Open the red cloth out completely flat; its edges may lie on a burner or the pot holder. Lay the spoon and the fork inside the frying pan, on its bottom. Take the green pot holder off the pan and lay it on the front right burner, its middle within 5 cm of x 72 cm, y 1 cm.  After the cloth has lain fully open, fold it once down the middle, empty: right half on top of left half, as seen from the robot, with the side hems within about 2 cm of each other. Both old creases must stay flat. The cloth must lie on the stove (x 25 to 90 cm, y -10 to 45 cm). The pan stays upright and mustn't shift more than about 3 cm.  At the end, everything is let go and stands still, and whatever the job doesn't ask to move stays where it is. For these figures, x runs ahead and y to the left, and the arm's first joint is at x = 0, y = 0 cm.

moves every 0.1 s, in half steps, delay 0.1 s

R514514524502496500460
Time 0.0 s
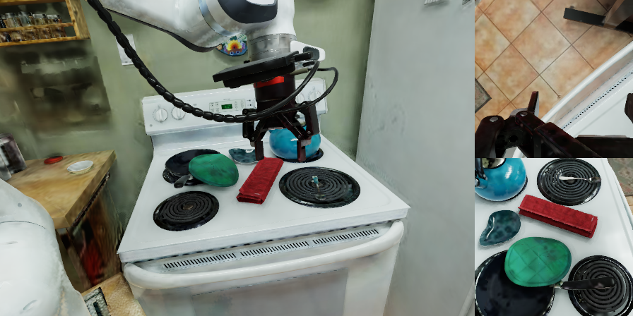C526 R517560362502596471421519558087e420480313

R530526546504494501460
R541536566506490501460
R551542581509486503460
R557542588511482504461
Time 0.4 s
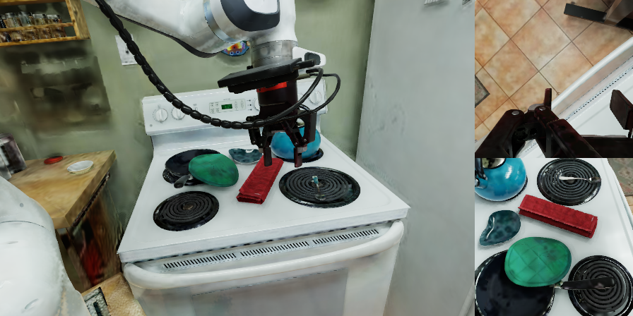C526 R520564366503596472419519556058e423480315

R557538590513480506471
R559536590513478506481
R559536590513478506492
R559534590513478506500
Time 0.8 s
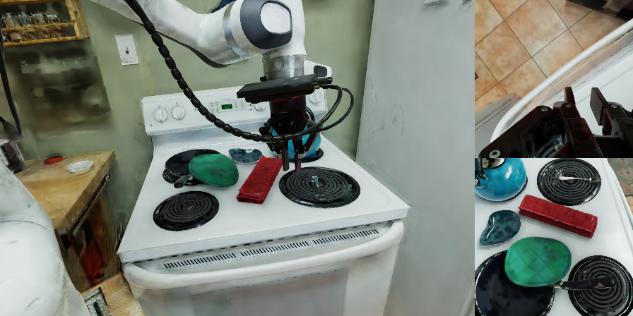C526 R527571377503597477414514549023e431481321

R559536592515478506500
R559536592515478506500
R559536590515478506500
R559536590515478504500
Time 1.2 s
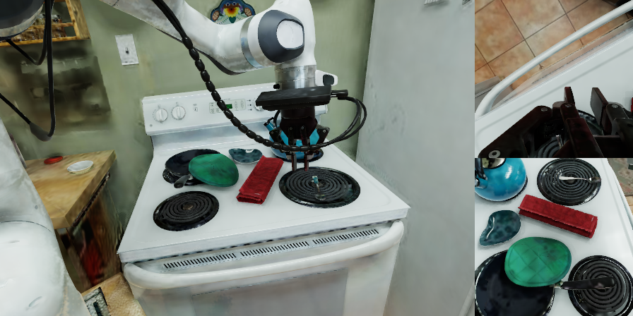C526 R533577388503599483409510540024e440483328

R560536594515478504500
R557536592515478504500
R558536594515478506500
R560536594515478506500
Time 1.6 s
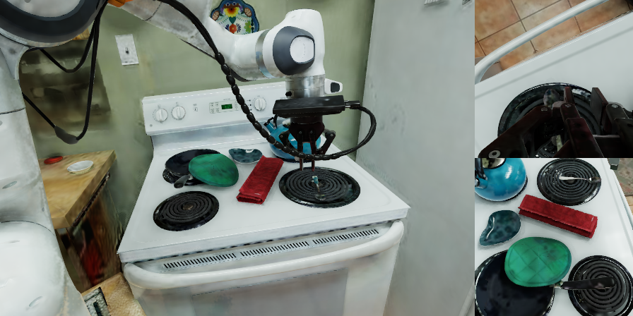C526 R540583399502599489405506530024e447487335

R559534588515480504500
R550524571511484502500
R542522562511488502500
R537516555511490502500
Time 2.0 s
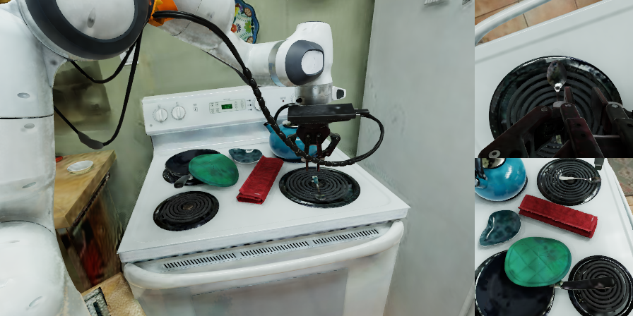C526 R546589409501600493402503522024e455492341

R535514551511490502500
R532512546508492501500
R529510540508492501500
R526508536508494501500
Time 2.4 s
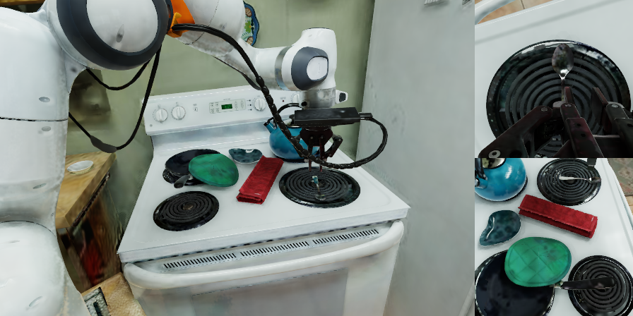C526 R549592414501600495402501518024e458495344

R525504532508494501500
R523504531508496501500
R523504531508496501500
R521502529508496501500
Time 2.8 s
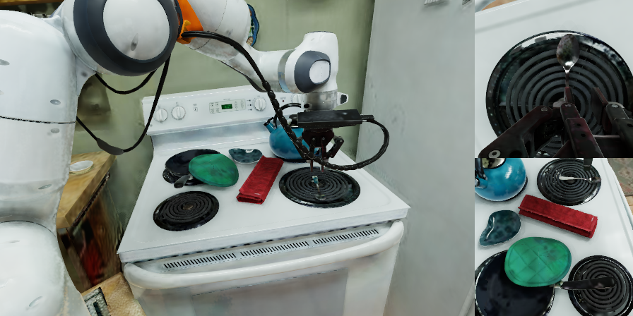C526 R551594417500600496401501515024e461497346

R518500525508496501500
R517498520508498501500
R515496518508498501500
R513494516506498501500
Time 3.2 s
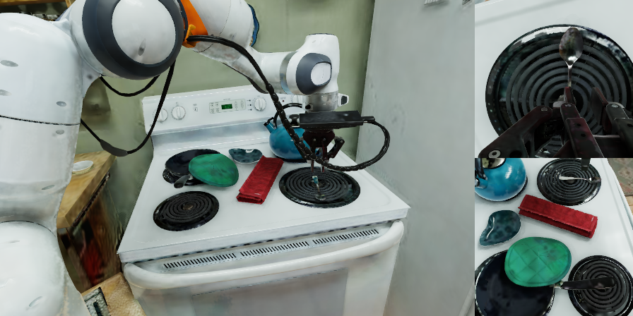C526 R552595418500600497401501514024e462498347

R512494514506498501500
R512494514506498501500
R510494511
R507496507
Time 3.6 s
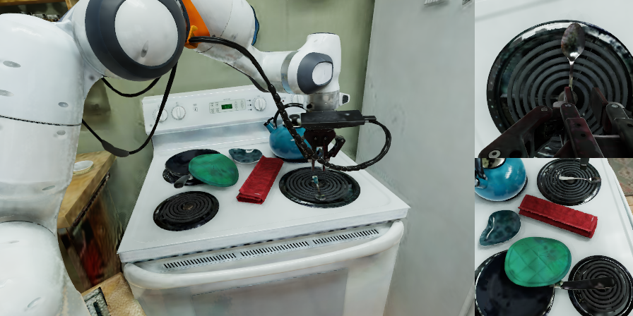C526 R552595419500600498401500514024e462499347

R503500504
R500500502
hold
hold
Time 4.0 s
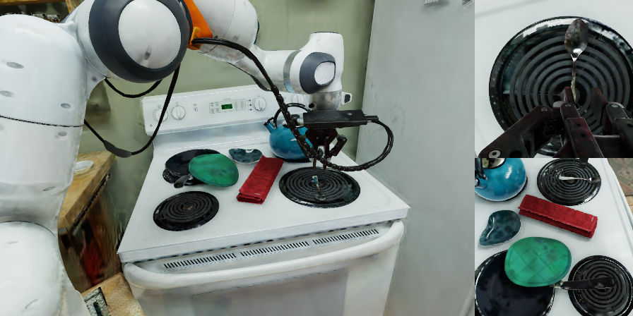C526 R553594420500600500401500513024e463499347

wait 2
R500520498
R500542500
R500560498
R498566498
R495558495
R493546495
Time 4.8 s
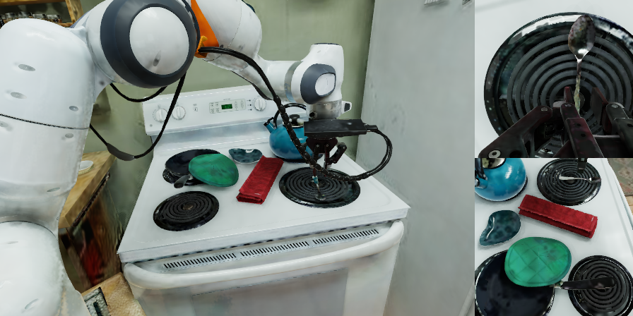C526 R554602421500600500401500513024e465501348

R493534493
R493526493
R491522493
R491522491
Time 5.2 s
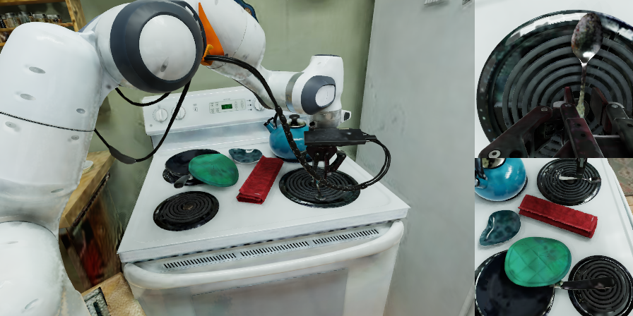C526 R554607421499600500401499513024e466503349

R491522491
R491518491
R493516493
R493514493
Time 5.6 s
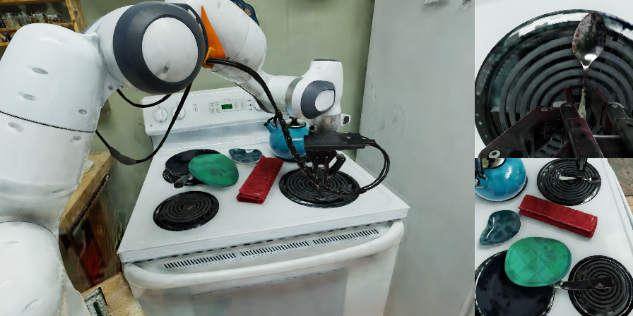C526 R554610421499600500401499513024e467504349

R493510493
R493508493
R491506491
R491504491
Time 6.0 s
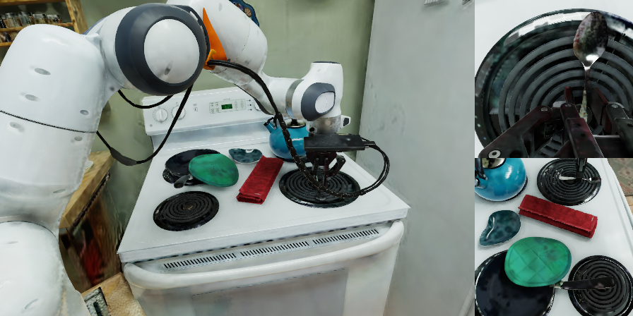C526 R554611421499600500401499513024e467504350

R491504491500498500476
R491504491500498500476
R493502493500498500480
R493500493500500500490
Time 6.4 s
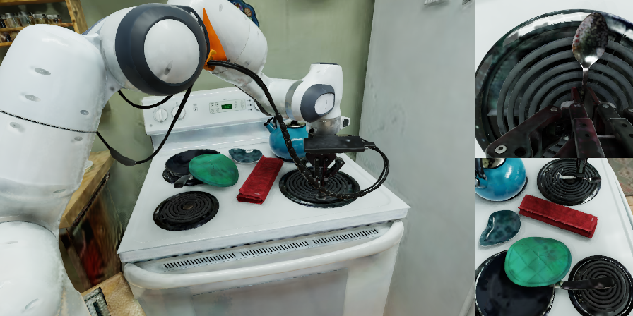C526 R554611421499600500401499513008e467504350

R493498493500500500493
R493498493500500500493
R495498495500500500493
R497498496
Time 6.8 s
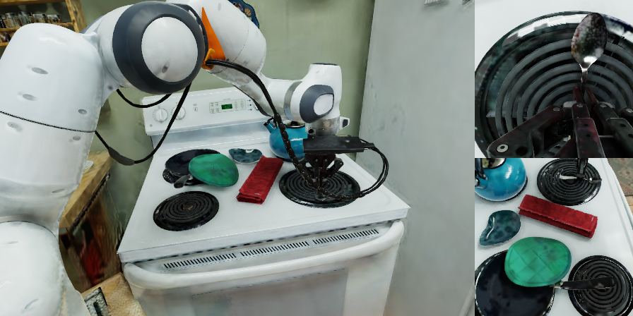C526 R553611420500600500401500513006e467503349

hold
hold
hold
hold
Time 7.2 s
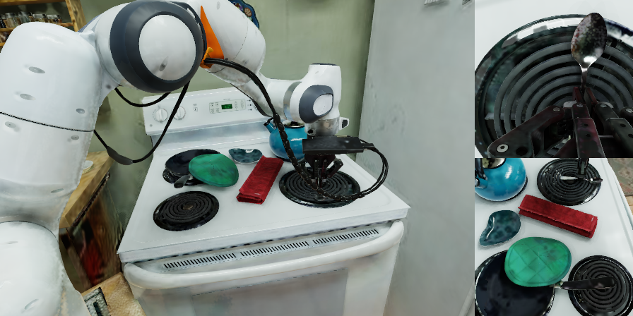C526 R553611420500600500401500513006e466503349

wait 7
R489456508
R476414514498502498493
R453402522497504496493
R433408527495508497493
R418426529495510495493
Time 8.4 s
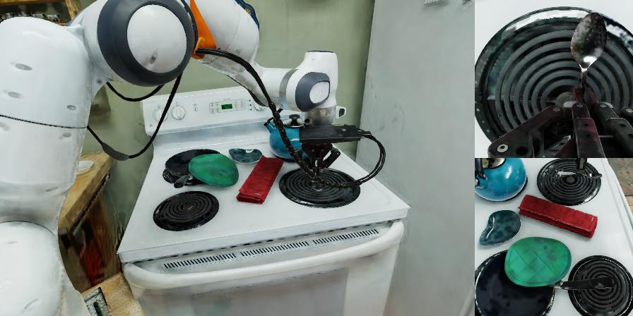C526 R550602423501600502401501512006e463500347

R432460517493510497493
R429480513491510495493
R427490512491510495493
R418490517491512495493
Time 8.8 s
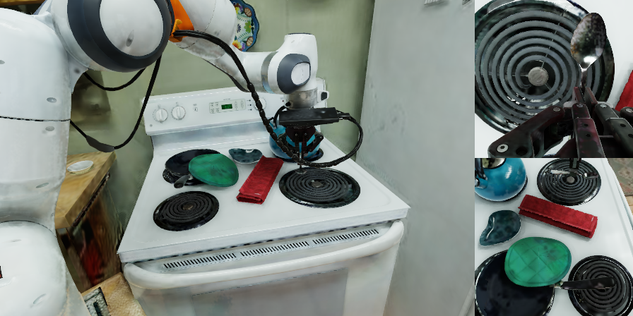C526 R540594429503600502401502515006e457495346

R433492513493510495493
R430490515493510493493
R428492518493510493493
R419494523494512491493
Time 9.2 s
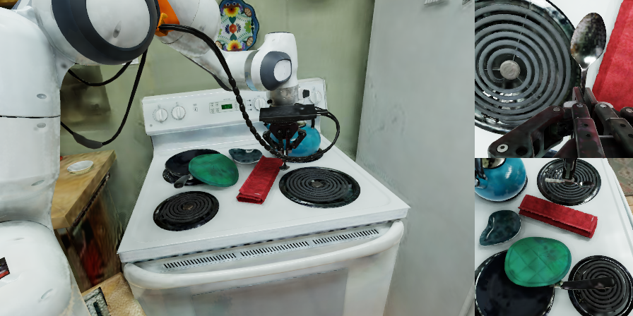C526 R530592433504600501402503518006e452493346

R436496516495510493493
R434498519495510493493
R434500521496510490493
R425502526496512490493
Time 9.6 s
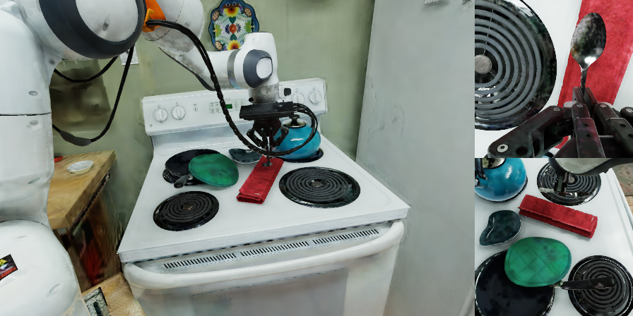C526 R518591438505600499402505520006e448491346

R440502520496510490493
R436500520496510490493
R435500523496510490493
R428500528496512490493
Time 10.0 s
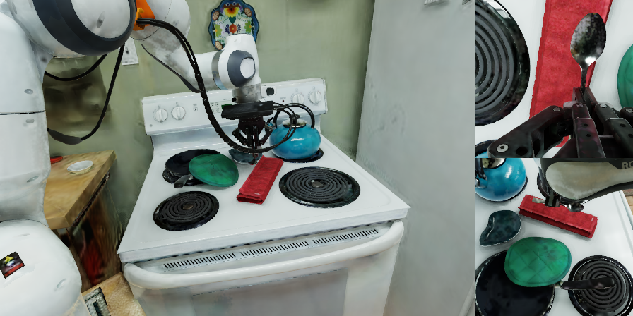C526 R508591443507600498403508523006e444490346

R443500521497510492493
R439500524496510490493
R437500524496512490493
R428500528496512490493
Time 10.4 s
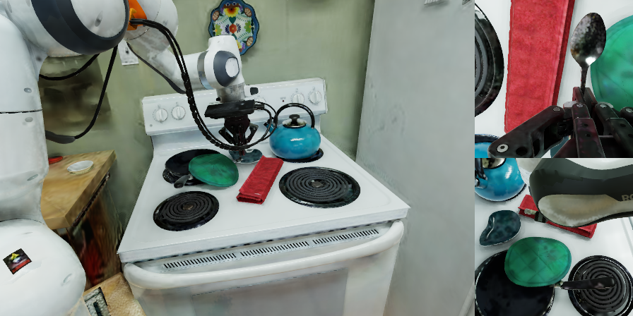C526 R497591448509600498404510526006e442489347

R442500519497510492493
R438500520497510492493
R436498520494512491493
R427498524494512491493
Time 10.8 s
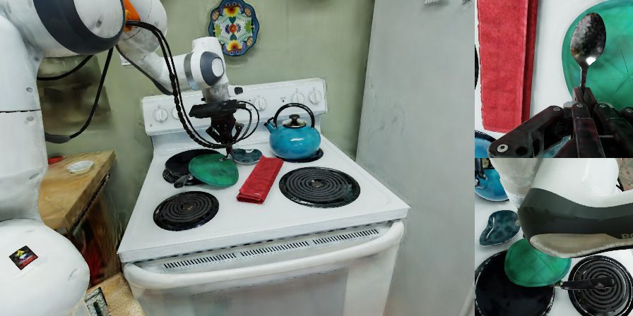C526 R487591453511599498405512528006e439489348

R442500517494510491493
R441500522494510491493
R439500524494512491493
R430500530492514491493
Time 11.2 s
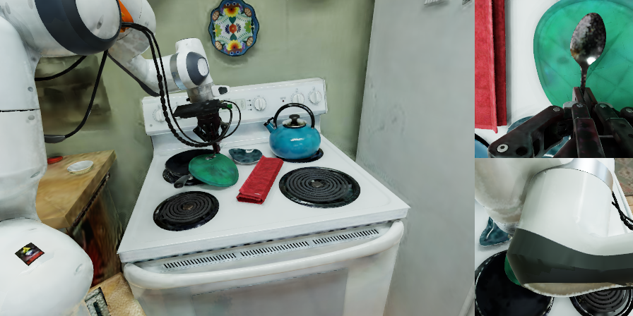C526 R476591457514599497406514531006e437489349

R448500527493512493493
R445502533495512493494
R444506539494512491493
R440508544494512491493
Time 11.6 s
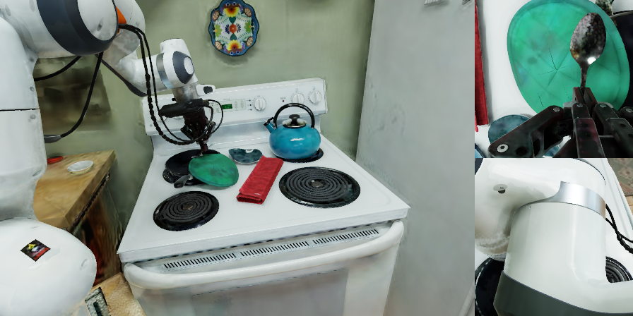C526 R465590460516599496407516534006e434490350

R448508541493510493493
R455512538493510493493
R467514534495510493493
R475516530495510493493
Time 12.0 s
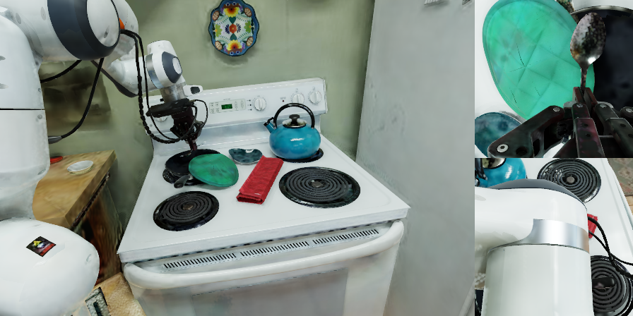C526 R455591465517598495408518535006e433491354

R478516526495510493494
R481514523495510493493
R485512521495508493494
R487510520495508495494
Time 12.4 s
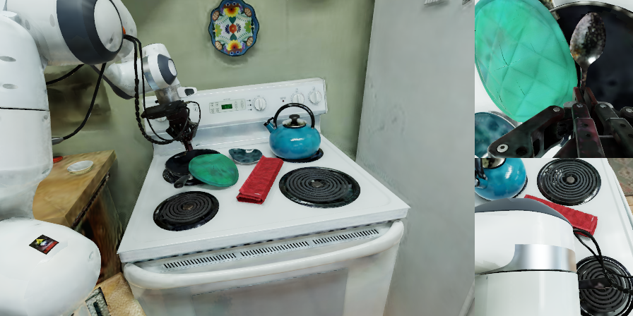C526 R451592467518598495409519537006e432493356

R489510518495508495493
R489510518495508495494
R491510518495508493494
R494508515495506493494
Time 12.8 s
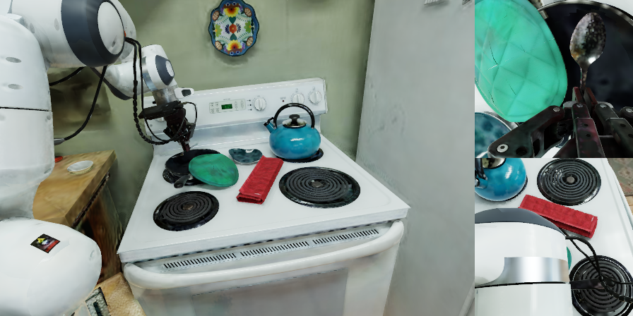C526 R448593469518598494410519538006e432493358

R498508512495506495494
R502506510495506495493
R506506509495506495494
R506504509495506495493
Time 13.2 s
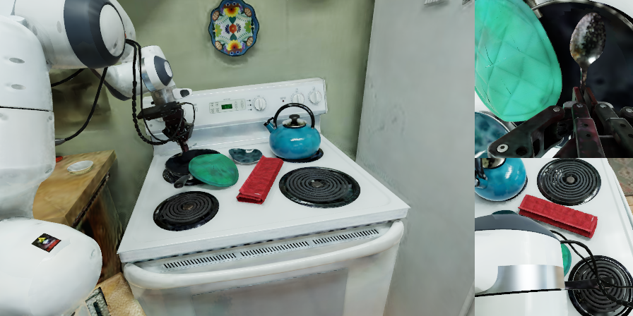C526 R447593469519598494410520538006e432494359

R505506507495506495494
R504506510497504496494
R503506508
R503502504
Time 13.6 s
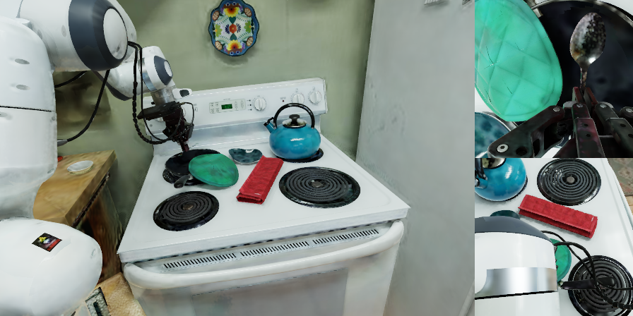C526 R447594470520598492411522539006e432495360

R504500501
R504496499
R504496497
R501498496
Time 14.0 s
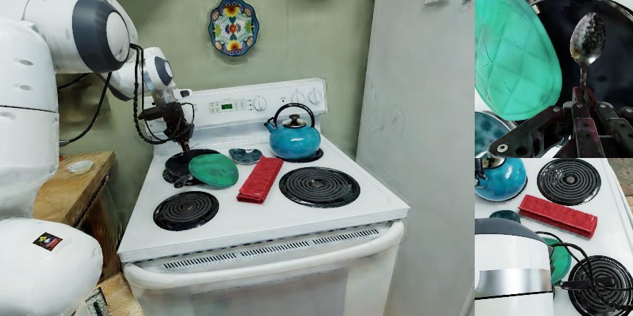C526 R448594471521598492411522540006e432496361

R499498496
R499498496
R499498496
R499498496
R499498496
R499522496498502500494
R497542496
R497546496496504501494
R496554501
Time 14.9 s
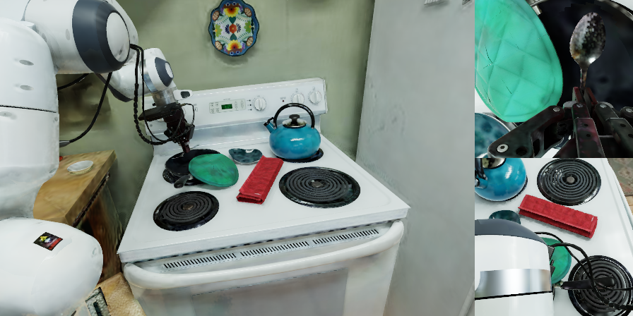C526 R448596470521597491411523540006e432496362

R497554505
R499550508
R500542510502504500494
R500536510
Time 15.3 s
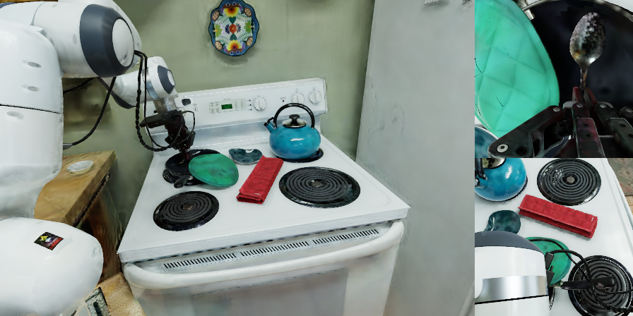C526 R448602470520597488412523540006e432498364

R500532510
R498530511
R498530511
R500532510
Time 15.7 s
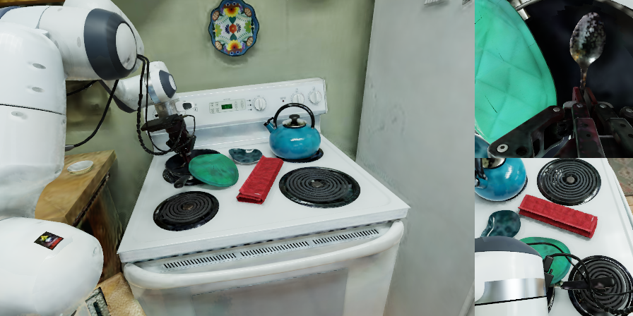C526 R448605470520597487412524541006e433499365

R499528508
R499524508
R499518506
R499514506504500501514
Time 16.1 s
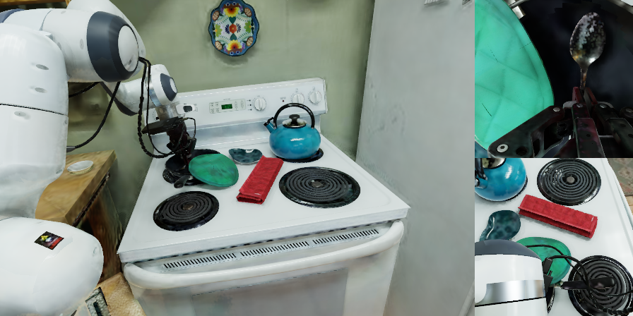C526 R448607470520597487412524541006e433500366

R499512506504500501507
R499512506504500501506
R499510504
R500508502
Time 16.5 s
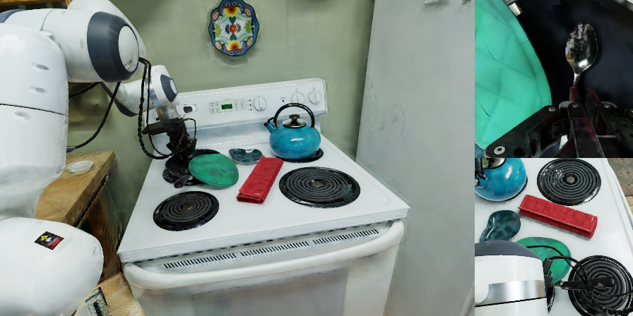C526 R447608470520597489412523541013e433500366

R500504502
R500504500
R500504500
R500504500
R500504500
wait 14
R494464499499498496500
R486426500499494494500
R485412494497482482540
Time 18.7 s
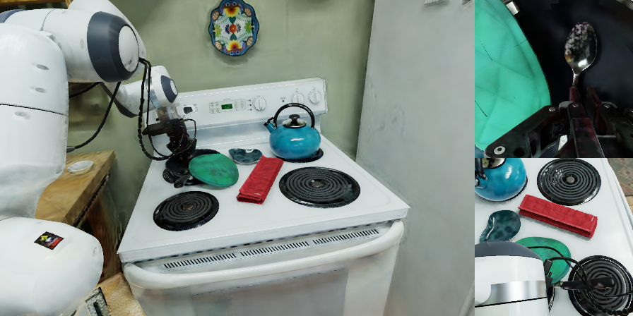C526 R447608471520597490412523541013e433500366

R486404486496472472540
R487410472490464465540
R489422459488462463532
R495436446488460461522
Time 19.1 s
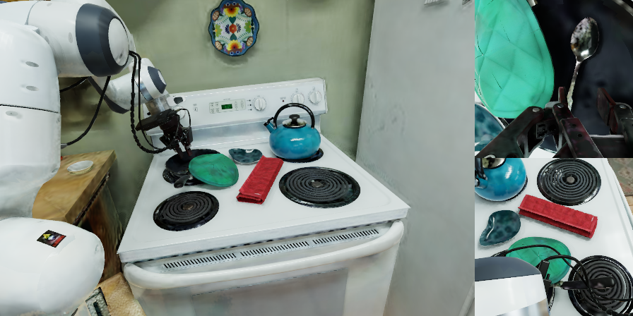C526 R446599472533594494411534530040e430497363

R504442439488460461512
R506452446489472471500
R508456446490474473500
R509456452492474475500
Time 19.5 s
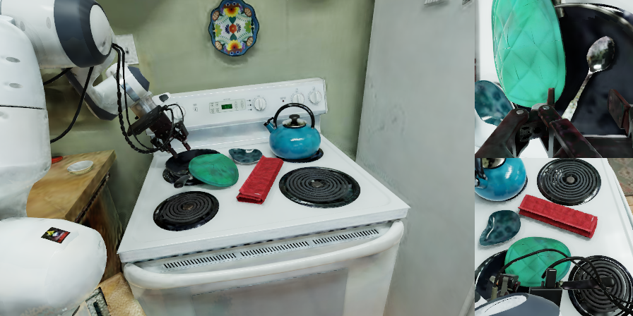C526 R445595467550587497414549514057e426493358

R509458456492474475500
R504462465495480483500
R505466469495484485500
R508470472495484485500
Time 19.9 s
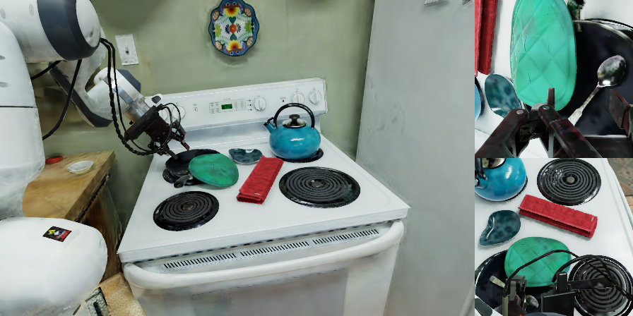C526 R446593462558581501419558503057e424490354

R510472474495484485500
R508474474495482483500
R508474474495484485500
R505472479498488488500
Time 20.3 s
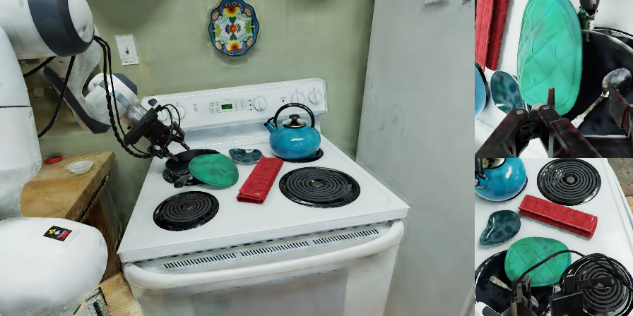C526 R447594459563577504423563496057e423489351

R504468485499492492500
R503466491499496494500
R503466493
R503468495
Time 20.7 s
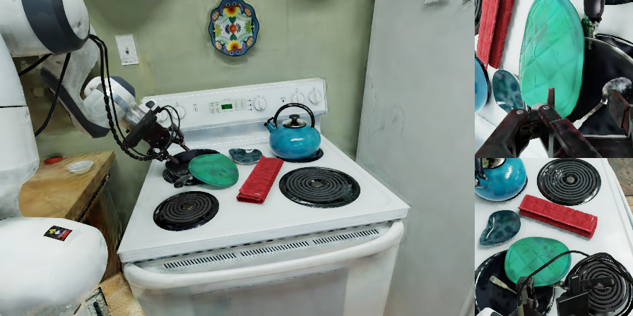C526 R448594457565576506425565493057e423488349

R502468498
R501472496
R503478493
R503488493
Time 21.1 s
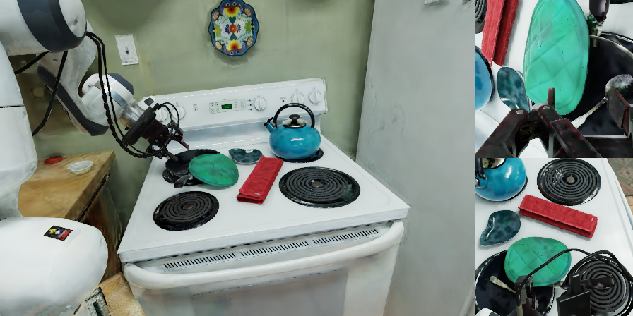C526 R448591458566575507425566493057e423487348

R503496495
R502502498
R502506500
R500506500
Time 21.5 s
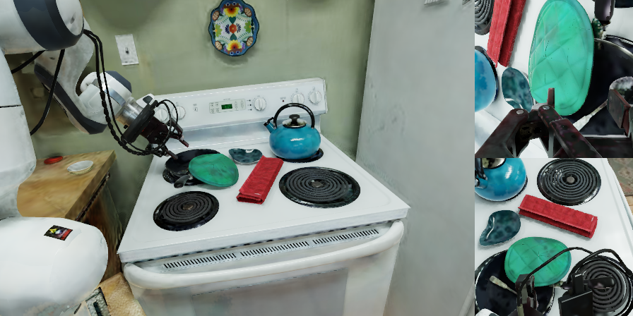C526 R448590457567574507426567492057e422487347

R500504502
R500504502
R500504502
R500504502
R498504502
R498504502
R509522507
R517536507
R520538509
R522540513
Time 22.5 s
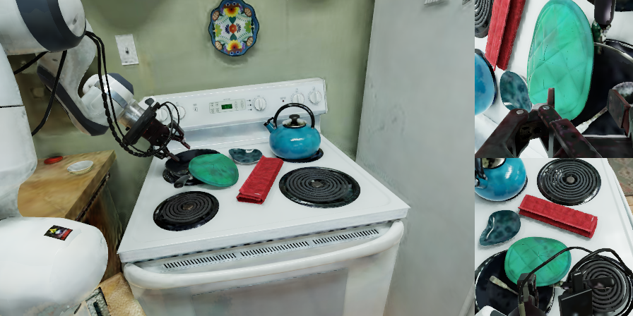C526 R449592456567574505426567492057e423488348

R523534517
R521528517506498499500
R517520516508500501500
R514516514508500501500
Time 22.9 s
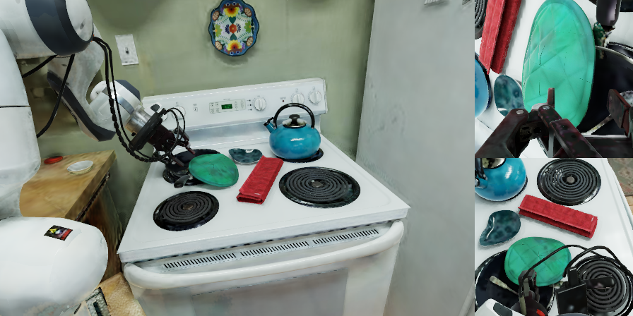C526 R452597456567574504426567491057e424489351

R514514512508500501500
R516516512506500501500
R516518512506500501500
R518520511506500501500
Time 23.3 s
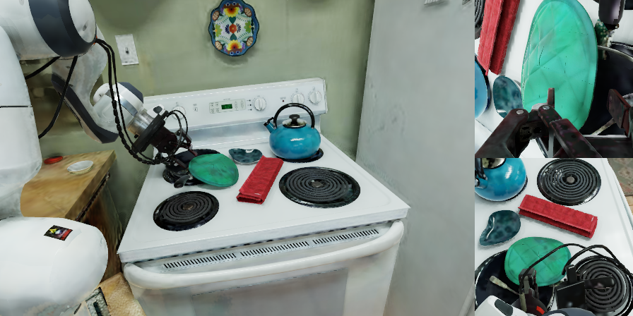C526 R454599457567574504426567491057e424489352

R514516512506498501500
R510512513508498501460
R508508511508500501460
R506504509508500501460
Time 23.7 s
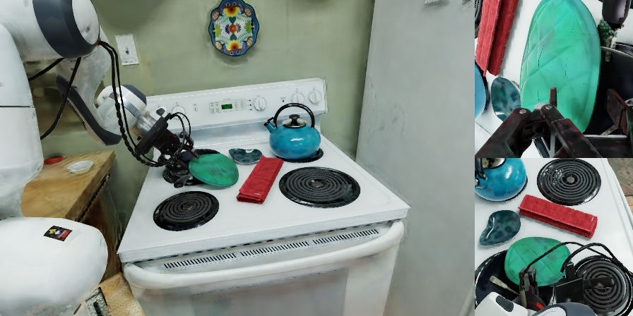C526 R456601457567574504426567491048e425490353

R504504510506500501460
R504504510506500501467
R503504506504500501477
R503502504504500499487
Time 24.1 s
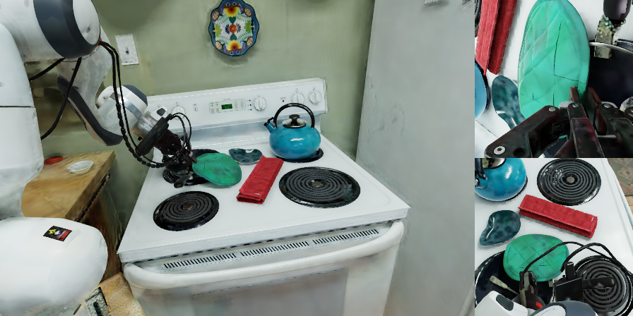C526 R456601458567574505426567492011e425490353

R500502500502500500490
R496500501500500500490
R496500499500498500490
R496498501
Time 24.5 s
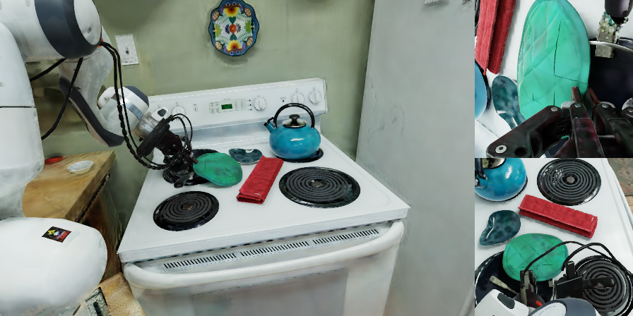C526 R456601458567574506426567493009e425490353

hold
hold
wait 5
R517456495
R535412492
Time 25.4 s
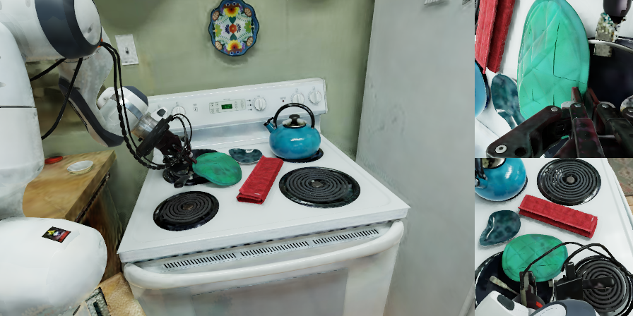C526 R456601458567574506426567493009e425490352

R551372488
R558348483
R557340477
R555344475
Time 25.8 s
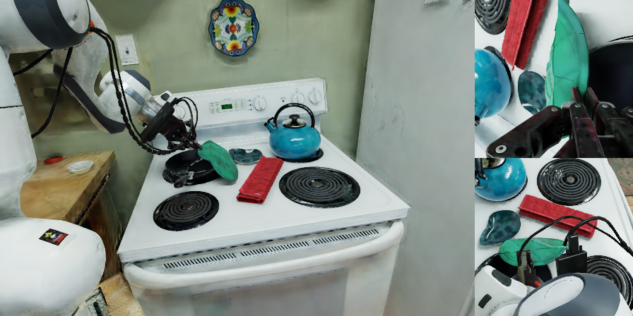C526 R464586459567573509427568494009e425486345

R566362471494504503491
R580378471494504503491
R593418471493506505491
R595452473493508505491
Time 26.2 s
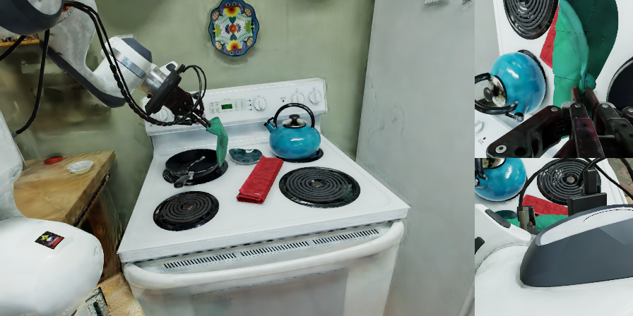C526 R475565455568573508428569495009e425483336

R593476475493510505491
R563492486495508505491
R561498490495506507491
R566502493497506507491
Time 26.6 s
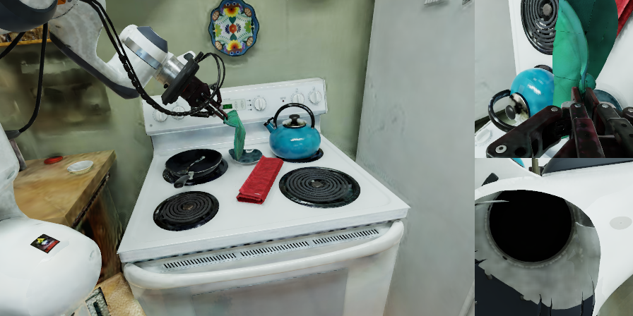C526 R489560450569572504428569497009e426482333

R580504493497506507491
R565506500499504506491
R571508501499504506491
R575508502499504506491
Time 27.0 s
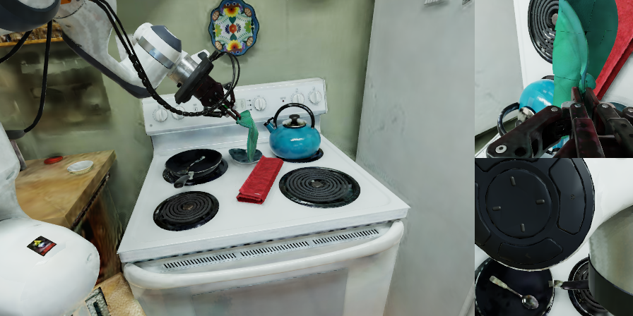C526 R499560447569573501427569500009e428482334

R587506498497506505491
R569504503497504505491
R574504504499504504491
R578506504499504504491
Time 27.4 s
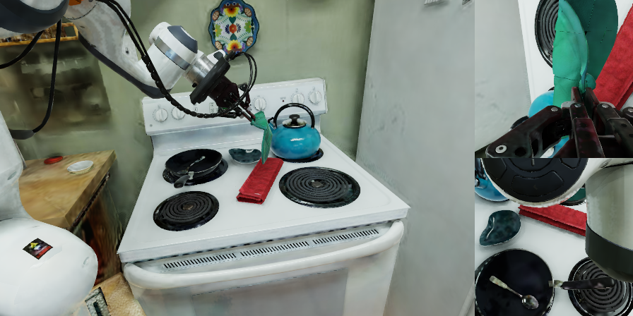C526 R510561444568573499427568502009e430483335

R589506502499504504491
R574504504
R578504504499504504491
R580506503498506502491
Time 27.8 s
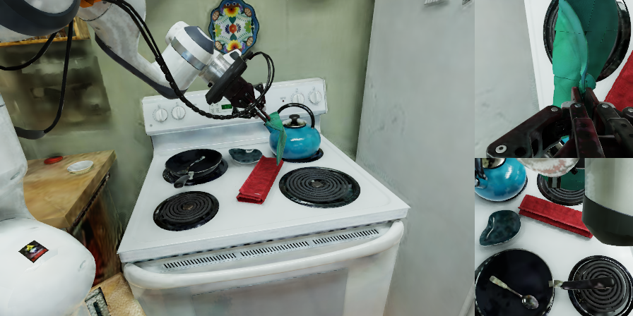C526 R521562442568573497427568505009e433484337

R591506502498506502491
R574506506
R580506505499504504491
R584504505499504504491
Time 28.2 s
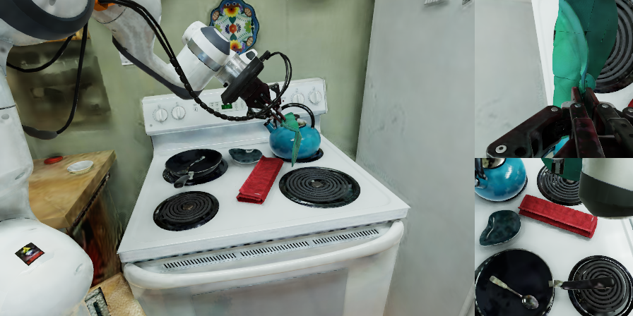C526 R532562439568573494427568507009e437485339

R593504501499506504491
R574504506
R578506506499504504491
R580508505499504504491
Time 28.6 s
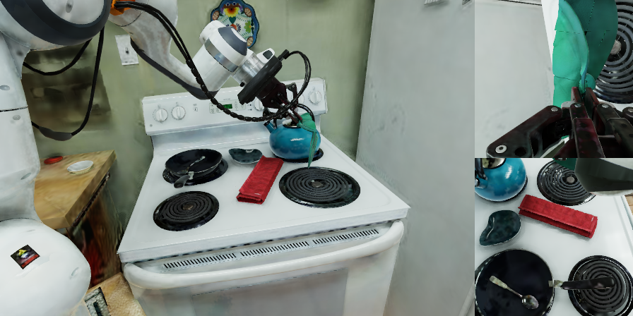C526 R543563437568573492427568510009e441487342

R592508503499506504491
R576506506
R580506507501504504491
R584508507501504504491
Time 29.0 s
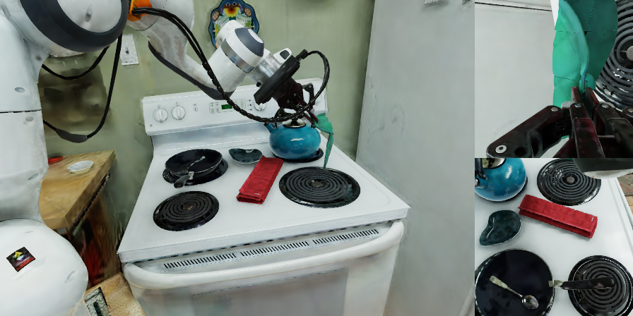C526 R554564434567573489428568512009e445490345

R594506503501504504491
R576506508
R582506507499504504491
R584506509499504504491
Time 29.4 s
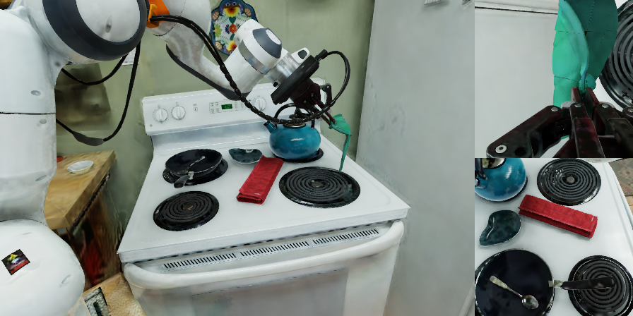C526 R566564431567574487428568515009e450493348

R596506505498506502491
R578506508
R560524511498506502491
R545540517499506504491
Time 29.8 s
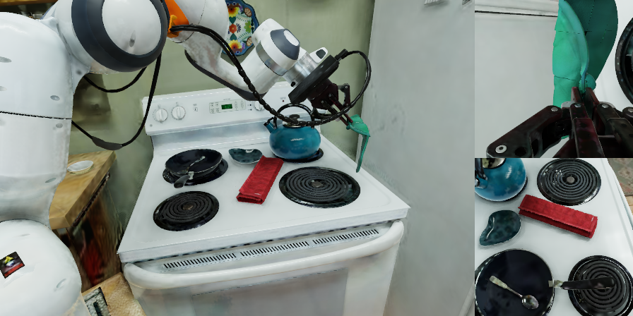C526 R577565429566573485429568517009e455497351

R502550526
R469552533
R439550538
R440534532
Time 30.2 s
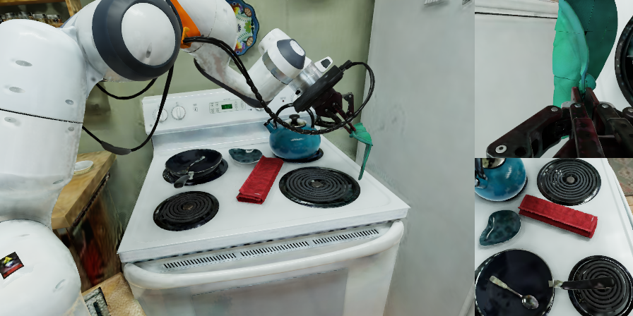C526 R578572431565574483428567518009e458500354

R431534527
R428534520
R417538515
R433528509
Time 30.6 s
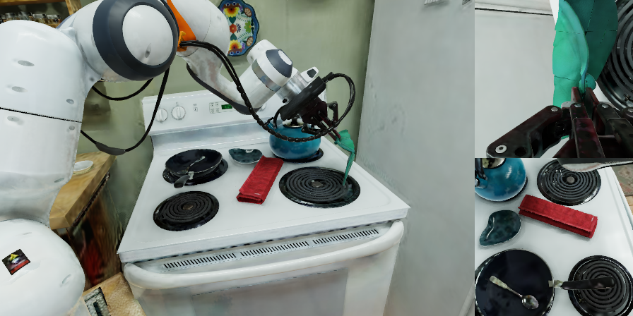C526 R569579436564575483427566518009e456500356

R429530509
R426536508
R418544509
R432534507
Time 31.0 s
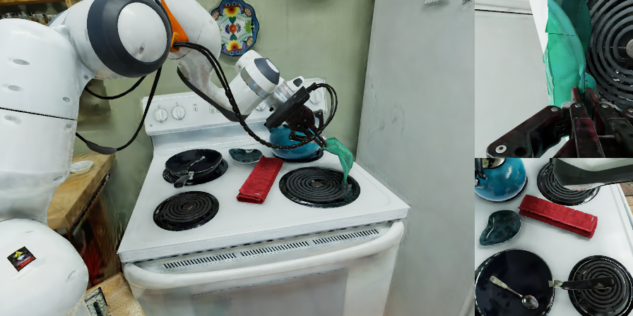C526 R560585438564575483428566518009e453499357

R435540508
R436546508
R435552508
R444544507
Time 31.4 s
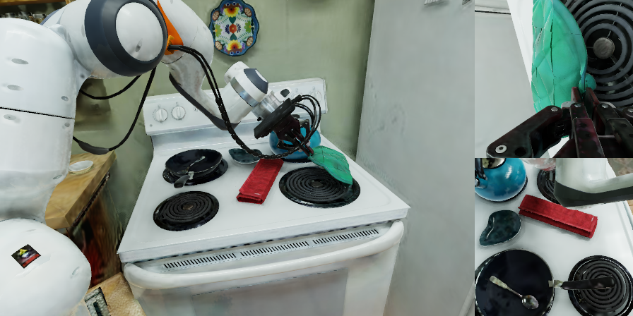C526 R551593440564575483427566518009e451499358

R455542507
R465538508
R473536506
R477534508
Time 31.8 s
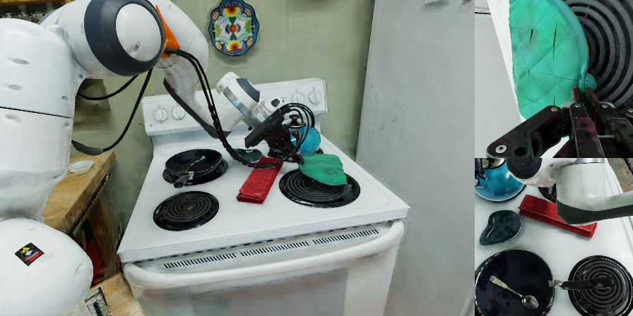C526 R545599440564575483427566518009e449499359

R481530509
R485526508
R487522508
R487520508
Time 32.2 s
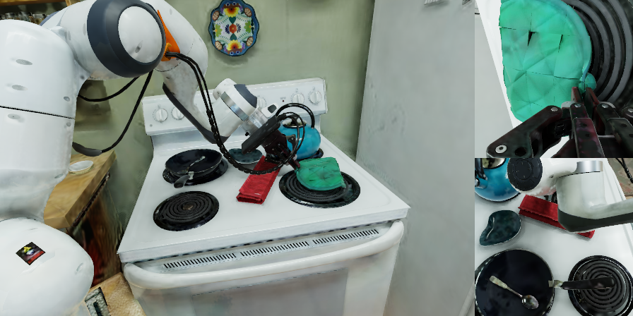C526 R542603441564575483427566518009e449500360

R487520510
R487520510
R489516510
R493510507500500498514
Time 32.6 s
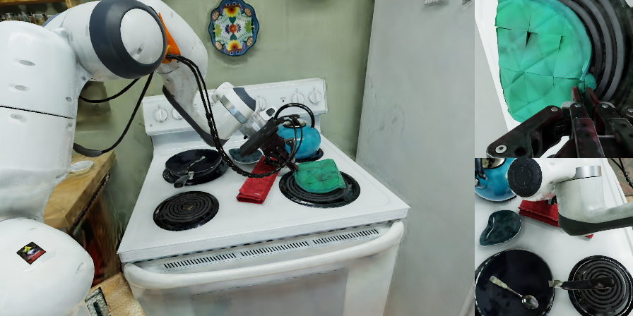C526 R541606441564575483427566518009e449500360

R495506507500500498513
R497504507500500498512
R497502507
R497502507
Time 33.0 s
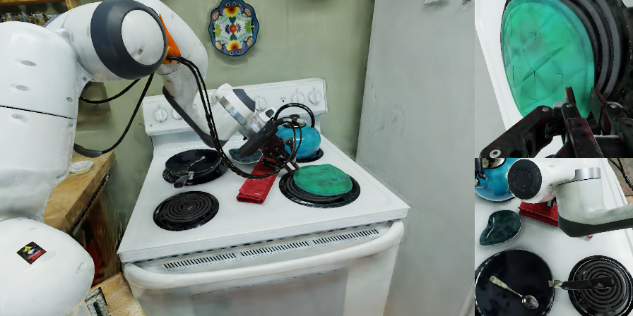C526 R540607441564575483427566518022e449501361

R497502507
R499502504
hold
R506500499
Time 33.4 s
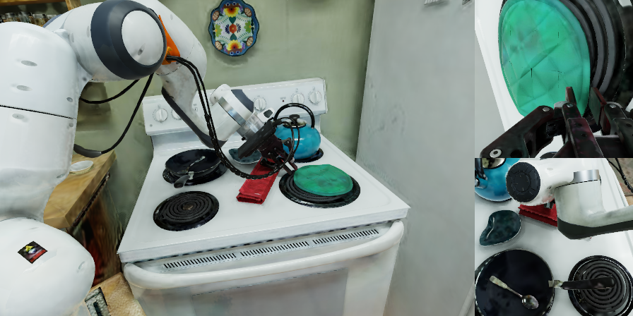C526 R539607442564575484427566518021e449501361

R506498499
R504498501
R502498502
R501498504
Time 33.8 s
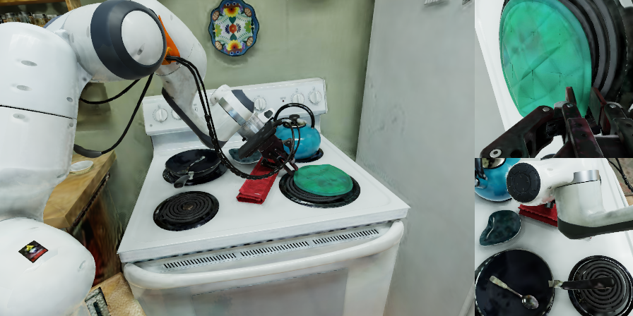C526 R540607442564575483428567518021e449501361

R501498504
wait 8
R488500502
R474502504
R461504508
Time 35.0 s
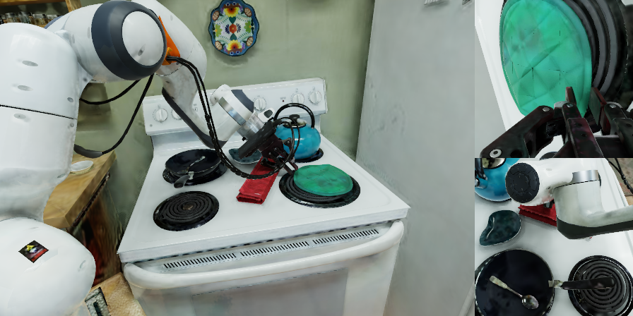C526 R540607443565575484428567518021e448501362

R451506508
R439468498502502502500
R431430485505504503500
R418420467509504507500
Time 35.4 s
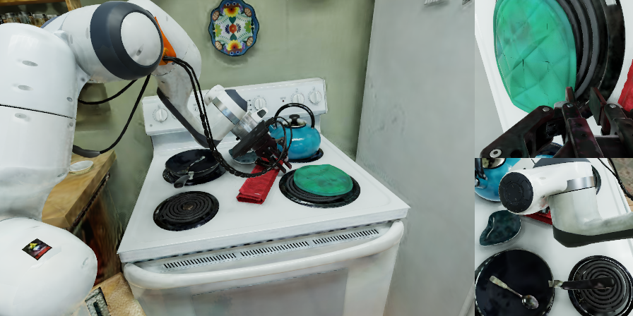C526 R534606446565574484428567518021e446500362

R405424448512504510500
R396440436512504512500
R389462425510504513500
R384478423510504513500
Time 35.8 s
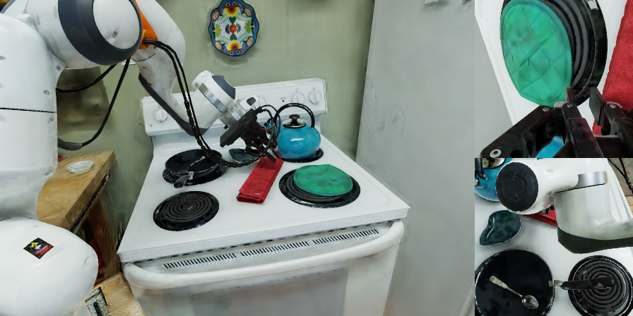C526 R525596444564576487427565522021e441494354

R383486426510504513500
R383494426512504512500
R387496429514502512500
R396498434514502512500
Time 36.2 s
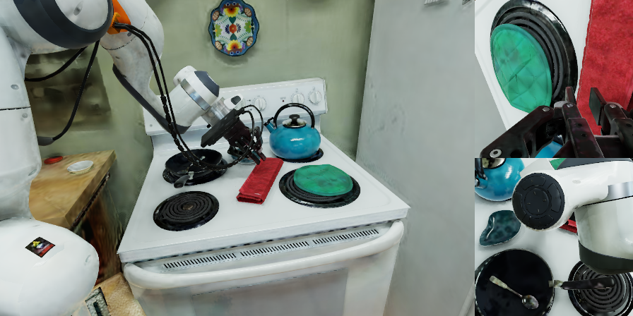C526 R512594437561579489425561526021e436487345

R414498443512500510500
R429508449510500511500
R442516455509500509500
R449522460508502509500
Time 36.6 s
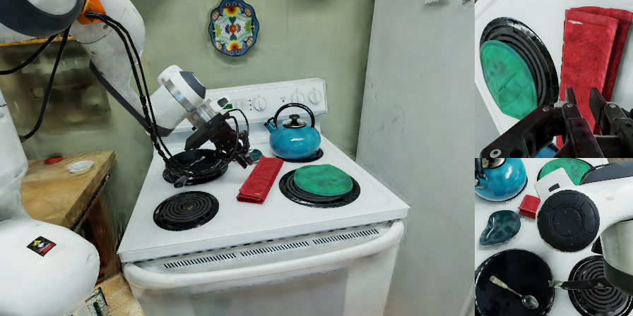C526 R502594431558581492424558529021e432484337

R456522465507502507500
R459518470507500507500
R461514474507500505500
R463510473507500505500
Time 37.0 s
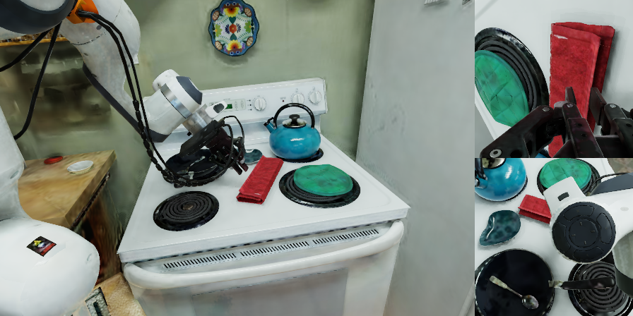C526 R498597428557582493423556530021e431483335

R466508475507500505500
R468508475505500503500
R472506478
R475502482
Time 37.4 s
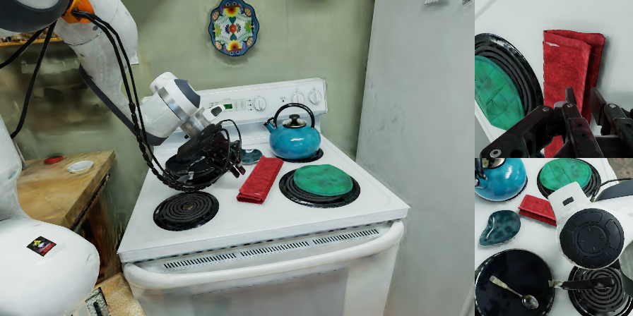C526 R496599427556583494422555532021e430483334

R477500485
R479498485
R481498485
R481498485
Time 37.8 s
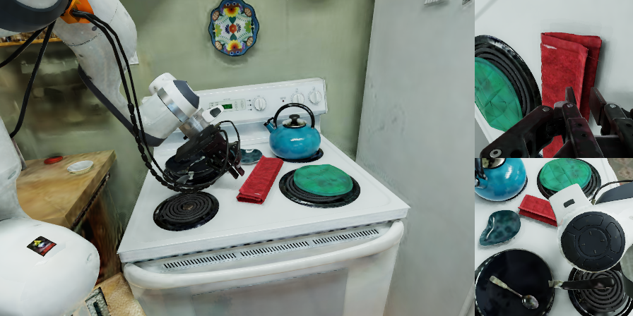C526 R495599426556583494422554532021e430482333

R484498486
R490498489
R495498493
R502500498
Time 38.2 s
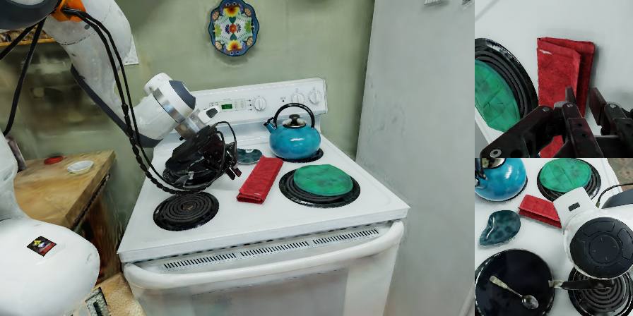C526 R493599425555583495422554532021e429482331

R504502501
R505504503
R503504504
R501504504
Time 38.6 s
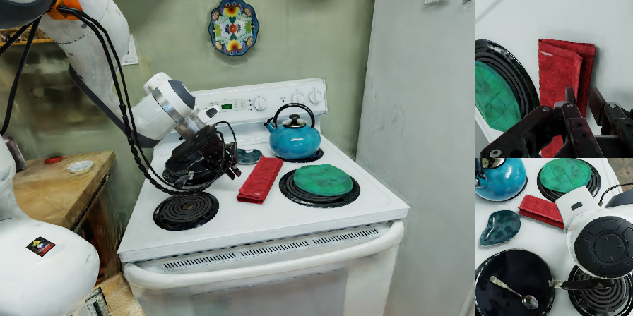C526 R493598424555583496422554532021e429482330

R501504504
R501504504
R501504504
R501504504
R503504504
R503502504
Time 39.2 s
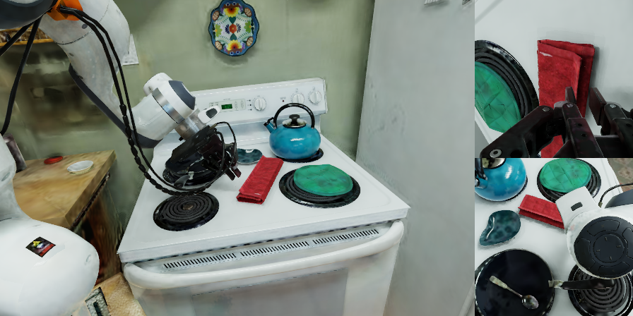C526 R493599424555583496422553532021e429482330

R503500504
R503498506
R503498506
R503498504
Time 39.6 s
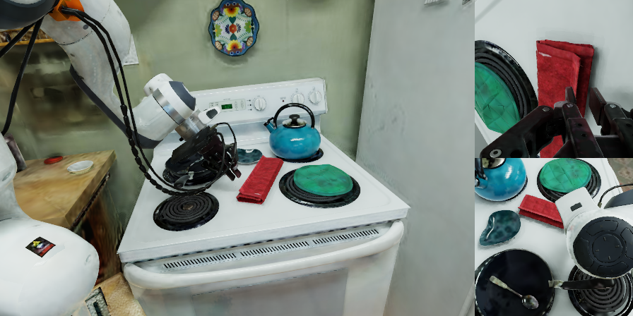C526 R493599424555583496422553532021e429482331

hold
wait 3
R512512498500498500500
R522524497500496500500
R528532498500494500500
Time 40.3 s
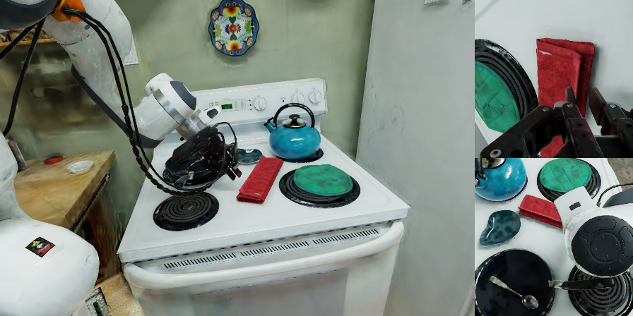C526 R494599425555584496422553532021e429482332

R530532497500492500500
R528528496500494498500
R524522496
R520518497
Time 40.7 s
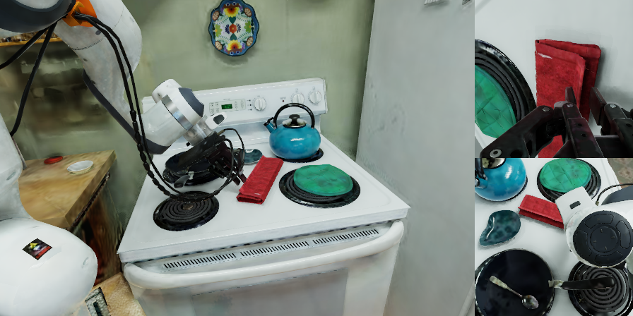C526 R497604424554584496421552531021e431483334

R516516499
R516514501
R518514501
R516510501
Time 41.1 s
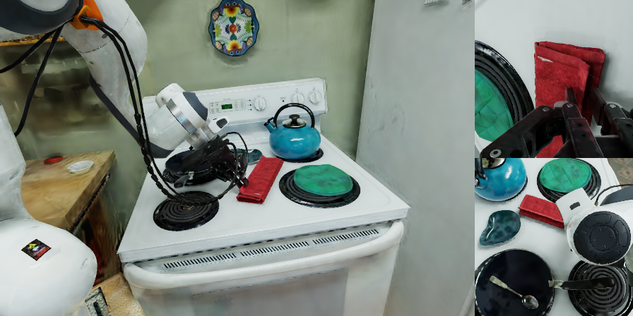C526 R498607424554584496420552530021e432483336

R514506502
R511502502
R509500503503498495478
R506500501502500498478
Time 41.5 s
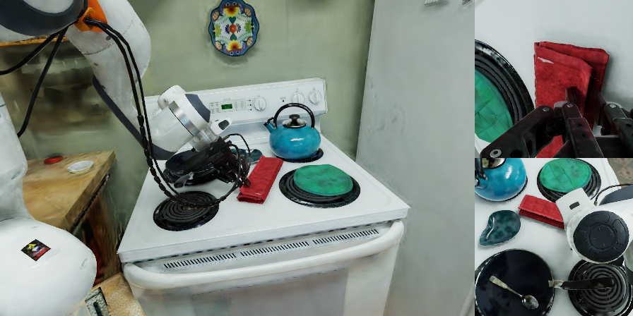C526 R500608424554584497420553530019e433484336

R502500500502500500482
R498500500500500500493
R496500501500500500493
R496500501500500500493
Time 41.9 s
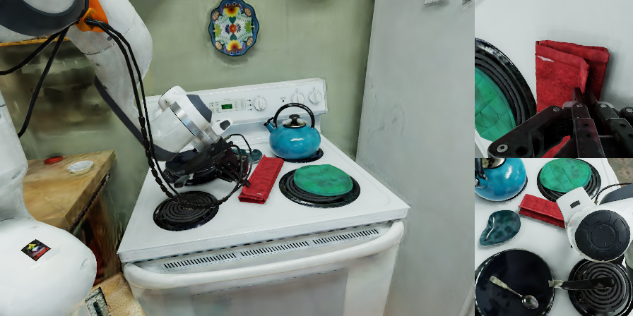C526 R501608424555584497421553530006e433484337

R496500501
hold
hold
hold
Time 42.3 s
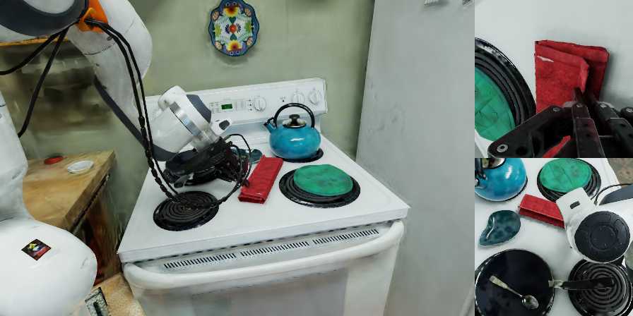C526 R500608424555584498421553530006e433484337

hold
hold
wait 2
R507474495506500513493
R515448492511500529493
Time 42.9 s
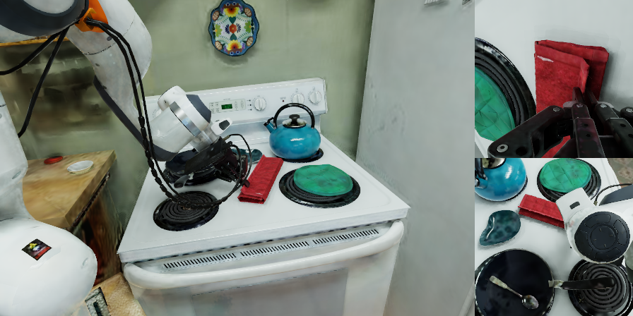C526 R500608424554584498420552530006e433484336

R530426485515498540493
R547410478517496544493
R555422475519496544493
R553440475519494545493
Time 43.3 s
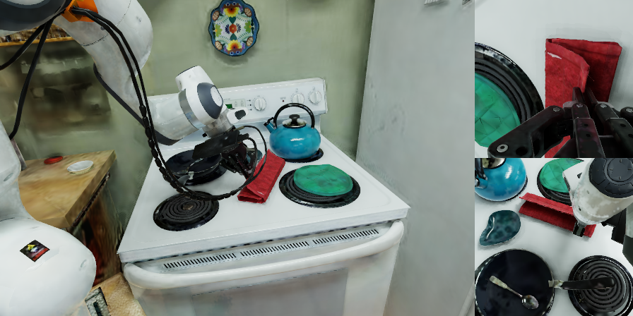C526 R505600423537593502413534535006e433482331

R547464478519494545493
R544480483519494545493
R548490482518494548493
R552496486518494548493
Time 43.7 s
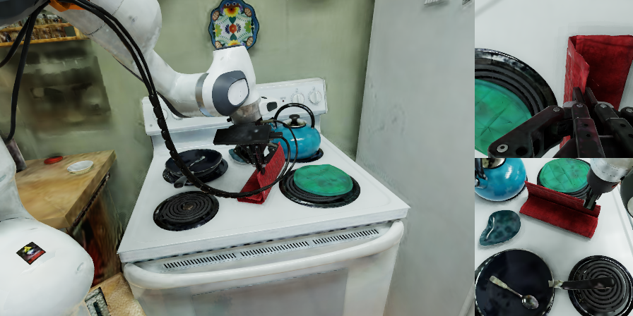C526 R512594419515598513408509538006e434482327

R563506488518492548493
R569514489518492548493
R576528492517490544493
R582538493517486540493
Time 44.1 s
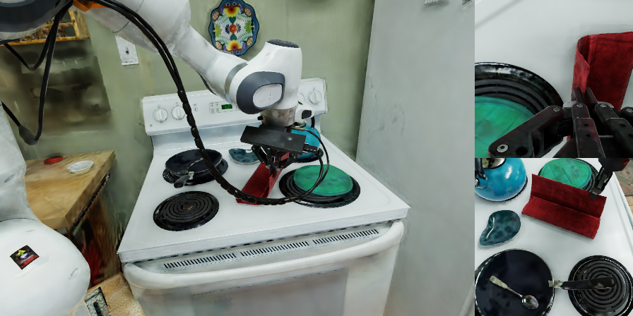C526 R520595414491597522409483538006e440484331

R571536501513486530493
R574538504510480525493
R570532509509476519493
R569526511508476515493
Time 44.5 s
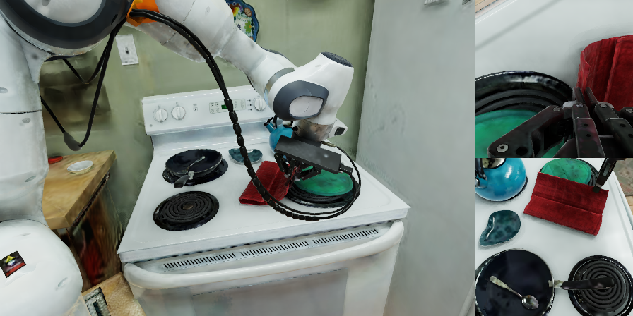C526 R531601410476594525411468532006e451490339

R553516514508480511493
R547510513507480507493
R539506514507480505493
R535502515507480505493
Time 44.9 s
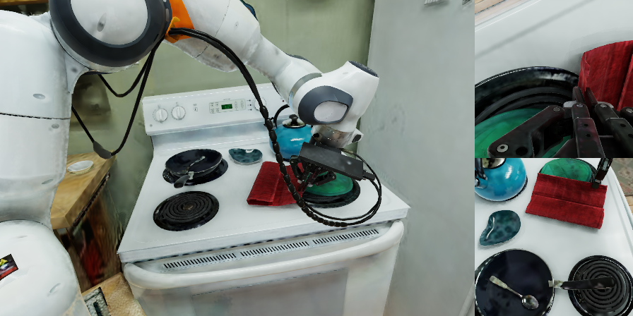C526 R539605409470593523410465525006e459496345

R532500511507482505493
R530500509507484505493
R526500508507484505493
R523500506507484505493
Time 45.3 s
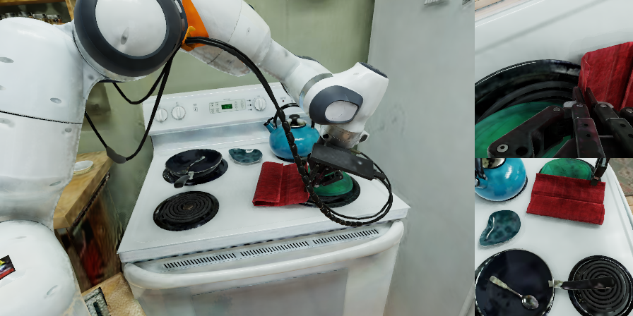C526 R543606410469593521408465519006e463500347

R523498506507486505493
R521498507507486505493
R515496508507488503527
R509496507507490503527
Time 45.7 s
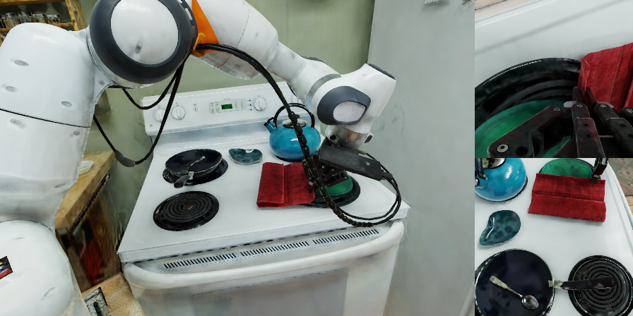C526 R546607409467592520408464515007e466502349

R503494508505492503526
R501492508505494503516
R501490508505494503507
R501490506505494503500
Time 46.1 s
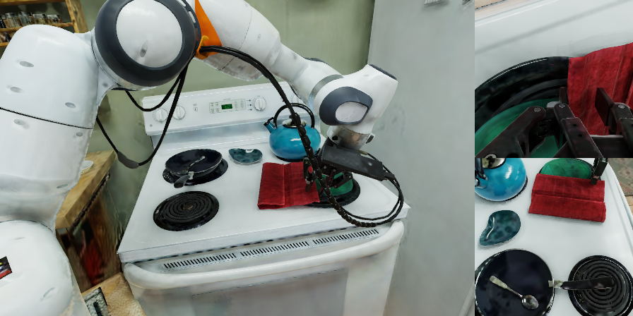C526 R546607410467592520408464513034e467503349

R501492504505494503500
R502496502
hold
hold
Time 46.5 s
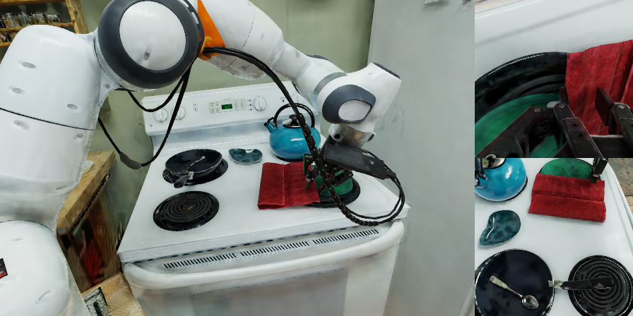C526 R547606410465591521408463510034e468504348

hold
hold
hold
hold
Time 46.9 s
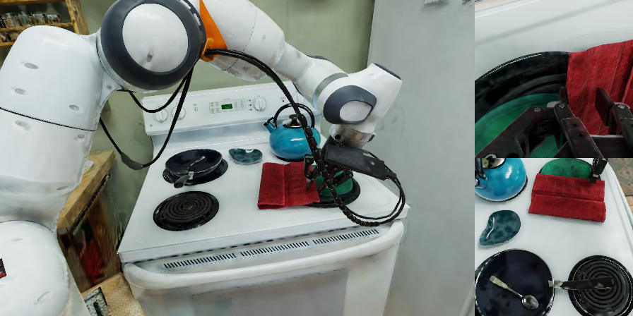C526 R547606410465591521408462510034e468504348

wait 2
R491462491501502508500
R482426487502502514500
R459428474504504524500
R444442466504508528500
R434464468505510530500
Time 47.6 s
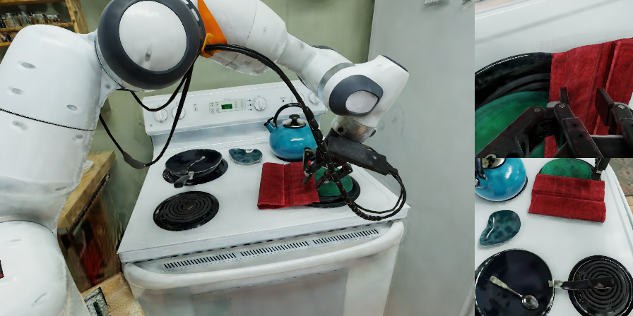C526 R544600408458588520411456508034e468503347

R446482480505510521500
R450502492505510517500
R451512500505508515500
R450516504504508514500
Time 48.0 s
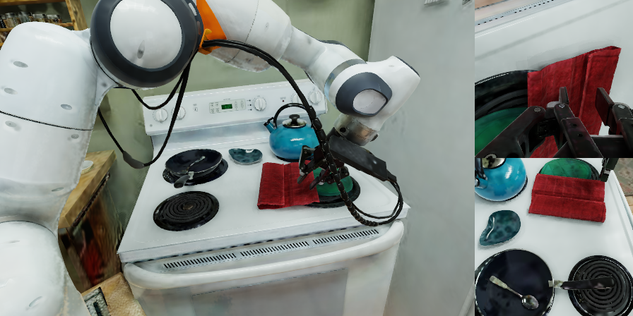C526 R538598404450584521416447509034e469502345

R456514503504508514500
R462512502504508512500
R466508501506508509500
R470508503506508509500
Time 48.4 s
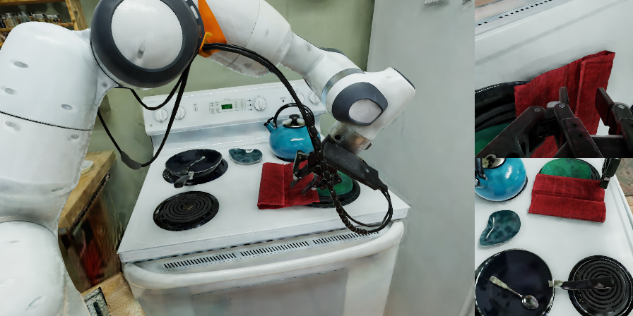C526 R534601404445581522419443510034e469502345

R470508503506506509500
R472508502506506509500
R476504502505506507500
R480502503505506505500
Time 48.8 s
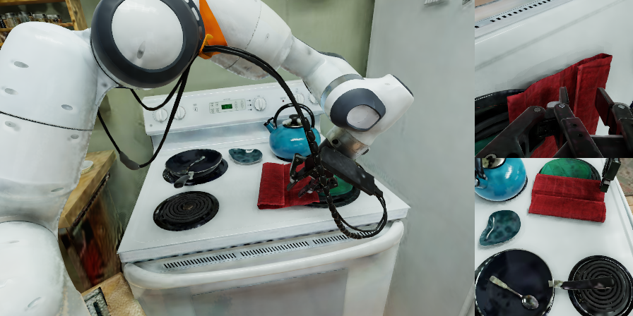C526 R531602404443579522421440510034e469502345

R485500505505506503500
R486498504505506503500
R486498504505506503500
R488496504505506503500
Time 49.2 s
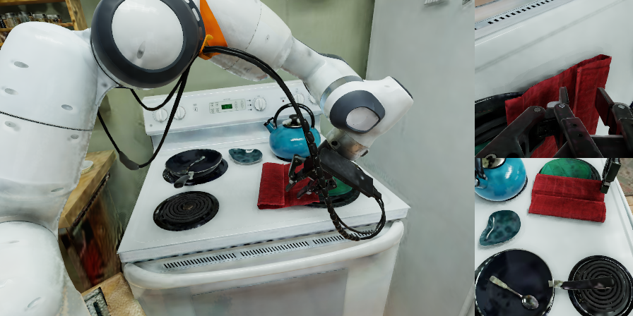C526 R531603404443579523421439511034e469502345

R490496502
R492496501
R494494501
R496496501
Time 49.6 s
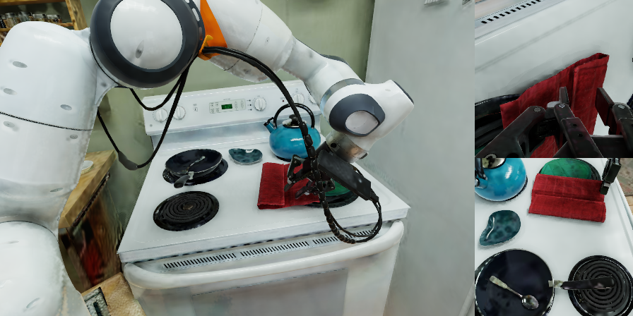C526 R529603404441577525423438511034e469502344

hold
hold
R504502501
R504504501
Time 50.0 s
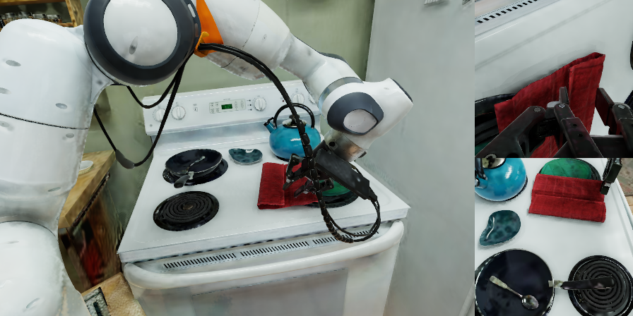C526 R529602404442577526422438511034e468501344

R504504501
R502504502
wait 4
R488514504
R477524508
R469528511
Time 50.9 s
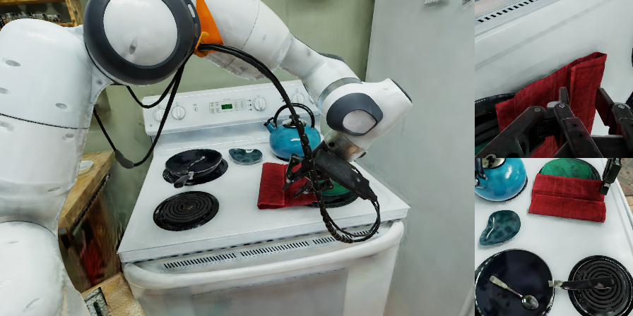C526 R529603404442577526422438511034e468501344

R467528511
R471522511
R475516508
R481510507
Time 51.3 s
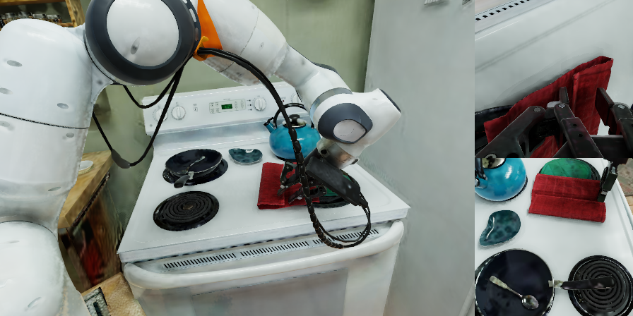C526 R525608406442577525423438512034e467501345

R483508505
R485506505
R486504504
R484500503
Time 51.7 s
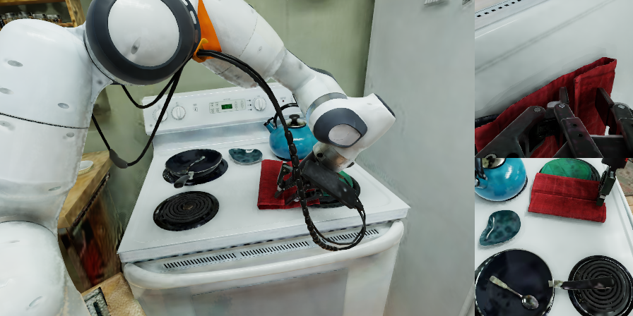C526 R523610407442577525423438512034e467501345

R480500503
R482500503
R484500503
R488500500500498498466
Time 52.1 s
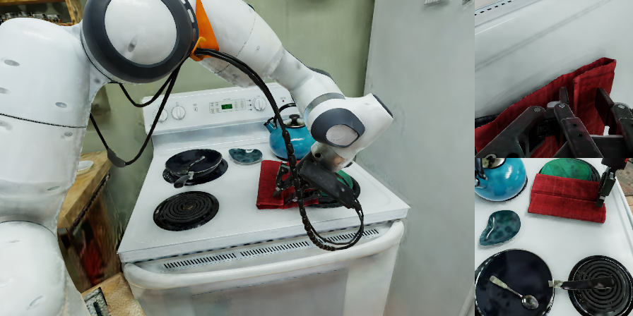C526 R522610407442577526423438512034e466500345

R490500500500498498466
R490500500500498498470
R492496499502498500480
R496494499502498500490
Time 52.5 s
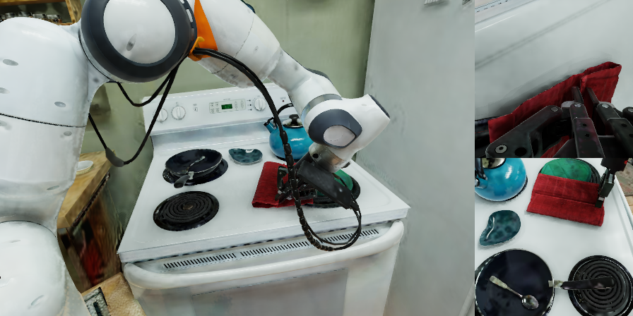C526 R521610407442577525422438512008e466500345

R501494496502500500492
R503496495502500500493
R504498497502500500493
hold
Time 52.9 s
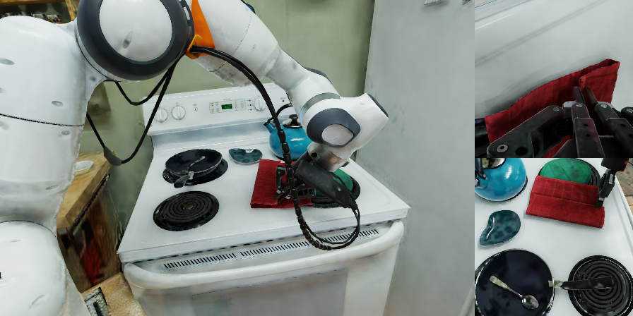C526 R520610407442578525422438511007e465499345

hold
hold
hold
hold
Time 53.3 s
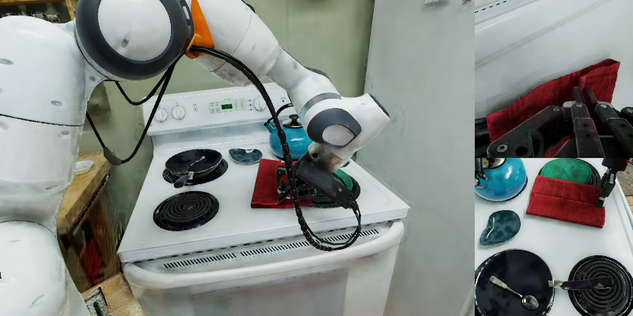C526 R521609407442577526422438511007e465499344

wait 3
R496482501497500484493
R490464502495500468493
R480446501493500457493
R465432496490500449493
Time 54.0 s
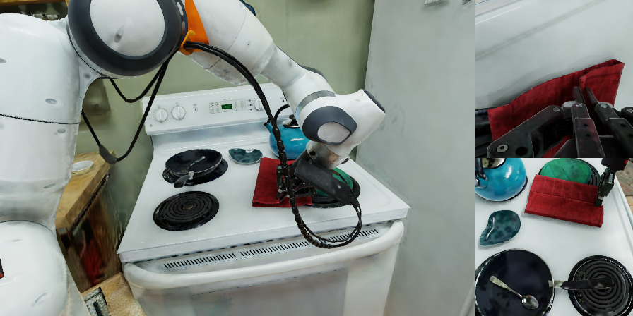C526 R522609408449582526418445511007e461497343

R450428492487500447493
R441432487489502447493
R433444486489502447493
R427454487491504447493
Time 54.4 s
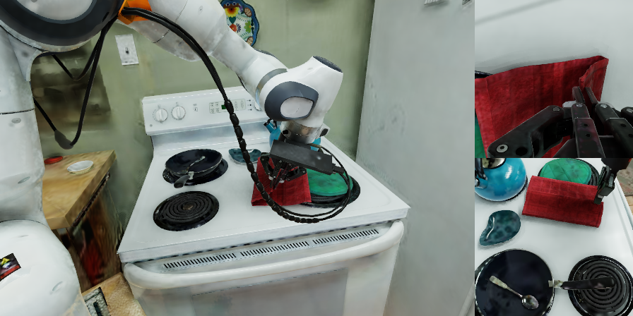C526 R517599410471593522406468512007e446487335

R418468491491504447493
R414478494491502447493
R408492497491502447493
R409502498493502444493
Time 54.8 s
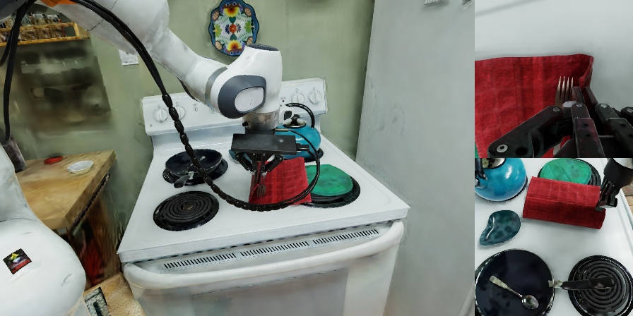C526 R507595411497598517401494513007e433481324

R413520498494502448493
R423530498497502454493
R439534496498504462493
R471522495500504474493
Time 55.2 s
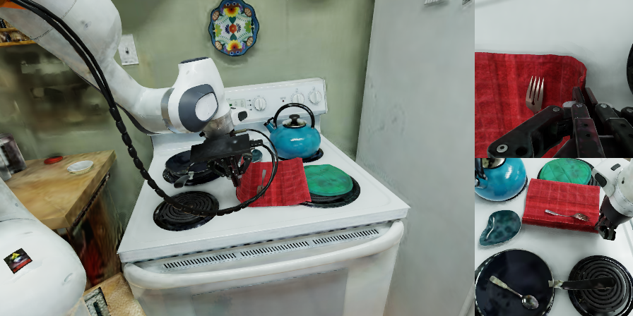C526 R492599412520597514402519512007e423480317

R487520494499504480493
R497516496499504484493
R500518500500504486493
R496518503500504488493
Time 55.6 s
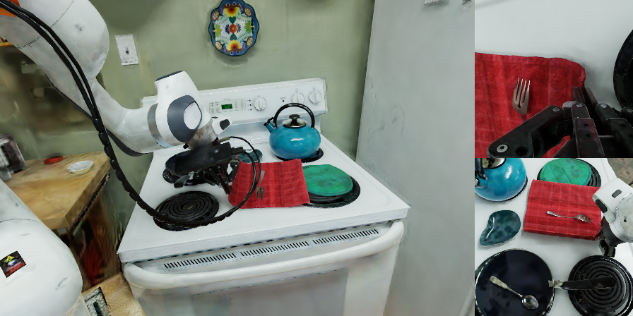C526 R487603411529595513404527512007e421480317

R499518504500504490493
R499518506500502490493
R501518508501502492493
R502518510501502492493
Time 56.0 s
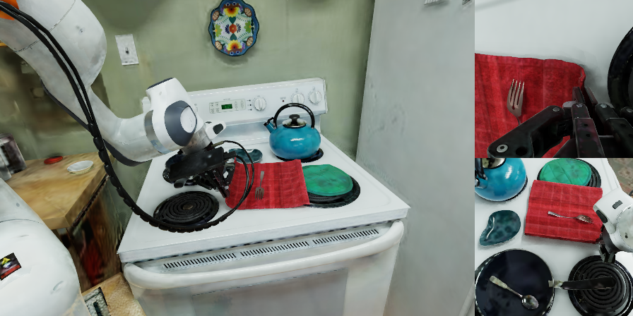C526 R485606411533594513406531512007e420480318

R502518510501502494493
R504514510501502494493
R508510509499502496525
R510506511499502496525
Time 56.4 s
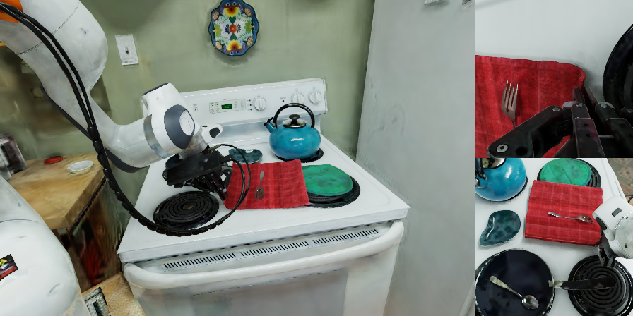C526 R484608411534593513406533512007e420480319

R512502510499502496524
R512502510501502496514
R512502510
R510502511
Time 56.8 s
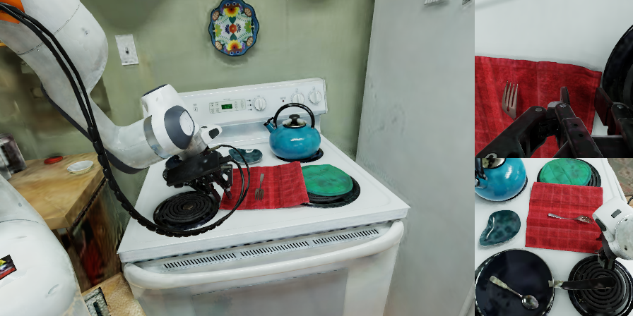C526 R484608411535593512407533512032e420480320

R508500509
R506500509
R503498508
R503498504
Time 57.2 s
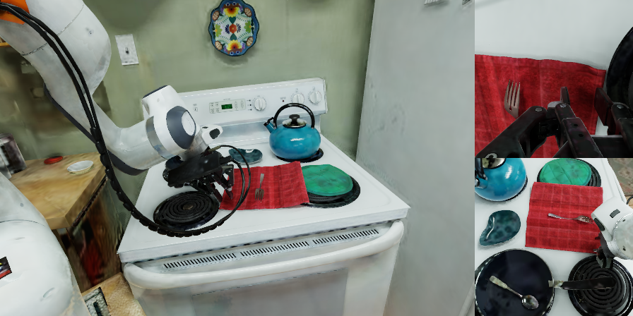C526 R485609412536593513407534513032e421480321

hold
hold
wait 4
R511464506497500507492
R523430515494502513492
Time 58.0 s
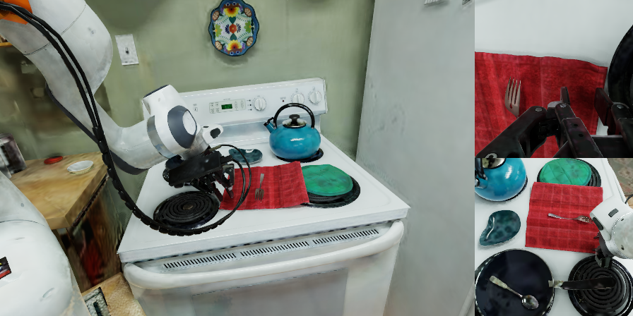C526 R485608412536593513407534513031e421480321

R543420528492502524494
R555424540490500528500
R551446540491498530500
R554474548487498532500
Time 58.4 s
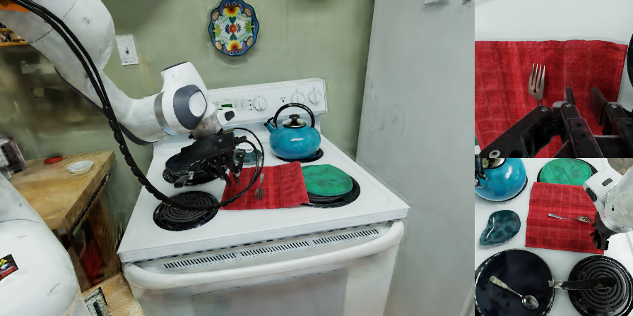C526 R493598415528595510405527515024e423480321

R553494552487498534500
R552506557487498534500
R536510549490498528500
R529510544494498523500
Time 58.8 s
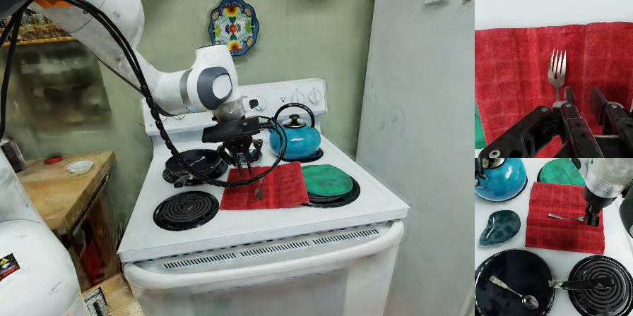C526 R502594420516599504402515516024e430481327

R522508539495496521500
R520504533495496519500
R519500527497496517500
R514500524496496515500
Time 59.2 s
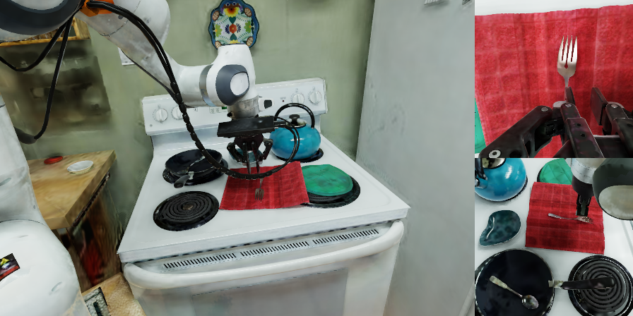C526 R507596425508600502402508516024e437484334

R511500520496498513500
R509500519498498512500
R507498517498498512500
R507498517498496512500
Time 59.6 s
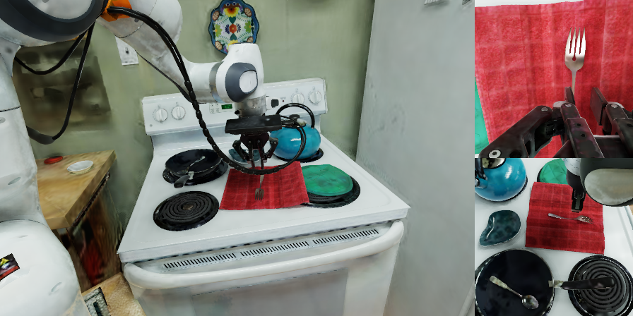C526 R510596427505600500401505516024e441486338

R504498514498496512500
R500498510500496510500
R495498507499496508500
R491496506499496508500
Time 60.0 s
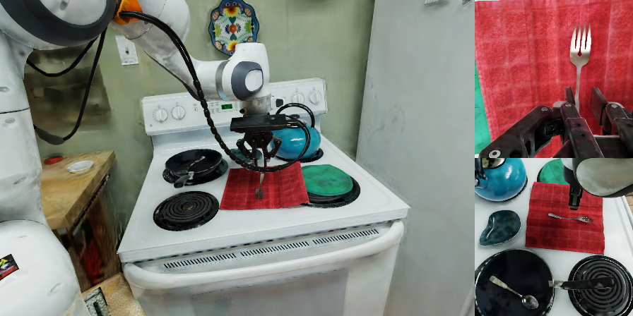C526 R512596429503600500401503516024e443487340

R488496504499496508500
R488494504501496508500
R490496504501498506500
R494498501
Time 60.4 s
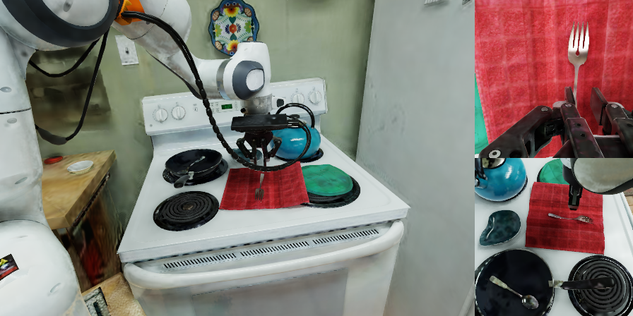C526 R511596429501600500401501515024e443487340

R494500501
R496500503
R496502503
hold
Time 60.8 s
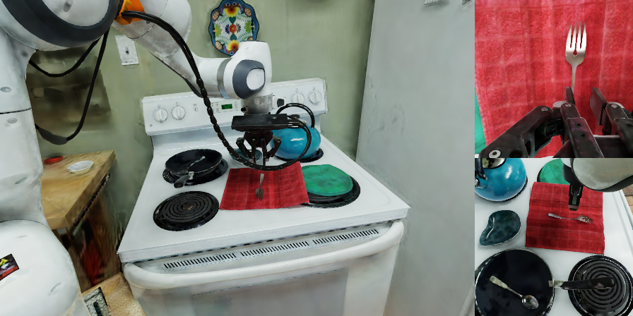C526 R511596429500600500401500515024e443487340

hold
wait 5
R500520500
R500542502
R500560502
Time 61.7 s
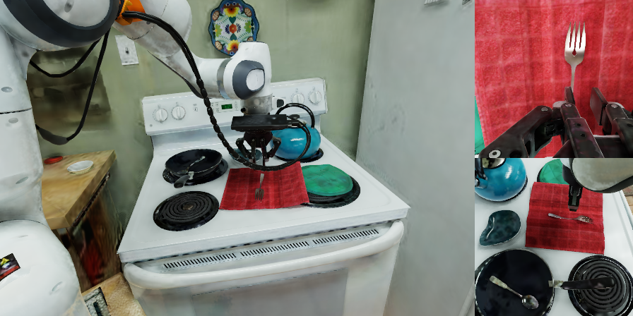C526 R511597429499600499401499515024e444488341

R501566504
R500560502
R500550500
R500538498
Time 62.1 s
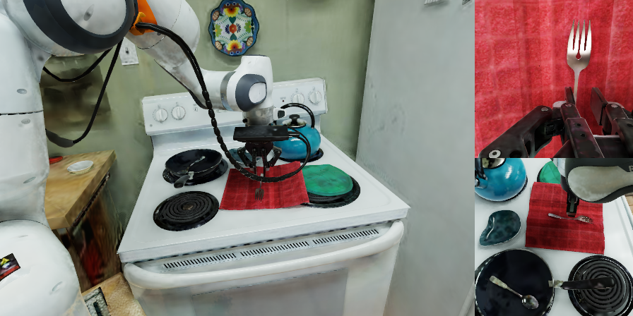C526 R511605430498600499401498515024e446490344

R500530498
R499526496
R499524496
R497524496
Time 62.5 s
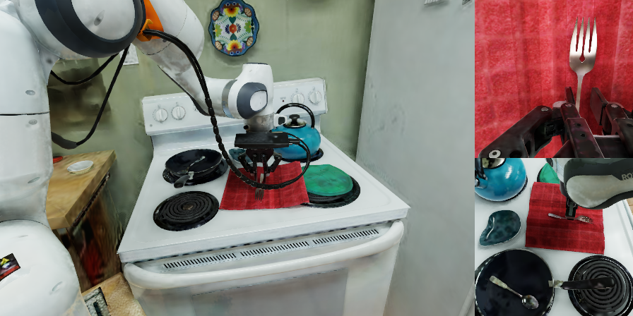C526 R511609430498600499401498515024e448491345

R499518496
R499516496
R499514496
R499512496
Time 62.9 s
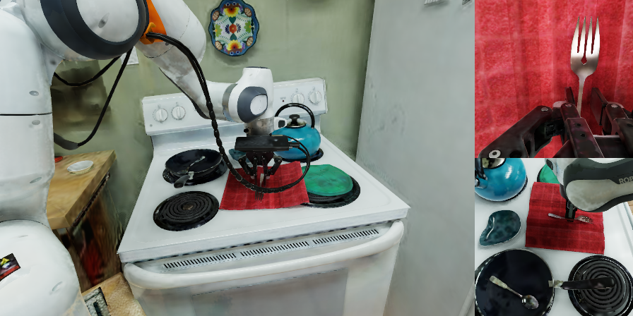C526 R511611430498600499401498515024e448491346

R499510494
R499508494
R499506494
R499504494501500496476
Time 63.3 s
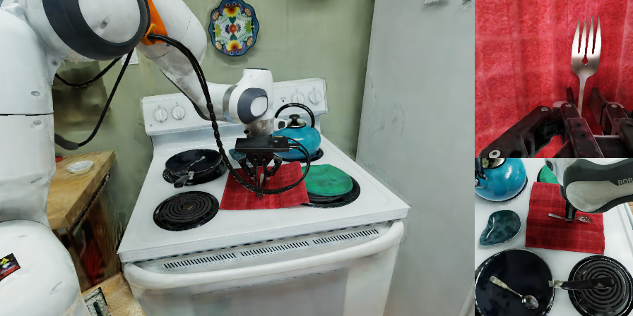C526 R511612430498600499401498515024e449492346

R499504494501500496476
R497504494501500496480
R497500494501500496490
R499500494
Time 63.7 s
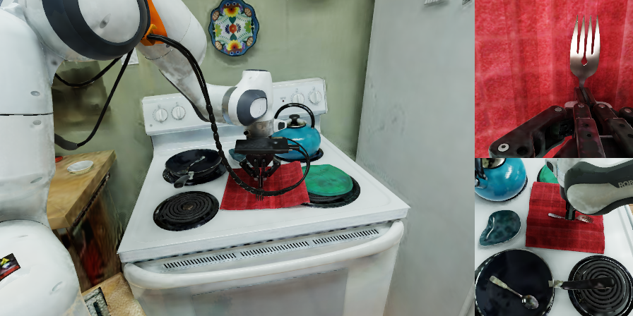C526 R511613430499600500401499515004e448491346

R497500494
R497500494
R497500494
R499500496
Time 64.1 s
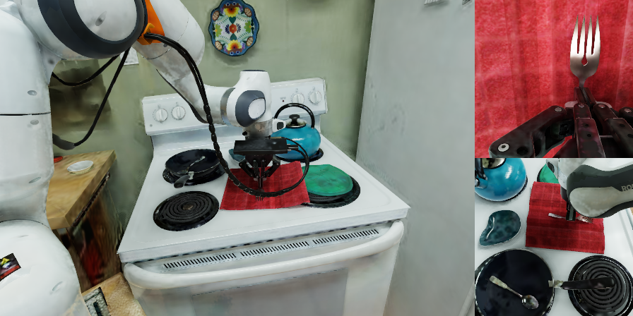C526 R511613430500600500401500515004e448491346

hold
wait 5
R491458506498502500496
R482416513
R452394532496508503496
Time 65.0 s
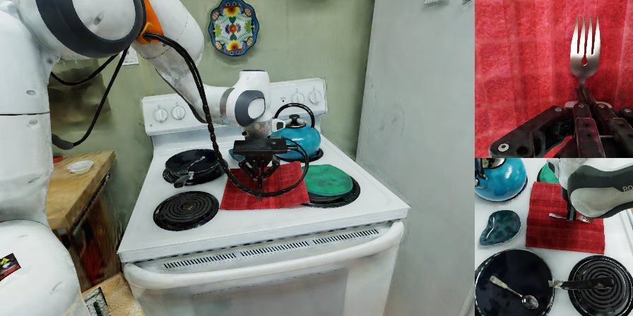C526 R510612430500600500401500515004e447490345

R426382554496512503496
R410406567496512503496
R408436569496512503496
R415460564496510503496
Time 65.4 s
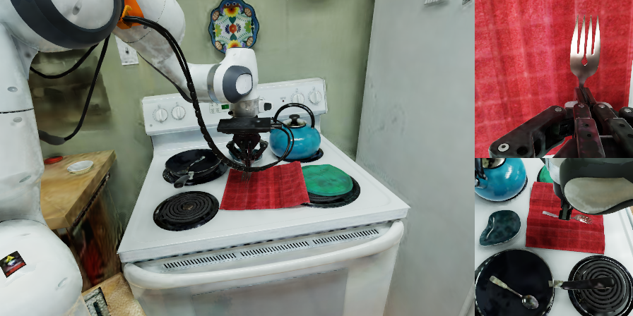C526 R500598436500600499402500521004e442488342

R423478563494510503496
R427484562494510503496
R429486564494510501496
R428490570494510503496
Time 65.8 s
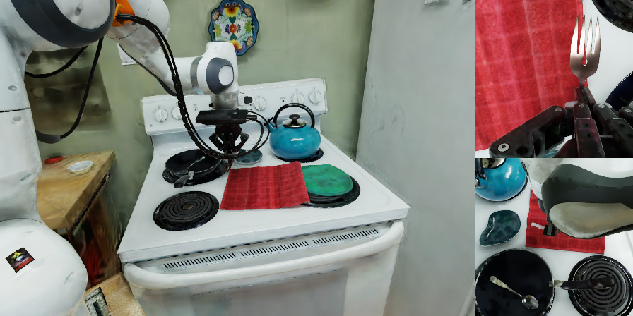C526 R487595443499600497403500526004e439487344

R427494573494510503496
R427496573494510503496
R427498575494510503496
R427498575494510503496
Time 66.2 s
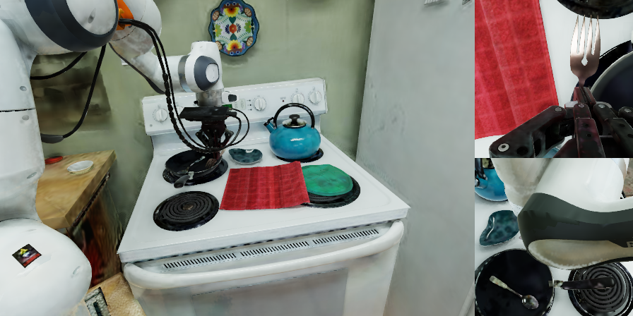C526 R475594451499600496405500531004e438489347

R430498570496510503496
R449498559496508503496
R458502551496506503496
R467504544496506503496
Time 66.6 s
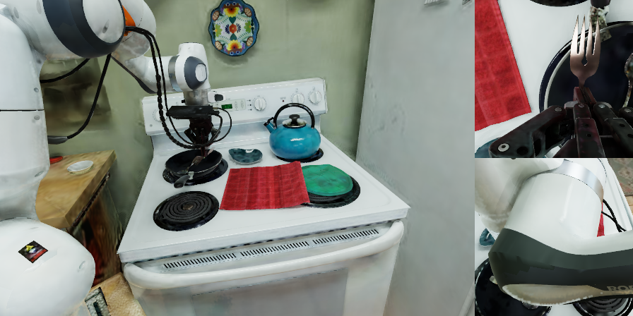C526 R465594458499600495407501536004e437491351

R470504541496504503496
R472504539496504503496
R473502537
R477500534
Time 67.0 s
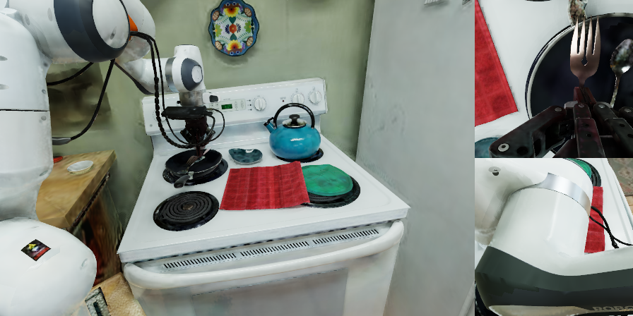C526 R461596461498600494408501538004e437492354

R479500532
R480498529496502503496
R480500528
R482498527
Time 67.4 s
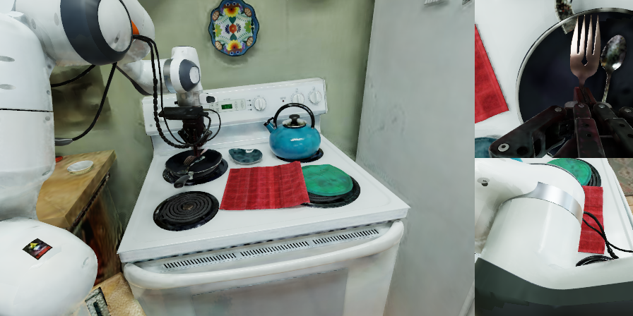C526 R458596463498600494408501539004e437493356

R488498524
R491496522
R495496519
R495496517
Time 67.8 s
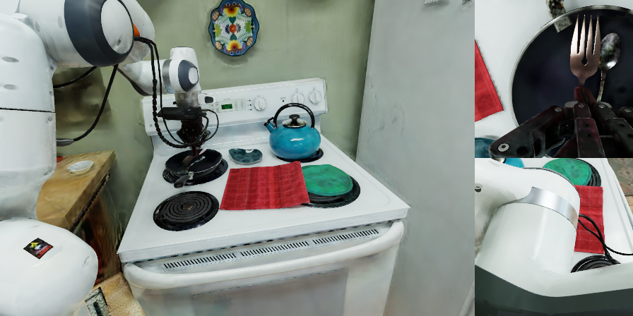C526 R457597465498600494408501540004e437494357

R497496517
R498496514
R499498508
hold
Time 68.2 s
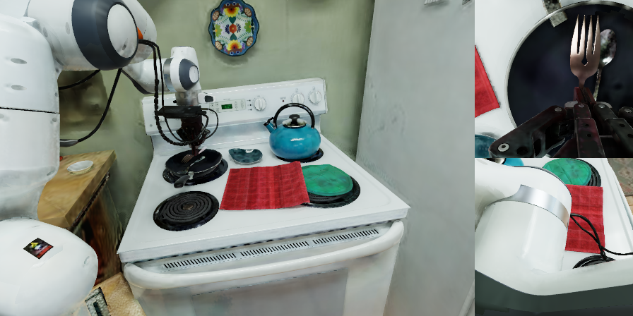C526 R456596466497600493408500540004e437495359

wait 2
R501498496
R501498496
R501498496
R501498496
R501498496
R501498496
R501498496
R502518502502502500496
R503532506
R504546510504504499496
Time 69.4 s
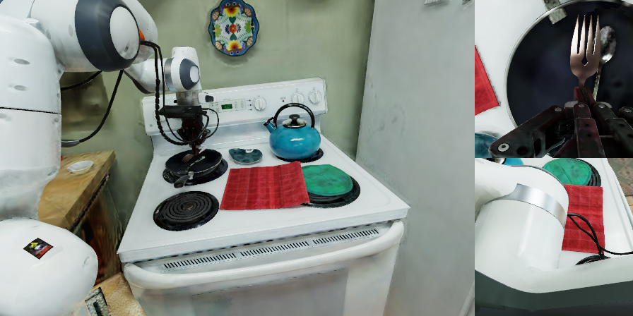C526 R456597467497600492408500540004e438496359

R504550514504504499496
R504550514504504499496
R504544512
R504538510
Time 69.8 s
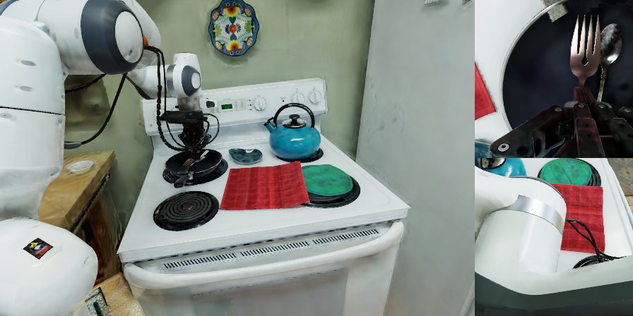C526 R456602467497600492409501541004e438497361

R503532508
R503530508
R503530508
R503530508
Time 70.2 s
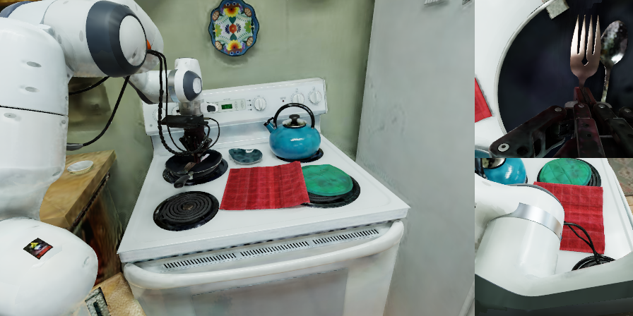C526 R456605468497600492409500542004e439498362

R503524506
R503520506
R503514506504500499514
R503512506504500499507
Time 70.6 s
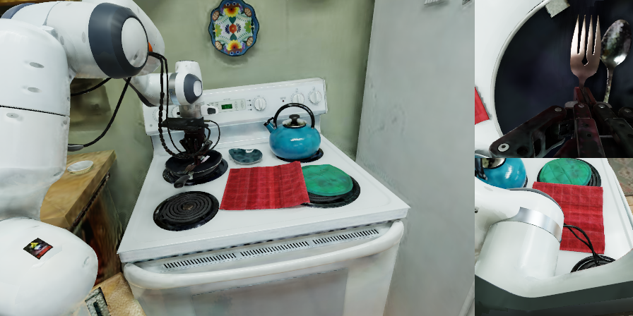C526 R456607468497600492409500542004e439499363

R503512506504500499506
R503512506
R503512504
R502508502
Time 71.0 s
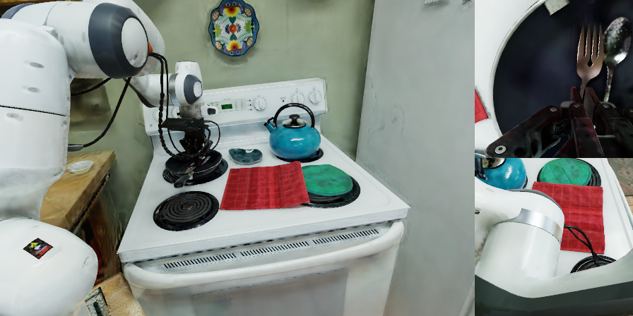C526 R456608468497600493409500542011e439499363

R502506502
hold
hold
hold
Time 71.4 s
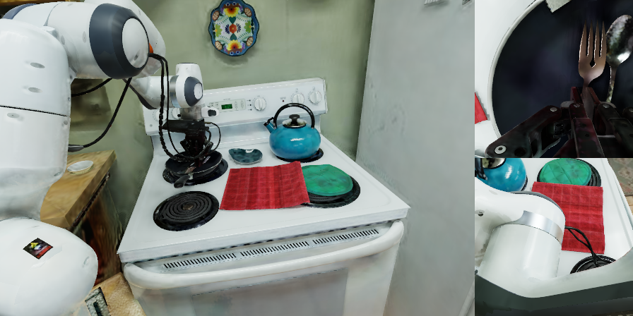C526 R457609469497600494409500542011e439499363

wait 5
R516462487503498504523
R536426474505496507523
R556418457510496511519
R567424439510494515510
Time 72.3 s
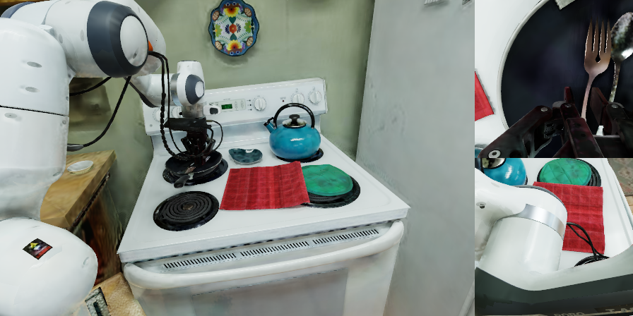C526 R460605469497600496409499541029e440498361

R571440424509494517500
R544464434505494515500
R540478435505494515500
R538484435505494515500
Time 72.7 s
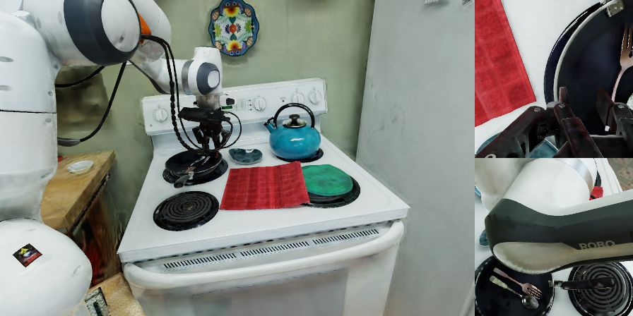C526 R472597462491600501408492539034e441493354

R547486430507494517500
R537486443506494515500
R543484440508494515500
R545486440508494515500
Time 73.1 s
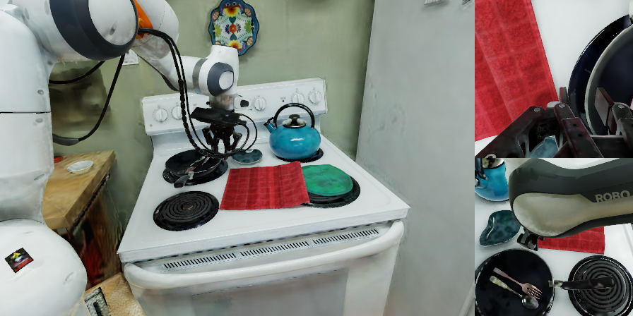C526 R480596455485599504408485537034e443491350

R552486435511492517500
R536486446508494515500
R540488445508494515500
R539488443509494517500
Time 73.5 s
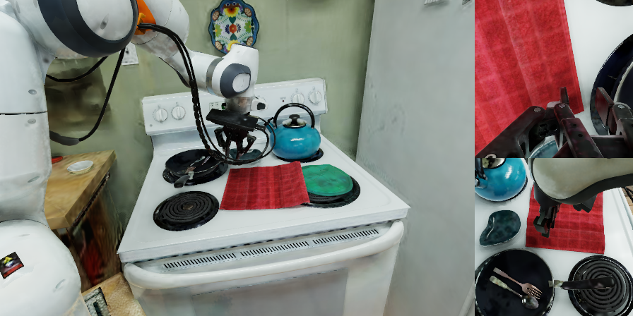C526 R490596447480598508408479534034e445490346

R549488437509492519500
R534488448508494515500
R540486449508494515500
R540486449509494517500
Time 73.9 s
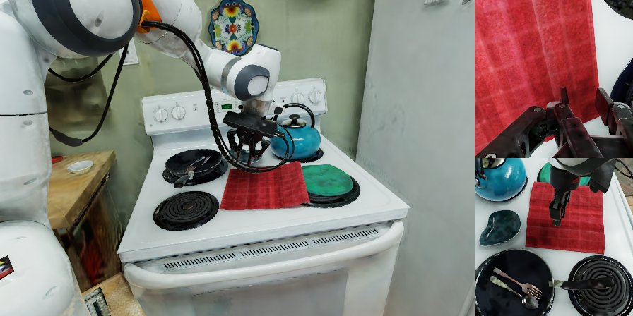C526 R499596440475596511409473531034e448490344

R548486444511492518500
R538486457509494517500
R544486460511494517500
R549486464511492518500
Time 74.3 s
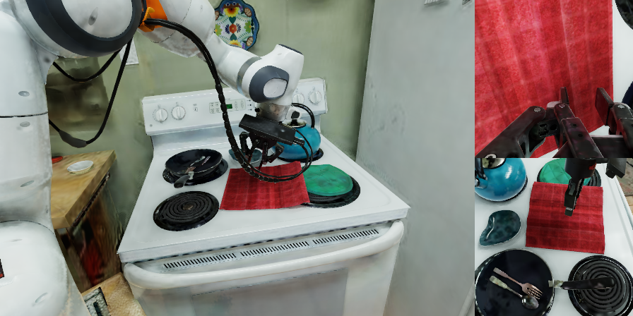C526 R507596431469594513410467529034e450490342

R558488460513492520500
R548490472511492517500
R554492471511494517500
R556492471513492518500
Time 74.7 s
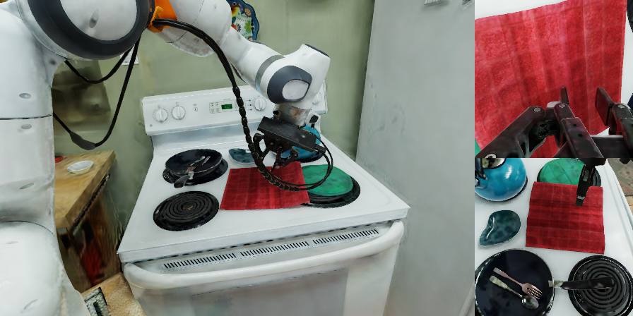C526 R515595424464592516412461525034e454491340

R565492465513492520500
R553492477513494516500
R559492474513494518500
R560494472513492518500
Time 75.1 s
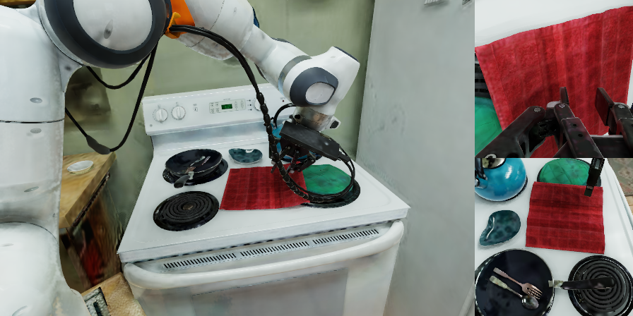C526 R524596417459589519413455522034e460494340

R568492467515492520500
R555492477513494516500
R559496474515494518500
R561500474515492518500
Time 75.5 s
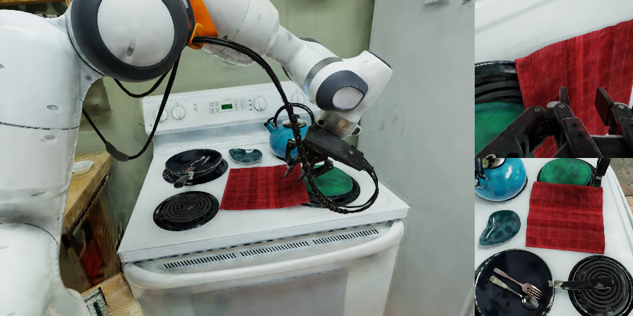C526 R533596410453586521416449519034e467498339

R562500472515492518500
R557500477515494516500
R548508484512494514500
R535512492512494514500
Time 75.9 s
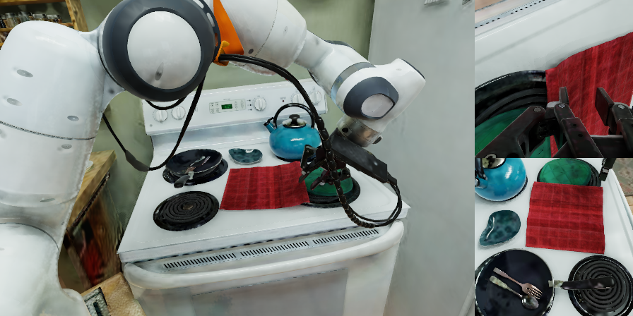C526 R541598404448582523418444515034e474504339

R526514498512494512500
R520512501512496510500
R516508501510496511500
R514502500509496509500
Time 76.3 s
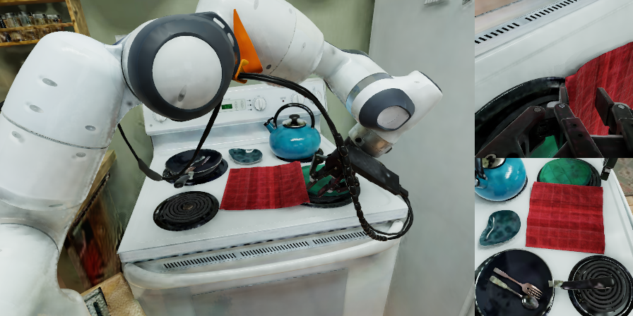C526 R544602402445580524420441512034e479509339

R514498500509496509500
R514498500509498509500
R514498500509498509500
R510496500509498509500
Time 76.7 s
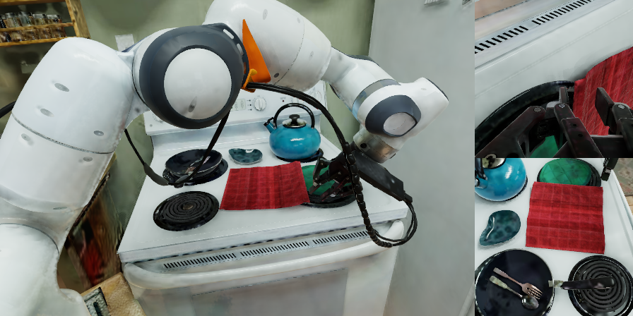C526 R546604400443579524421440511034e481512339

R507492503509498507500
R505488505509498507500
R503486508509498507500
R501484508509498507500
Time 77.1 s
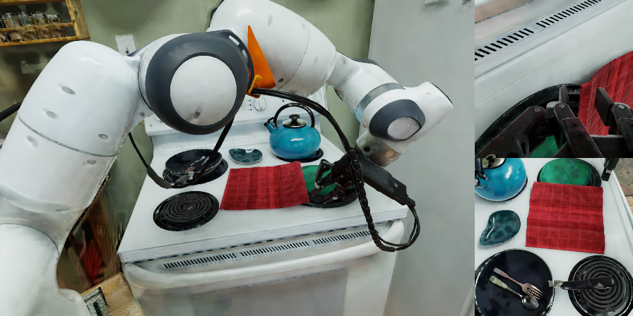C526 R547606400443578524421439511034e483513339

R501484508509498507500
R503488506507500505500
R503494504
R501498504
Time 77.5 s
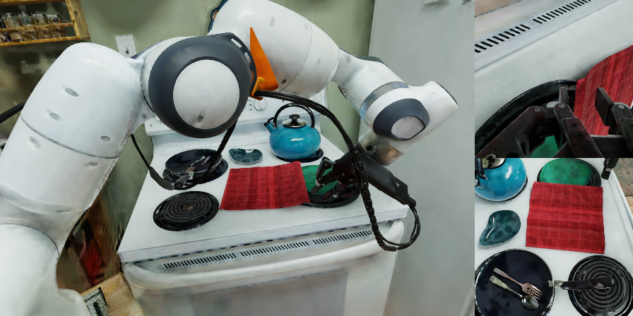C526 R547604400441576526423437509034e484514338

R499500504
R497500505
R496500503
hold
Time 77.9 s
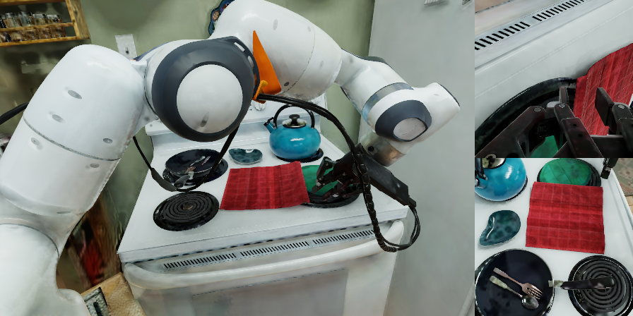C526 R547604401440576527423436508034e484515338

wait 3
R482510511
R461522522500498498500
R454532528
R450540526
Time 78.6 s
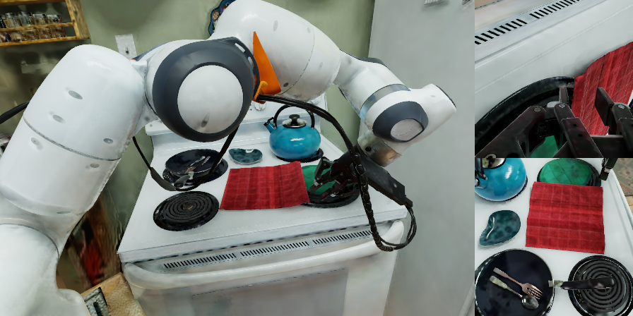C526 R546605403439575527424436507034e484515339

R456534517
R465526508
R470512501
R473506498
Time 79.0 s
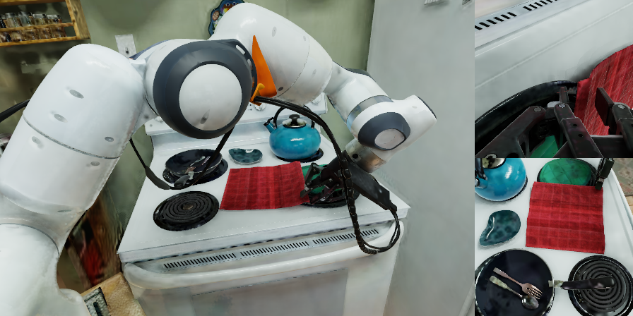C526 R541610406439575526424435507034e483514340

R469492499
R465480499
R464468500
R464460500
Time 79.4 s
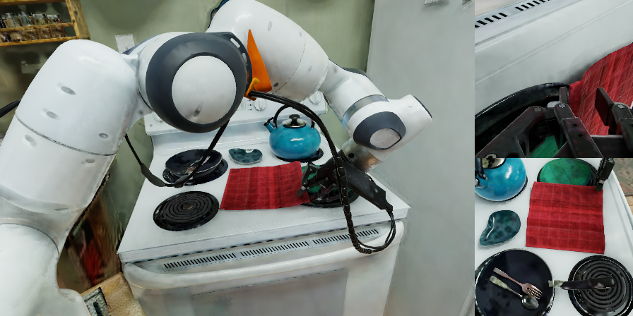C526 R538609406439575526424435506034e481512340

R469468499499502496466
R475480496497502496466
R481492495497504496470
R483500495498504498480
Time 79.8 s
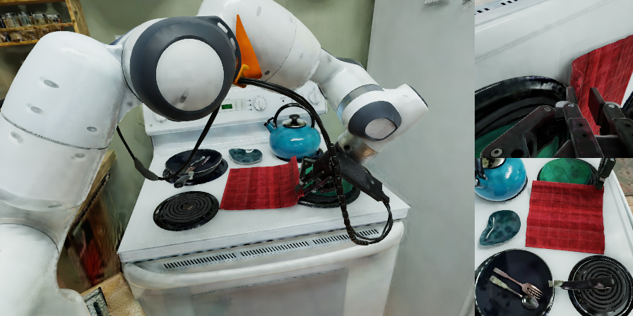C526 R536604407439575526423436506014e479509339

R485502496498504498491
R488502498497504496493
R489500498497504496493
R491498497497502496493
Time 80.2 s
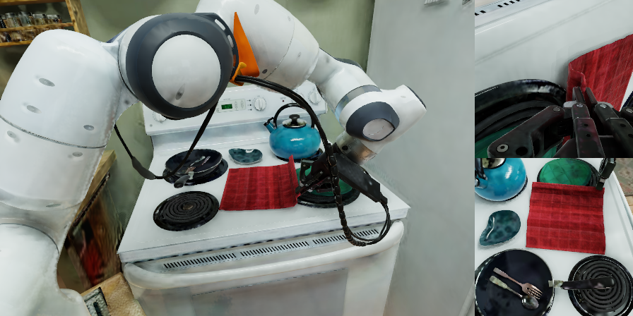C526 R535604406439575526423436506006e478507339

R496498499
hold
R504502497
R504504499
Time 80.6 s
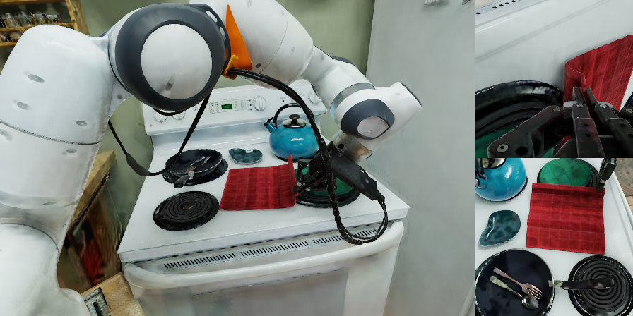C526 R534604406441576526423437507006e476506338

R504504499
R502504502
R502504502
R502504502
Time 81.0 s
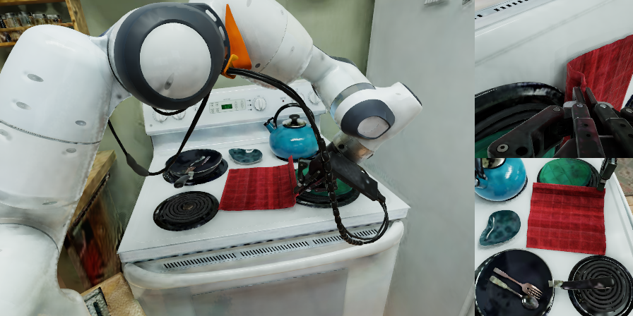C526 R534604406441576526423437508006e476505338

R502504502
R502504502
R502504502
R502502502
R502502502
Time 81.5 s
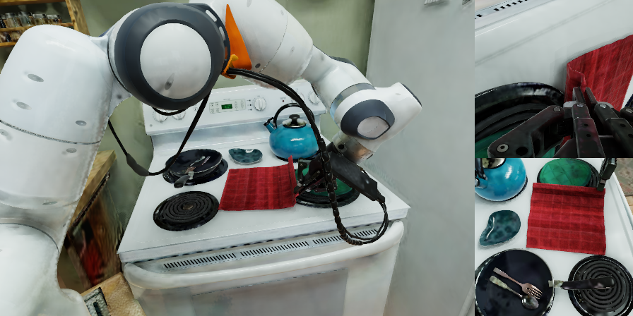C526 R534604406441576526423437508006e476505339

R504500501
R504500501
R504500501
R504498501
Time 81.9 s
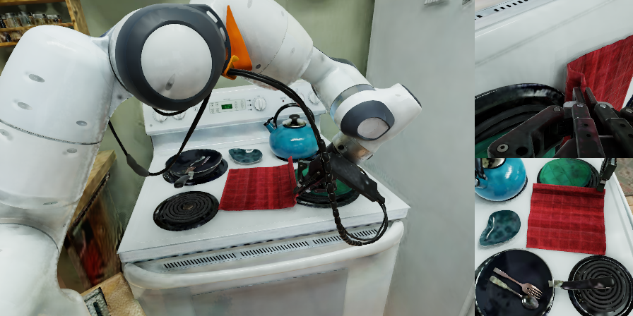C526 R534604406441576526423437508006e476506339

R504498501
R504498501
hold
hold
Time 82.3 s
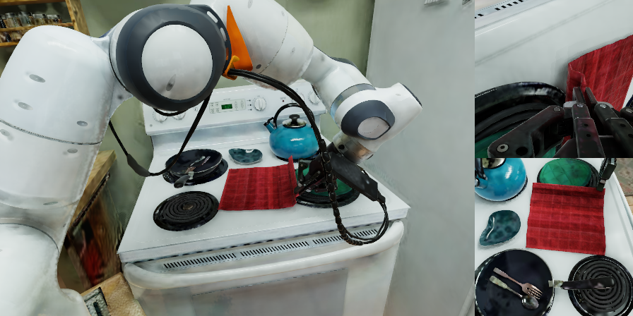C526 R534604406441576526423437508006e476506339

hold
hold
hold
hold
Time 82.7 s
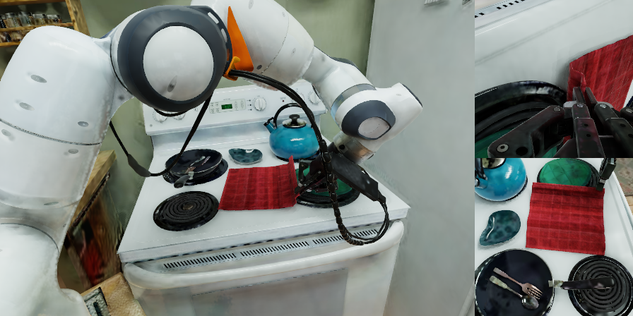C526 R534604406441576526422437508006e476506339

hold
R482476501498498486494
R468452501493498471494
R450430502491498457494
R428414495488498449494
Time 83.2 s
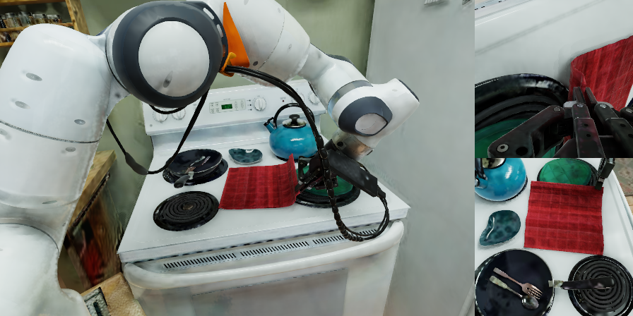C526 R535602408445580526419442507006e473503338

R405412489487500445494
R392420481487502443494
R382440474489504443494
R380458471489504445494
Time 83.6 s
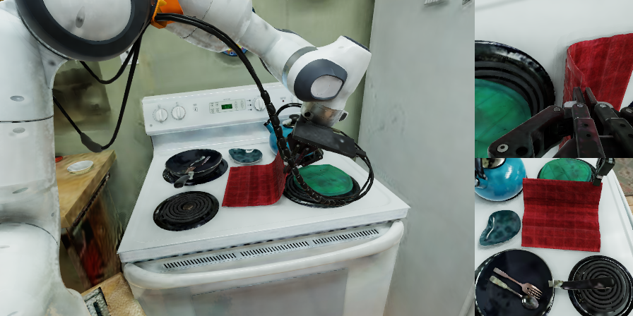C526 R526589412466592522407464507006e454490335

R402478467491504459494
R404494467494504461494
R408502470493504459494
R423508472494504462494
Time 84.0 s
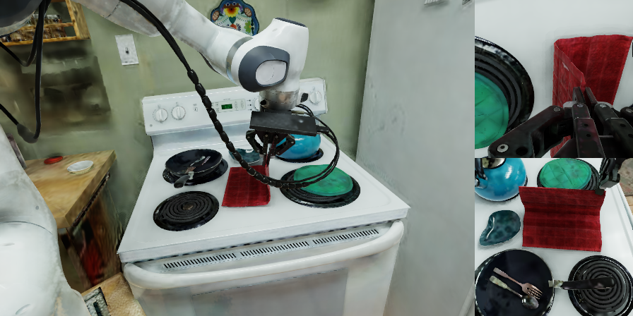C526 R513584412486597519402484508006e435482327

R413516477494504461494
R409520478496504460494
R417522477496504464494
R417534477496504464494
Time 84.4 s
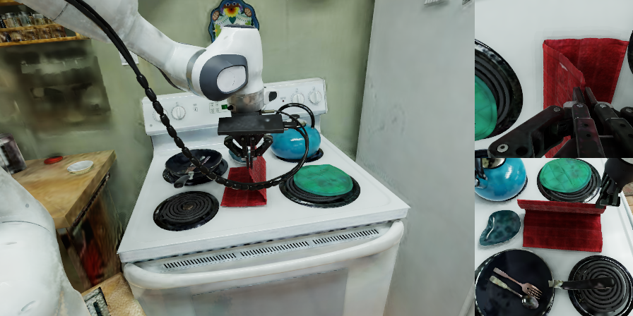C526 R502586413502598517400500508006e424480321

R419544477496504462494
R431544477497504466494
R436556478498502472494
R448560478498502478494
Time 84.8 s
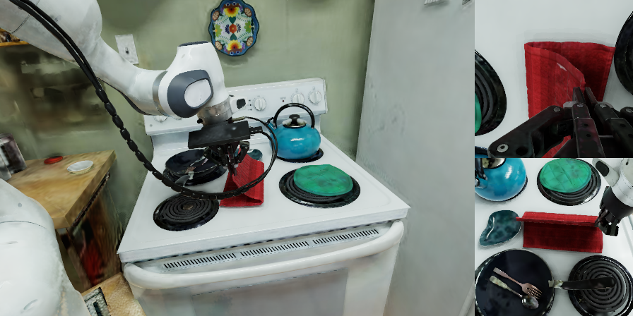C526 R490591414516598515401515508006e415480318

R458562478499502482494
R472546480500502486494
R483542480500502490494
R491538483501504492494
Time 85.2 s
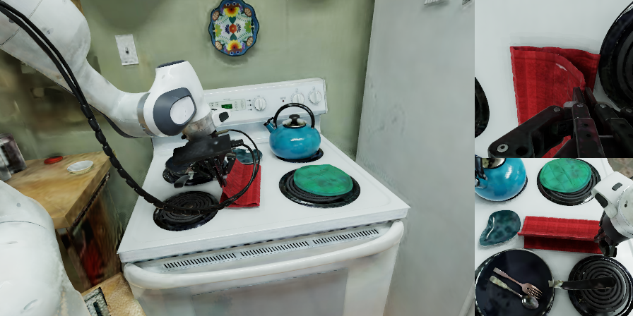C526 R483599413521597515402520508006e413480318

R494540485499504492494
R494540487499502492494
R496538486499502494494
R496536488
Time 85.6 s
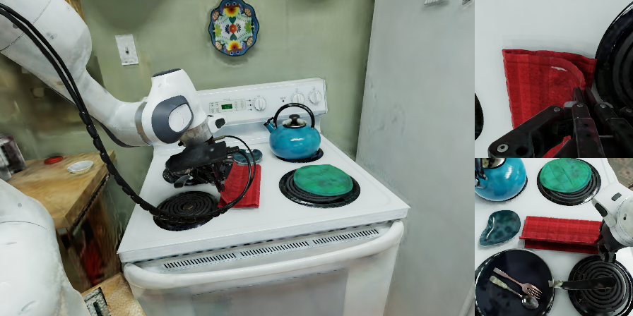C526 R482603413523596515403522509006e413480319

R498532488
R496532488
R496532488
R498526486
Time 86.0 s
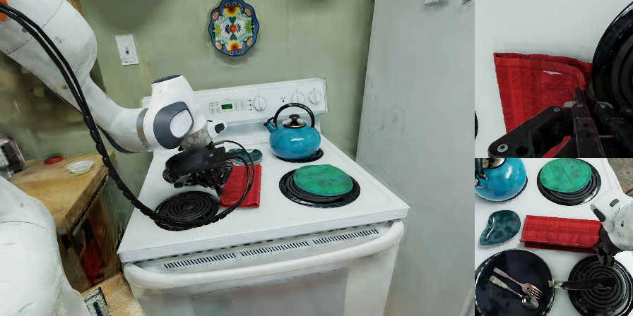C526 R481606413523596515403522509006e415480321

R498520486
R500514486
R500512488
R500512488
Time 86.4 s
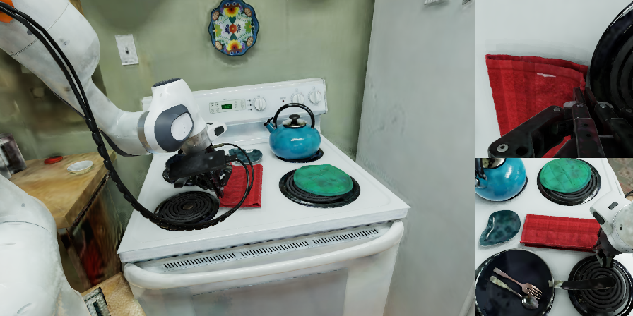C526 R481607413523596515403522509006e415480322

R500512488
R500510488
R500506490
R501500494
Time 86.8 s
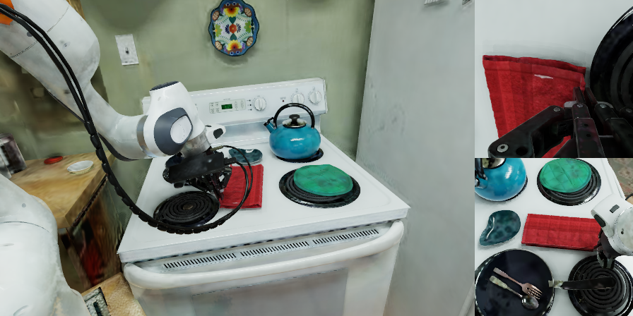C526 R481609412524596515403523510006e415480322

R501498496
R502496498
R500496498
R500496498
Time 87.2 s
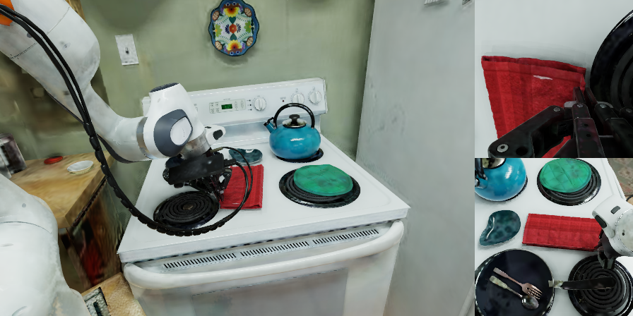C526 R481609412525596515403523510006e415480322

R500496498
hold
hold
hold
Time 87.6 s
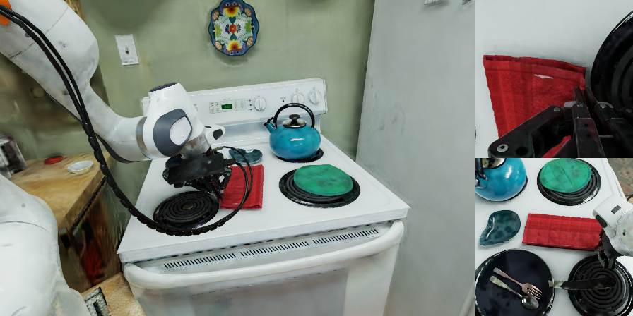C526 R481609411525596515403524510006e415480322

hold
hold
hold
R498500500500500500524
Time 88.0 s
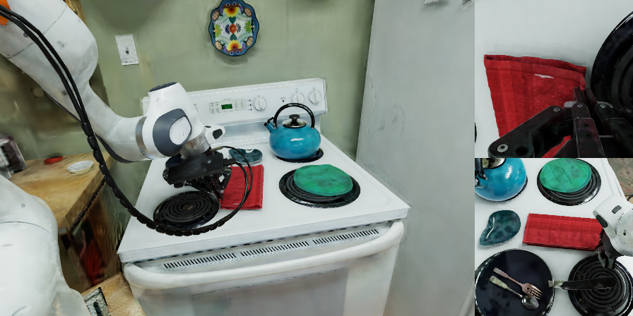C526 R481609411525596515403524510006e414480322

R498500500500500500524
R498500500500500500524
R500500500500500500520
R500500500500500500510
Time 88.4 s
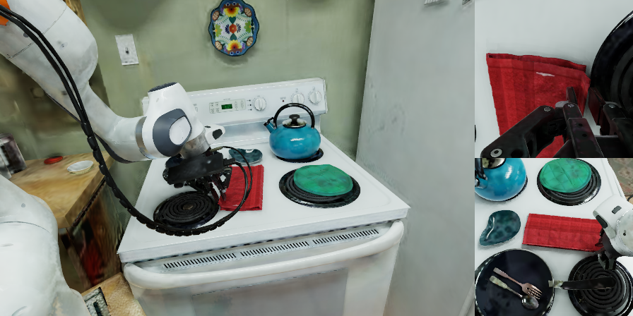C526 R481609411525596515403524510024e414480322

hold
hold
hold
hold
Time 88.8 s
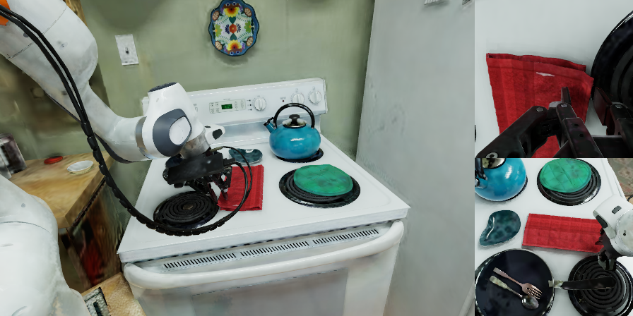C526 R481609411525596515403524510030e414480321

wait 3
R500474500
R500448500
R500414500500500500529
R499388504500498502529
R497370507500496502526
R495362507501496504516
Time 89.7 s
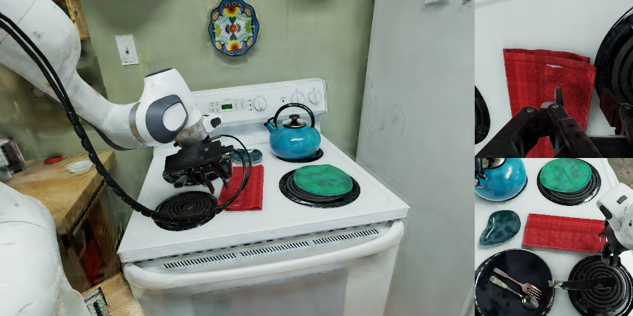C526 R482599411527595514404526511048e408481316

R493400505501496504507
R491442506501494506500
R491478506501494506500
R493498507501494508500
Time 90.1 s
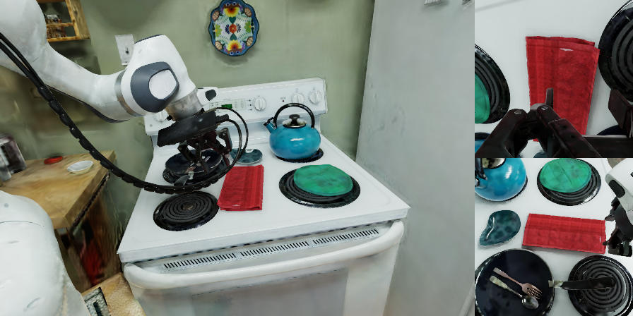C526 R482584411529595514405528512060e401482309

R493504507501494508500
R493504507501494508500
R495504507499496508500
R497504507499498506500
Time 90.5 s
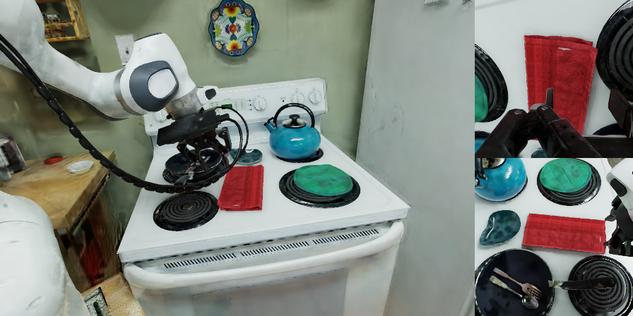C526 R481583410527595515404526510060e401482308

R499502508
R501500508
R501498508
R501498504
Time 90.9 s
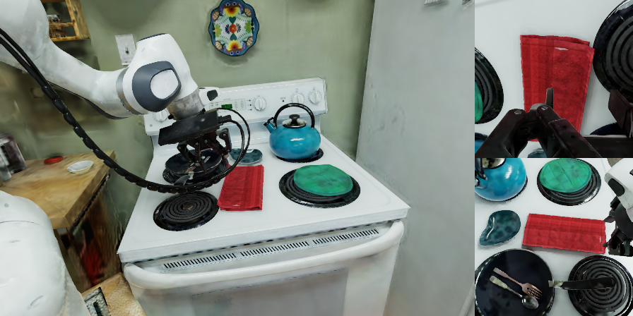C526 R481584411525596514403524510060e402482309

hold
hold
hold
hold
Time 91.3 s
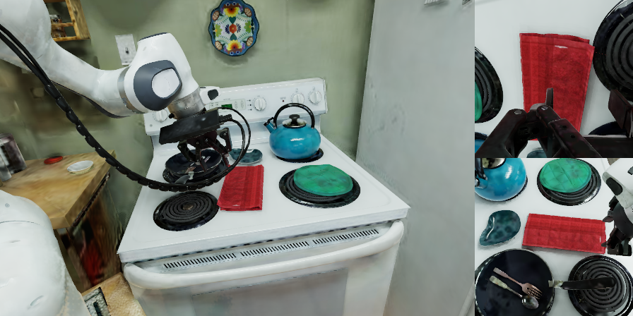C526 R481584412525596514403524509060e403482309

hold
hold
hold
hold
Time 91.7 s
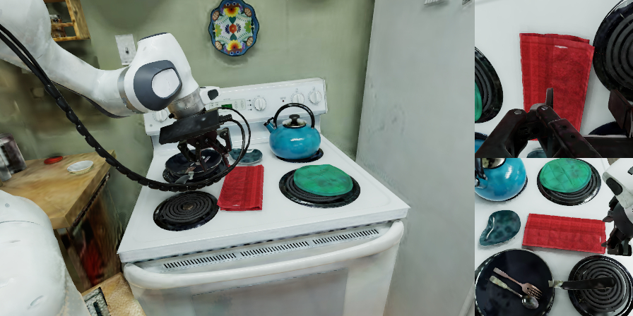C526 R481584412525596514403524509060e403482309

hold
hold
hold
hold
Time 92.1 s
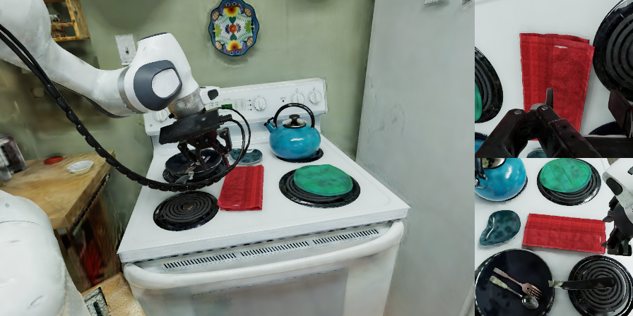C526 R481584412525596514403524509060e403482309

hold
hold
hold
hold
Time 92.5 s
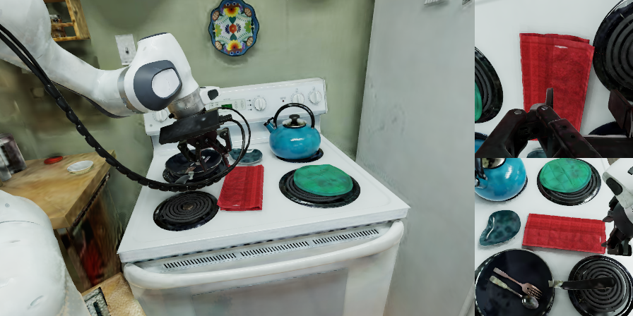C526 R481584412525596514403524509060e403482309

done
